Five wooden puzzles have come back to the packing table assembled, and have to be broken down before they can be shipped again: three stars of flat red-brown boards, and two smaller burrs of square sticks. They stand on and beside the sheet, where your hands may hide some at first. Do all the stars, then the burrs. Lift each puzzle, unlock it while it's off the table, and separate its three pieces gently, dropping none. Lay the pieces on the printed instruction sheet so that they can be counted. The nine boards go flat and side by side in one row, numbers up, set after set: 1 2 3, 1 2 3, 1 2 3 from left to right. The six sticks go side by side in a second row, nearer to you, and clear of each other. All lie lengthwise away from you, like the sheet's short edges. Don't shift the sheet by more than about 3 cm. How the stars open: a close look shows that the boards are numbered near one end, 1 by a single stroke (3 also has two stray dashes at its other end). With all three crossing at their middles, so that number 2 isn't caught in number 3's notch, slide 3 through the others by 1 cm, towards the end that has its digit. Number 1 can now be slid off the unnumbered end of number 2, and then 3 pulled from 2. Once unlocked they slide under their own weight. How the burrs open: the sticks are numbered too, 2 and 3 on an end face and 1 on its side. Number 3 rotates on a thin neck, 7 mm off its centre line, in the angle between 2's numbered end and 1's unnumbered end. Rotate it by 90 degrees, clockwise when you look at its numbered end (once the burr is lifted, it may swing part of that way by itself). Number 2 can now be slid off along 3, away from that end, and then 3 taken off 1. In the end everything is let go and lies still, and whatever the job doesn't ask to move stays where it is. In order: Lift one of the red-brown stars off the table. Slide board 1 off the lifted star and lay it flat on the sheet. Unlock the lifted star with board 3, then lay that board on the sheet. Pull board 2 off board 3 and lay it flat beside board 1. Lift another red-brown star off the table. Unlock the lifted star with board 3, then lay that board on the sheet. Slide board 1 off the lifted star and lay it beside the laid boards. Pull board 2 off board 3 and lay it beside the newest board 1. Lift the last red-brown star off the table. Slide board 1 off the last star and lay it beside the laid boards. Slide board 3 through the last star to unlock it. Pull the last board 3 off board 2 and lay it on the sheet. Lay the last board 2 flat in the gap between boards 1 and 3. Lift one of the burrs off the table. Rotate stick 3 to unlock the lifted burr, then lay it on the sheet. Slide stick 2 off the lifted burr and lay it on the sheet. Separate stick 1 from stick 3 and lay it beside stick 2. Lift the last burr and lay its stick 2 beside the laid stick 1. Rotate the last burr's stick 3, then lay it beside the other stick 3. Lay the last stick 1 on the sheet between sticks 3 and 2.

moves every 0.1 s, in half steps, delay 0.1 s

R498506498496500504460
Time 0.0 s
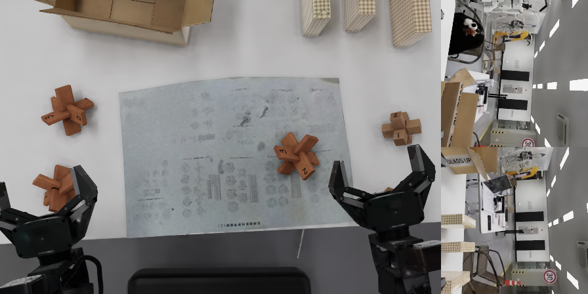C587 R560669261480499598598505520106e571668121 L440661254479490597598493520107e451669115

R496510498490500506460
R492514498481500511460e532496497
R488514497475502517467e540494502
R482516495469500519480
R478514495465500524490
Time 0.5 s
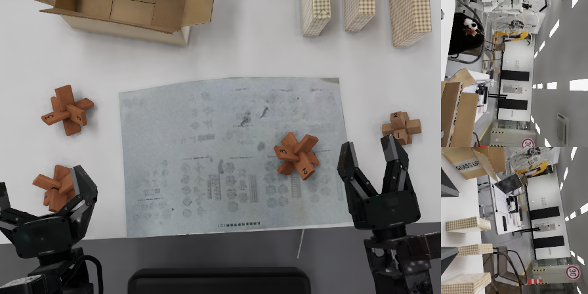C587 R557675260479520596596523516048e574668123 L440661254479490597598493520107e451669115

R484514493463502526500e513502525
R486516489463502524500e521502529
R489528483465500520500
R487532479467500523500
R485546475465502524500e495504516
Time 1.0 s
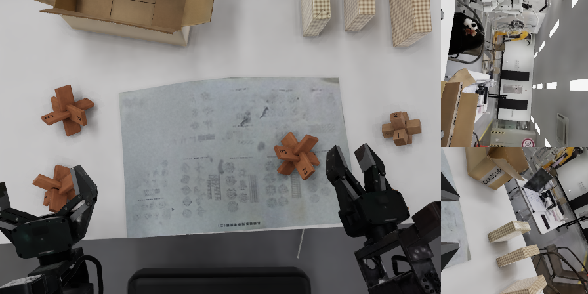C587 R552682256473544586589546504047e574669127 L440661254479490597598493520107e451669115

R487552475467504523500e505500514
R489564479469502517500
R487562485473500517500
R488544499481500513500e511500521
R492530510488502509500e527498521
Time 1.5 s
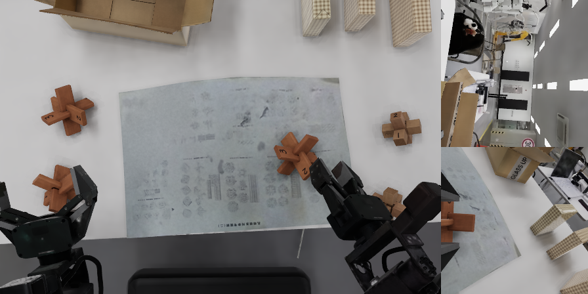C587 R548696252465559573579560490047e573670131 L440661254479490597598493520107e451669115

R496516510494500504500
R498506504
hold
hold
hold
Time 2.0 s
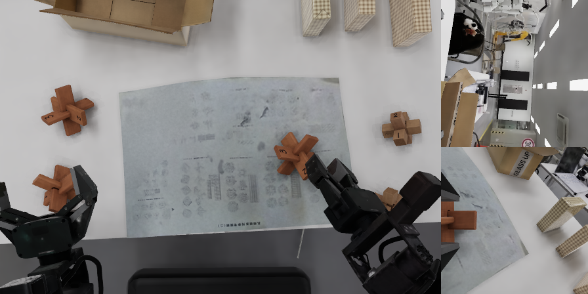C587 R548698253464560572578561488047e575669134 L440661254479490597598493520107e450669115

R491512512498502498500 L506500498500504498460
R481522523498504496500 L510502498498508498460
R475524531498504496500e511498525 L514502497496512496460e448496494
R475526533e523496529 L518500495496516494467e428494493
R483526527 L528500495496522494480
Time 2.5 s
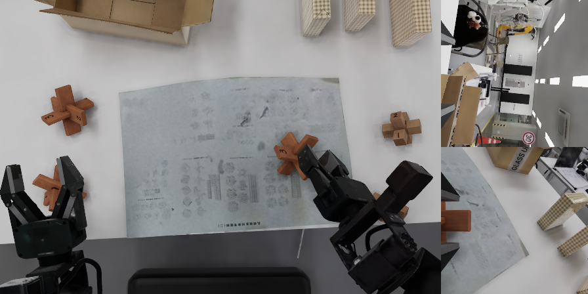C587 R544702258468562572579559485047e576669137 L442662254487492599599489512056e444668114

R485520521 L534504494494526490490
R493510512500500500468 L534504494493530488500e428486499
R496502504500500500468e534492506 L534504496493532488500e412482504
R498498502500500500478e542490504 L538504496492534490500
R502504500500500498489 L540504494492536490500
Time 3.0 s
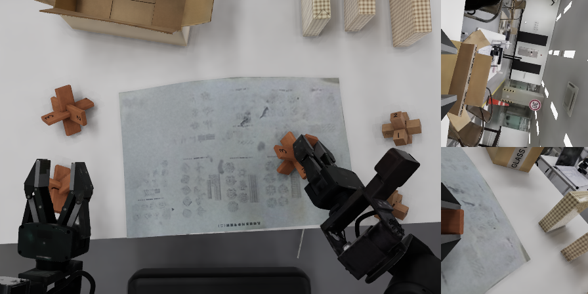C587 R543705261468562572580559485027e580668141 L452663253514499599596478486047e429665114

R498502500500500500489 L536502494492534490500
R498502498500500500489 L534502494493532488500
R500484498e528492503 L536500494493532488500
R500468500e534490506 L536502494493534488500e461490522
R498458502506490504490 L538504490493534488500
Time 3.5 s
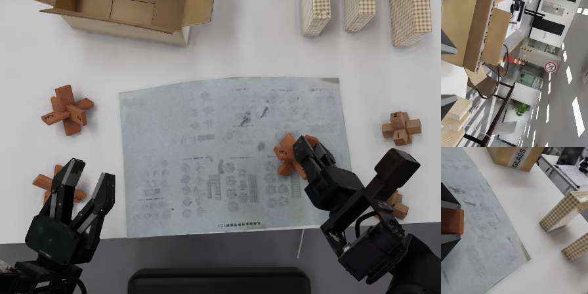C587 R543703261468563571580558484027e585667142 L463664250544501590584464459047e420663117

R490454502510480510490 L538506490493532488500
R486458497513470515490 L543506488493532488500
R478458495517462519490 L547506486493534488500
R474464491517458519490 L549504484493534488500
R468462491519456521490 L551504482491534488500
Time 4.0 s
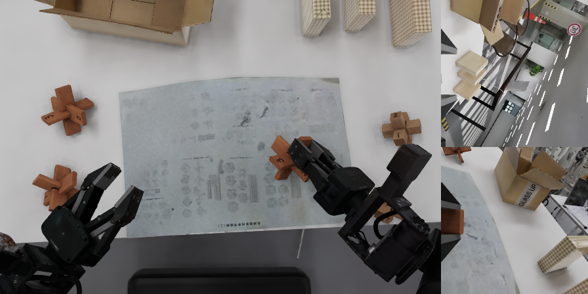C587 R536691259438546564569571516027e594662146 L475665246570500572563451439047e414661124

R462458490519456521490 L555504480491534488500
R462454488517456521490 L557504479493534488500
R460444488517456521490 L559504477493534488500
R460438490519456521490 L561504477493534488500
R456430490519456521490 L557502481493530488500
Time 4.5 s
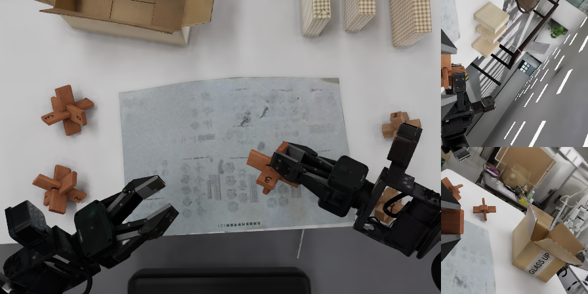C587 R525678255409520537538577551027e601656157 L490665239588495547535440428047e413662134

R458426490519456521490 L553500484492526490500
R458422490519456521490 L544498490494522490500
R460422492519456521490 L536498496496518492500
R464430494519462519490 L524500501496512496500
R468442497515468517490 L516498503498510496500
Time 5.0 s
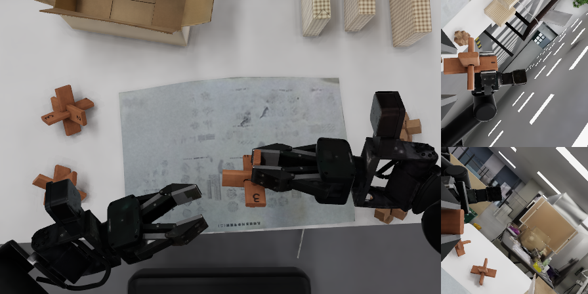C587 R515659251400498500498570571027e599650173 L500666237595490531517435426047e415663142

R476462497509478512490 L508498502
R484474499508486508490
R494488502504494502490
R498496504
hold
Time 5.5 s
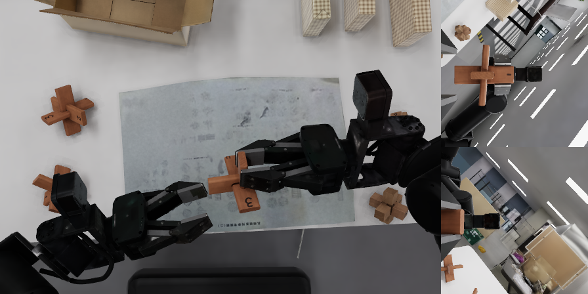C587 R511653250401492488485566573027e596647180 L501665237595489528514435426047e415663145

hold
hold
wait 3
L518498505500500498500
L536496510500500496500
L545494514500500494500
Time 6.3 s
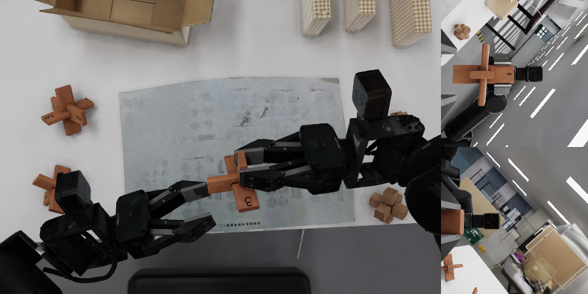C587 R511653250401492488486566573027e596647180 L505665238595487528513434426047e418664146

L547492516
L539492514
L530492509
L514498507502498500468
L506500502502498500468
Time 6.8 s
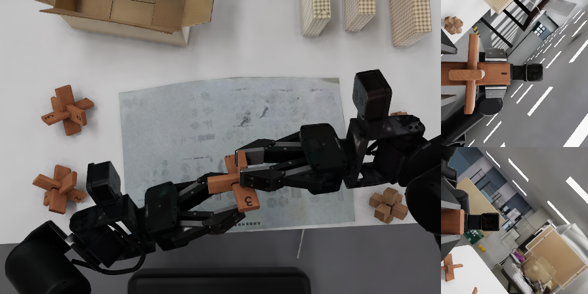C587 R511653250401492488486566573027e596647180 L513664241595486528512435425037e423666149

L500500502500500500479
L500500500498500500489
L500500500500500500489
L500500500500500500489
hold
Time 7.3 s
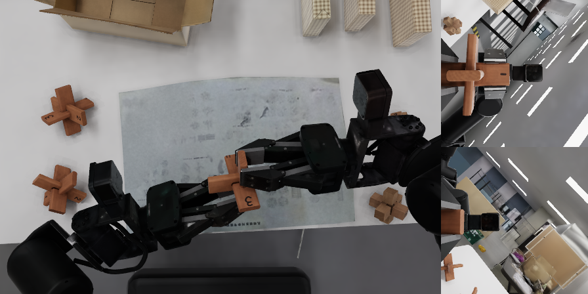C587 R511653250401492488486566573027e596647180 L513664241595486528513435425027e424666149

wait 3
R500500498500500500520
R500500498500500500520
R500500500500500500515
hold
hold
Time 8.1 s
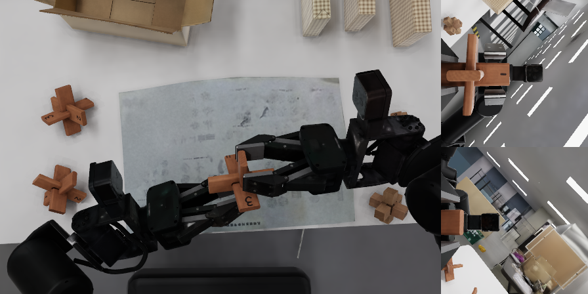C587 R511653250401492488486566574045e596647180 L513664241595486528512435425027e424666149

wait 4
R518502501
R536502504
R546506506502500498500 L496502500504494502490
R544506506504502496500 L494502502508488504490
R528506495509504484500 L488502501516480507490
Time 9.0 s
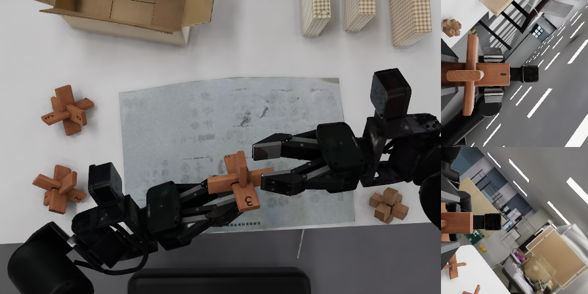C587 R519654251401493488487566574045e600645178 L512664241594487532517437424027e424667146

R513506483513506475500 L484502503522472509490
R500502466521508467500 L482506503526464511490
R492504456526512463500 L480506503529460513490
R488502451530512461500 L478506501529458515490
R486500451532512463500 L478506501529458513490
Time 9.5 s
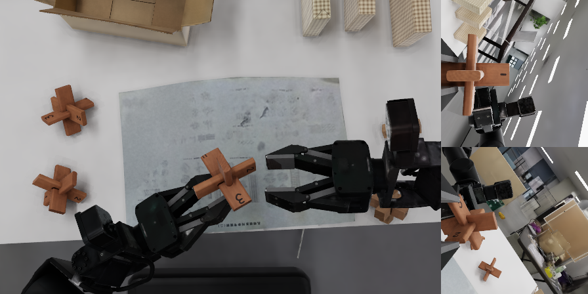C587 R519656244403524501513550585045e610643171 L507665244580487558550461422027e428668135

R486494457534514465500 L480506499531460513490
R486494459534516465500 L480512501529460515490
R486490465535516468500 L480512501529458513490e521502483
R485486469537514470500 L478510503529458513490e516502497
R485486479533512477500 L486512499525466513490
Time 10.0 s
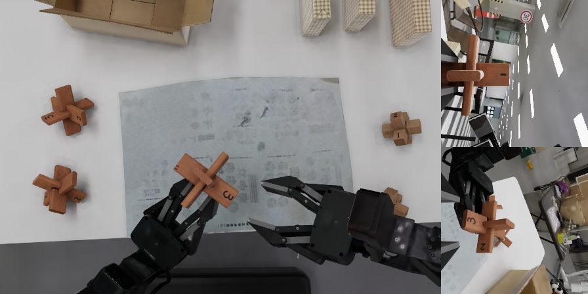C587 R517654237417549528538513591045e616641163 L500666245555475579580491441027e434670127

R485488487529510481500e492514492 L486506503522470511490
R486496495521508487500e486516499 L490506504514480509490e499502516
R480494497514504495500 L490504504510486504490e481500523
R488500499506502498500 L498500500508496504490
R492500496 L506502498
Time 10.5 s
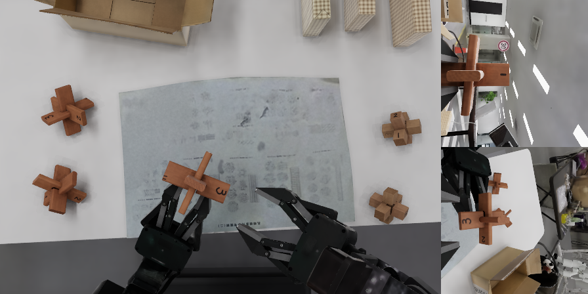C587 R514653236425551542545494589045e615643162 L497667246543468584589502455027e436670129

hold
hold
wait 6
R494508508498496504500
R487516513498494508500
R485526519493490516500
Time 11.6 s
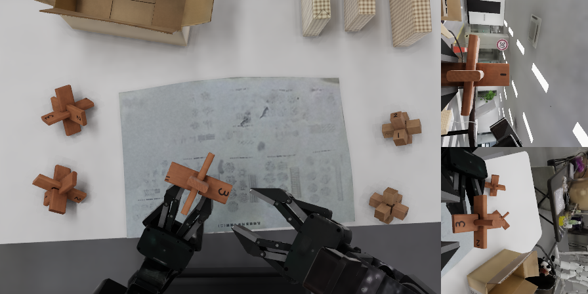C587 R512654238422548540543495590045e614644162 L498667246543468584589503455027e435670130

R481530517491486522500 Le475496515
R479532519491492514500 Le471496517
R473528517494496506500
R471516513
R475512511
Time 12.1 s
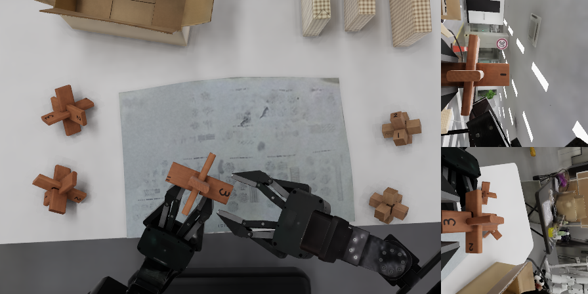C587 R506660242415541532536504593045e610647163 L498667246544468584589503455027e433670131

R486506505500500500470 Le481496511
R496502502500500500470 Le482496509
R502502502500500500479
R502502502500500500488
R502502502500502500488
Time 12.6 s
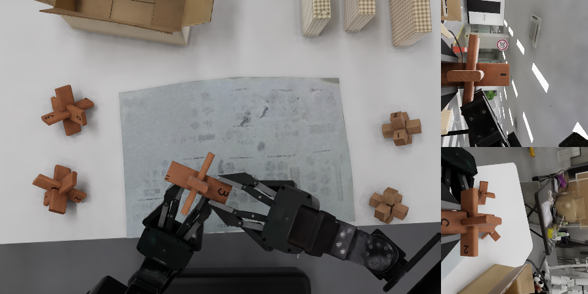C587 R504660242414541531536504593028e608648165 L498667246544468584589503455027e431669132

R502502500500500500488
hold
hold
hold
hold
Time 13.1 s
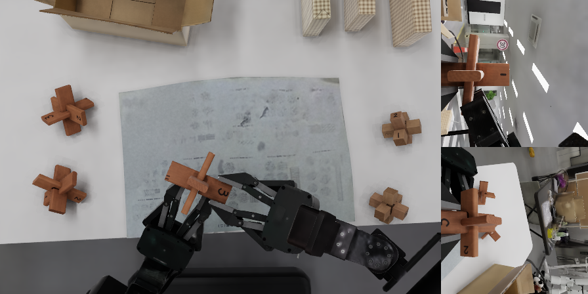C587 R504660242415542532537504593028e608648165 L498668246544468584589503455027e431669132

R500498500502506492490
R500496498503510486490
R498494498503512482490 L498496500
R496496498505512482490 L498494500
R498496498504506490490 L496494502
R500500498 L496496502e486496509
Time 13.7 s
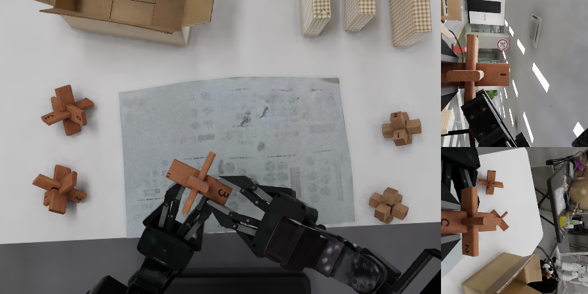C587 R504659242423550540544496590027e607648167 L498667246544468584589503455027e430669133

R504502496 L496500502e484496509
R506500496 L498500502
R506500496 L496502502
R506500496 L492502504
R506500496 L494504504
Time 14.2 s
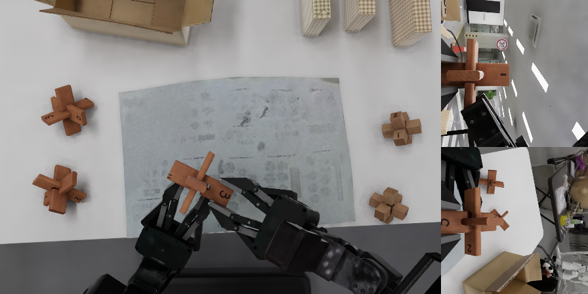C587 R505659241423550540544496590027e607648167 L497667246544468584589503455027e429669134

R504500498 L494504504
L496504502
L496504502
L496504502
L496504502
L496504502
L496504502
L496504502
L498502502
L498502502
L498502502
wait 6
R502498502492502500490 L496500500
R502498504484504497490 L496500496
R504496510490504498490 L492498494
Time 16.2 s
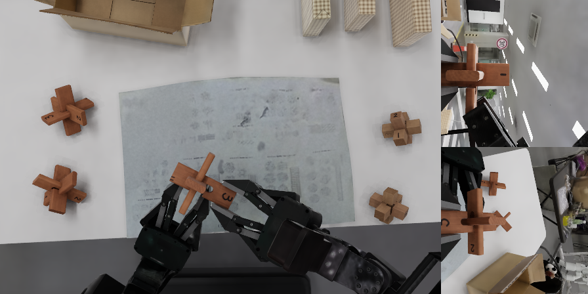C587 R505660240424553537545501589027e607648168 L497668245544468584589504454027e428669133

R507494518 L490496492
R511498525 L491498486
R513498529 L489498481
R518496535 L487498477
R513496529 L493498476
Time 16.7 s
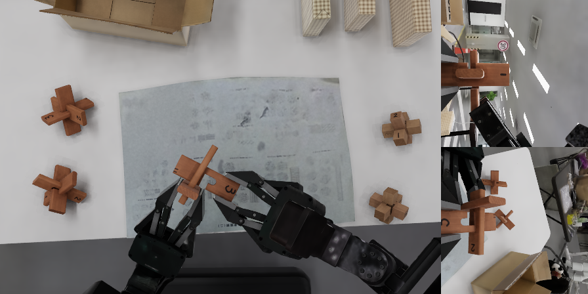C587 R508659245425554537546502589027e606647171 L493668242543469585590503456027e426668130

R509494524 L501496474
R507496520 L501496476
R505502518504502500490 L501498480496502502490
R503508518504502498490 L501502484488500501490
R495526516506504492490 L492512490478496503490
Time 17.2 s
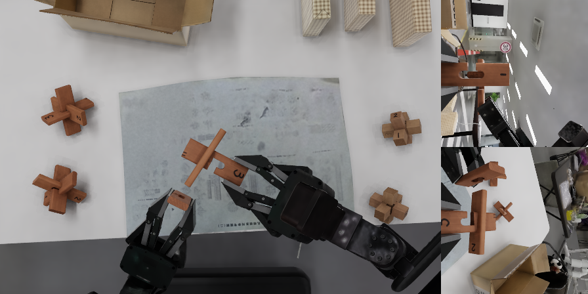C587 R509659249426554539547501588027e606646172 L490669239542473587590502457027e422665126

R489536518510506490490 L482520491468494505490
R481540513508506492490 L472530493460492506490
R481544511508506492490 L468538497454492508490
R486532507506504494490 L468540501452490510490
R488524503504502496490 L468536505452490510490
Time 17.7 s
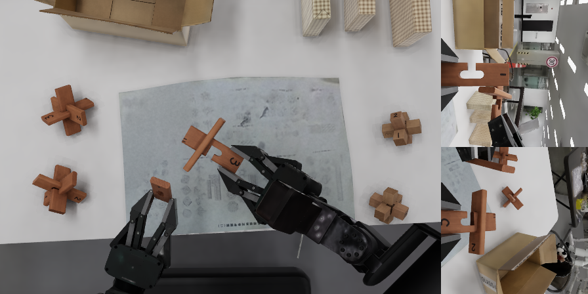C587 R508669253433557547551490585027e604648172 L481682240532513594595493468027e414661121

R492508506 L472534509454490508490
R494502502 L473530513454488508490
R496498502 L477526517454488508490
R496498502 L481520521456490506490
R496498502 L485516523460490506490
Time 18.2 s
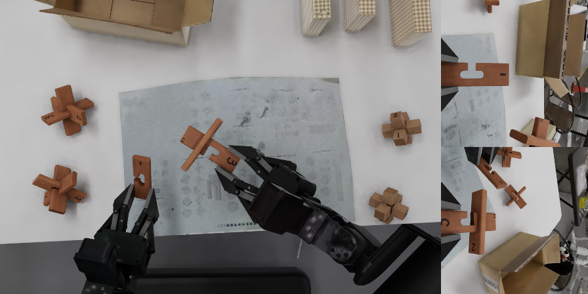C587 R507670253433557548551488585027e603648172 L472694241519558579598490484027e416663130

R496498502 L489514524466490506490e567532571
R496500502 L495516522466490504490e573528573
L497516522466490504490
L497516524468490505490
L501518520466490504490
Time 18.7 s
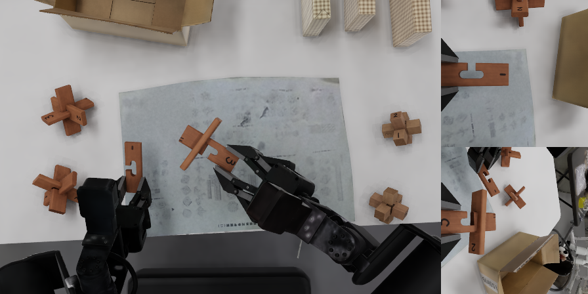C587 R507670253433557548552488585027e603648172 L468701244507583556600494497027e431668148

L505520518466492502490e536488582
L509518518468492503490e509480578
L501528514470492507490
L514530511470494505490
L514532507480496503490
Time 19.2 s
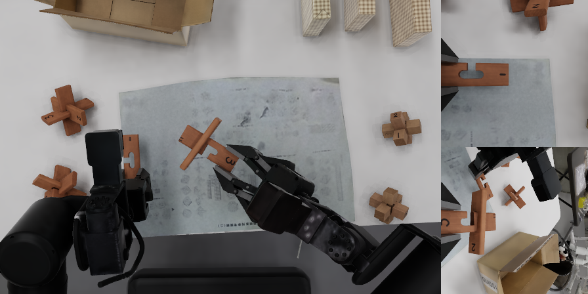C587 R507670253433557548552488585027e603648172 L470707247502596528600496507027e436665164

L492542502492500510490
L510536496e476488509
L508526498e470486509
L502512500
L508504500
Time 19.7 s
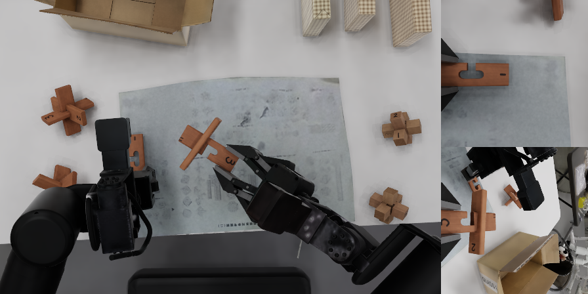C587 R507670253433557548552488585027e603648172 L468714248498597524600500508027e427660170

L508502500
L506502500
L506502498
L506502498
L506500498
L506500498
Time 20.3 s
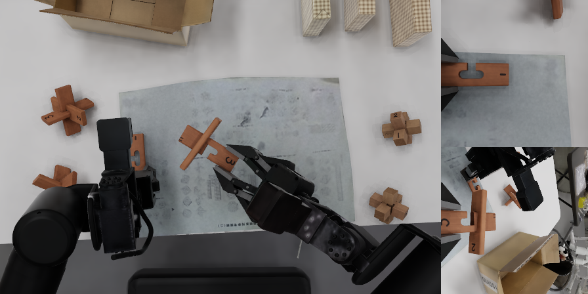C587 R507670253433557548552488585027e603648172 L468714248498597525600500508027e427660170

L504500498
hold
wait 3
R500504504500502498490 L500500500500500500514
R498510506502502496490 L500500500500500500509
R498518506502502494490 L500500500500500500506
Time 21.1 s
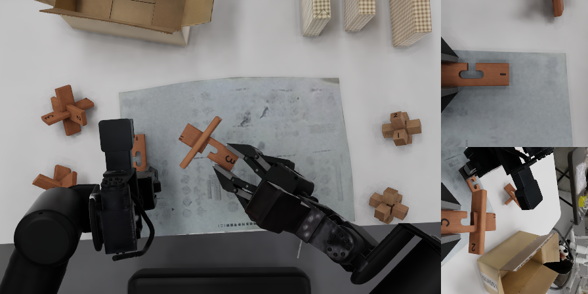C587 R506671254435557550552486584027e602649172 L468715247498597525600500507036e426660170

R496522508504504494490 Le484490507
R496518508504504496490 L500484500e478486509
R496516502502502496490 L494466502
R498510500 L498464502506504506510
R498504498 L496472502511508513510
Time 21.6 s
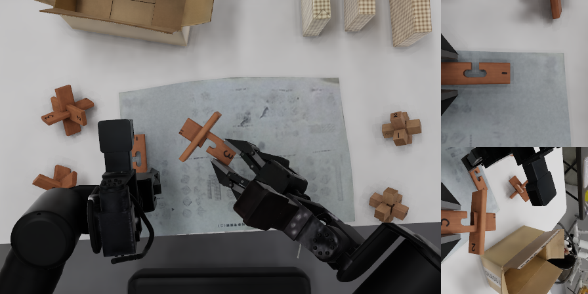C587 R506675255438558553554482582027e601650172 L468710247497597526600502506038e424659170

L492480496519514521507e468488495
L490488490523518525500e460488490
L493492486525522529500
L497496484527522531500
L501498482525522529500
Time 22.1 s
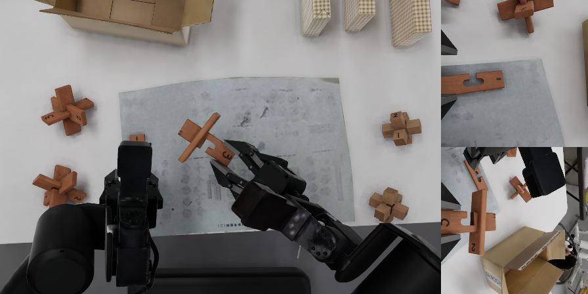C587 R506675255438558553554482582027e601650172 L466706246480586548596526494045e419658168

L505500480523520527500
L507498482523520527500
L513498481523520525500
L517494483523520527500
L519492481525522529500
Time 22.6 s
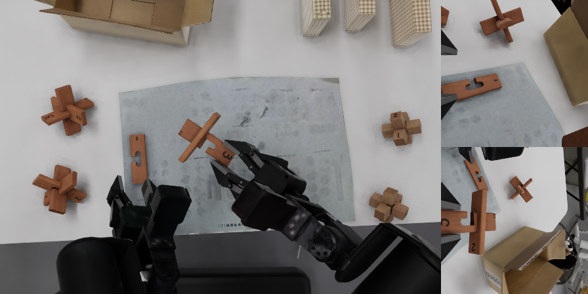C587 R506675255438558553554482582027e601650172 L467704243470566569585552488045e417659164

L525486483527524531500e513516477
L529482483529524533500e517518475
L539482478527522531500
L543480480527524533500
L549472486527526533500
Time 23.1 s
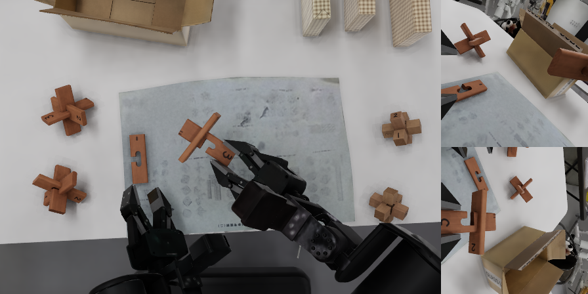C587 R506675255438558553554482582027e601650172 L474698240470534589562578491045e420661161

L549470488527524533500e522510497
L550466492529524533500e526512495
L557470487527524531500
L558466493527524533500
L558456503528524535500
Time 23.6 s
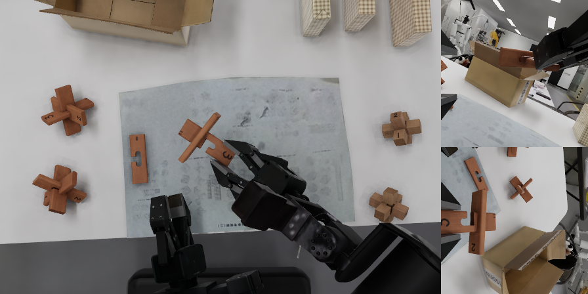C587 R506675255438558553554482582027e601650172 L486688239484501599534594504045e425662164

L550462508525522531500e515494527
L542468512523520527500e509494520
L524488507513514517500
L512496511510510510500
L504500508504506506500
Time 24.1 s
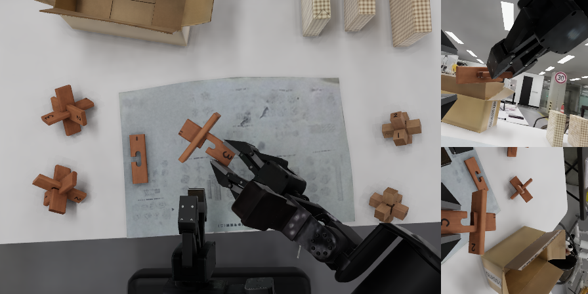C587 R506675255438558553554482582027e601650172 L495680241499482598517597518045e428661170

L500504504e496502496
L498504500e498504492
L498508496
L498506498
L498504498
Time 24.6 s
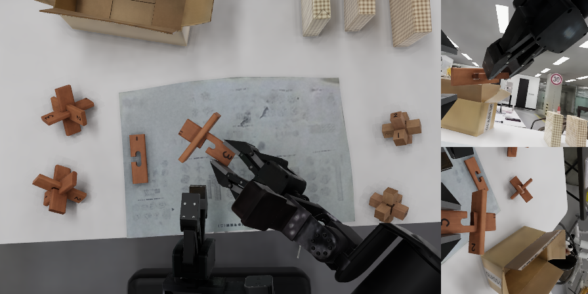C587 R506675255438558553554482582027e601650172 L495680242500482598515597518045e427660170

hold
hold
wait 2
L495500514502502500500
L493498526502506500500
L484496537502512504500
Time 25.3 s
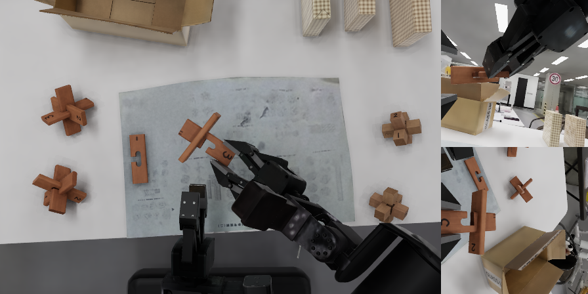C587 R506675255438558553554482582027e601650172 L494680244503482598516597518045e426659172

L484496543504516504500
L488492542504510502500e477478517
L496492536e498492510
L501496526
L503496524
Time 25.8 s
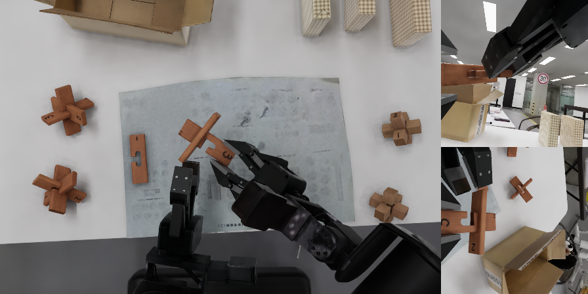C587 R506675255438558553554482582027e601650172 L492679253510480598516597518045e421654176

L503496514500498500470
L502498506500498500470
L500500502500500500480
L500500502500500500489
L500502502500500500489
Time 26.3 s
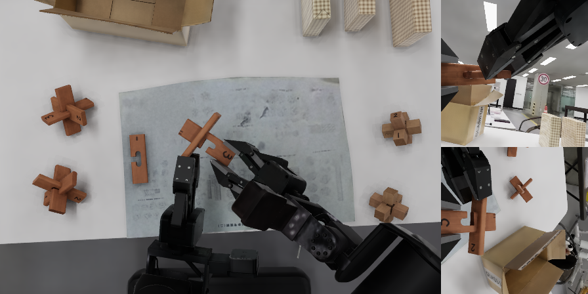C587 R506675256438558553554482582027e601650172 L493679255510480598516597518027e423654177

L498502502500500500489
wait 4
L502500498498488498490
R500500502 L504500496496478494490
R502500500 L508500496496486492490
R504500498 L500500500
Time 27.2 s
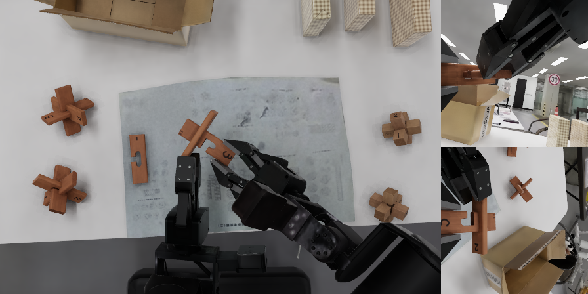C587 R506675256438558553554482582027e601650172 L493679255500482598517597518027e426657176

R508500496 L494500502
R508500494 L492500504
R512500493 L490500506
R514498491 L488500507
R516498491 L486500509
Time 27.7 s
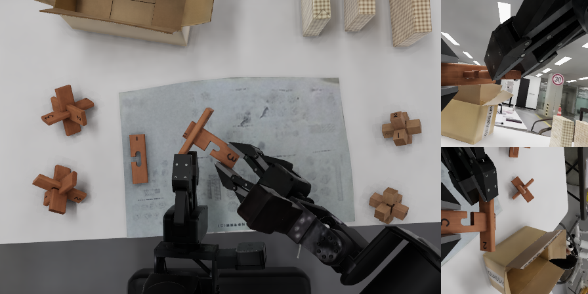C587 R508675254438558553554482582027e603649171 L491679256500482598517597518027e426657175

R516498491 L483500511
R514498491 L486500509
R512500493 L488500507
R512502493498502502490 L490502506498498494490
R514504493498506502490 L490504506497496488490
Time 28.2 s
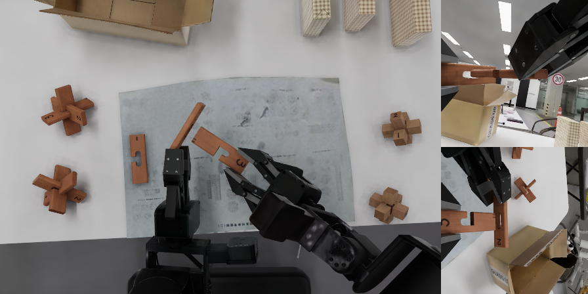C587 R512674252438558553555483582027e606649167 L488679258499483599520596517027e423656174

R518510495500510502490 L488518501491494476490
R522516495498514504490 L484530499487492467490
R528524495498518504490 L480542493484490459490
R530528497498522506490 L480548489480488453490
R528534495496522506490 L481548485480488451490
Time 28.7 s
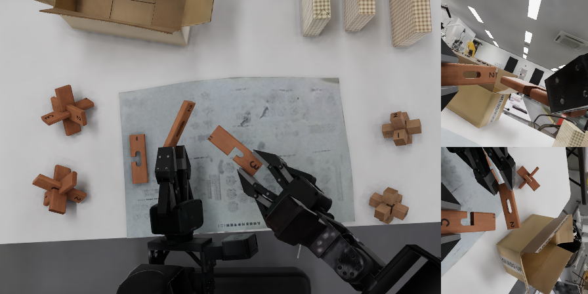C587 R518678252444556561566485574027e606651161 L485688258490497599548588507027e423659168

R526534495496522506490 L483544485480488451490
R522528497498520506490 L483540483480486451490e500522446
R520526497498516506490 L485534483480486449490e502520444
R516518497498510504490 L489532479480488447490
R512514499498508502490 L491528482480488449490
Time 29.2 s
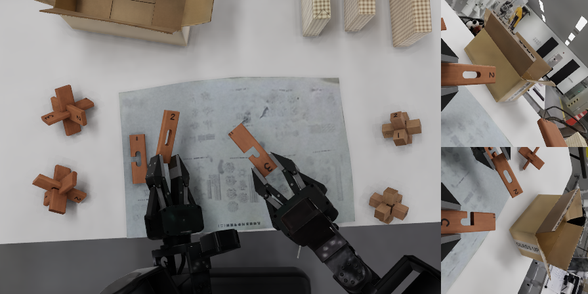C587 R523685251452555568577489563027e605655153 L482698254484522596582558501027e423664156

R504506500 L489524481480488451490
L489518481480488451490
L491518482480488451490
L491516484482486451490
L493520488486488459490
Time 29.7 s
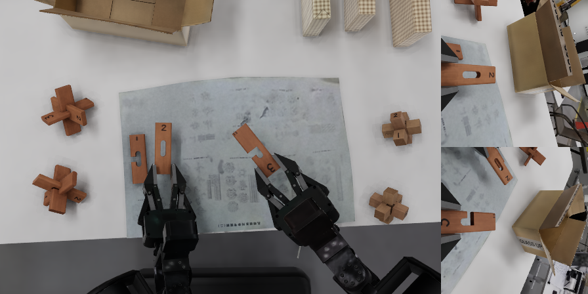C587 R524685251453555569578490562027e604656152 L480704249489546588599517503027e422666147

L494522492487492467490
L498530494491496480490
L496536498496496490490e517508481
L500536496e519508485
L500530496
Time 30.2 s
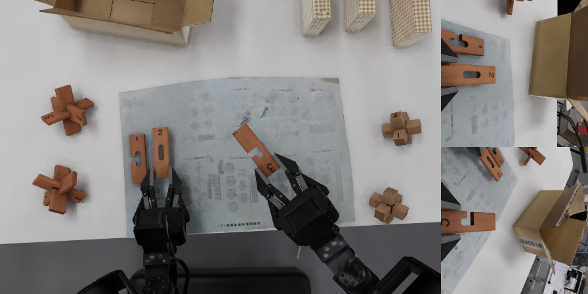C587 R524685251453555569578490562027e604656152 L479712248494553585600500507027e423667142

L502516498
L504506498
hold
hold
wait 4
R494504500500504500490 L500500500500500500514
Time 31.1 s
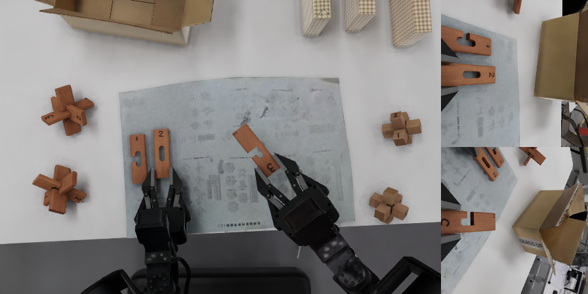C587 R524685251453555569578490562027e603657151 L479713248494553585600500507027e424667142

R488508499500506502490 L500500500500500500509
R472514497498510504490 L500500500500500500506
R466518496498516504490
R448522492498520506490 L500484496
R440526491498522506490 L500466492
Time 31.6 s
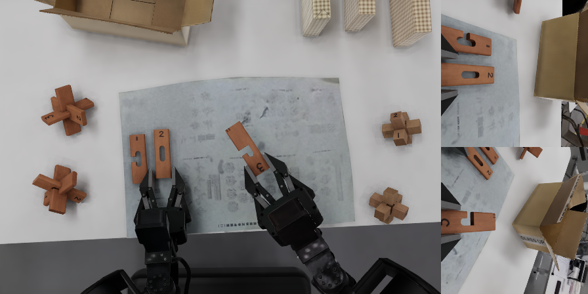C587 R518688252461554574586492551027e593662150 L480713248494553585600500507036e422666141

R430528489496524508490 L485460477504506508510
R430528491496526508490 L472462463507512514510
R428528491496526508490 L445480437509520520508
R430528489498526508490 L427490421511524525500
R436530491498524508490 L410502414511524529500
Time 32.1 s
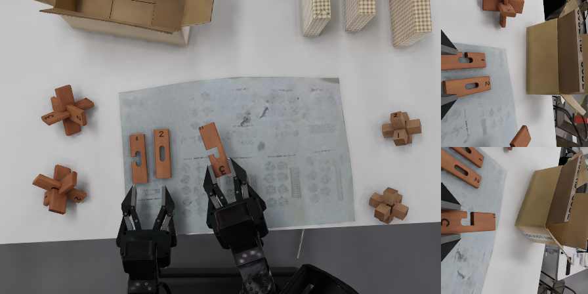C587 R502695250477554581596498528027e572669146 L469705237498546589599513495046e408657135

R440536489496522508490e444504503 L410502418511526529500
R450542494496524506490e457500512 L401502426511526531500
R456548496498522504490 L397500433513528531500e419394480
R470548495500514504490 L392498447513528533500e430392497
R486548495498508502490 L386496459512528535500
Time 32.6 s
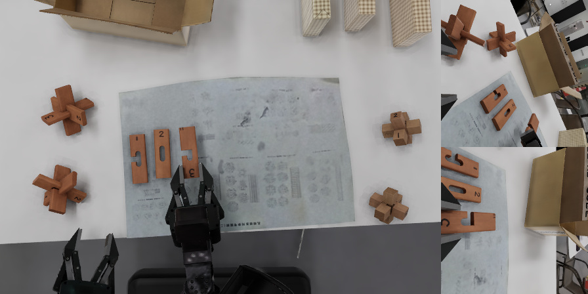C587 R490705249491555583600504508027e559670146 L445704220510535593588540476046e386635129

R498540498e515498523 L405492486513526531500
R496528500e527498531 L424494507511524529500
R502518504 L457496522509516520500
R500512502 L479502527505510514500
R500506502e513498515 L493500518504504506500
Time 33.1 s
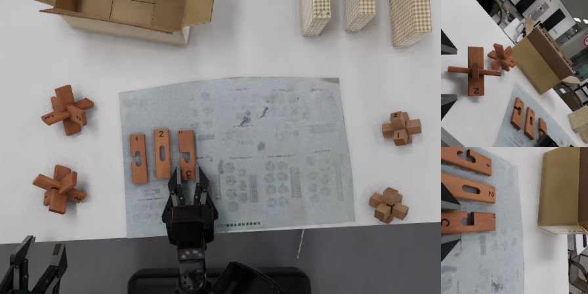C587 R490713248492556582600505506027e560670149 L430703220521530593573559465046e378621133

Re515498515 L494498510
R502498504 L498498504
L498496504
L498496504
L498498504
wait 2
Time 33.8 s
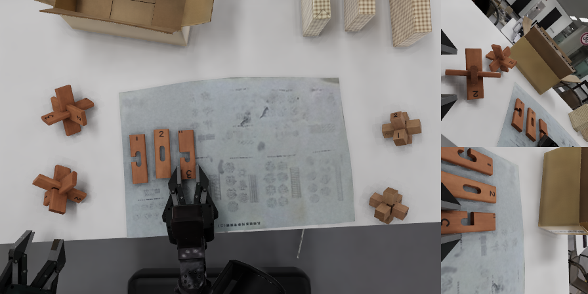C587 R490713249492556583600504507027e561669150 L429702222520529593572560465046e379622133

hold
hold
R500500500502500500514 L503502512
R500500500502500500509 L509506524500498500500
R500502498500500500506 L514508537500496502500
Re521494525 L516510543502494502500
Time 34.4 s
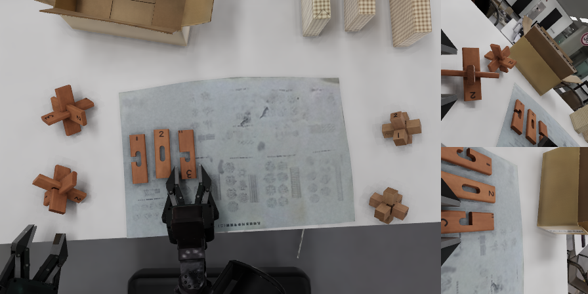C587 R490713249492555583600504507036e562669151 L431704226519530594572561466046e380625133

R500492496e527494529 L514506541
R502478500 L509508532
R498474494502498500511 L503506526
R500472492502498498511 L503506522
R502474490506494494507e529492521 L503504512500500500469
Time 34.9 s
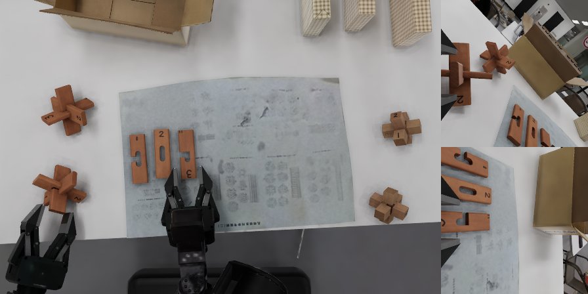C587 R490708248492554584600502508045e567668155 L433706234517529594572561468041e383632133

R502474492510492492500e537490526 L502502504500500500469
R510474490515490489500 L502500500498502500479
R513472489519488487500 L502500498498502500489
R519474485521484483500 L500502498500500500489
R521474483521482481500 L502502498500500500489
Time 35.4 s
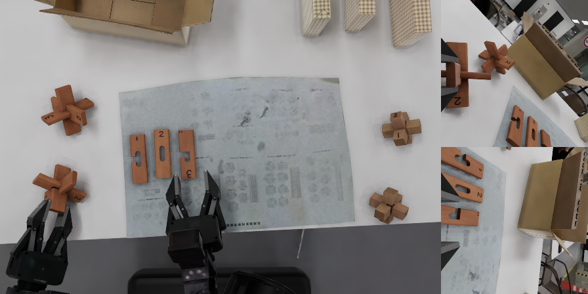C587 R493701246488542590598490518045e575666157 L433706234517529594572561468027e383631133

R525476483523482481500 L502484498
R525476483523482481500 L500468498
R527480481523482481500 L502466502492500490490
R527478483523482481500 L504474500487500481490
R527482483523482481500 L510472500479502471490
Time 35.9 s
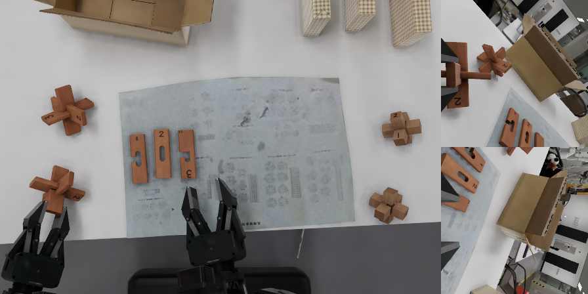C587 R500695242480525595590467528045e589662159 L433701234519533592576554465027e380626135

R527480483523482481500 L514470501474502463490
R529482483523482481500 L520466505472500459490
R529482485523482481500 L526470505468500459490
R529484485523482481500 L530470505468500457490
R529484485523482483500 L532468507470500457490
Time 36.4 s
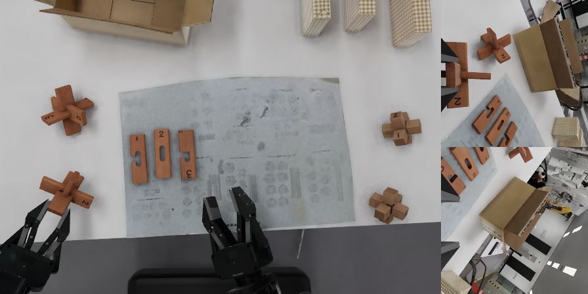C587 R506689239467508594576444532045e601655160 L438695234534549580589509456027e377616139

R529486485523484483500 L536472508470500457490
R529486487523484481500 L538474508470500457490
R527486487521482481500 L542474510470500457490
R529486487521482481500 L542474510468500457490
R527488489523484481500 L548472512470500455490
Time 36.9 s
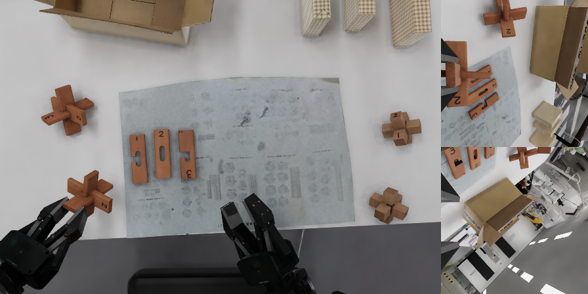C587 R513685236452495588559425528045e610648162 L449690234556553564583460461027e377615141

R526488491523484483500 L547474514470500457490
R526490493521482483500 L551474516470498457490
R526490495521482481500 L555472518470498455490
R522490497523484481500 L565472519470498455490
R520490497523484481500 L571470519468498455490
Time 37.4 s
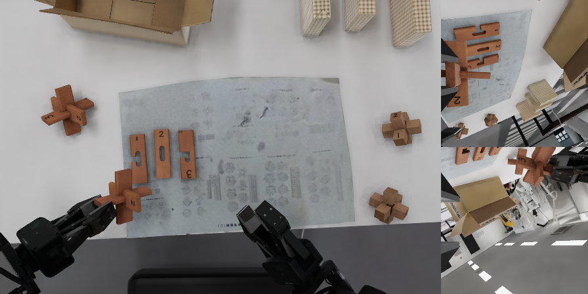C587 R517681234437486576541410517045e617640163 L464684236576543549558421480027e382627144

R516492501519486483500 L585468518468498455490
R512494505517488487500 L595466520470498457490e555584526
R506494504512490491500 L603464519478498465490e561580527
R504498506510492490500 L603460521483498473490
R500498506506494494500 L579466516491498486490
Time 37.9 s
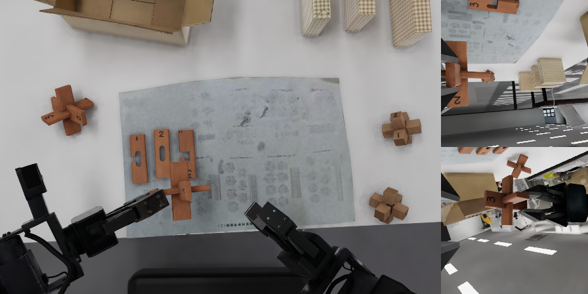C587 R518679235427484566527404506045e619636165 L488676240587527542528404504027e392643149

R500500504502496496500 L555474512498500494490
L526484507
L510492502
hold
hold
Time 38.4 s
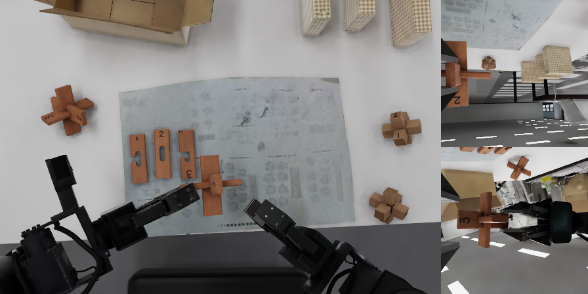C587 R518679235425484565524403505045e619636166 L495673241588525541526403504027e397648152

hold
hold
hold
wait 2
R483498511
R469496523496498500500
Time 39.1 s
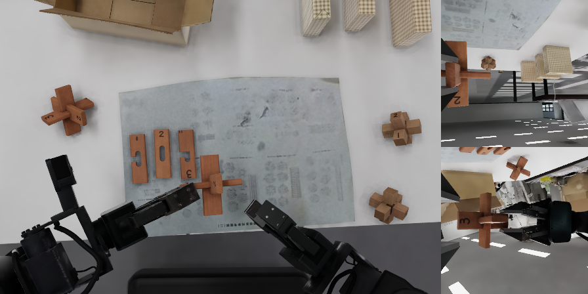C587 R517679236426485565525403506045e618636167 L495673241588525541526403504027e397648152

R457490530
R457488532
R463490526
R473492523
R485496513500500500470
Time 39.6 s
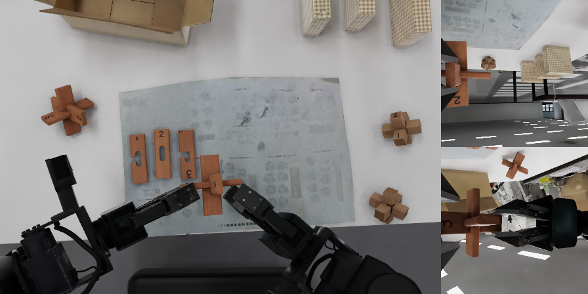C587 R509677242425486564525403508045e614638171 L495673241588525541525403504027e397648152

R494498506500500500470
R498500502500500500479
R498500502500500500489
R498500502500500500489
R498500500500500500489
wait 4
L500500498500500500519
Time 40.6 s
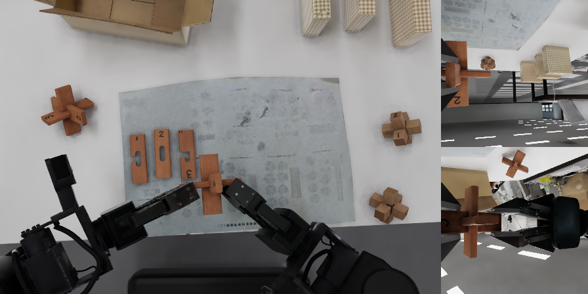C587 R508677243425486564525403507027e613639172 L495673242587525542526403504027e397648152

L500500498500500500519
L500500500500500500515
hold
hold
hold
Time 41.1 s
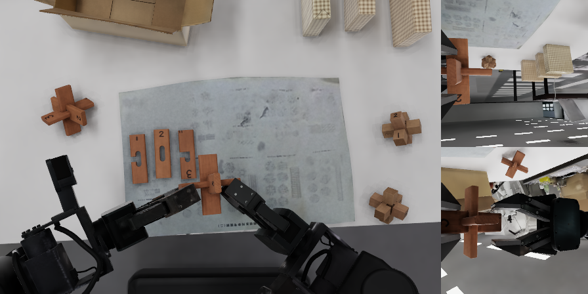C587 R508677243425486564525403507027e613639172 L494673241588525541525403504045e396647151

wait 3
L482496491
L465490482
R502500500492502500490 L459488480504498502500
R502500502486502499490 L463490480506498504500
R500496502478502499490 L475496481515494513500
R500494502472502499490 L483500483525490521500
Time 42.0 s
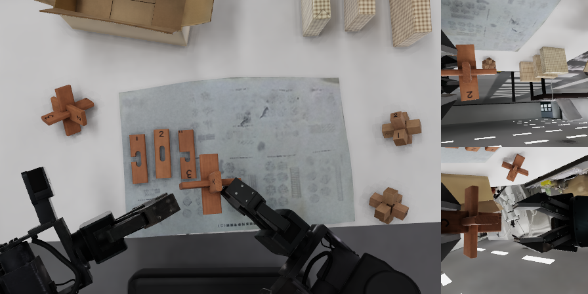C587 R508678243426493567524405517027e614637171 L486671238585527546530405499045e391643146

R502490500468504501490 L497504476533488525500
R504490502462504500490 L503510476539486530500
R502490500456504500490 L513516473539486530500
R502486502452506500490 L519518473539484530500
R500484502452506500490 L525520475539484530500
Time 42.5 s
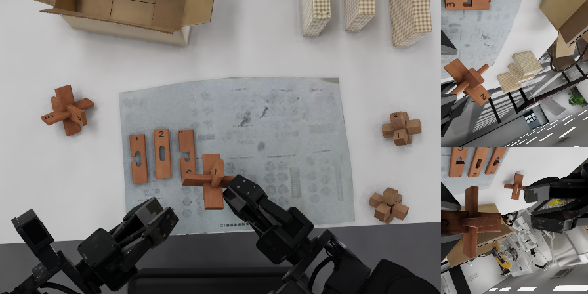C587 R509678243429521567525418552027e618633170 L486675234568528567558423474045e392644135

R500482502452504500490e508488498 L529520477537486530500
R500484502452504500490e504492502 L531520481537484530500
R502486504452506500490 L531522483539484530500e562552459
R502484504452506500490 L531526487539484530500e566550463
R498480506452506500490 L528528491539484530500
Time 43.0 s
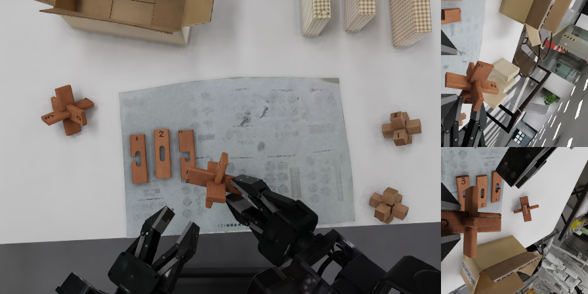C587 R510678242433552553528451583027e619630172 L492679231550517585581457461045e404655127

R498480506454506500490 L532526495537484530500
R498480508454506502490 L532524501537484530500
R500484508460504500490 L530516511535486528500
R500484510468504501490 L525514515529488523500
R498488508478504501490 L517506517521490515500
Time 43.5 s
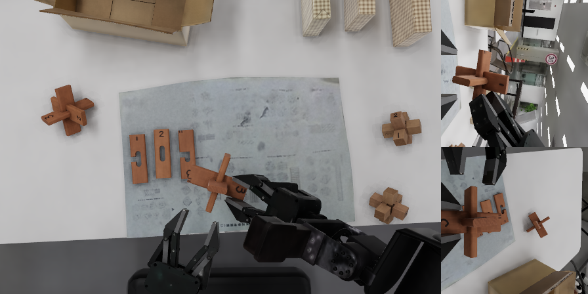C587 R510676242435570531532488594027e615628180 L499684232535498594593493465045e418664125

R498490508486502501490 L511504517514494511500
R498494504492500500490 L505500512506498506500
R498496504 L502498506
R496496502
hold
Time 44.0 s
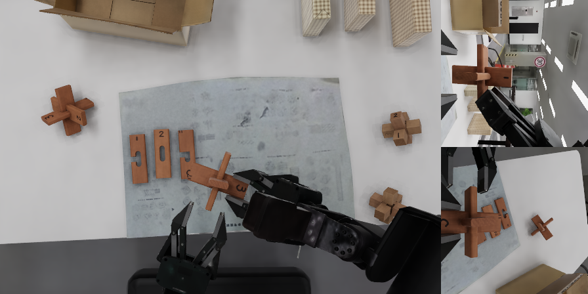C587 R510675243436572527533494594027e613627182 L500684234533495594594499467045e423666127

hold
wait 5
L504500510502496502500
L509500520504494504500
L513502531504490508500
L512504537504486510500
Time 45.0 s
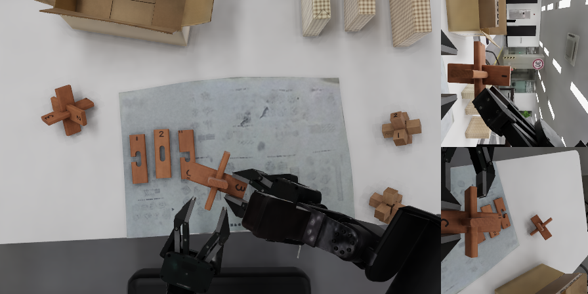C587 R510675243436572527533494594027e613627183 L501684238529494595596503471045e426668129

L512500537504490506500
L511500533
L507500528
L505500524
L501500514500500500470
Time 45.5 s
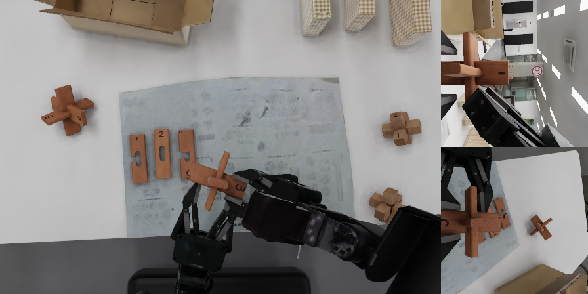C587 R510675243436572527533494594027e613627183 L504684246526493596597506475045e431670134

L500500506500500500470
L498502502500500500479
L500502500500500500488
L500502500500500500488
L500502500500500500488
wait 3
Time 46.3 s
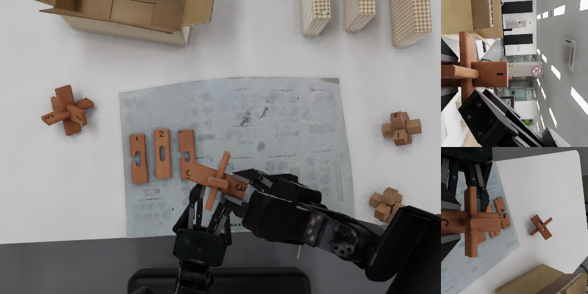C587 R510675243436572527533494594027e613627183 L504684246526492596597505474028e431670135

hold
L500500500498504496490
L502500500496510494490
R500502500 L502498500498512492490
R500504500 L500494500498512492490
R502504500 L498496500500506496490
R504504498 L496494500
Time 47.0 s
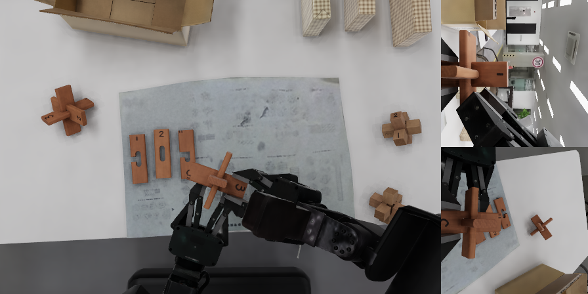C587 R510675243435571527533494594027e613627183 L505684246533493594594499467028e430669136

R506502498 L496496502e490498508
R508502498 L496498502e490496510
R508500498 L494498502
R510500496 L492500504
R510500498 L492502504
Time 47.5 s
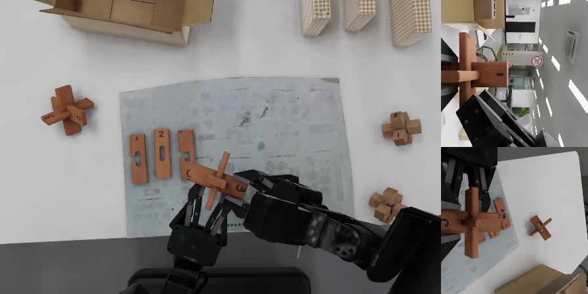C587 R511674243435571527532494594027e614627182 L505683246534492594594499466028e428669137

R508502498 L490504504
R508504498 L490504506
R508504500 L490504506
R506504500 L488506505
R506504500 L488506505
R506504500 L488504505
R506504500 L488504505
R506504500 L488504505
R506504500 L488504505
R506504500 L488504505
R506504500 L488504505
R506504500 L488504505
R506502500 L488504505
R504502500 L488504505
R504502500 L488504505
R502502500 L494500502496498502490
R498500500 L500498496494496502490
R496502500 L500494496
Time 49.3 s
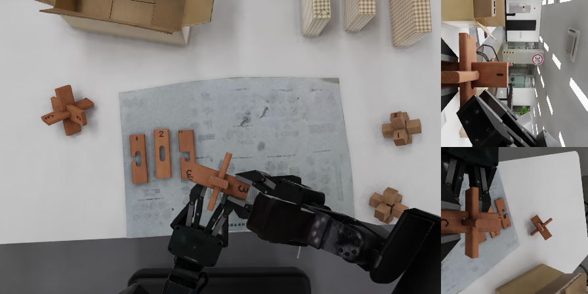C587 R511675242436572527533494594027e614627182 L505683246533494594594500467028e428669137

R496502502 L502494496
R498502504 L500494496
R498502504 L498494496
R500502502 L498494498
R502502502 L496492500
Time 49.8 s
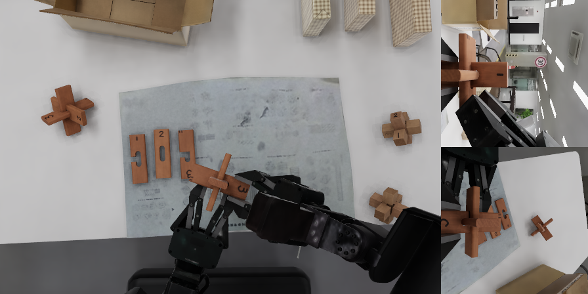C587 R511675242435572526533495594027e614627182 L505683246533495594594499467028e428669136

R504500500 L496496500
R504498500 L496498502
R504500500 L496498502
R504500500 L496498504
R506498498 L496498504
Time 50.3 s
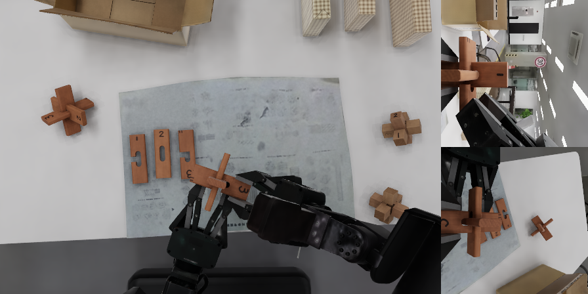C587 R512675242436572527533494594027e614626182 L504683246533495594594499467028e428669136

R506498498 L494498504
L494498502
R500500498 L494498502
L494500504
L494500504
L494500504
L494500502
L494500502
L496500502
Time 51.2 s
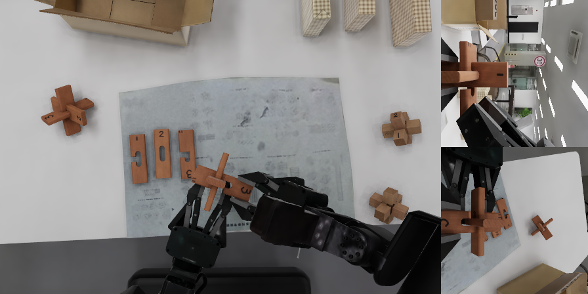C587 R512674242435571527533494594027e615626181 L504683246533494594594499466028e427668136

L496500502
L496500502
L496500502
L496500502
L496500502
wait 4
R502500502 L496500498
R504500504 L496498494496500500490
R506500510 L494498490
R507500516 L495498488
R511502525 L493502484
R513502529 L493502480
R516500537 L493500476
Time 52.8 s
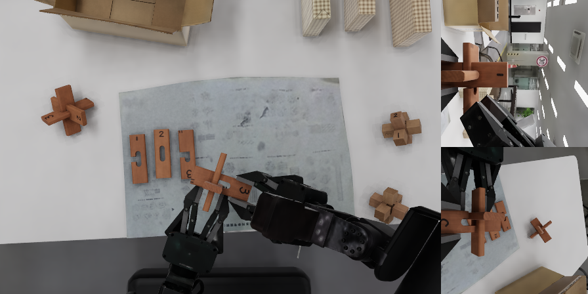C587 R513674244435571526532495595027e615626182 L502683243533496594594498467028e425668134

R515500533 L493500474
R505498524 L503496472
R501498522 L505498476
R505496518 L507500482494502500490
R511498517500502502490 L507504484488500501490
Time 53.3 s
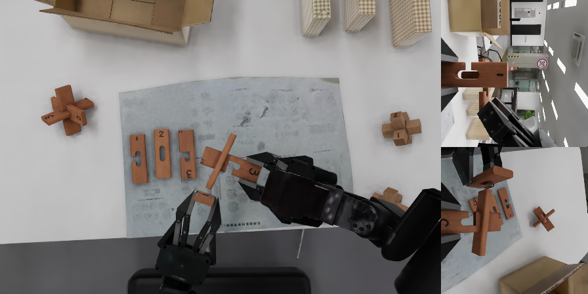C587 R516674249436572526533495594027e615625182 L500684239532498595595498468028e422666131

R529500513498504504490 L507512488476498501490
R546502508496506506490 L506522492466496502490
R558504501496508504490 L508528500458494504490
R562504495496506504490 L508532506452494506490
R562504491496506504490 L511526515450492506490
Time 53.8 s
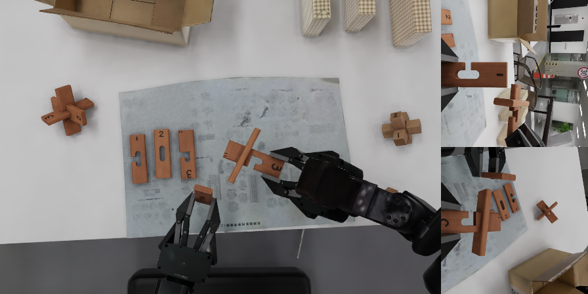C587 R527675250434570527537499593027e620622176 L499694238525534591597494476028e424667131

R563504489496508504490 L511520521452490504490e564524537
R555504488496506504490 L511514525454492502490
R548504492496504504490 L509512526456492504490
R534502496 L507508528462492504490
R526502499498504502490 L509506524466492502490
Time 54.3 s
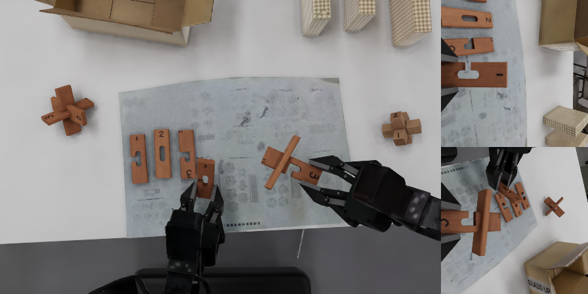C587 R540676248433570527541504591027e627618168 L499701242515571569599491487028e439670143

R512500501e502506490 L507508520466494502490e549494574
R504500502 L509506520468494503490e537486578
L503506524470494505490
R496500502 L511504519468494503490
R496500502 L511504519468494503490
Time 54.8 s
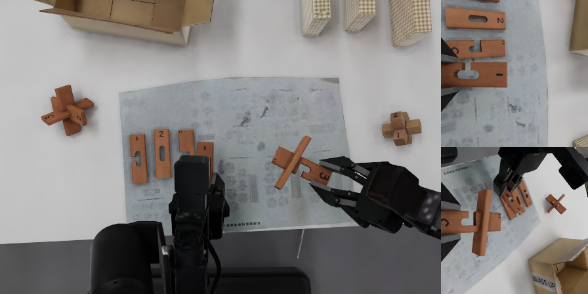C587 R542676247433569528543505590027e628618166 L499704246508589544600493497028e449667162

R496500502 L509506520468494503490
L511508519462494504490
L511510519458494506490e391390655
L483526517459496518490e442396628
L477530519463494516490e508422586
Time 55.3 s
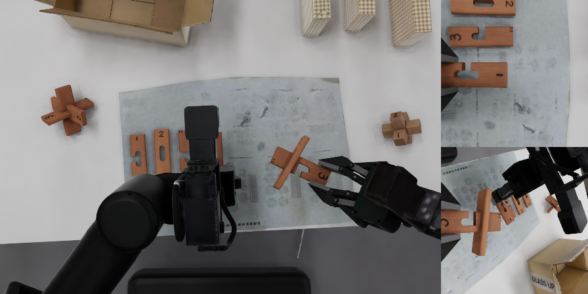C587 R542676248433569528542505590027e628618166 L502707249504599511600495505028e443654184

L493532512480496509490
L504538504492500504490
L508536496
L506528496e497482514
L508514496e493484514
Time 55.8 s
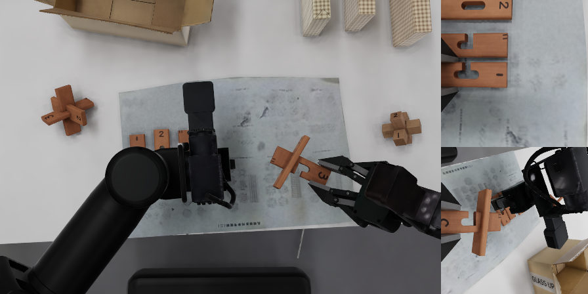C587 R542676248433569528542505590027e628618166 L501714250502600500600498508028e445645194

L496508500
L504502500
L506502498
L506502498
L506502498
L506502498
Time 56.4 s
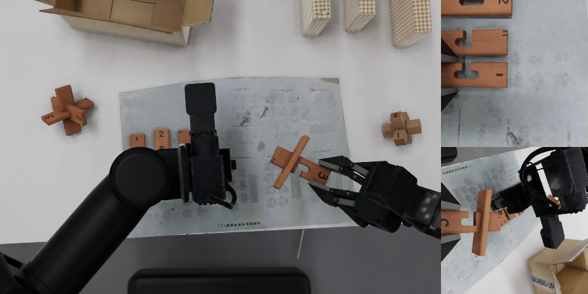C587 R542676248433569528542505590027e628618166 L500715251500600500600500507028e444644195

L504500498
hold
hold
hold
hold
L500502500500500500514
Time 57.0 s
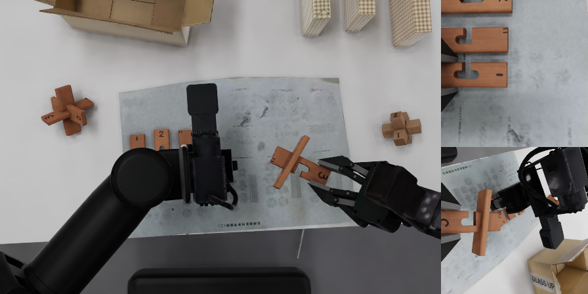C587 R542676248433569528542505590027e628618166 L501715250500600501600500507028e444644195

L500502500500500500508
L500500500500500500506
hold
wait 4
L500484500
L500468500
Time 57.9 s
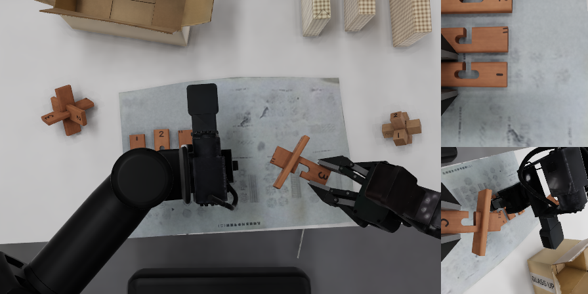C587 R542676248433569528542505590027e628618166 L501714250500600500600500507036e442644195

L502462500502498490510
L500466500507494482510e446492498
L500474494509490472508e423498485
L501476488514492467500
L507476480514490459500
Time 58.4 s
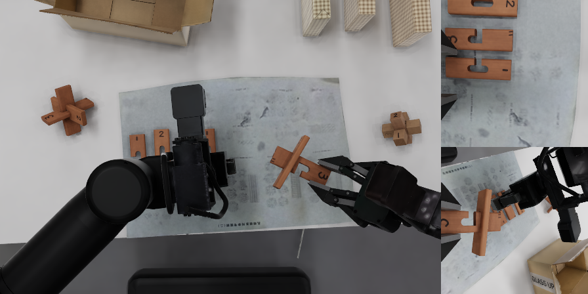C587 R542676248433569528542505590027e628618166 L503705249523597509596476512046e429646189

L509476476514488455500
L511474474514486453500
L511474472514486453500
L511470472516486453500
L511468472514486453500
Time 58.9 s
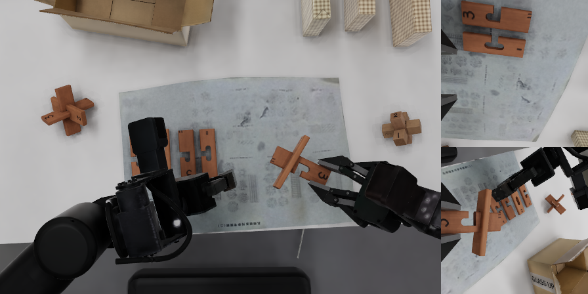C587 R542676248433569528542505590027e628618166 L507698244557578525577439516046e415652174

L513464473514486453500
L513460475514486453500
L515456475514486453500
L515456479514486455500
L519454481514486455500
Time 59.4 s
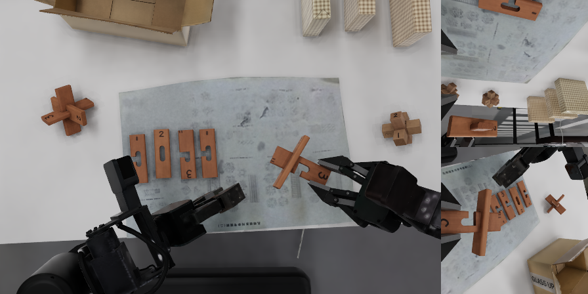C587 R542676248433569528542505590027e628618166 L512686239580542543540409513046e409656156

L521454483514486455500
L525460489510490460500
L526470495508492466500e536528466
L520482507507492476500e535524478
L514496505505494484500
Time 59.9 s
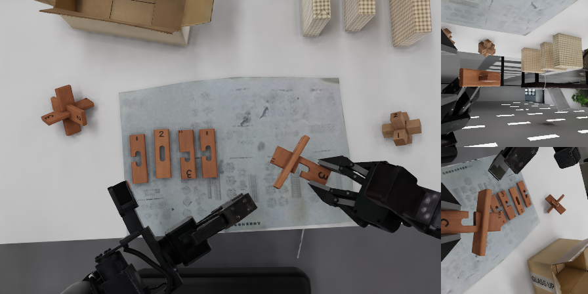C587 R542676248433569528542505590027e628618166 L518676238584509553508400505046e413661147

L506498506502496494500
hold
hold
hold
hold
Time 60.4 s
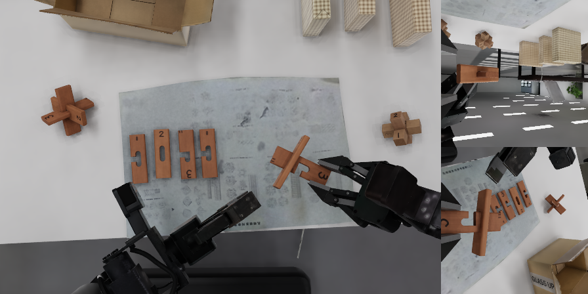C587 R542676248433569528542505590027e628618166 L518676239583507555505400504046e416663147

L508500508500504498500
L513502517500508498500
L519502529502514498500
L520502535502518498500
L523502533502512498500
L525500525
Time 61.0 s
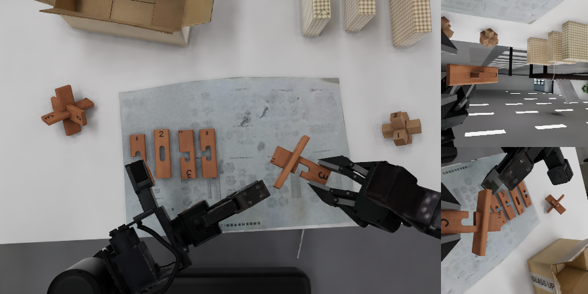C587 R542676248433569528542505590027e628618166 L523677245589504545503400503046e419663155

L527500513
L522500511
L512502507500500502469
L504502502500500502469
L500500502500500500479
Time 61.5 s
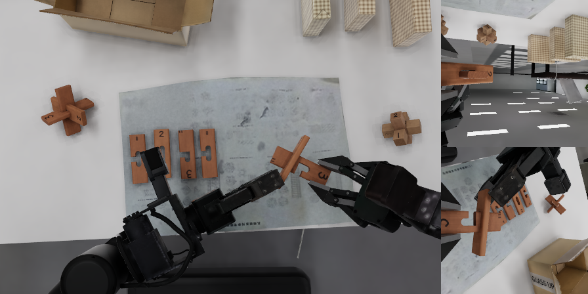C587 R542676248433569528542505590027e628618166 L527677246589505545503400503027e422663159

L500500502500500500489
L500500502500500500489
L500500500500500500489
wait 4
L500500500500494500490
L502500498500488500490
L502498496500484500490
R500498500 L502498494500484502490
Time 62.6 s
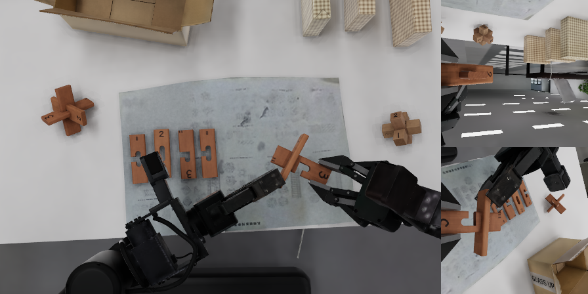C587 R542676248433569528542505590027e628618166 L527677247586505551504400503027e423664156

R502498500 L500498496500492500490
R504500498 L498498498
R508500498 L492500504
R512500497 L490502504
R514500495 L486502505
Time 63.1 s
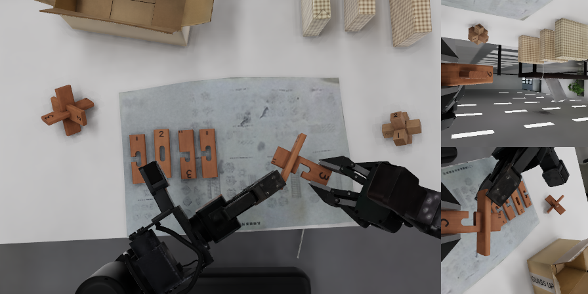C587 R543676247433569527542505591027e628618166 L527677246584505554503400503027e424665153

R516500495 L484500507
R518502493 L482500509
R520502493 L480500509
R520500493 L482500509
R518500495 L484500507
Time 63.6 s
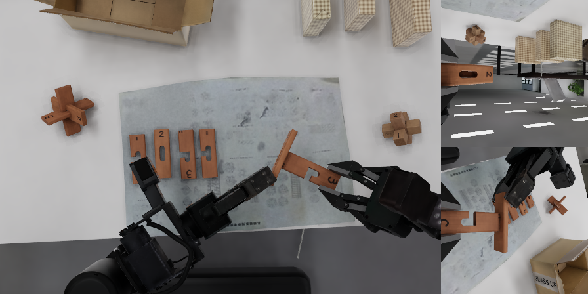C587 R546676245433569527542505591027e630616163 L523677248584505554503400504027e422664154

R514500497502504500490 L486504505502498508490
R510502496500506500490 L488508505501496514490
R508504498500512498490 L486518505505494526490
R508506500500516498490 L484530503508492536490
R504510498500520498490 L484540501510490544490e501504488
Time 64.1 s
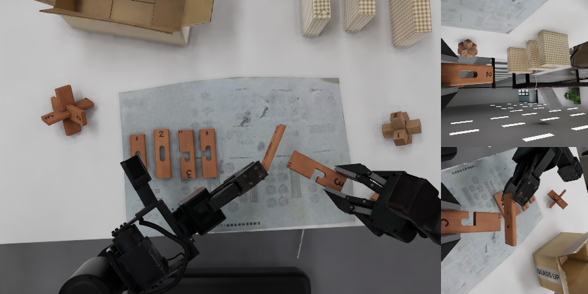C587 R548676245435569533549504587027e631615161 L519681250579518559522402501027e420664154

R502512502500524498490 L488548499512490549490e509506488
R494516502500526498490 L490544500510488548490
R490518506500530498490 L492542498510488548490
R480520505498532498490 L496532496510490544490
R478520507498532498490 L496528496510492540490
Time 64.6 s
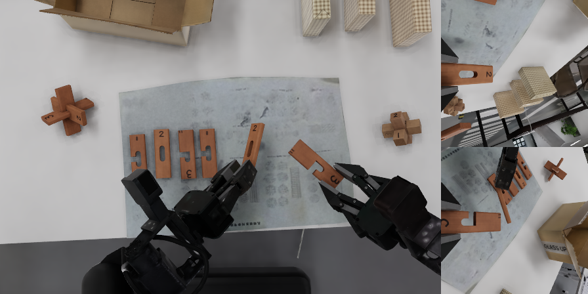C587 R547680247448570549571503571027e630618161 L515694251557545569564423497028e423665153

R476520507500532500490 L498524498510492540490
R478522507500534498490 L498524498508492542490
R478520505500530500490 L498522498508492542490
R478516505500526500490 L496520498510492542490
R486514503500522500490 L500518496508492536490
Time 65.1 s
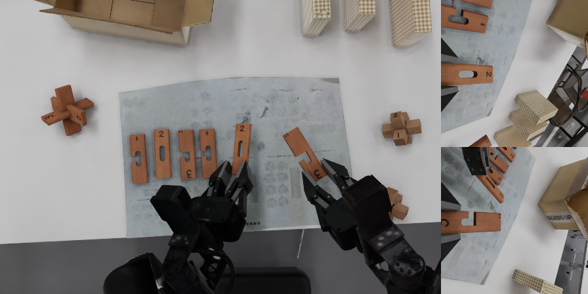C587 R542685249465570562588501548027e625627164 L513700251530555578589454498028e428666156

R488512503500518500490e478536501 L500516496506492534490
R496510502498514500490e484528499 L500514498507494532490
R496508500498508500490 L500512500507496528490
R502504502 L498512500505494526490
L498512498505494528490
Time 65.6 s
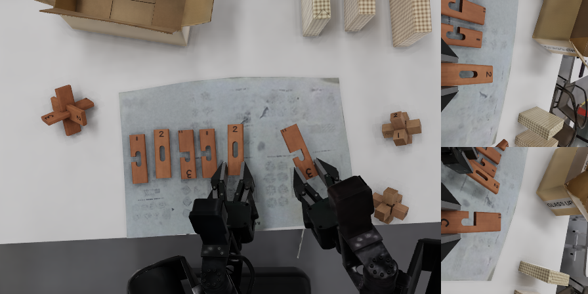C587 R539686250471570565592502539027e621633164 L511703251509556582598480503028e435667159

R504502500 L502516498507494528490
R504502500 L502522498507494528490
L502534498503496520490
L502540500502498510490
L498536500
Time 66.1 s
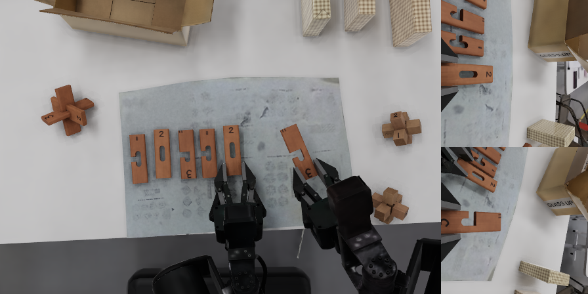C587 R539686250472570565592502539027e621633164 L511711251494553585600499507028e441667161

L500530498
L500516496
L500506496
hold
hold
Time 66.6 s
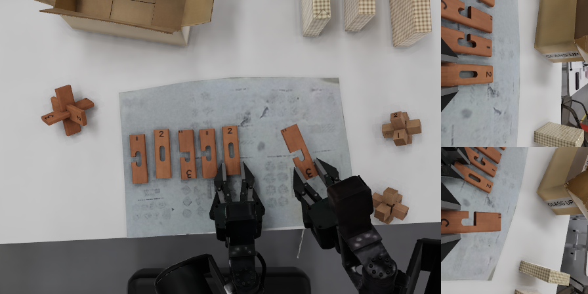C587 R540687250472570565592501538027e621633164 L511713251494553585600500507028e442668161

L500500498500500500514
L500500498500502500508
L500500500500502500506
hold
hold
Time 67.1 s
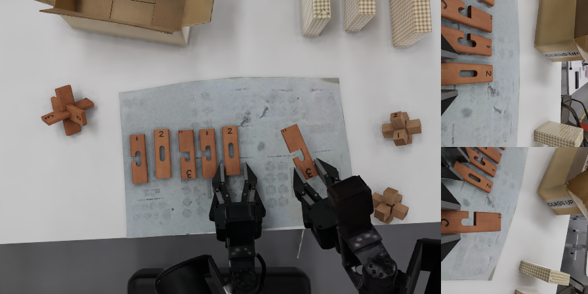C587 R540687250472570565592501538027e621633164 L511713250495553585600500506036e440667161

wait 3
L500484496
L500466492
L476456497500500500511
L448456506500498500510
L423470519500494508507
L419482522497492514500
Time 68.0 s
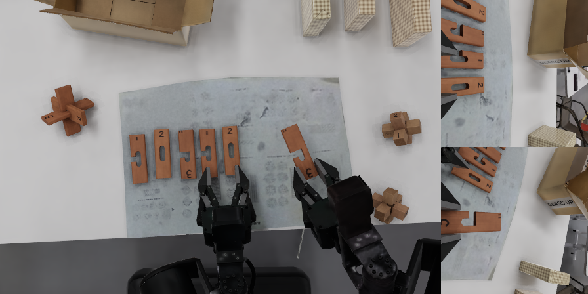C587 R540687250472570565592501538027e621633164 L503706250492554584600502508045e435666162

L402486532493486524500
L392486537490480534500
L388482547490476540500e503492522
L386484549490476542500e517496523
R490510502500506500490 L390482551488474540500
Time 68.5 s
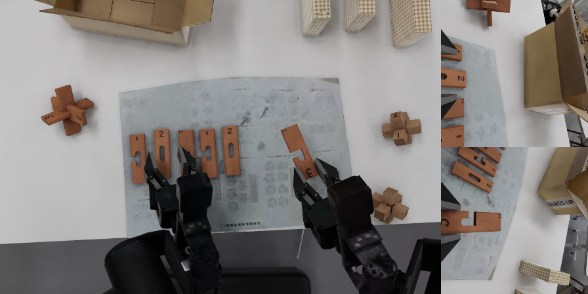C587 R540687250472570565592501538027e620635165 L475703259462554575592534522045e431662167

R478520503500512500490 L392482551488474542500
R454532500500516502490 L408478554490480536500
R442536501500520500490 L420480550491482530500e531488533
R430546499498524502490 L432482547495488516500e521494521
R428550501500528502490 L442492541498494504500
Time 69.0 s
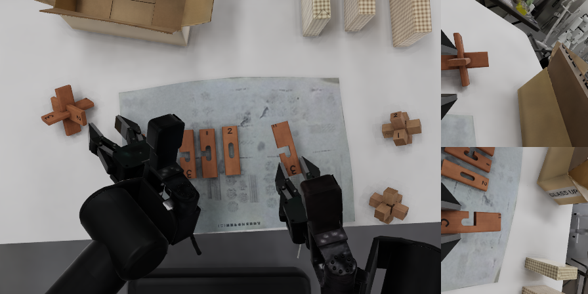C587 R531694251485570570598499521027e610645167 L453699271436546562574560531045e434659176

R442568497498524502490 L450498536
R452580496498518502490 L461502530
R478570497498512500490 L481502517
R486556493 L492498506e512508493
R496534500 Le515512489
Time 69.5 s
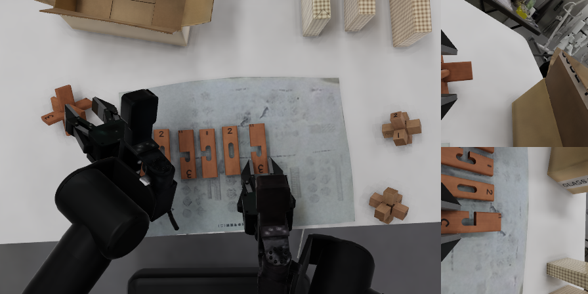C587 R523710252496570571600500507027e596656166 L444699277435544562572561532045e434657178

R494524498 L504504496
R494510498e490508490
R494504498e492508492
R494500498
R494496500
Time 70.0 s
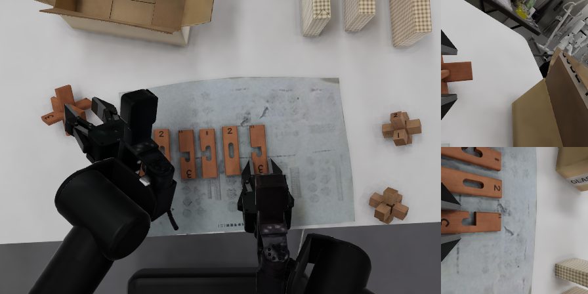C587 R523713251496571571600499506027e594657165 L445699277435545561573561532045e435658177

R494498500
R494498500
R496498500
hold
hold
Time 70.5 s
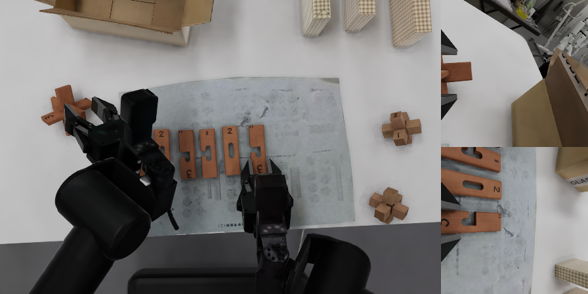C587 R522713251495570571600500507027e594658165 L445699277435545561573561532045e436658178

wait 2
R498500500500500500514 L494504506500496500500
R500500500500500500509 L485508513500492500500
R500500500500500500506 L477512519500484498500
L473514519500478498500
L473514519500484500500
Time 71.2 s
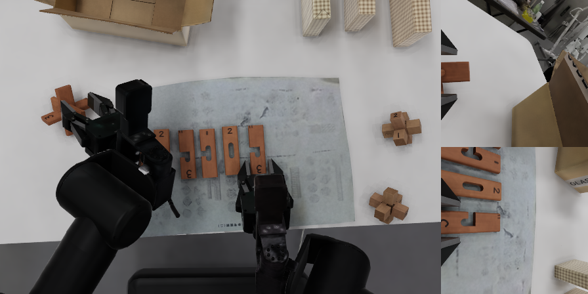C587 R522713251495570571600500507035e594658165 L441702280430546555570560539045e439657180

L471514521500492500500
L473512517
L479510513
L488504507500500500470
L494500504500500502470
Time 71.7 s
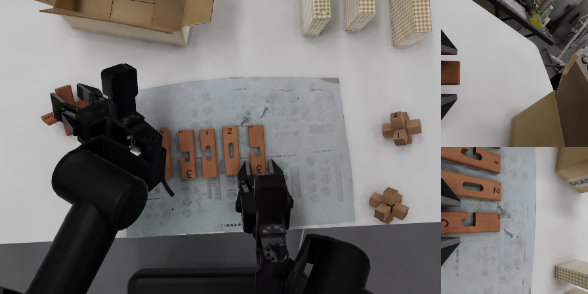C587 R522713251495570571600500507035e594658165 L437705283428546552569560542036e441655184

L496500502500500502479
L496500502500500500489
L498500502500500500489
L498500500500500500489
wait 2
R500490498
R500480496
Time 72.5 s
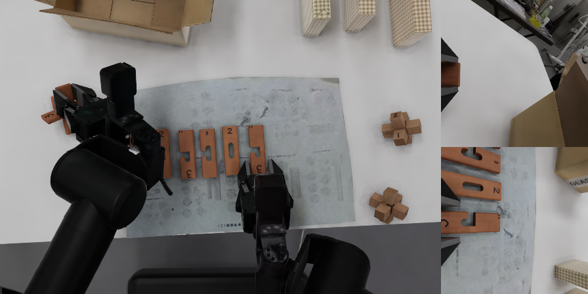C587 R522712251495570571600500507035e595657165 L436705283428546552568560541027e440655184

R502472496502498500511 L498482500
R502470498502496502511 L500466500
R500474498502490506507 L502464502506510500490
R498478500504484508500 L504470500512520499490
R498482500506480510500 L510478492516532499490
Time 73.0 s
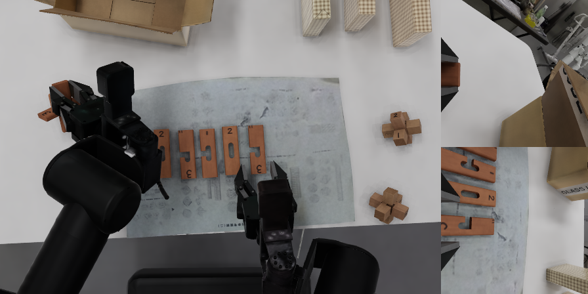C587 R521706250487569571599504514045e599655165 L437698284432544559572558539027e434655180

R496482500508476510500 L521478489520542497490
R494482502507474512500 L527482483524548493490e415512428
R492484504507472514500 L531486479524550491490e415502426
R490484506507470514500 L535492472523550489490
R490484504507470514500 L535490474521550489490
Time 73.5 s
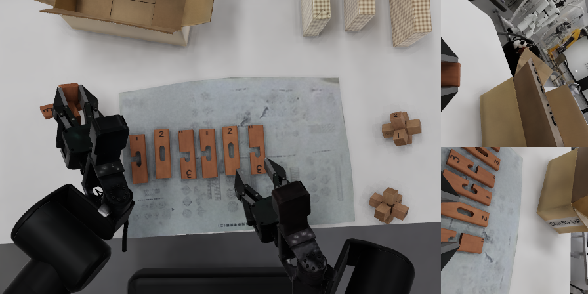C587 R517702250460561568590515540045e607649164 L444693281467531589588545516027e415656166

R492484508507470514500 L537488472519550485490
R492484508507470514500 L535486472519550483490
R490482510509470516500 L535486472517548483490
R488482507509470516500e504494502 L533486471515548481490
R490482508507470514500 L533482473513548479490
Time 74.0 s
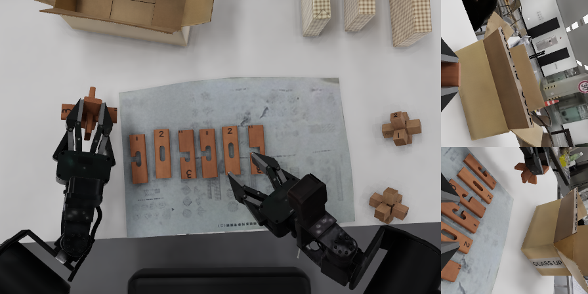C587 R513697250432548556571524566045e611645165 L456687275517516597593529479027e401651156

R489476512507472516500 L531482475511546478490
R485472513509472516500 L533478475509546478490
R482474509509470516500 L531476475507548476490
R480472509507468516500 L531472477503548476490
R481470511507470514500 L533468479501546474490
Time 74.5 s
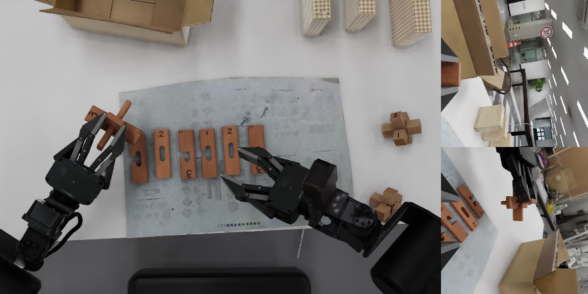C587 R508690251412532536545529585045e609645169 L466681268560501580579512440027e399650155

R479466513509470514500 L537462480501546474490e523516517
R478466509509470516500 L537462480499548474490e529518521
R475466511507470516500 L535456484495546474490
R476466509507470516500 L535456484493546474490
R473468511507474514500 L537458482491548476490
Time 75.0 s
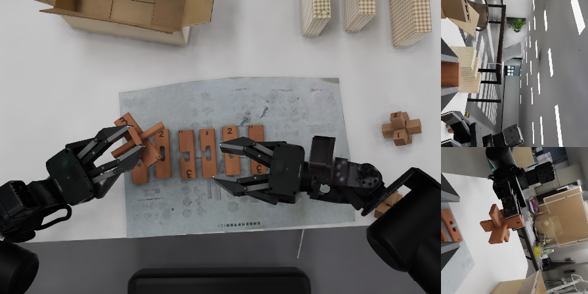C587 R502680252401515508511526596045e600645178 L477670260589482542541491409027e405652162

R476474509507476512500 L537460482489546477490
R478480505505480512500 L531464485489540481490
R480486505504486508500 L529470487491536484490
R484494503504490506500 L520480493492526490490
R486496503504492504500 L514486499494516494490
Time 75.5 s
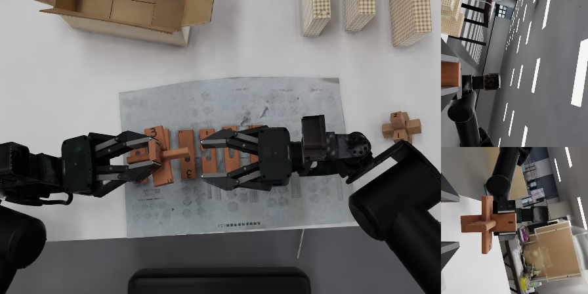C587 R497676253400506493495522597045e592646184 L483662256595472514508479402027e410651170

R492500502 L506494500496508496490
R498500502 L504498500
hold
hold
hold
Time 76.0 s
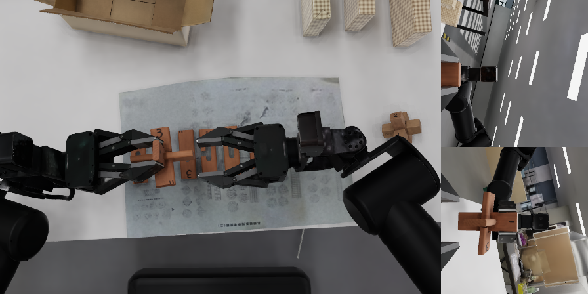C587 R496676253400506492494522597045e589646186 L484662256595471512506478403027e411651172

hold
R478498499
R460498496498502502500
R448498494
R446500494
R456502494
R466502496
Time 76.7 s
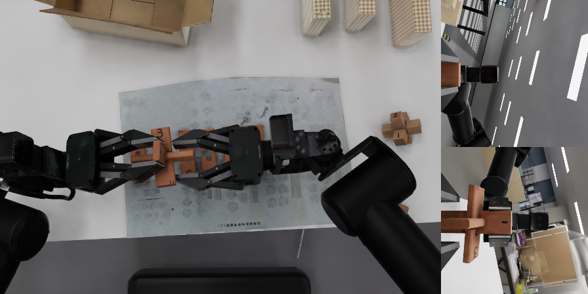C587 R485676252400505493494522597045e585648187 L484662256595471512506478403027e411651172

R484504499500500500470
R494502500500500502470
R502500502500500500479
R500500500500500500488
R500500500500500500488
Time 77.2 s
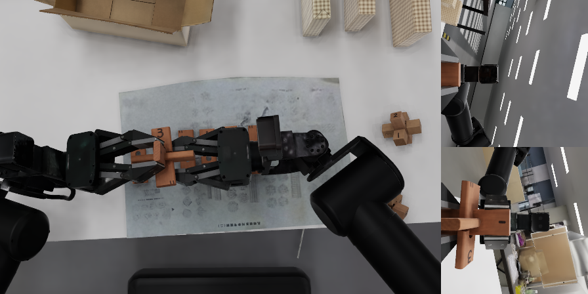C587 R483676252400505493494522597027e582648187 L484662255595470512506478403027e411651172

R500500500500500500488
hold
hold
hold
hold
L500500500500500500519
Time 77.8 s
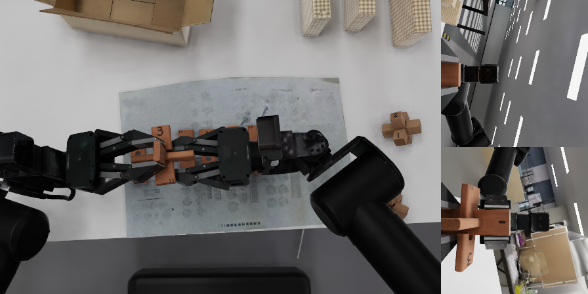C587 R483676252400505493494522597027e582648187 L484662255595470512506478403027e411651172

L500500500500500500519
L500500500500500500515
hold
hold
hold
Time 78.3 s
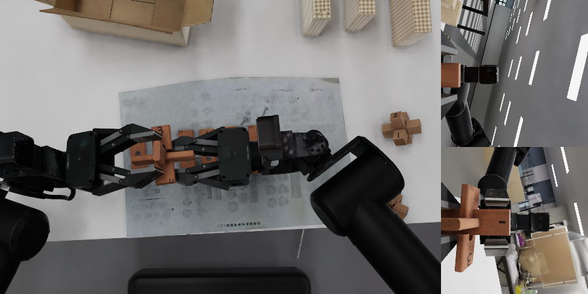C587 R483676252400505493494522597027e583648187 L484662256595471512506478403045e410651171

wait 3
L484506497
L468510497
R506500502500506500490 L454516496500496504500
R510502504502512500490 L450518496500496506500
R520504505506520500490 L464514490499492516500
R524504505508526500490 L478508489499486524500
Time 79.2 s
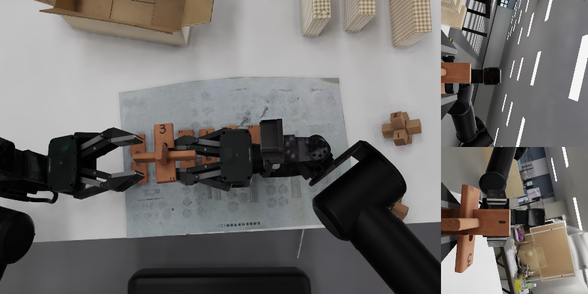C587 R485676254400505504505519598027e587650182 L475665255596478517512479403045e403647167

R534504506510534500490 L497500478499484532500
R538504506512540501490 L511498472496482536500
R542506504512544501490 L523494467496480540500
R542506504512544501490 L532492465496478544500
R542506504512544501490e521524435 L542488464498480544500
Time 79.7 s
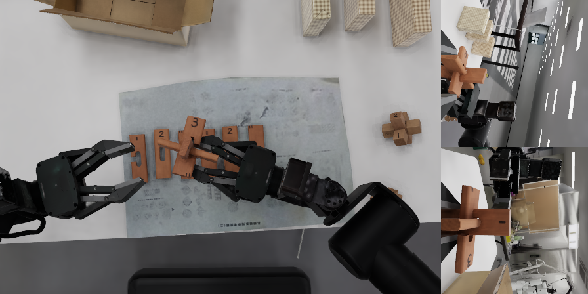C587 R495677257409503542542508590027e596654170 L479664250592513538540485409045e390636159

R542504506512546503490e511526438 L546488466498480544500
R542504506512546503490 L551488474498480544500
R540506504512542501490 L553486478498480542500
R534504504510536500490 L551488486500484534500
R528504503506530502490 L548492494501488528500e532528541
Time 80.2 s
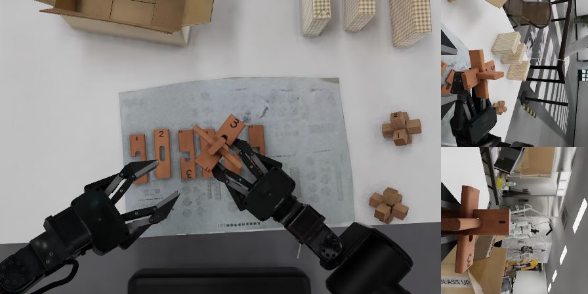C587 R504678259430497571571499570027e597658160 L489663246573543553558500419045e386629160

R516500501506520502490 L536500504499492520500e532532537
R510500500504514502490 L528498507501496512500
R506500502502508502490 L512500507502496506500
L506500500
hold
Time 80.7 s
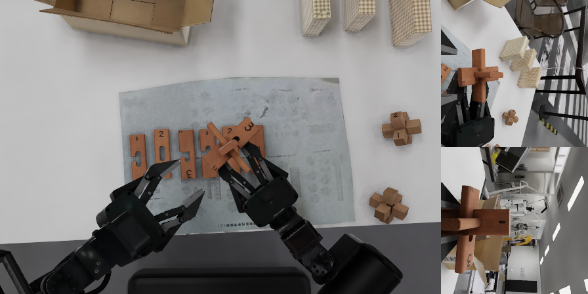C587 R507678259438494578578498562027e596660157 L494664247565551556562507422045e392634168

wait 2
L512504507498498504500
L521508513496496508500
L533506517495492514500
L537506522493488520500
L537508522495494512500
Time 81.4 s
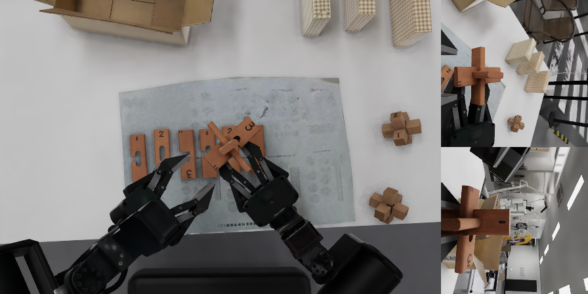C587 R507678259438493578578498562027e596660157 L499667249556560557566510426045e398637174

L529512525
L515522521
L515518515
L510510508500498500470
L504504502500498500470
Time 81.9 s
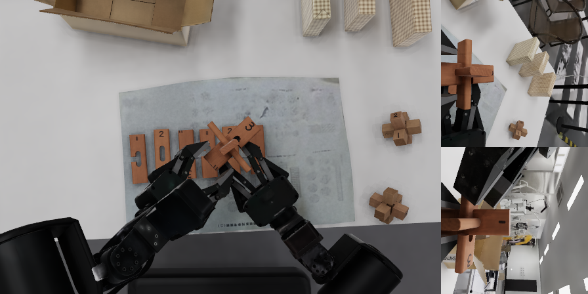C587 R507678259438493578578498562027e596660157 L504669254555561558566511426036e405640180

L500500502500500500479
L500502500500500500489
L500502500500500500489
L500500500500500500489
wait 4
L498502502502506494490
L496504502505512488490
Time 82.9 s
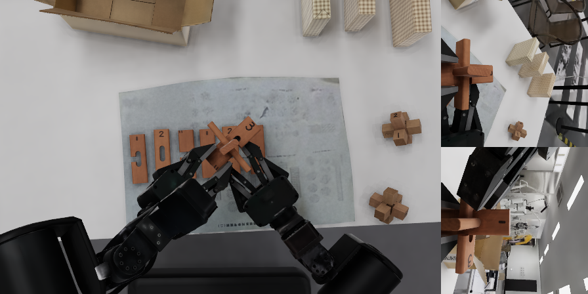C587 R507678259438493578579499562027e596660157 L505669254557559558565511425027e405640179

L492508502507512486490
L492508502507512486490
R498502498 L496508502502506494490
R496502496 L498506502
R498500496
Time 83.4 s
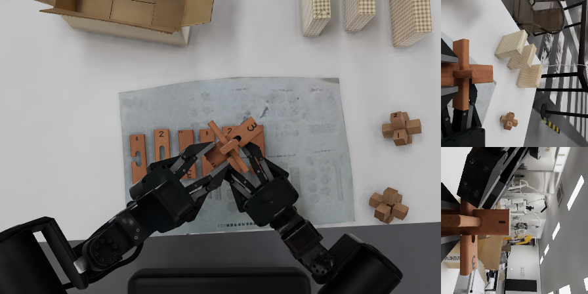C587 R507679259438493578579498562027e596660157 L504670255566552555560508420027e401639175

R498498498 L502500502
hold
R498498498
R496498498
R496498498
R498498498
R498498498
R496498498
R496498498
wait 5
R500500496 L498500504500502500490
R502500494 L498500506498504502490
R504500490 L494500510
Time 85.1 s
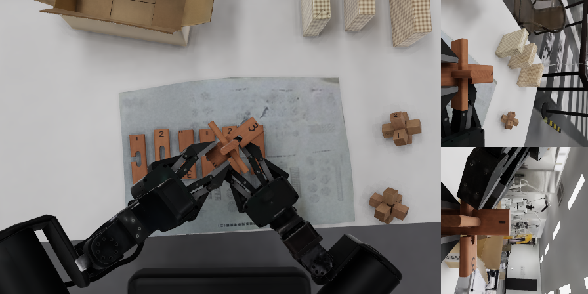C587 R507679259439494579579499561027e596660156 L504671255566553553559508419027e401639176

R507498488 L491498514
R509500484 L487498515
R511500482 L483498521
R513500479 L477496529
R513502475 L468496539504496502490
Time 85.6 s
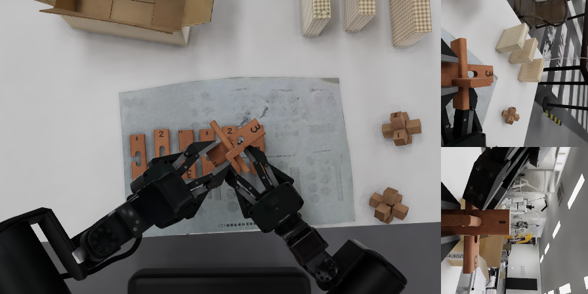C587 R510679256439494579579499561028e598659154 L504670255569553550556505417027e401638177

R511502476 L466496541506494502490
R511506478 L464494540506492504490
R511508480492502498490 L462494542508494504490
R511512484486506497490 L460494542508496504490
R519524487474512495490 L454496540508498504490
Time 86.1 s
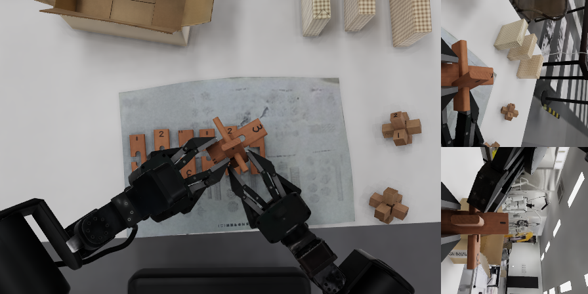C587 R512678253441496580580501559028e602657151 L504670256572552546552503415028e400637177

R531534487464516492490 L452498538508502506490
R546548492456520488490 L451500532508506504490
R560560499449524484490 L447500530510508504490
R574572507443528479490 L443502523508508504490
R556540506451522484490e509490512 L472506489500518500493
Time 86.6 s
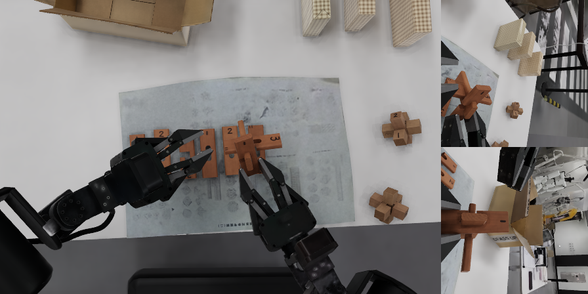C587 R520689250456535583590515541028e608654150 L497671260576551540543507410017e398634176

R542524512453520486490e495498528 L483514473498524498500
R541524514451520484490 L479516473500524498500
R500500500500500500490 L500500500500500500500
R500500500500500500490 L500500500500500500500
R509534476478504495490 L504492490502508498500
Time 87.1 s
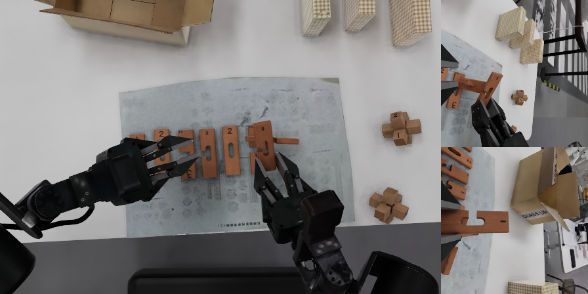C587 R523695248466558573594519529028e607653154 L496671256581549531532506405016e396633175

R513496513496504496490 L492504498
R512500509 L496504498
R510504502 L496504498
R508504502 L496502498
R510504502
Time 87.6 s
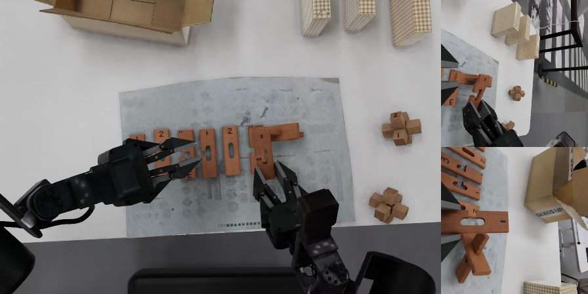C587 R524694249467560573594518528028e607653154 L495672256581550530531507405016e396632175

R508504502
R506502502
R504502502
hold
hold
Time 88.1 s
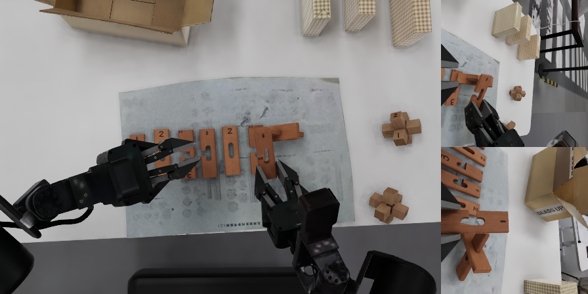C587 R525694250468560573595517527028e608653154 L495672256581550530531507405016e396633176

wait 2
R506494494 L512506503498504504530
R513486487 L524512507496508508530
R523476475 L543516518495512512521
R530468465 L553518524493516518506
R534464465 L561518527491518520500
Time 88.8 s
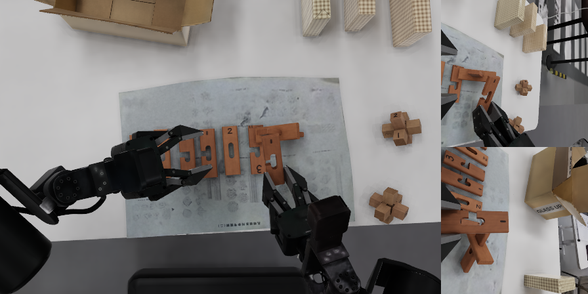C587 R529690245468560573595517527028e612650152 L502676258579558520522504402045e404632183

R532464465 L563516531493518520500
R523474473 L571524531491522524500
R515482481 L581530534489524528500
R507492488 L579536530491522526500
R502496496 L571542525493518524500
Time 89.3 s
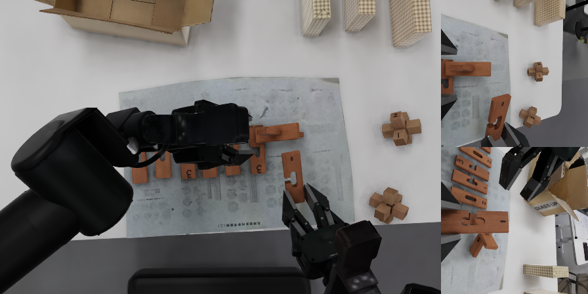C587 R535684240468560573595517527028e619644147 L520683264567575499501498400046e426629200

L547538514495512516500
L534528508498508508500
L512516507
L506504502
hold
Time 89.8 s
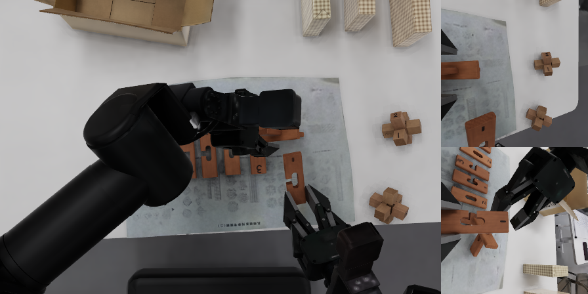C587 R535684240468560573595517527028e620643147 L527690266560579493495495400046e443627205

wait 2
R501500486 L510506502502496506500
R499500474 L518516501504492510500
R499502468 L528524497507490514500
R499502468 L528528497509488520500
R501502480 L532532493505492514500
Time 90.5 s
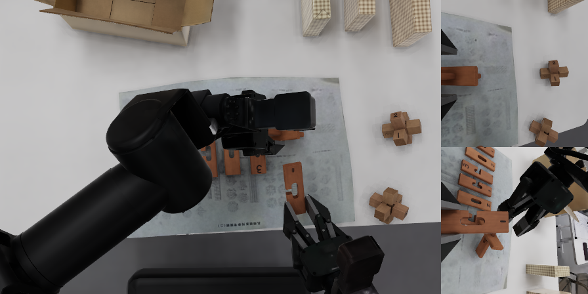C587 R535684234468560573595517527028e621642145 L530695266551586501504499400046e447627206

R500502492 L530532495
L516534501
L512530501
L508516500500500500469
L504506500500500500469
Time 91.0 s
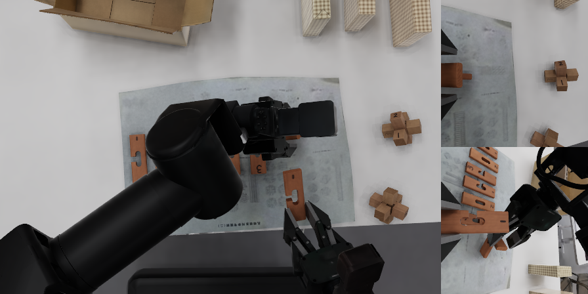C587 R535684233468560573595517527028e622641143 L535701266550587502505500400037e454628205

L502502500500500500479
L502502498500500500489
L500502498500500500489
L500502498500500500489
L500500500
L500500500
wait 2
L496496500500500494490
L492492500501500486490
L484488501501500474490
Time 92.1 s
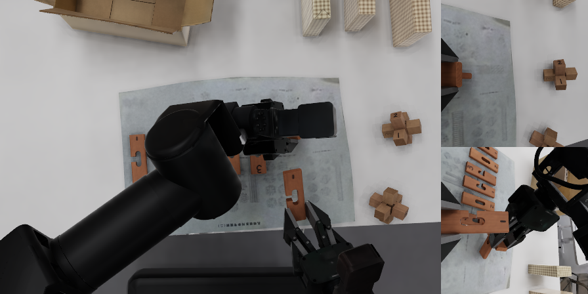C587 R535684233468560573595517527028e622641143 L535700266553584503504500400027e451630204

L482484499501500468490
L478484499502498466490
L480482499502498464490
L476482499502498464490
L474482499500500466490
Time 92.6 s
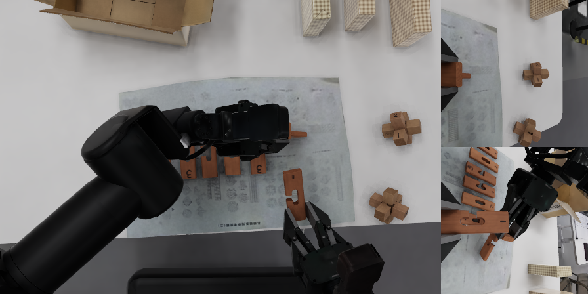C587 R535684233468560573595517527028e622641143 L530696266577564504505501400027e438637199

L476476499500500464490
L474476503502498464490
L472474503501498468490
L474470501499498470490
L474466501505500478490
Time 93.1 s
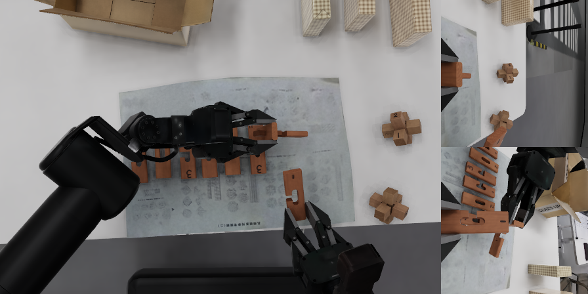C587 R535684233468560573595517527028e622641143 L526688265593538504504500400027e431643193

L474468501511502486490
L470462491520506491490
L465462480530510493490
L457470468536512494490
L456474462540514492490
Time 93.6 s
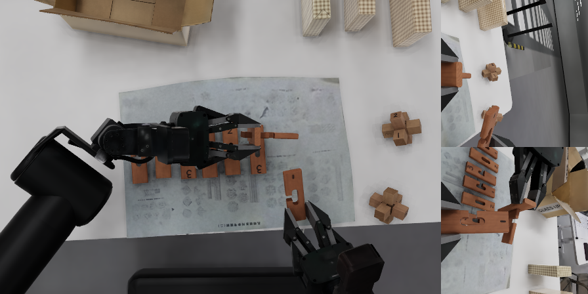C587 R535684233468560573595517527028e622641143 L517680261596529504498521402027e423644188

L456482456542514492490
L458486456542514494490
L458490454540514494490
L458488456540514492490
L456492456540512492490
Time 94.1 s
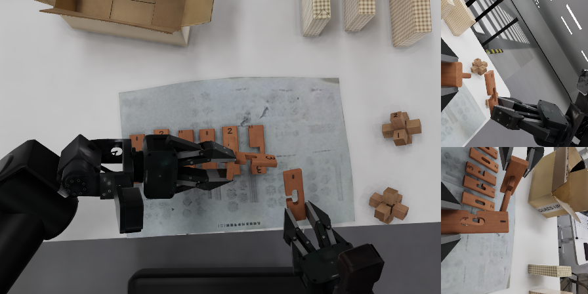C587 R535684233468560573595517527028e622641143 L507676249598521500488557419027e415645183

L456492456542512494490
L458490460538512494490
L459488466536512494490
L469490477526508495490
L477490487516504497490
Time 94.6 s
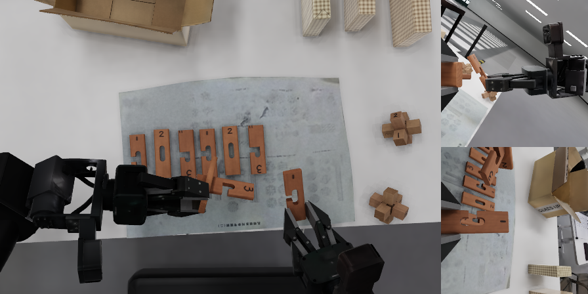C587 R535684233468560573595517527028e622641143 L498674238599516495484581444028e412645180

L488494495508502498490
L494496502
L498498504
hold
hold
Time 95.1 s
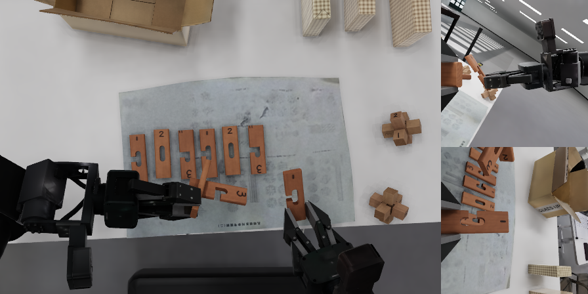C587 R535684233468560573595517527028e622641143 L496674238599516495484583446028e412645180

L502496502
hold
hold
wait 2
R498510510494502498490
R497518518488504495490
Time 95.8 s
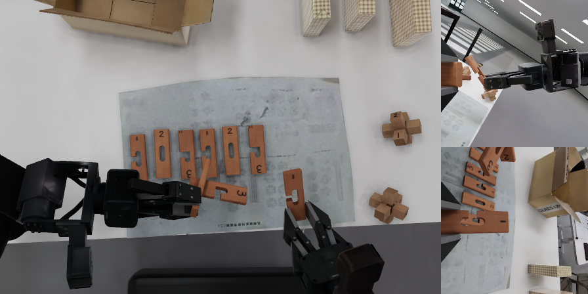C587 R535685233469562572595517526028e620642145 L497673238599516495484583447028e412645180

R497522530484506495490
R496524538480506493490
R496524544478506491490
R494522548478506491490
R494524546480506491490
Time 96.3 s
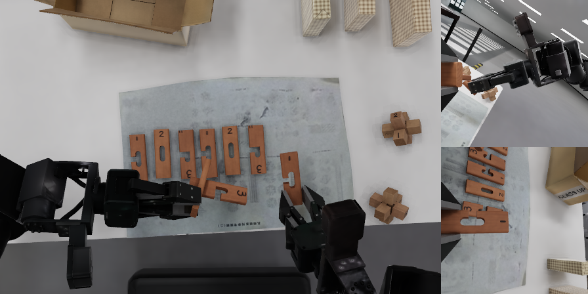C587 R535693241478577560597514518028e612648156 L497673238599516495484583447028e412645180

R494524544480508491490
R494528540478508493490
R492530540478506493490
R494544538476506491490
R494556536476506491490
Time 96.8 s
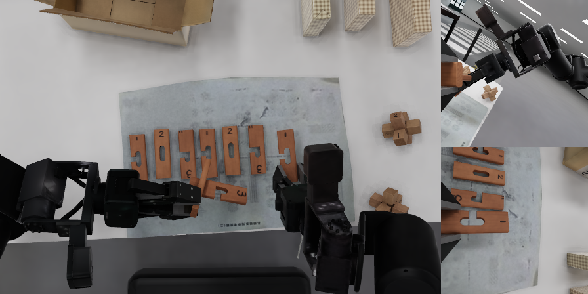C587 R534702250488589545599509509028e601651169 L497673238599516495484583447028e412645180

R495558522484506493490
R496556508492504496490
R496544500
R496530500
R498512500
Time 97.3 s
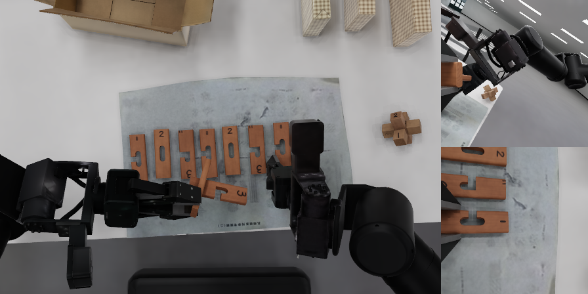C587 R534714253493592538600505506028e594652175 L497673238599516495484583447028e412645180

R496504498
hold
hold
hold
hold
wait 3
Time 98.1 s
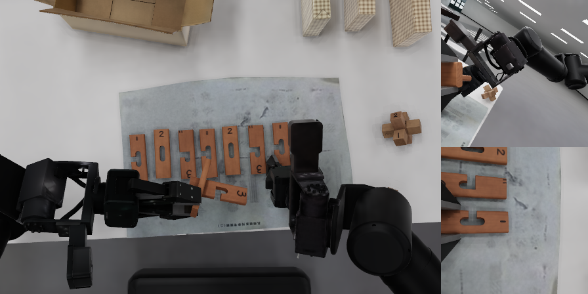C587 R534714253493592538600506506028e594652175 L497673238599516495484583447028e412645180

hold
hold
hold
R500500500500500500514
R500500500500500500508
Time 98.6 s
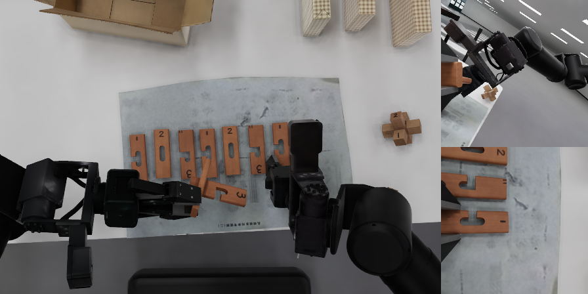C587 R533714253492592538600506506033e594652175 L497673238599516495484583447028e412645180

R500500500500500500505
hold
hold
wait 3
R500484498
R500466496
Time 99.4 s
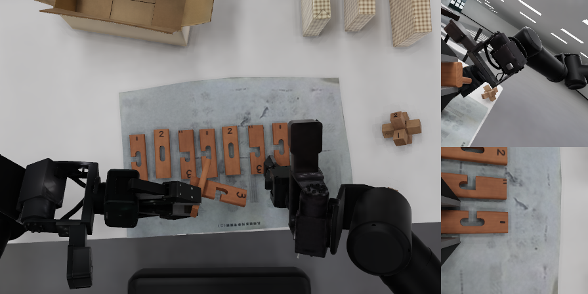C587 R533713253492592538600506506036e595652175 L497673238599516495484583447028e412645180

R502458498502490508510
R504458498503484514510
R510462496505480516508
R504464492507476520500
R508468492507476518500
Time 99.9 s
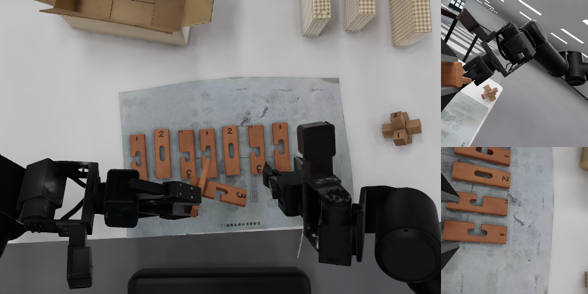C587 R532704251473589537596520521046e601648174 L497673238599516495484583447028e412645180

R506472492505476518500
R504474492505478518500
R506470494507478516500
R504468490505476518500
R504466490505476520500
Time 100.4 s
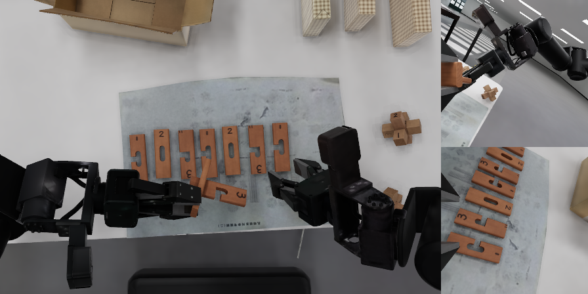C587 R531697248449580532583536542046e610642171 L497673238599516495484583447028e412645180

R504458492507474522500
R501450488509470524500
R499442488509468526500
R497442486507466528500
R491438488509464528500
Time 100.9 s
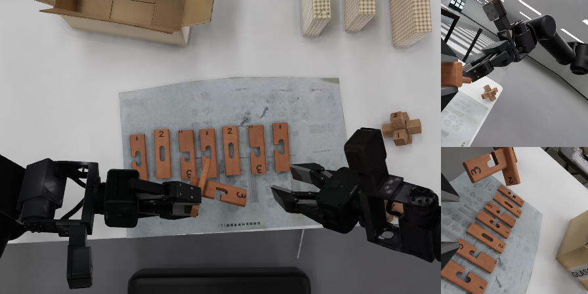C587 R529683243423561517555551565046e617636170 L497673238599516495484583447028e412645180

R490436490509466528500
R484446491507470526500
R482460495507474522500
R480480497505482516500
R482494499504488510500
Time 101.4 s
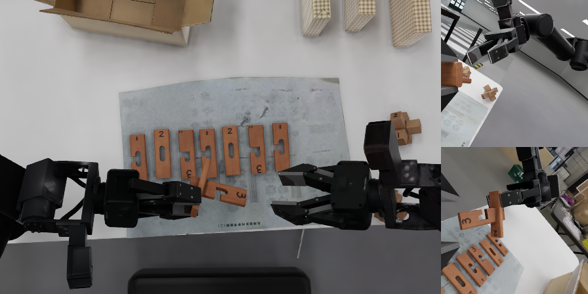C587 R524671241409541497523556580046e617633172 L497673238599516495484583447028e412645180

R492500500500494504500
hold
hold
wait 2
R490510500502498504500
R480518499504498510500
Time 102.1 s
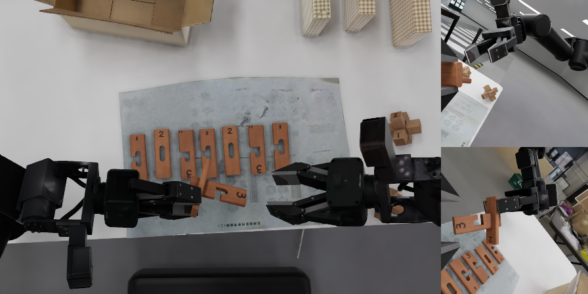C587 R523671241408539496520556581046e615635173 L497673238599516495484583447028e412645180

R472530497505496520500
R472536495507496526500
R468534495503498516500
R464526494502500506500
R466510498
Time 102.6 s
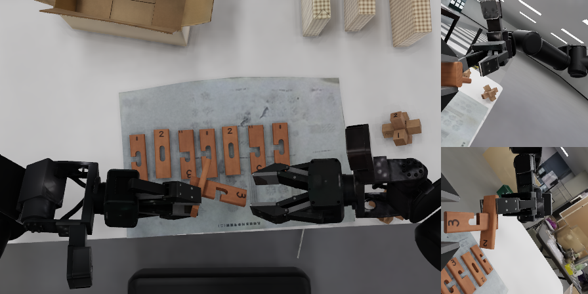C587 R515677241403525495510554583046e610641172 L497673238599516495484583447028e412645180

R472510497
R484506499500500500469
R494502500500500500469
R500502502500500500479
R500500502500500500489
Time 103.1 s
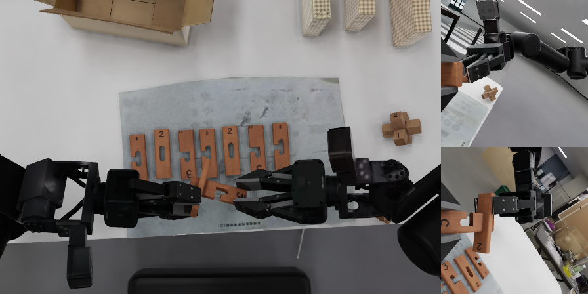C587 R511678240403524495509554583027e608643173 L497673238599516495484583447028e412645180

R502500502500500500489
R502500502500500500489
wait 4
R500498498498504494490
R500496496496508490490
R500492496497508488490 L500498498
R500494496497508488490
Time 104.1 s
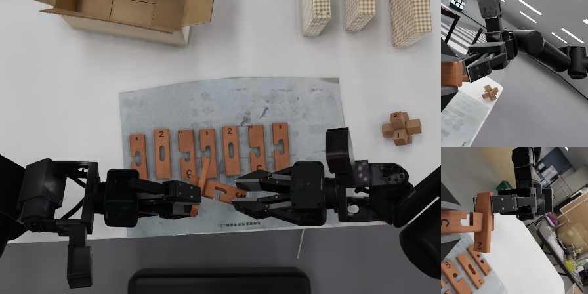C587 R511678240405530498516556582027e609642173 L497673238599516495484583447028e412645180

R502496496498504492490 L498498498
R506498496 L496498498
R508502496 L494498500
R510502496 L492500502
R512504497 L488500503
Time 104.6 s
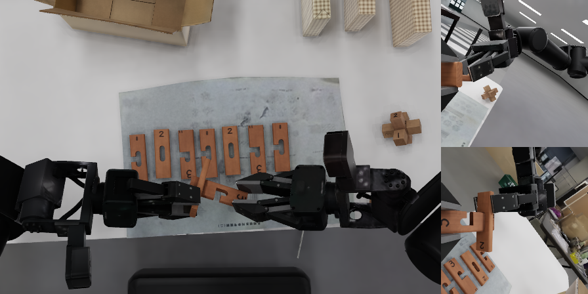C587 R512677239406533499519556581027e611641172 L496673238599516495484583447028e411645180

R514504497 L486498505
R516504495 L486498505
R516504495 L484500505
R516506495 L486500505
R514504497 L488500505
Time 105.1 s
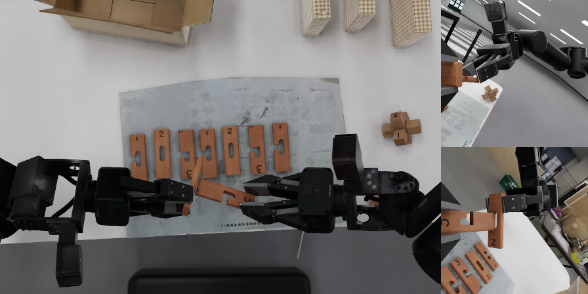C587 R515678238406533500519556581027e613640170 L493672239599515495484583447028e411644181

R512504497502506498490 L488502505494498500490
R514508499504512494490 L488502505486500499490
R526522499504522490490 L494504506474502499490
R536534504507530486490 L498502506466502496490
R548550506507538482490 L510504506456502494490
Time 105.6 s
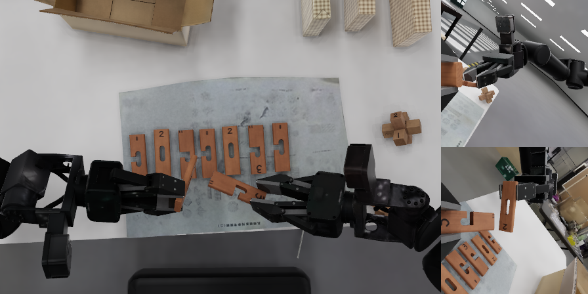C587 R521683240410540517537549579027e617640163 L491670240599510492487574434028e412644182

R556556510509544480490e519508437 L516502507450504492490
R559556513509546478490e515510439 L524500505446506492490
R557552515509546478490 L528498505446506492490
R557544517509544478490 L528494505448504492490
R557540515509544478490 L530494505448504490490
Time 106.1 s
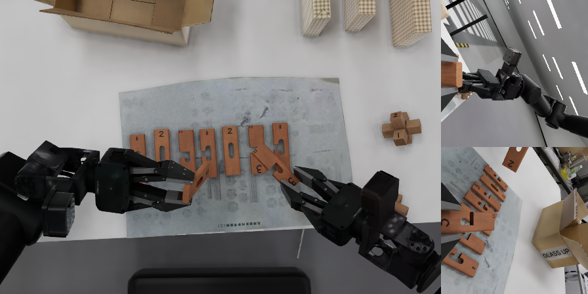C587 R537696247436553555575531558027e620642151 L496669244599497488490536407028e414645183

R555532516511546478490 L530494503446506490490
R549528516511546480490 L532496505446506490490
R541526516509544482490 L532494505448506490490
R541524516509544480490 L532494505446504492490
R530524511509538484490 L530494505446504492490e504510492
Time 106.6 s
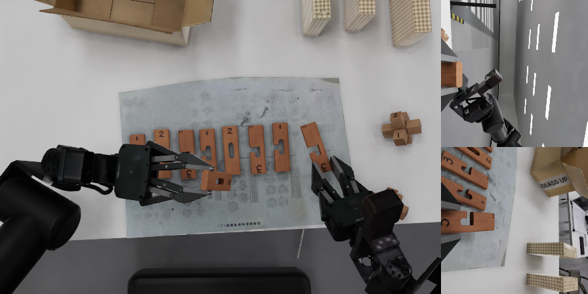C587 R552703253477555580597507522027e616648144 L504667246598481490488489401028e416645183

R518528505507530488490 L526494505448504490490e506510494
R506538500502518492490 L522492507456502490490
R498544498500510496490e464530488 L520496505462504492490
R498538498e474522489 L514496503474504495490
R498530496 L510496502482502497490
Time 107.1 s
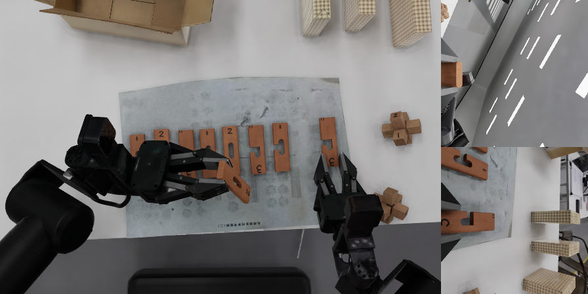C587 R555712254495553584600500507027e608655142 L509666248596471497483453413028e416646182

R500514498 L506498500492500500490
R496506496
R496500498
R496500498
R496500498
R496500498
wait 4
R500500500500500500514
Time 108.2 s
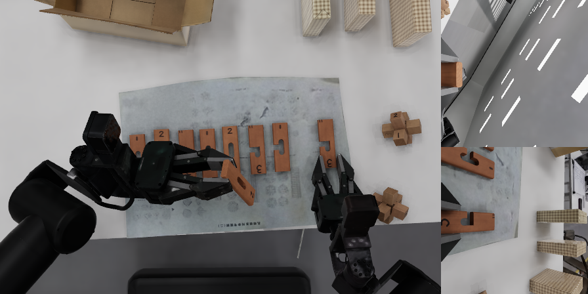C587 R555713254494554584600500507027e606656142 L509665248596471497483452414028e416646182

R500500500500500500509
R500500500500500500506
hold
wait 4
R500484496
R500466492
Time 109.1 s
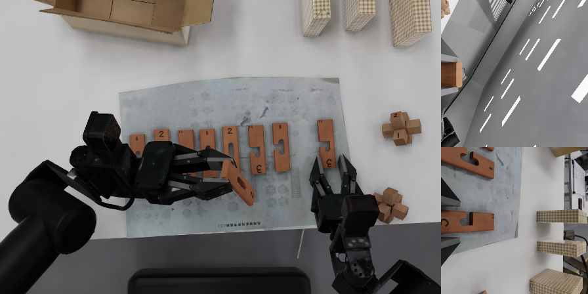C587 R554712253494554584600501507035e607655141 L509665248596471497483452414028e416646182

R496460496502492506511
R486462501504482510511
R474458497503472516507
R462452490505466522500
R459448484505462524500
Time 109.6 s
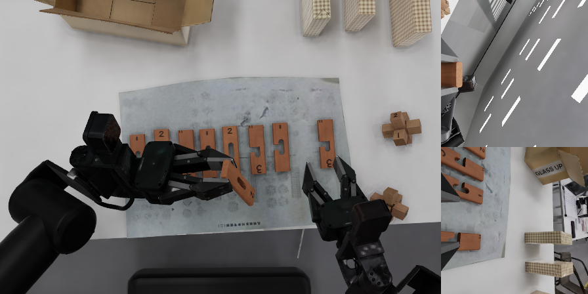C587 R547701252470549582596513526045e614650141 L509665248596471497483452414028e416646182

R455450478505458524500
R459446478505456524500
R461446476505456526500
R467442479505454526500
R473446479503454526500
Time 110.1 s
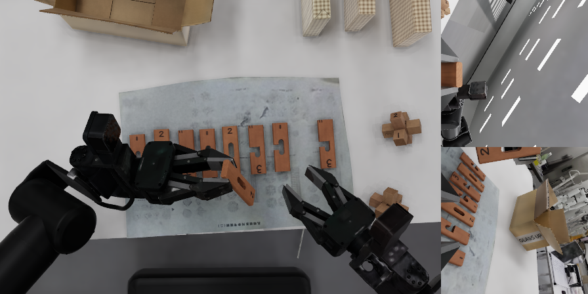C587 R532686243424531558565536566045e620643144 L509665248596471497483452414028e416646182

R483446485505456526500
R487448487505456526500
R492460492503462522500
R492468496501468520500
R494482498499478514500e481518519
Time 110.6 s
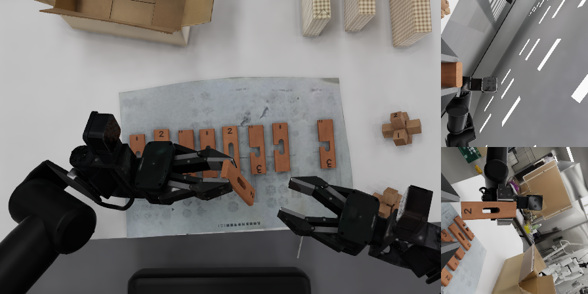C587 R528675238405512528530544584045e620642149 L509665248596471497483452414028e416646182

R496492502502488508500e483516511
R500496504502496504500
R502500504
hold
hold
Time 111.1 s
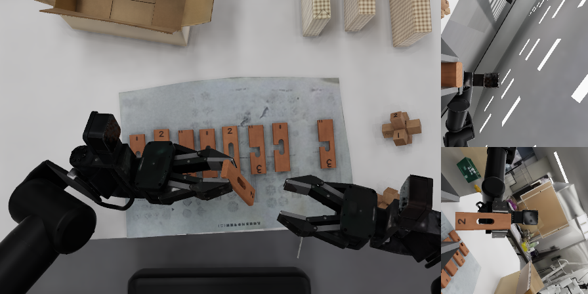C587 R528674238403508523524545586045e616645152 L509665248596471497483452414028e416646182

R484502507498496502500
R467504511494490504500
R453504512494490504500
R451502514498492502500
R458502508
R470502507
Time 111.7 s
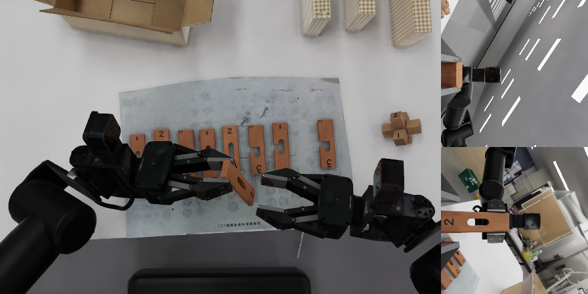C587 R517674241401505516516548586045e611649158 L509665248596471497483452414028e416646182

R486504503498500498470
R496502502498500498470
R500500502500500500479
R500500500500500500489
R500500500500500500489
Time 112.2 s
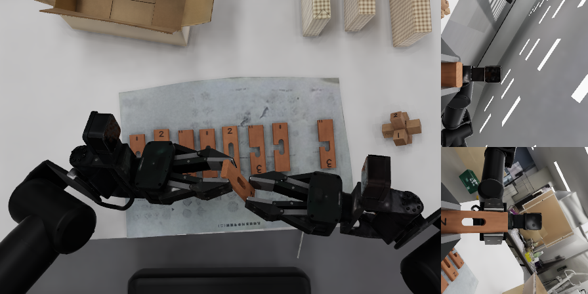C587 R516675241401506516517549586027e610650159 L509665248596471497483452414028e416646182

R500500500500502500489
hold
hold
hold
hold
L500500500500500498519
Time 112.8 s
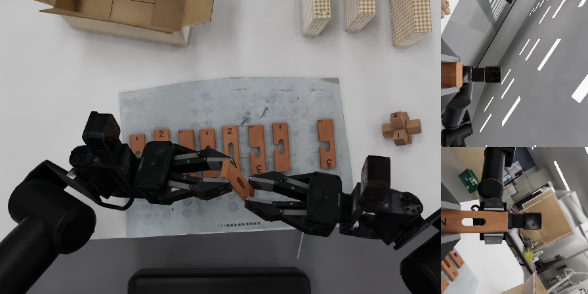C587 R515675241402506516517549586027e610650159 L509665248596471497483452414027e416646182

L500500500500500500519
L500500502500500500515
hold
hold
hold
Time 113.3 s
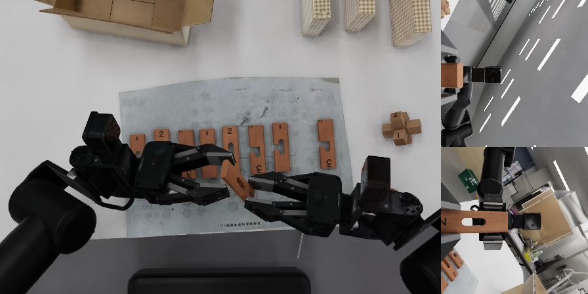C587 R515675241402506516517549586027e610649159 L509665248596471497483452414045e416646182

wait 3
L490504500
L480506499
R504506502498504496490 L464512502
R510512504496508490490 L454516504
R516526507493514482490 L458522502502500506490
R522536509489520477490 L468526501503502512490
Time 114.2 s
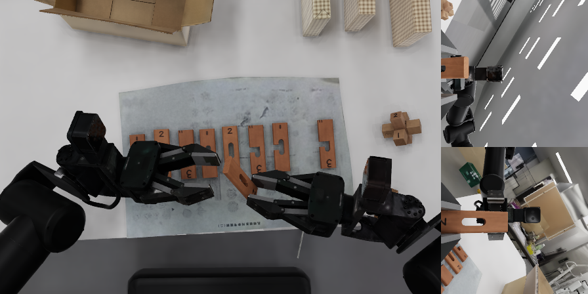C587 R517678243404514523527549583027e612648157 L502668248596472496483452414043e415645182

R530548509485526471490 L490534496507504520493
R536558512486530465490 L506540492509506524500
R538558512486530463490 L520542491511508527500
R536556512484532463490 L524544491511508527500
R535548514484532463490 L524536491509506520500
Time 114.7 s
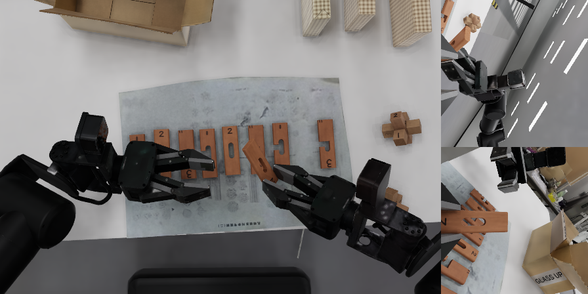C587 R527693247424547545564545563027e615646155 L503678246599493489487456411036e414643184

R536544512484530465490 L518532493507504518500
R531534515486530465490e476522507 L512522495505504514500
R529528515486532465490e465528512 L508512496504504508500
R525516515487530469490 L506506498
R523512515487526471490 L502504498
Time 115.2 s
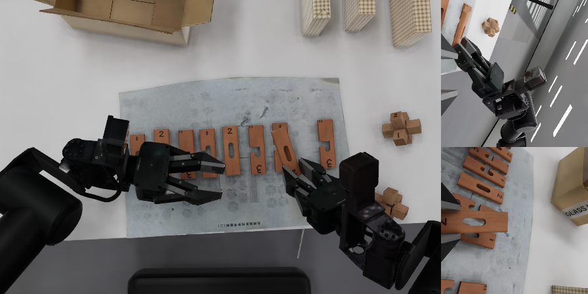C587 R538703250459574553591525534027e609650157 L506683245599504486489459409036e415642186

R523510517487526471490
R521512515487528469490
R514516511489524473490
R504520508491520480490
R500530504495512488490
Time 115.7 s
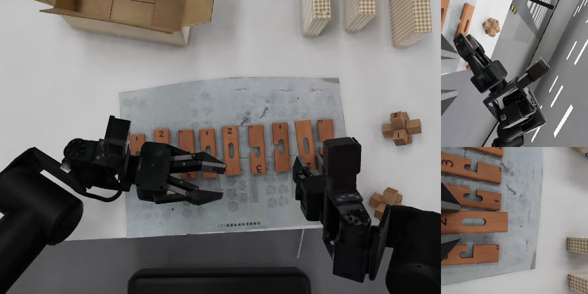C587 R545707253494586551600502509027e600655163 L506683245599504486489459409036e415642186

R492538500496504496490
R496536498
R494530498
R496516498
R496506498
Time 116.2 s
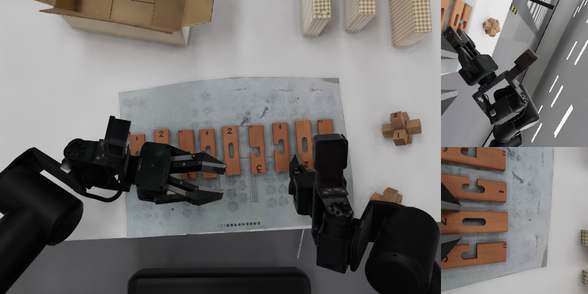C587 R544714253496587549600501507027e596657164 L506683245599504486489459409036e415642186

R496500500
hold
hold
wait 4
R500502500500500500514
R500502500500500500509
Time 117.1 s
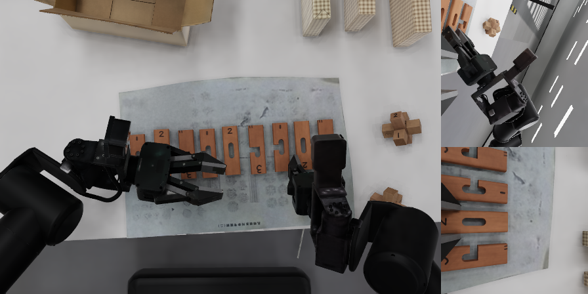C587 R544714253496587549600501507032e596657164 L506683245599504486489459409036e415642186

R500500500500500500506
hold
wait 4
R500482498
R500466494
R506456500502508506500
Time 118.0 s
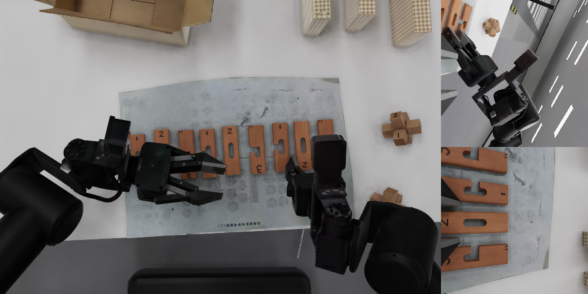C587 R543711253496587549600501507035e597657163 L506683245599504486489459409036e415642186

R512456505501516514500
R524468505501520520500
R534478506503522520500
R542488504501522518500
R540490502499520518500
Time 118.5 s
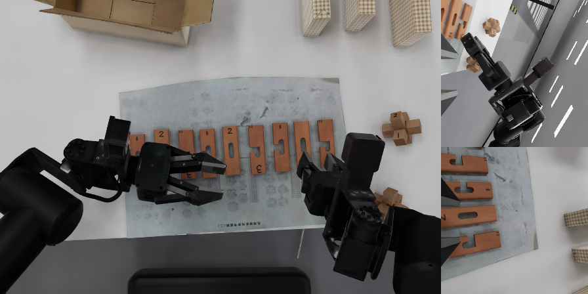C587 R548703254490585552598517490035e599657158 L506683245599504486489459409036e415642186

R546490502499520518500
R546490502501520518500
R554490502501522518500
R558488503499524520500
R580484502499532526500
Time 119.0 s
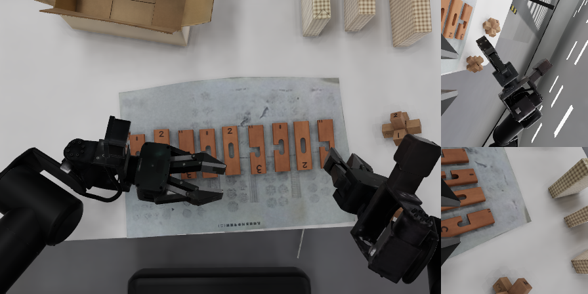C587 R560700255485583554590534473035e603657150 L506683245599504486489459409036e415642186

R594480500501538530500
R608482499499542530500
R606482497499542530500
R592490500499538524500e492508466
R572500499499534522500e481514477
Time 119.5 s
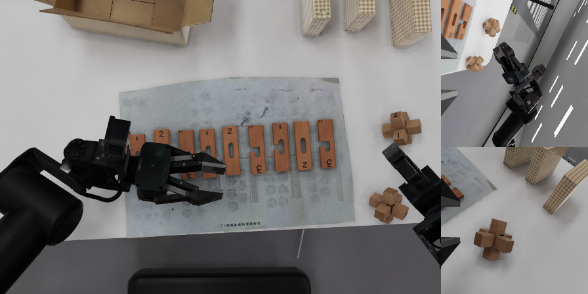C587 R585695256483578560561556444035e605657141 L506683245599504486489459409036e415642186

R540510504499524516500
R524518505500518510500
R508512504500508506500
R504506500
hold
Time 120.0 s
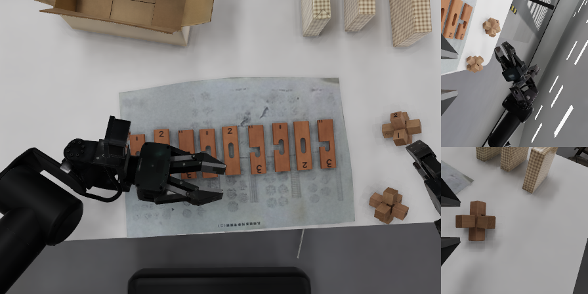C587 R589697256484577561551560438035e602659139 L506683245599504486489459409036e415642186

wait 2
R495514512500500498500 L500498500502500502500
R489528522502500498500 L500496498506502502500
R485536527502500498500 L500492498510504504500
R487540529 L500490498512506507500
R489532526 L502490500510504504500
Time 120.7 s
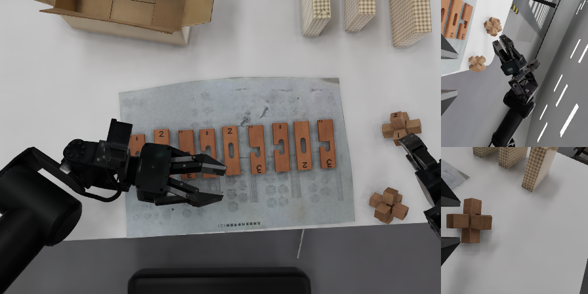C587 R587704261485577562552560439035e600660142 L506683244598508484488464408036e414641186

R491524522 L506494498506504504500
R497512512502500500473 L504498498
R498504504502500500473
R500502500500500500482
R500502500500500500491
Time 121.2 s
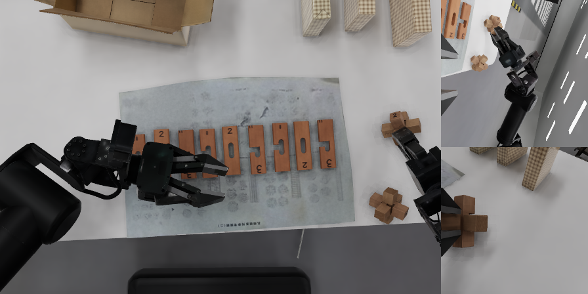C587 R586707264485576563552560439018e598661145 L507682244598510483487466407036e414640187

R500502500500500500491
R500500500500500500491
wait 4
R498498500500500492490
R496496500501500486490
R490492500503500484490
R488490499503500482490
R484490497503500476490
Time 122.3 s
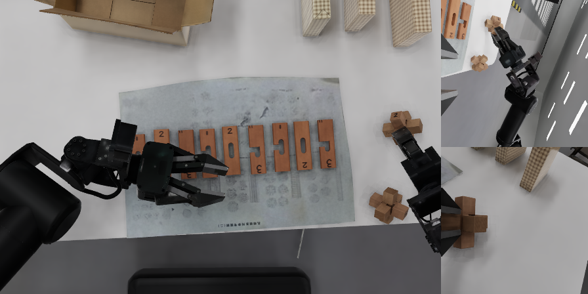C587 R585706264495577564559554440018e598661145 L507682244598510483487466407036e414640187

R484490499503500474490
R484480499503496484490
R492468500502494496490
R494464498506484496490
R490468498510474492490
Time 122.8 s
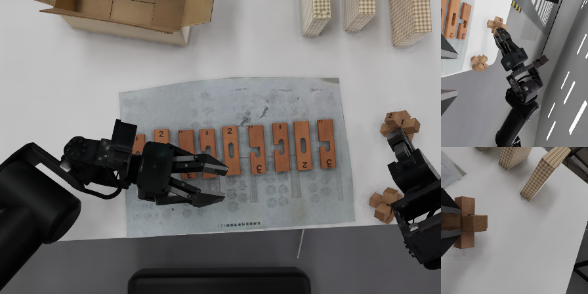C587 R582701264500575566568548445018e599660144 L507682244598510483487466407036e414640187

R474478491515462489490
R463486486517454489490
R453494480519450489490
R451496478520450491490
R445496474520448493490
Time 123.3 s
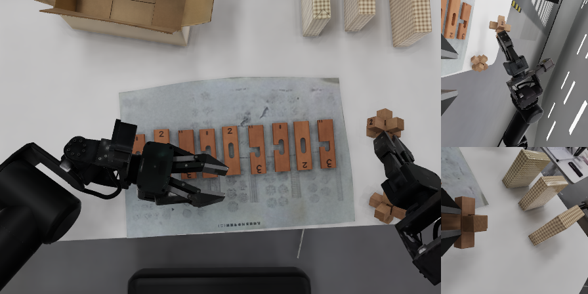C587 R572696261477563574587548486018e609654141 L507682244598510483487466407036e414640187

R443494473520448495490
R441490475520450497490
R439488475520450499490
R437480475522450501490
R439476477522450503490
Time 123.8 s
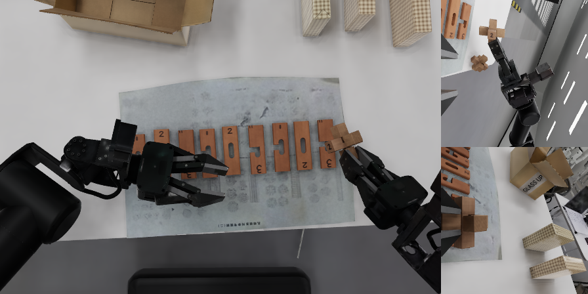C587 R556693254444549566582545536018e616648141 L507682244598510483487466407036e414640187

R441474477520450505490
R441472479520452507490
R441468481520452511490e493504532
R439466479519450513490
R439462483517452515490
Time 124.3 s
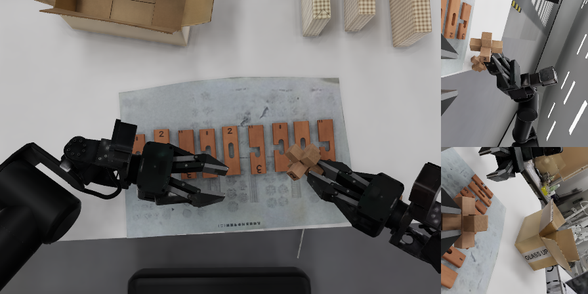C587 R539686247415533540551540576018e616646148 L507682244598510483487466407036e414640187

R441462483517452515490
R448466488513458515490
R456474490509464512490
R470482495508476508490
R480488499506484506490
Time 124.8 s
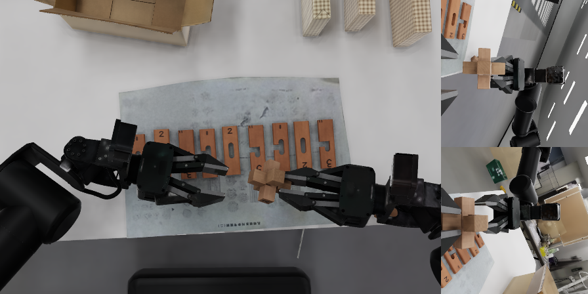C587 R527679243402519510517535592018e611648158 L507682244598510483487466407036e414640187

R490494500504492504490
R496496502
hold
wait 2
L512500499502496500500
L524502497504492500500
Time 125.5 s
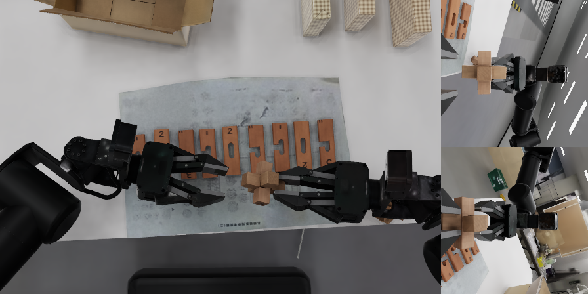C587 R526678243402518507513534593018e610649160 L508682244598511484489466406036e414640186

L534502492508490500500
L540504492510486500500
L538504492504492498500
L535504490
L530502495
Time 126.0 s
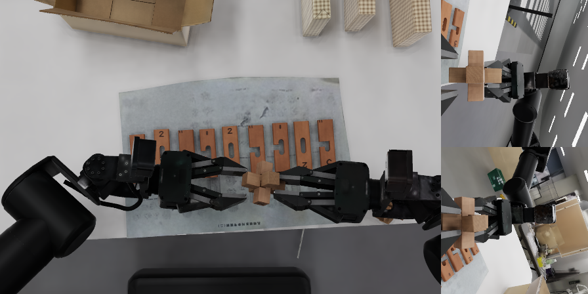C587 R526678243402518507513534593018e610649160 L516682243599511493496471404036e414642185

L524504497
L514504499500500500472
L506504498500500500472
L502502498500500500482
L502502498500500500491
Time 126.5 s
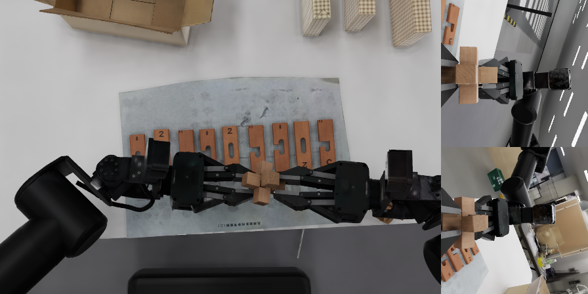C587 R526678243402518507513534593018e609649160 L519683243599511493496471404018e416643186

L502502500500500500491
L502502498500500500491
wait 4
R500500500500500500518
R500500500500500500518
R500500500500500500514
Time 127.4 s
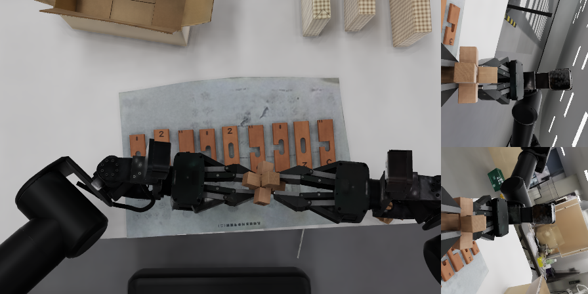C587 R526678243402518507513534593031e610649160 L520683243599512493496471404018e416643186

L500498502
hold
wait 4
R510498500
R520496499
R534496500 L498498502504494502490
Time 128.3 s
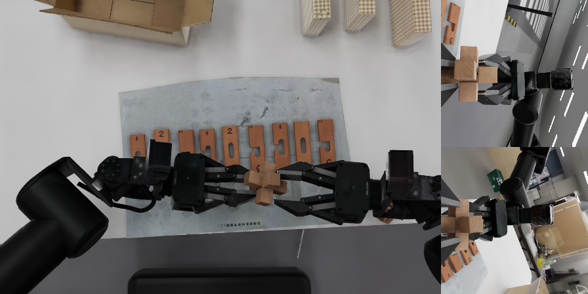C587 R527677243402517507512534593034e610649160 L520683243599512492496471404018e415643185

R540496498 L498496502508490502490
R532496495498502498500 L496494496514482505490
R522498491496504498500 L496494496516476507490
R507494478496508496500 L494492490522470507490
R497492470494512494500 L494492490526464507490e460506454
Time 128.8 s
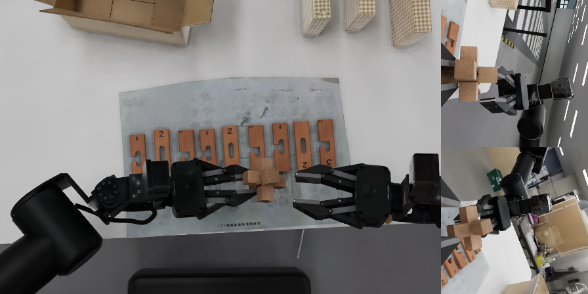C587 R533675240402519511517535592034e616644155 L519682244597517519521488403018e408642179

R496484464494516492500 L495492484528462509490
R498480466495520488500 L495488488530458509490
R499476468497524486500 L495486488530460509490
R499474472497526484500 L495492484528460509490
R499478476495524484500 L495492486528460509490
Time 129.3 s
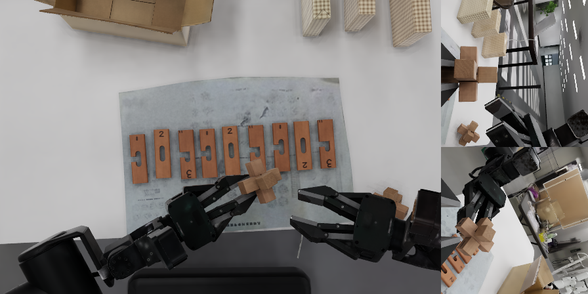C587 R532669235409528529538536585034e623639146 L517679244582515556554515417018e403644172

R501482482495522484500 L497492486528460509490
R503492488497518486500 L501492486524466507490
R502496492499514488500 L505492484520472505490e521530479
R502502496498510492500 L500496490514480505490e517524483
R502506500498506494500e496506494 L500496494508486502490
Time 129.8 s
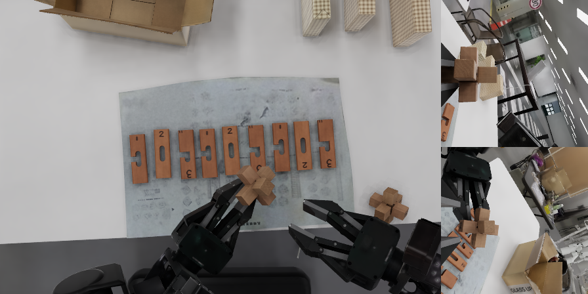C587 R532666232418539542555533577034e627634141 L515677242560506580574535443018e406649167

R502508500e496508496 L500496498504492502490
L504498496
L502498498
hold
hold
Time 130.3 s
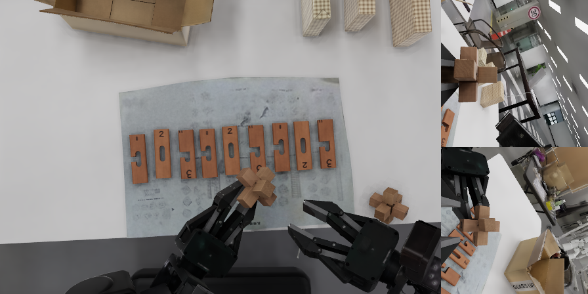C587 R532667233419540543556533576034e626635142 L515677242558505581575536445018e407651167

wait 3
R492506508496500504500
R481512513494502506500
R471516521490502508500
R465520524488500509500
R467514523494500508500
R471512517
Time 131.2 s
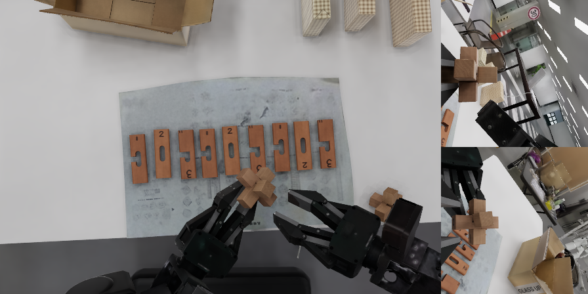C587 R526671237417538540554542573034e621642146 L515677242558505581575536445018e407651167

R477510513
R479510511
R490504508500500500474
R496502502500500500474
R500502502500500500482
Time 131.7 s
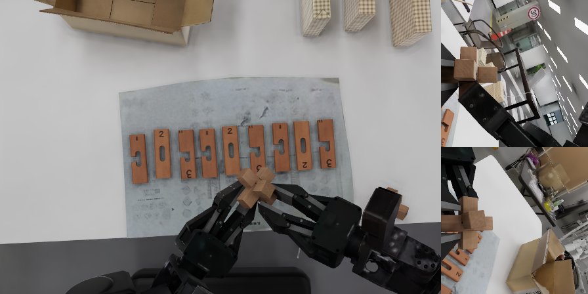C587 R522672239417538540554542573019e617646148 L515677242558505581575536445018e407651167

R500502500500500500490
R500500500500500500490
R500500500500500500490
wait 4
R500500498498506498490 L500498500504496498490
R500500498498512494490 L500498500506492500490
R500500494498516494490 L500500498506488500490
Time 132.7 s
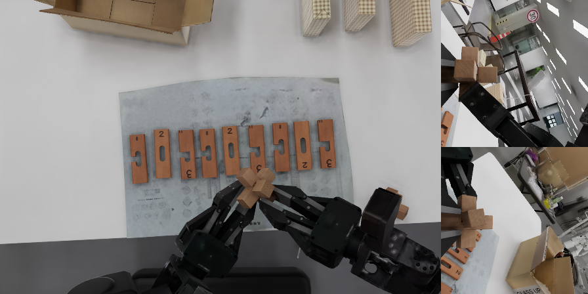C587 R522673239419540544558541570018e617646148 L515677242555503583577538448018e408652166

R498498494498518494490 L500500498506486500490
R498498494496518494490 L500502498508484500490
R498498494496520494490 L500502500510482500490
R498498494492520496490 L500504500510482500490
R496498492490520500490 L500504498510480500490
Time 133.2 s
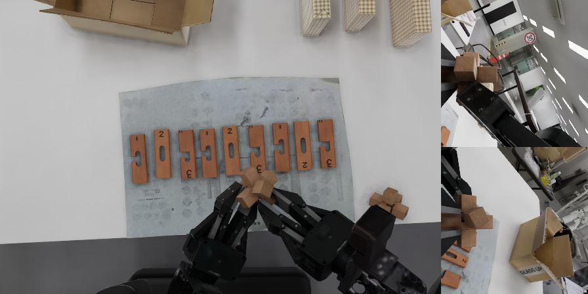C587 R522672238431546556572540557018e614649144 L515676242542496591583541463018e414656165

R496498494490520500490 L500502500510478500490
R496500496488520499490 L500504500510480502490
R496498496488520499490 L500502500510480502490
R496496496490520500490 L500502498510478500490
R496496496490520500490 L500502498510478500490
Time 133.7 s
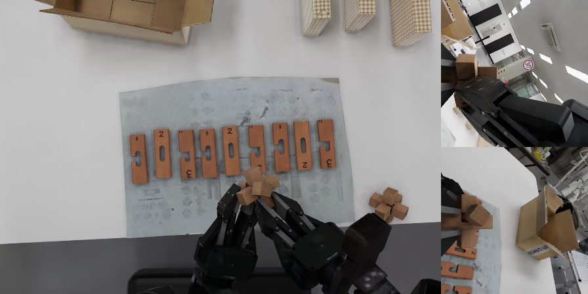C587 R521672237443552563582544538018e609654143 L515676242524487596588544484018e422661164

R494498496490520500490 L500504500510480500490
R494498498490520502490 L498502502510480500490
R494498496490518502490 L498502502510480502490
R494498498494518502490 L498502500508482502490e539518480
R492498498498518502490e461524480 L498502500508484500490e537518476
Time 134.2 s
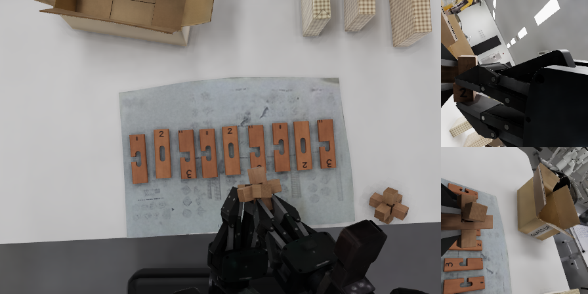C587 R521671237455558568587546519018e602659141 L515676242507478597589546504018e432665162

R492502498500516502490 L498504498506486500490
R494502500502516502490 L500504498504488500490
R498498500502510502490 L500504498502494500490
R500496498 L500504498e509508480
R502492500498500500490 L500506498e507508478
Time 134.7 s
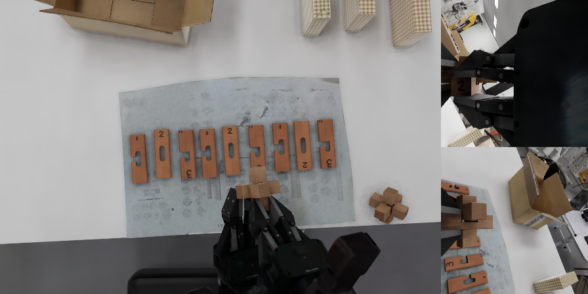C587 R520671237462557573588546510018e596663138 L514676242500474597588545513018e437668159

R504492498496498500490 L496510500
R504492502 L496508502
R504496502 L496506502
L498504502
L498504502
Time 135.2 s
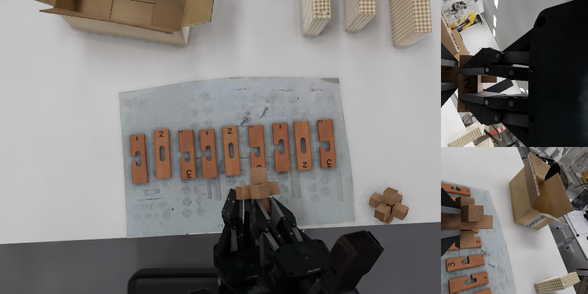C587 R520670236461558572588547510018e596662139 L514677242499475597588545512018e438668156

L498504502
L498504502
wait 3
R502496500496498500490 L498502500
R502494500494498500490 L498504500
R504492502494498500490 L494508502
R504490502496498500490 L492512502
R506486502 L490516500
R508486502 L490516500e503504482
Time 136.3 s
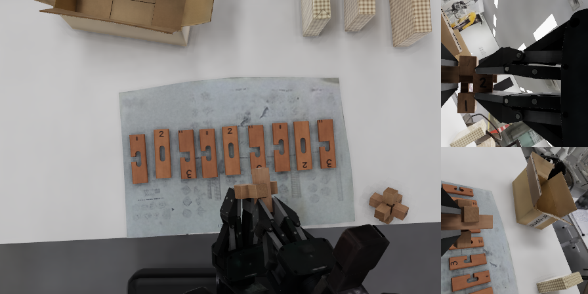C587 R521668236460561568588547509018e597662142 L513679242499475597588545512018e438668156

R508484500 L490516500e503506482
R508484500 L490518500
R506486500 L494514500
R506488502 L496510498
R512504501500500494490 L488500499502506498490
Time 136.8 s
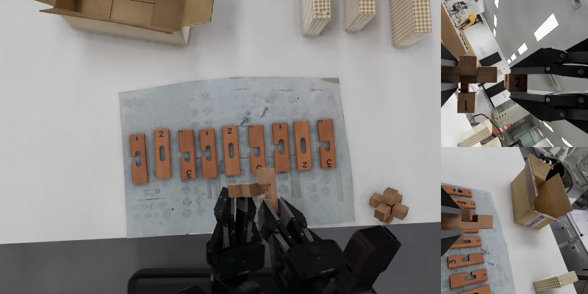C587 R523665236460561568588547509018e598661143 L511683242499475597588545512018e435668154

R516518499503500488490 L480490499504510498490
R522552495503502482490 L460468504506516500490
R525580489503502480490 L450446508508522498490
R527596483499502478490 L441432513510526498490e404466498
R529598483497502476490 L447426516508530498490e408458500
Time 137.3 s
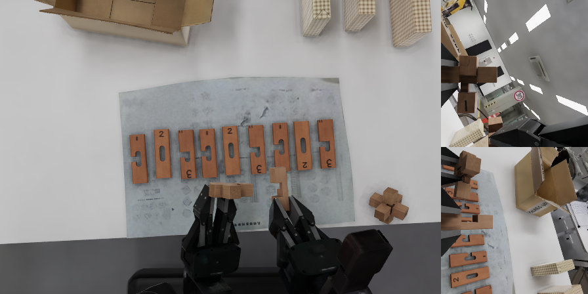C587 R529678236472564571594532509018e601660139 L502674243516470594590544499018e422664155

R531604481497502472490 L461436518508532498490
R535610480497502470490 L481448521508536496490
R531608477495502468490 L505470522508538496490
R529602481493502468490 L519488525508536498490
R515580489495500480490 L525500523504532500490
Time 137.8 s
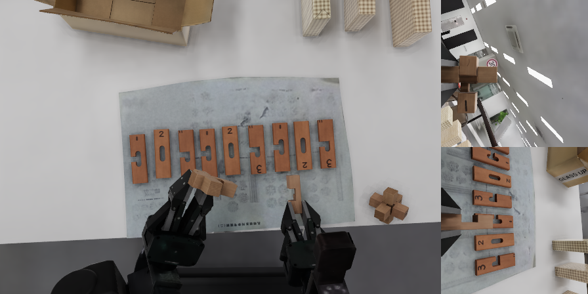C587 R538703232493570571600504507018e601659134 L499665248544465582586543472018e409656159

R502562494496500492490 L523500521502530500490
R496540498 L513496513502522500490
R496528498 L504494510502514500490
R496514500 L504496504500508500490
R498506498
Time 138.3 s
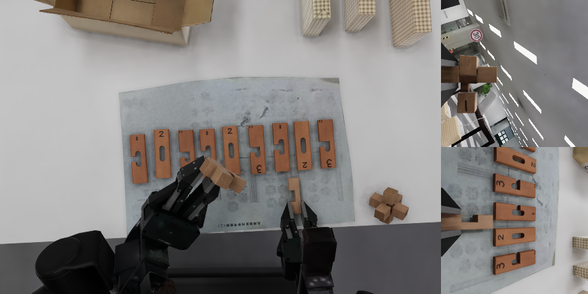C587 R539713232495572570600500507018e600660134 L502664251558464573580543458018e410654165

R496502500
hold
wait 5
R500500500500500500514
R500500500500500500512
R500500500500500500509
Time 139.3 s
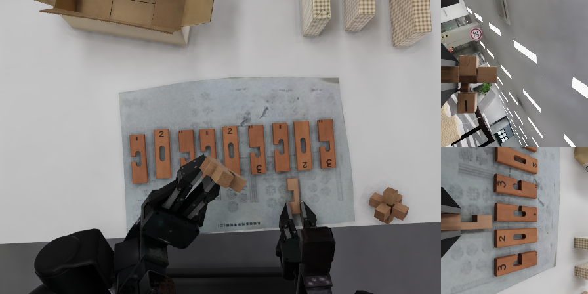C587 R539713232495572570600500507027e599661134 L502664251558464573580543458018e410654166

hold
hold
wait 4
R500482496
R500466492
R500452494506490500507
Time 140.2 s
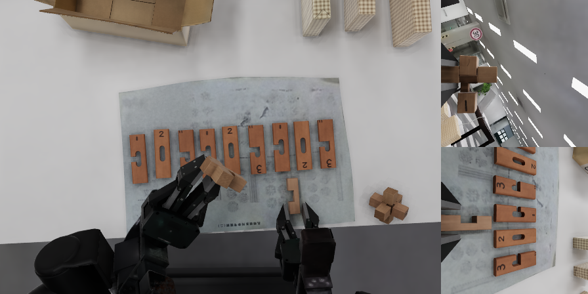C587 R538710231495572570600501506028e602659134 L502664251558464573580543458018e410654166

R498450494510480502507
R494442496516468503505
R488434499522460503500
R484422505524456503500
R480416507524454505500
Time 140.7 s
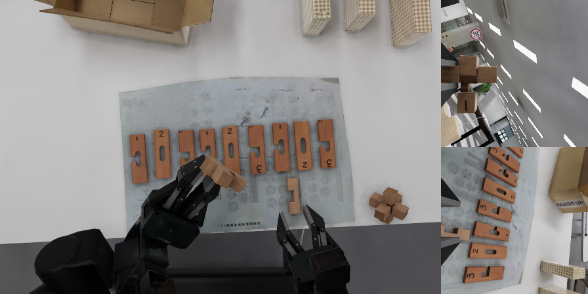C587 R534694230470560574593502536035e614649135 L502664251558464573580543458018e410654166

R479402515528452505500
R479398515528454503500
R473392519526454503500e535450528
R469388523526454505500
R471400529524462505500
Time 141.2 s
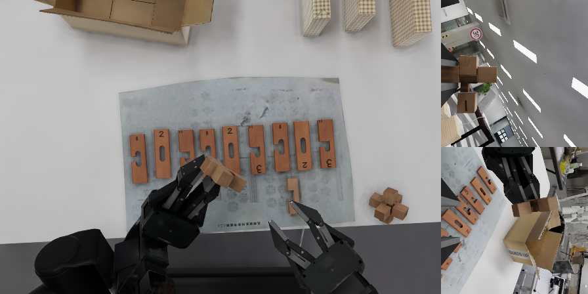C587 R526668234435541564569495572035e625637142 L502664251558464573580543458018e410654166

R473422527520468503500
R479454523516478501500
R483478521510486500500
R488494509504494502500
R498496506
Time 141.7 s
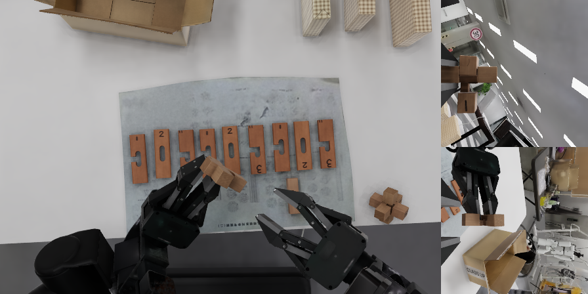C587 R521657239423532556555487583035e625636148 L502664251558464573580543458018e410654166

hold
hold
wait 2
R484510507502502500500
R469518515504502502500
R457520518504502504500
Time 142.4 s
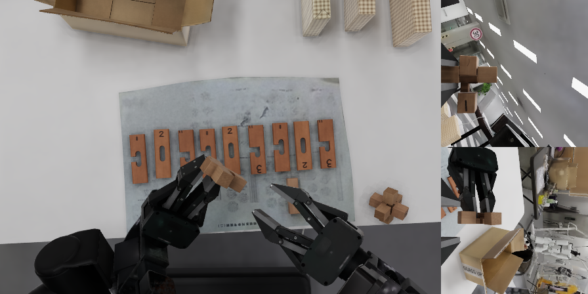C587 R518659240424531557556486582035e622639149 L502664251558464573580543458018e410654166

R459518524
R465512522
R473508519
R486504509502500500473
R494502502500500500473
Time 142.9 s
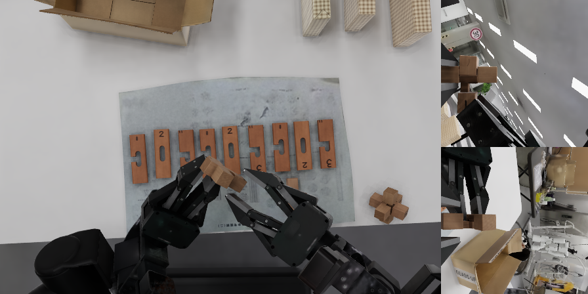C587 R510662245424529558557485581022e615646154 L502664251558464573580543458018e410654166

R498500500500500500482
R500500500500500500491
R500500500500500500491
R500500500500500500491
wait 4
R500498502496494498490
R500498502492490496490
R504496506494494496490 L498500498
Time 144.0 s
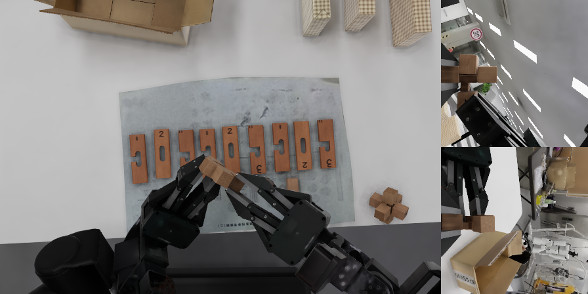C587 R510662245422531555553486583018e615646155 L502664251558464573580543458018e410654166

R506498506 L496500496
R508500508 L494500492
R508500510 L492502490
R509500512 L493504488
R511500515 L491504486
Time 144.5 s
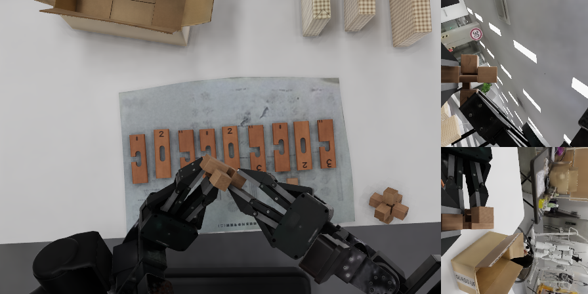C587 R511661247422532554553487584018e615645157 L501664250558464573580543458018e409653165

R511500515 L491502486
R509498512 L493502488
R508498508500502500490 L492506492500504506490
R508500508498506500490 L492510492499508512490
R510512504494512500490 L490516494501514522490
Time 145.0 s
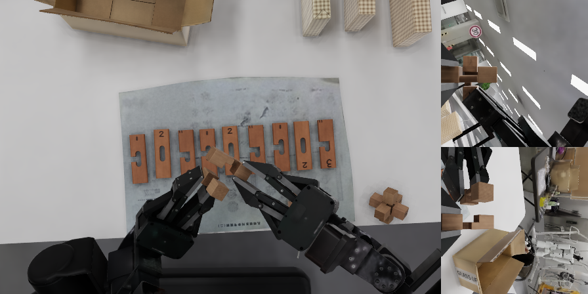C587 R513662250424533555555487583018e615645157 L500665247562466571577546455018e406651164

R510522500492514500490 L490526492501522530490
R510536490490518498490 L486536493502526540490
R513546489488522497490 L484542493502530544490
R513558479484526497490 L482546497502532546490
R517566475484530497490 L482546499502532546490
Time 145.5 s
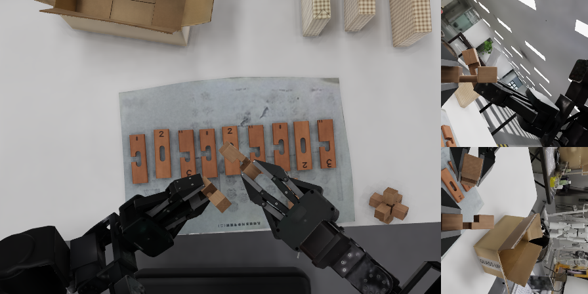C587 R517672249437541566570493571018e612649152 L499675243586492550542567439018e399643167

R515566469484530497490 L482544501502530546490
R516566467482530497490 L482542501502530546490
R516560467482530497490e462538452 L482540501504532546490
R516558467482530497490e456538450 L482538501504532544490
R516554467482532499490 L484534503502532544490e513486533
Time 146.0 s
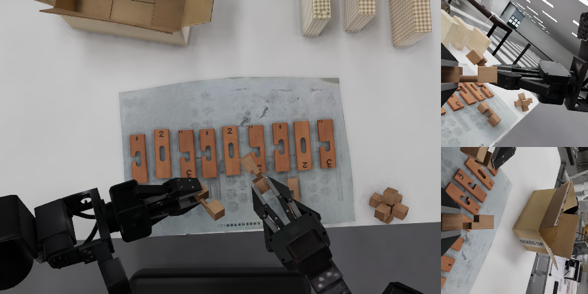C587 R522688241459553574587498549018e605657142 L496686241593530522491575435018e398635175

R516552467482532499490 L488532501502532544490
R516548467484530497490 L488528505504532544490
R516546467484530497490 L488528503502532544490
R513544471484530497490 L490526504502532544490
R511540472484528497490 L490526504502532544490
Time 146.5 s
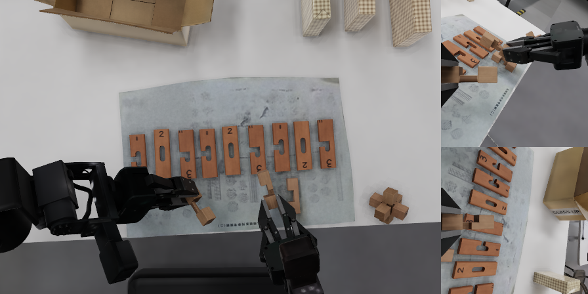C587 R527700234482564575597500523018e594663133 L493695240575566496443561446018e404631185

R509536480486524499490 L490524504502534544490
R507534484488520499490 L490524504502534544490
R504534492492514500490 L490522504504532544490
R500534496494508500490 L490522504504532546490
R500530498 L490522502502532544490
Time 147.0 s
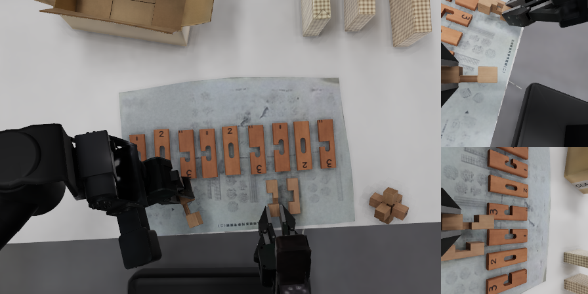C587 R529709231495571570600500507018e585666129 L489702239537590479410530470018e417627197

R500526498 L492524504500532544490
R500522498 L492526504500528538490
R500518498 L496524504503522530490
R500510498 L494530504501512518490
L498536502500506510490
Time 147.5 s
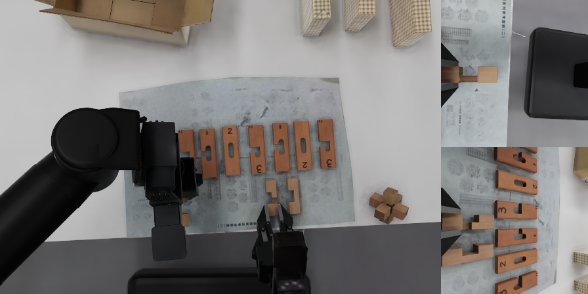C587 R528713230495571570600501507018e585667128 L488708240504597475400502492018e433625204

L496534502
Re512496507 L498530498
Re512498507 L498518500
L498508498
hold
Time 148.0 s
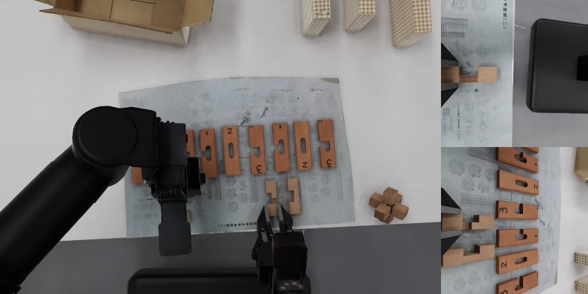C587 R529713230495571570600500507018e586666129 L488714240502597475400500493018e438627205

hold
hold
R500500500500500500514 L498502500500500500514
R500500500500500500512 L498502500500500500512
R500500500500500500509 L498502500500500500509
hold
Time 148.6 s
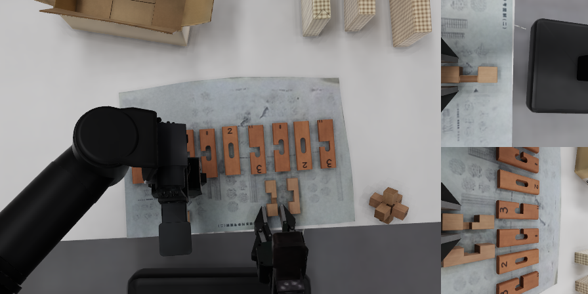C587 R529714230495571570600500507028e586666129 L488714240502597475400500493029e438627205

hold
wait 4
R500486498 L500484500
R500474496 L500466502
R504464496500494502507 L504458504496494496506
R508464494498490502507 L508460506490486492506
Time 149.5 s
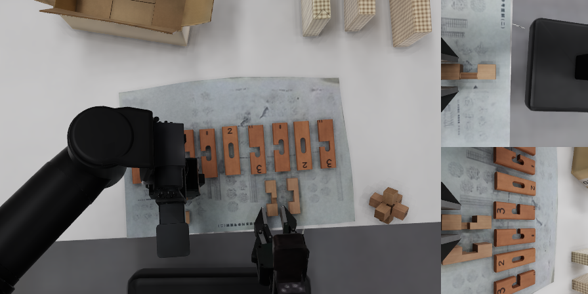C587 R529709229492572569600501509032e590665130 L488708239504596472400502490032e436626205

R528462499496482504505 L510462506482478489505
R542462502492474506500 L514460511477470487500
R574460509488470503500 L520462511473466485500
R588458512486468505500 L526466509469464483500
R603460519484470503500 L528470509469462483500
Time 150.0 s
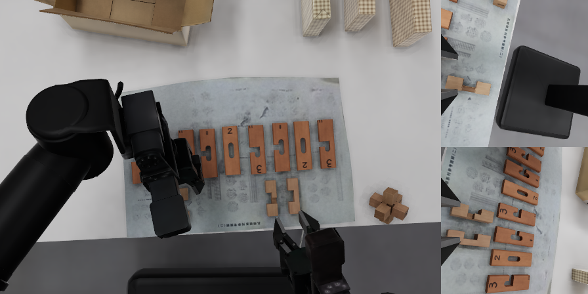C587 R539701228472578556594510532035e603657135 L492699241524586456407508465035e437627204

R605468517482470503500 L528472509469462483500
R605474519480474503500 L530474509469462483500
R605480517478478503500 L532476509469462483500
R597482516478482505500 L532476507467462481500
R593486514478484503500 L530476507467462481500
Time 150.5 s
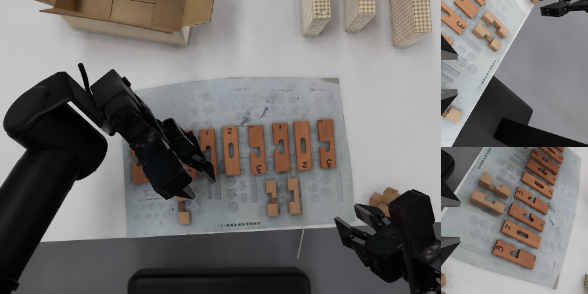C587 R563695230455584531583525551035e623638146 L499692244555566448427507432035e438631202

R586490510476486505500 L526478509469464483500
R582492510476488505500 L530476509469464481500
R578494511478490505500 L532474507467464481500
R572496509480492507500e508456538 L528476507467464483500
R566500509480494509500 L530474507469464483500
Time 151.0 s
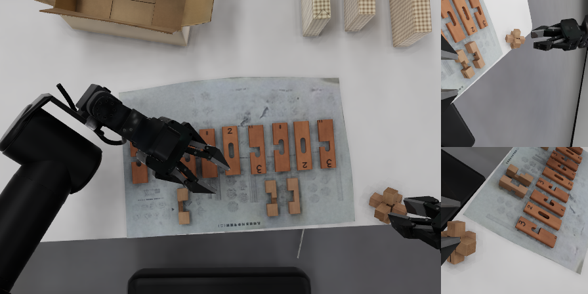C587 R582693232447584507574542553035e629625156 L506687247580540456455493411035e432636198

R564504509478496509500 L528474507471464481500
R546510508479496511500 L524474503475470483500
R532514507481498511500 L518478501477476487500
R514518503486498509500 L514482501484484489500
R500518502492500508500 L510488500490490494500
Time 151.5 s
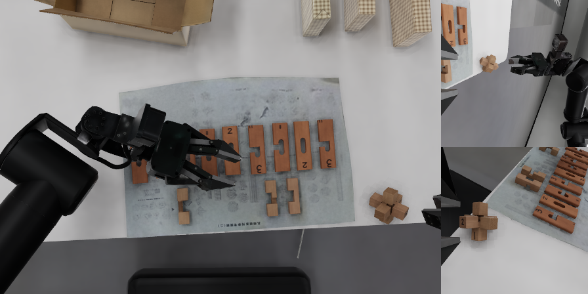C587 R594696233439579491568557547035e627622164 L511681249594521472477478405035e424639193

R494512500496500504500 L506494500494496496500
R496504500 L502494498
L502496498
L504496500
L504496500
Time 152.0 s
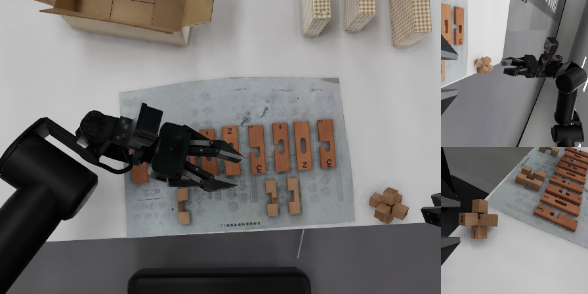C587 R593697233438578490567559546035e626623166 L512681249595519474479476405035e423640192

L504496500
L502496498
L502498498
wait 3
R486514497 L506502496500500498500
R472528495 L510504490500500496500
R464536492 L519506483502502490500
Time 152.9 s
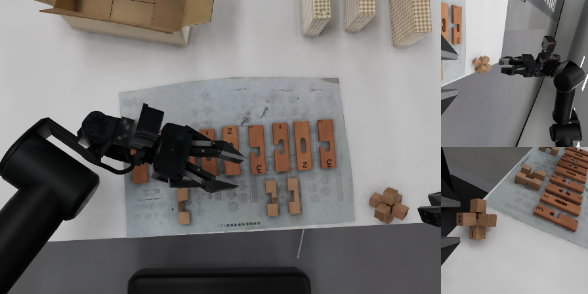C587 R591700233438578490567559546035e625625166 L513681248595517473478476405035e424641192

R464538492 L523506481503504488500
R470532495 L523506483500502492500
R478526495 L518504491500500494500
R490512498500502502473 L510502496
R498504500500502502473 L504502498
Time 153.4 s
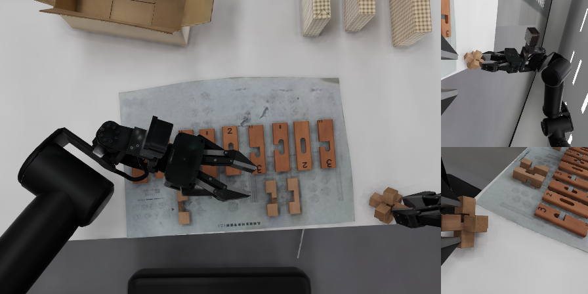C587 R584707231438578489566559545026e623629166 L518682244595511472474479406035e427644191

R502500502502500500482
R502500500502500500491
R502500500500500500491
R504500500500500500491
hold
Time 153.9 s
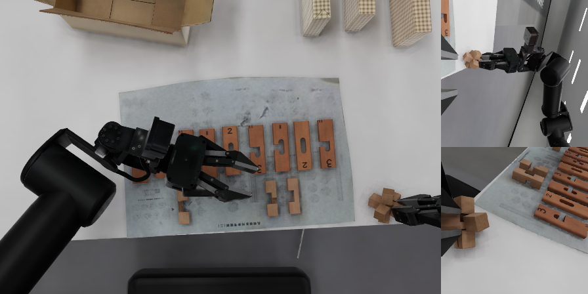C587 R584707231438577490566560546018e623629165 L518682244595511472475479406035e427644191

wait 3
R500498498506500500490
R500496494514500501490
R500494492518500501490
R501494488518500501490
R501492486522500501490
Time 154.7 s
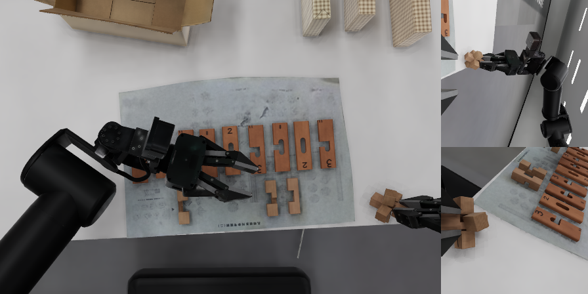C587 R584706231437578499566554552018e627627159 L518682244595511472475479406035e427644191

R501490486528500499490
R501476488518500501490
R497462488506498504490
R482450503512496511490
R469444511519492517490
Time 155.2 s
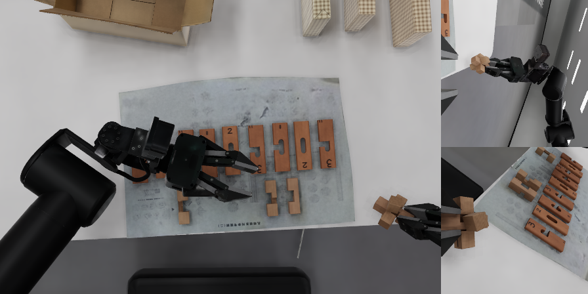C587 R583698229434574511563547561018e631621150 L518682244595511472475479406035e427644191

R443448513527490523490
R421452517533488527490
R401462518535486532490
R387466521536486536490e470576489
R381468523538484536490e456594494
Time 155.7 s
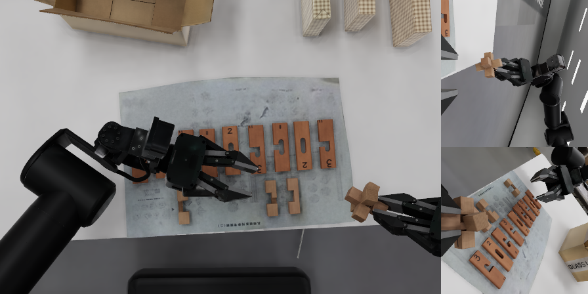C587 R562686235416551521544539581018e630625147 L518682244595511472475479406035e427644191

R381466525538486536490
R399468526533488531490
R413472520529490529490
R441478517521494521490
R462486510511496513490
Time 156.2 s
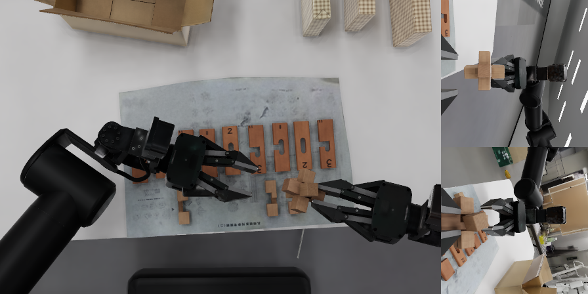C587 R539679240405521522527524593018e619643148 L518682244595511472475479406035e427644191

R484490507506498506490
R494494504
hold
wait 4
L508500496502494502500
L516500493506488502500
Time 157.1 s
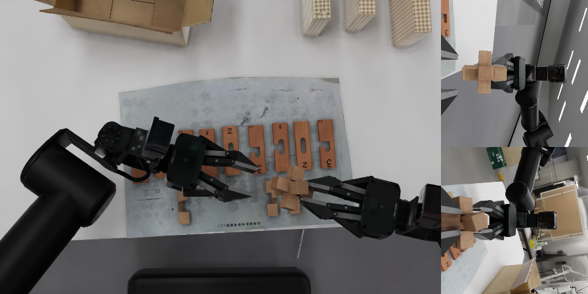C587 R537678241404518522525522594018e616646149 L518682245596511475477480405035e425644190

L519500483510482502500
L521502481514476505500
L521502479516474505500
L525500479514474503500
L529502483508484502500
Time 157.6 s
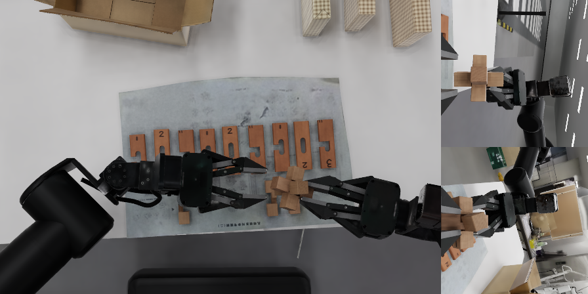C587 R537678241404518522525522594018e616646150 L523682243599516500501492400035e417645184

L535504488504494502500
L534504496
L534504494
L520506497500500500473
L508504498500500500473
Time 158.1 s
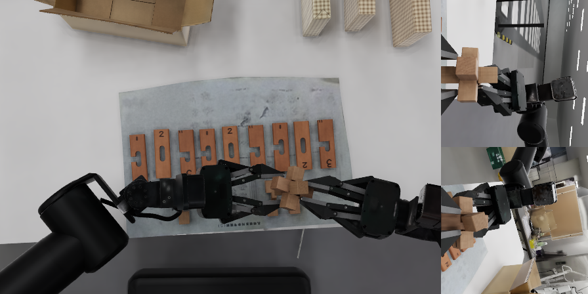C587 R537678241404518522525522594018e616646150 L530682242598517503505494400026e418647183

L502502498500500500482
L502502498500500500491
L502502498500500500491
L502502498500500500491
hold
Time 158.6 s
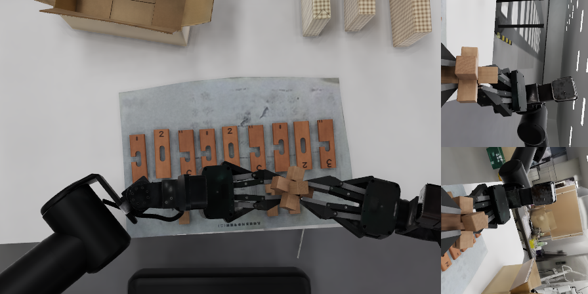C587 R537678241404518522525522594018e617646149 L530683242599517504505494400018e418647183

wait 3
R498500498498506498490
R498500498494512498490
R500500496492516498490 L500500498500496500490
R500500494492518498490 L500498496
R500500492490520498490 L500498494502496500490
R500498494490522498490 L502498496
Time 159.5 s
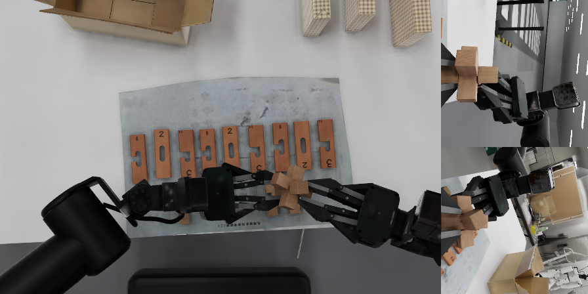C587 R537678241409521535540528587018e619644144 L530683242598517507508494400018e418647182

R498498492488522497490 L500498496502494500490
R498498492488524497490 L500498496502492500490
R498498492488526497490 L500498496502494500490
R498498492488526497490 L500500496504494500490
R496496492488526497490 L500498496504492500490
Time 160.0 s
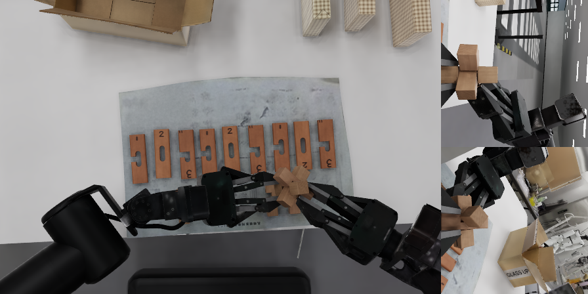C587 R537678240420528553560536572018e621642137 L530683242598517513514497401018e416648180

R496496492488528497490 L500498496502492500490
R496498492488528497490 L500498496502494500490
R494498494486526497490 L500500496504494500490
R494496494488526497490 L500500496504494500490
R494494496490526498490 L500498496502494500490
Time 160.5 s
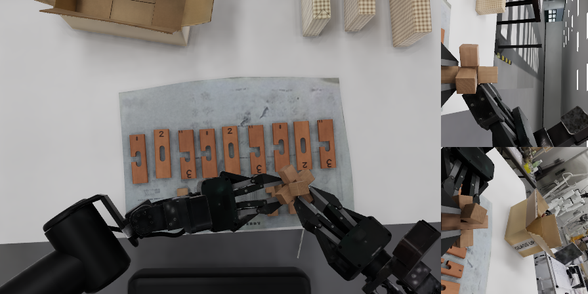C587 R536678239437538568577540549018e619644132 L530683242596517520520500402018e415648179

R494494496488524497490 L500498496502494500490
R494496496490522498490 L500498496502494500490
R494494498496522500490e469530481 L500498496502494500490
R494498498498522502490 L500500496502496500490
R494498500500520502490 L500500494502496500490
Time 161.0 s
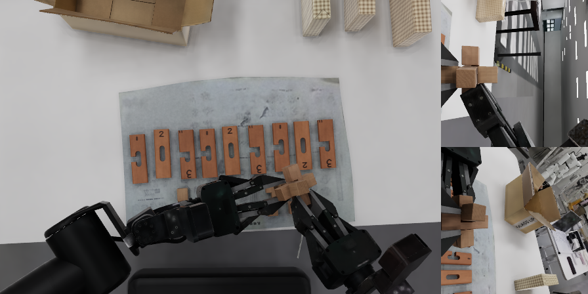C587 R535677238455544578586542527018e613649128 L530683242595517526526502403018e414649177

R496498502502518502490 L502498492e499508488
R498496500502512502490 L502498492
R500492500 L502500490
R504490502500500500490 L502502492
R506488502498498500490 L500504494
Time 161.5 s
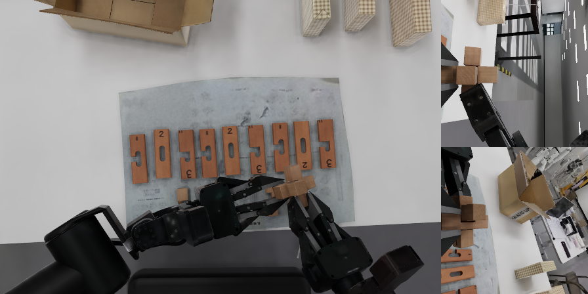C587 R535677238459543580587544521018e610652126 L530683242595517527527503404018e413650176

R506490504 L500504496
R506492504 L502504496
R504496504 L502502496
R504496504 L502502496
R504496502 L502502496
R504496502 L502500494
R504496502 L502500496
R502498502 L500502496
L500502496
L500502496
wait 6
R502496500498498498490 L498504498
R502494500494496498490 L496506500
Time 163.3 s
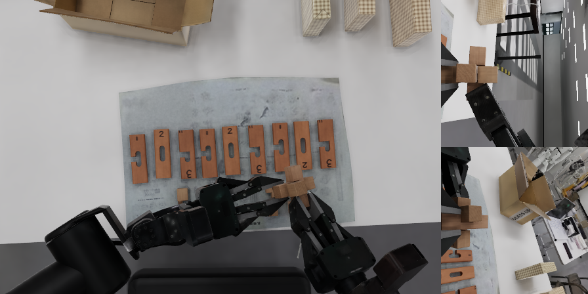C587 R535676237458546578587544522018e611651127 L530684241595517527527502404018e414650176

R506488502494498500490 L494510502
R508484504496498500490 L494512502
R506486502 L494514500
R506484502 L494514502
R506484502 L492516500
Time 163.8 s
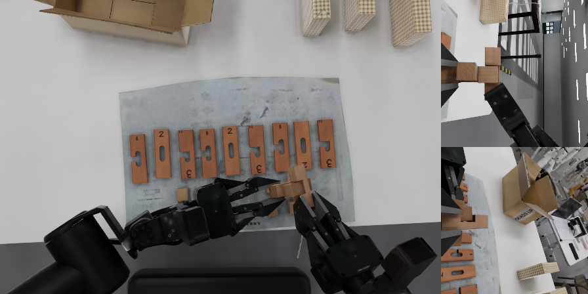C587 R537673238457548577587544522018e613650129 L528686241595517526526502404018e414651175

R508484502 L492516500
R508486502 L492516500
R504492498 L492510508
R504490490498506502490 L491502512504500498490
R509488482498512502490 L491500512506502498490
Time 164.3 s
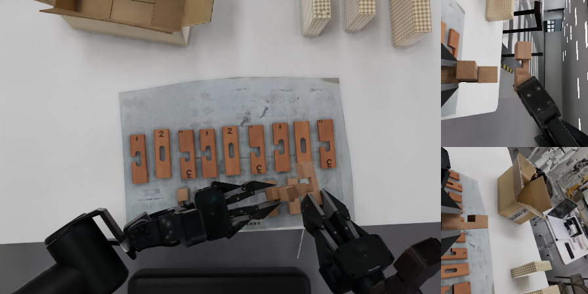C587 R539669239459547578588544520018e614649128 L527690239596517524524503403018e415652174

R520496463498520500490 L487498513506506498490
R532508447496528496490 L485492513508512496490
R523544429491528486490 L481482519512514497490
R509570422487524475490 L479476521514516499490
R479594423481518471490 L477466525514518501490
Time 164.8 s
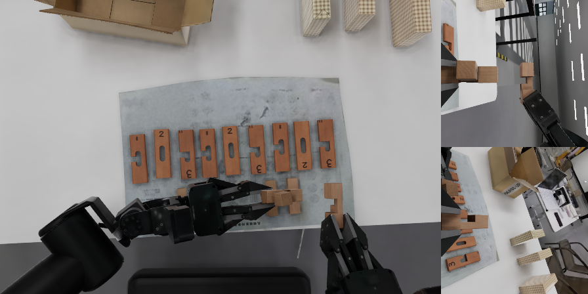C587 R547673227485552584595532497018e609650118 L525689239598514512510509401018e416651177

R463606432477516469490 L475460527514518501490
R433606465483506473490 L471448531512520503490
R414600496489498477490 L469444529510522504490
R405588524499486482490 L471446531508518506490
R400576542509476486490 L471456529504512506490
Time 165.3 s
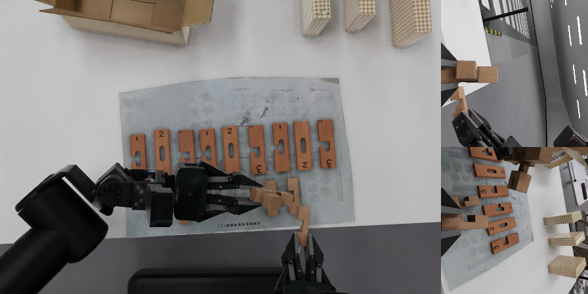C587 R533697223503560580599508490018e594661119 L519679241598517491488516402018e416646183

R416562540511476488490 L479466525500508504490
R428552533510476490490 L483476523500504504490
R455546520506484494490 L491484518
R478546505502492496490 L495488514
R488538497 L495490512
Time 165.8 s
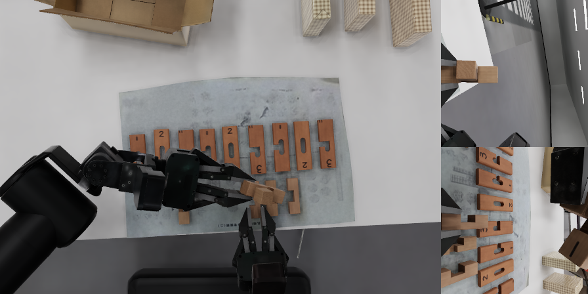C587 R520709231495553585600501506018e587666128 L517676243597520485482515403018e415642186

R492534494 L495490512
R492520494 L495490512
R494512492 L495492512
R492504494 L498494510
R494506494 L498496506
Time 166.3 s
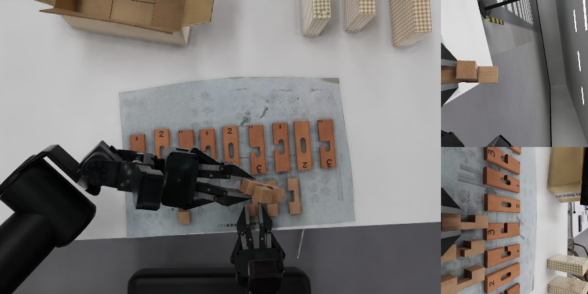C587 R520712231495553585600500506018e586666129 L516675244597520486482516403018e415642186

R494506494 L498498504
R494506494
R494504494
R496504496
R498502498
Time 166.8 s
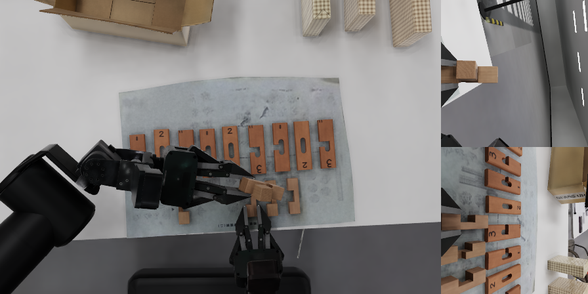C587 R519713231494553585600501507018e586666129 L516675244597520486483516403018e415642186

hold
hold
hold
R500500500500500500514 L496504502500504500490
R500500500500500500512 L494510504502506500490
R500500500500500500509 L492518504504512500490
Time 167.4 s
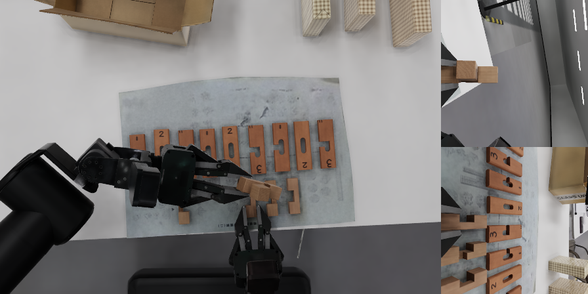C587 R519713230494553584600500507027e586666129 L515676245597520485481516403018e418642187

L488524503506518500490
R500484496 L488528507506516500490
R500468492 L488528507506516500490
R506460492502490500507 L490522506504512500490
R510462492506480500507 L496512508502508500490
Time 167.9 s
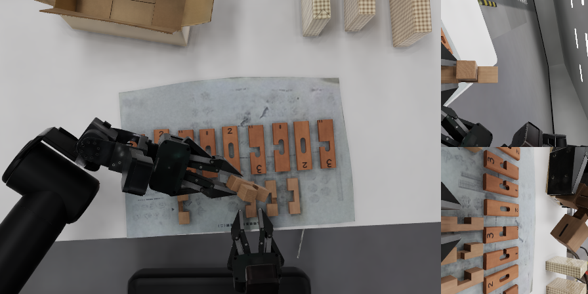C587 R518708229491553584599501510030e590664129 L511682245593521471467521408018e427644191

R522462499510470498505 L500506504
R526464499512462499500
R536464508514460497500
R536464510514458497500
R537456514514456497500
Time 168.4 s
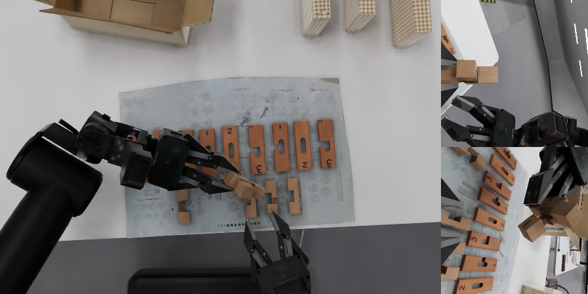C587 R523699228462545581590498543035e609653132 L511683246593521470465521409018e431644192

R539450516516454497500
R539440520518452497500
R539440520516452497500
R535434526516452497500
R531432527518454497500
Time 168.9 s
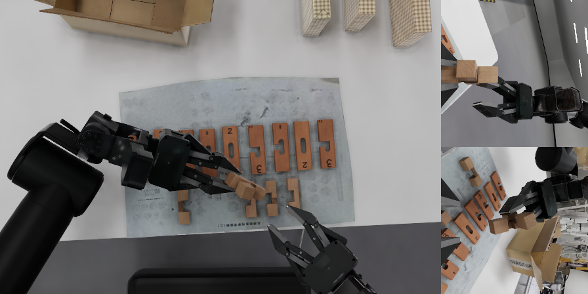C587 R530683231426535558558489581035e625636140 L511683246593521470465521409018e431644192

R519442529516462497500
R509454526512468497500
R497472522510476498500
R493484522508486498500
R494494510504494500500
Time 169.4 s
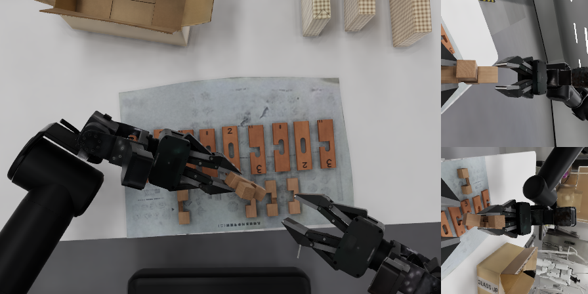C587 R531676235415532542538482590035e627632146 L511683246593521470465521409018e431644192

R498498506
R500500502
hold
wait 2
R492504504498504502500
R482510505498508506500
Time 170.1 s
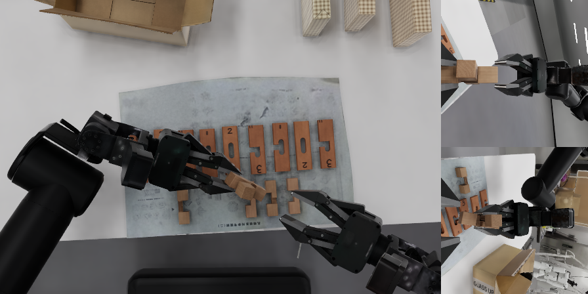C587 R530676237416532543539481590035e626635146 L511683246593521470465521409018e431644192

R472514503496514510500
R470518501493520512500
R466518504494514510500
R464516508496506506500
R473510517
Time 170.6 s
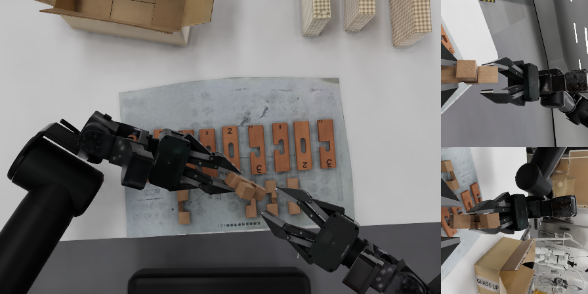C587 R522679238419527551550488586035e621641146 L511683246593521470465521409018e431644192

R477506515
R490504510500500500473
R496502504500500500473
R500502502500500500482
R500502500500500500491
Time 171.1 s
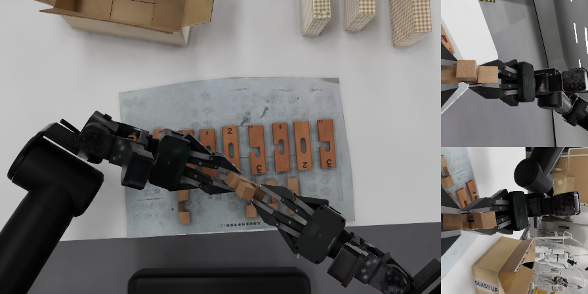C587 R520680240419527552550488586018e618644148 L511683246593521470465521409018e431644192

R500502500500500500491
R500502500500500500491
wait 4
R500500502502492496490
R500498504506482492490
R502496506510478490490
R502496508510478490490
R504496508506488494490 L500498498
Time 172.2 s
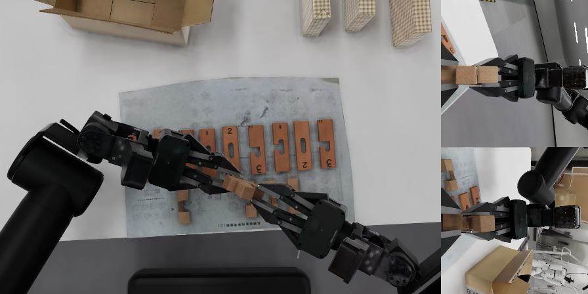C587 R520680241413529541536480591018e618644151 L511683246593521470465521409018e431644192

R504496508 L498500496
R504498508 L496502492
R506500510 L495504488
R505498514 L495506486
R507498516 L495506484
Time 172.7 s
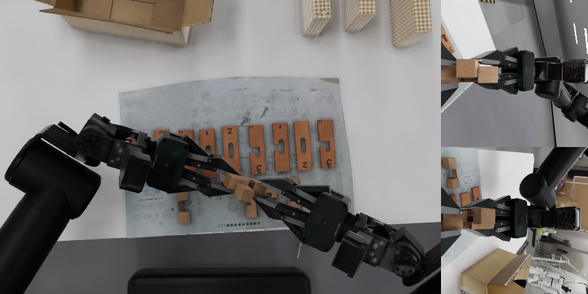C587 R520679242413529539534479592018e618644153 L510683244593521470466522409018e429644191

R507496516 L495506484
R507498516 L495504484
R506496510498506500490 L495510488502504504490
R504498508496510500490 L492514490506508508490
R504504498494514500490 L490524490513514515490
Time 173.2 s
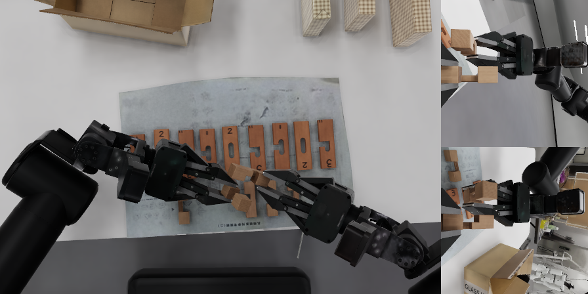C587 R521679246415531542538480590018e618644153 L509684241592524467462523410018e428644191

R506510492490518498490 L488532491517518519490
R507522478486526497490 L486540493523524525490
R507526472486530497490 L484546495527530529490
R506532462484532497490 L484544499527532531490
R506530462482536497490 L484544503529530531490
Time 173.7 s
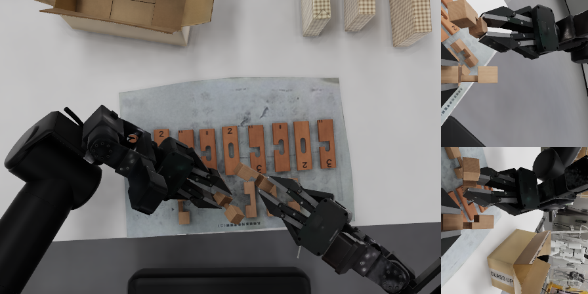C587 R524685242429538559559488580018e619644147 L506694238573551455436529428018e434640196

R504528462482536497490 L482538505529530531490
R502522466482536497490 L482534505529532531490
R501516470482536499490 L484526505529532531490
R501512474482536499490e465538466 L484522505529532531490
R501510478482536497490e455544470 L484518505529532529490
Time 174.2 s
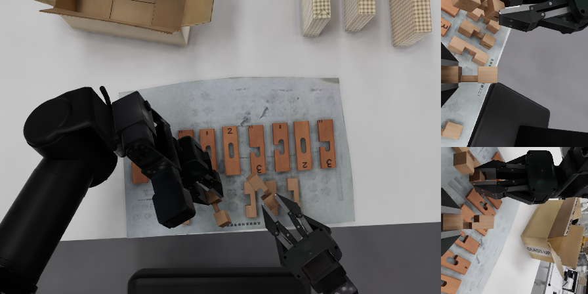C587 R526693234454552572583497556018e614649140 L501702239542579456412522458018e443633202

R501506482482536497490 L486516505529532529490
R503502488484536499490 L488514505527530529490
R502500490484536499490 L488512505527530529490
R502500490484534499490 L490518504523526525490
R502498494486532499490 L494522502519522519490
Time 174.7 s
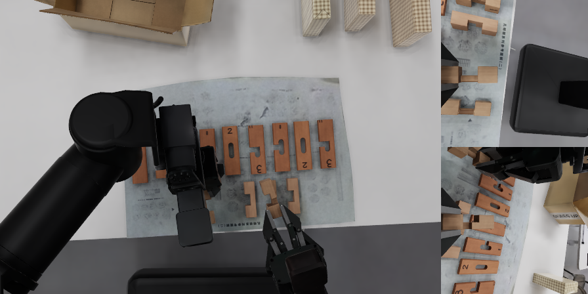C587 R528695231480565574597500525018e601660135 L498707241509595470401505487018e444628205

R502500494488526499490 L496532502512512511490
R502504494490522500490 L500536500504506506490
R502504494494516498490 L496534500
R500504494496510500490 L496530498
L496518500
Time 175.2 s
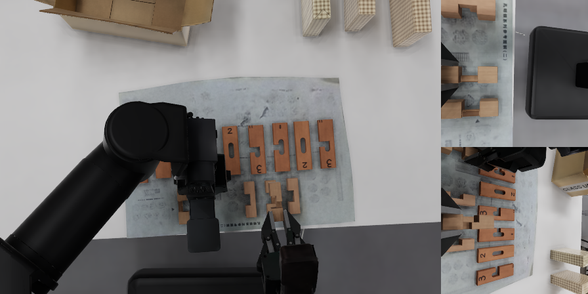C587 R529696229494570571600500508018e589665133 L498714241502597474400500493018e449628205

Re488504495 L496508500
Re490504498 L498504500
L496504500
L498504500
L496504500
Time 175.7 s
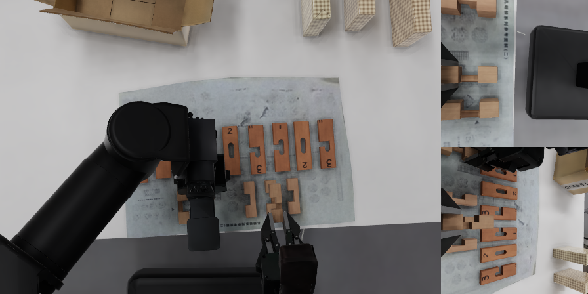C587 R529696229494571571600501507018e588666132 L498714241502597474400500493018e450629205

hold
hold
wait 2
L500500500500500500514
L500500500500500500511
L500500500500500500509
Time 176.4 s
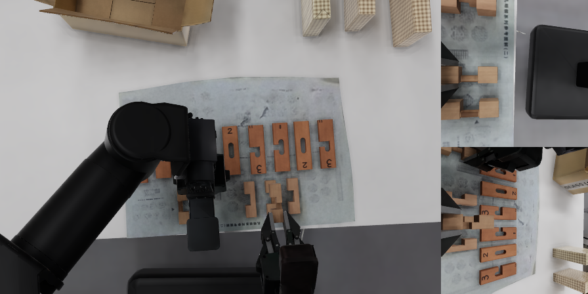C587 R529696229494571571600501507018e588666132 L498715241502597474400500493028e450629205

hold
hold
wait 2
R494506502
R488512501
R470518499 L500480500500500500540
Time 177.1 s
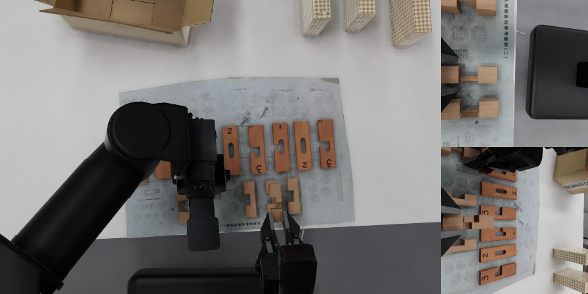C587 R528697229495571571600500507018e586666132 L498715241502597474400500493029e448628205

R458520498 L500462502500500500540
R440522497 L472442505502500498529
R432522499 L444434503502500498511
R430530499 L406438502
R438536499 L394446497
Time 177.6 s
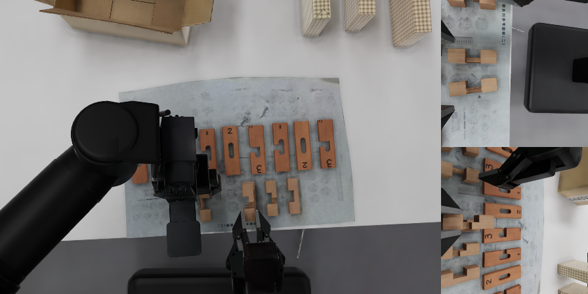C587 R514702229495570571600500507018e579669134 L487702240502597474400500493070e433624204

R460542498e491502522 L382450491
R480542499e509498520 L384450489
R500536500 L392448487
R500530500 L403446486
R502522500 L430458491
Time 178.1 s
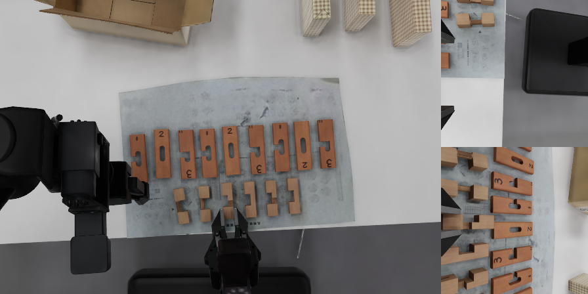C587 R508711229494570571600501507018e577669137 L458690237502597474400500493070e411617198

R502518498 L454470496
R502510500e511498513 L480484499
R502506498e511498515 L494492502
R504504498
R504504498
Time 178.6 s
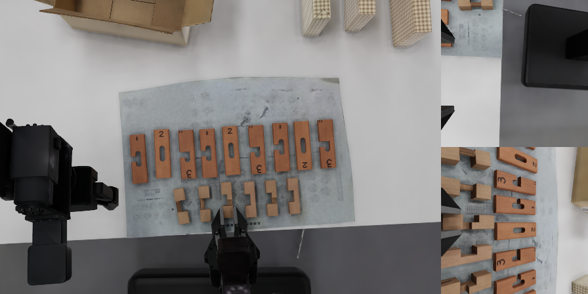C587 R508713229494570571600501507018e578669138 L452687236502597474400500493070e405614195

R504504498
R502504498
R502504500
R502504500
R502504500
R502504498
R502504498
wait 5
R502502498498500498514
R502502500498500498512
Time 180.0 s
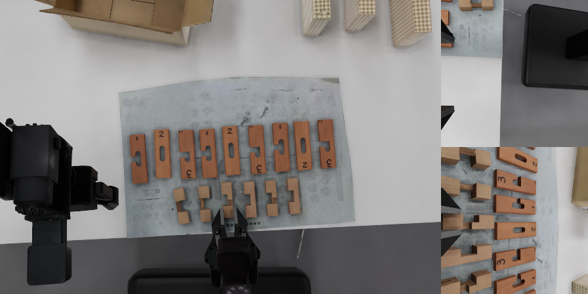C587 R509713229494571571600501507019e578669138 L453687236502597475400500493070e405614195

R500502500500500500509
R496496502
R498496500
R498496500
R498496502
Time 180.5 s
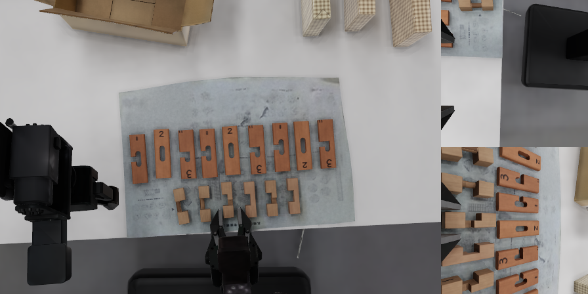C587 R509713229495571570600500507028e579669138 L453687236502597475400500493070e405614195

R498496502
hold
R498482498
R500466494
R524450497502500500540
R548444498504500500540
R586448506506500500530
R606458511506500500512
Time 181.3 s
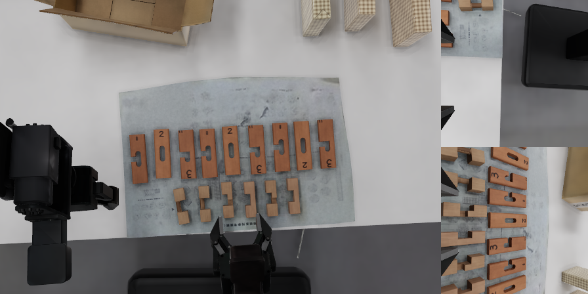C587 R517702228493570572600501508066e587666137 L453687236502597475400500493070e405614195

R619464517508500498500
R615468519508500500500
R617470521506502500500
R617470523506500498500
R617468527510500498500
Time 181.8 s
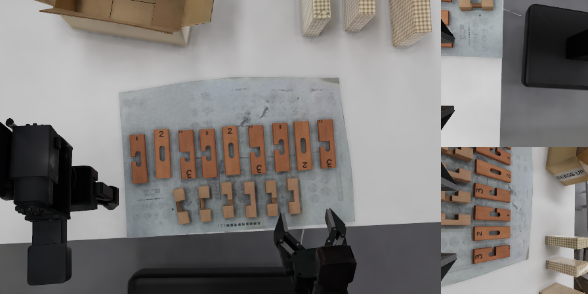C587 R545694233492565575600502510070e608654132 L453687236502597475400500493070e405614195

R617468529510500498500
R607470525508500498500
R599470524508500498500
R573480515
R552486508
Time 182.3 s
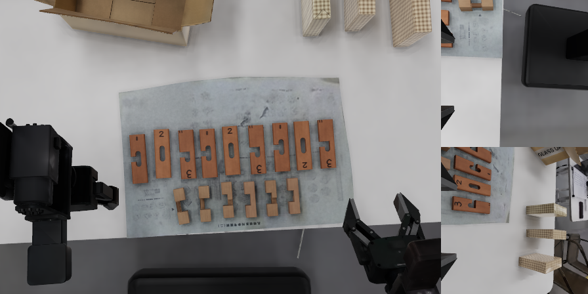C587 R569686239491560580599501511070e623639128 L453687236502597475400500493070e405614195

R524494503e504492490
R512498503e496502492
hold
hold
hold
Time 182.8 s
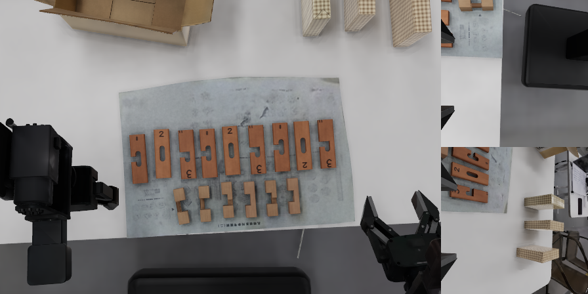C587 R572685239491560580599501511070e625636127 L453687236502597475400500493070e405614195

hold
hold
hold
hold
hold
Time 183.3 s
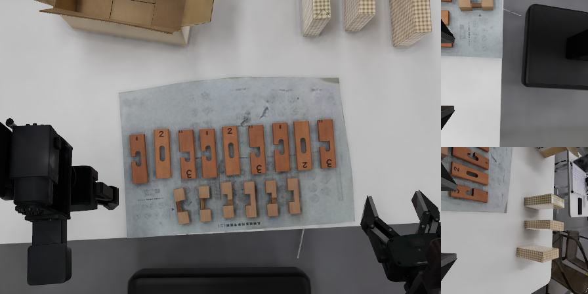C587 R573685239491560580599501510070e624636127 L453687236502597475400500493070e405614195

hold
hold
hold
hold
hold
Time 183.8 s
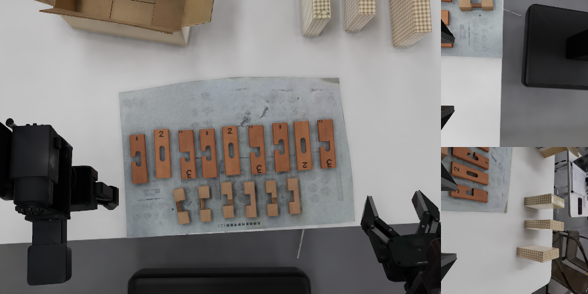C587 R573685239491560580599501510070e624636127 L453687236502597475400500493070e405614195

done
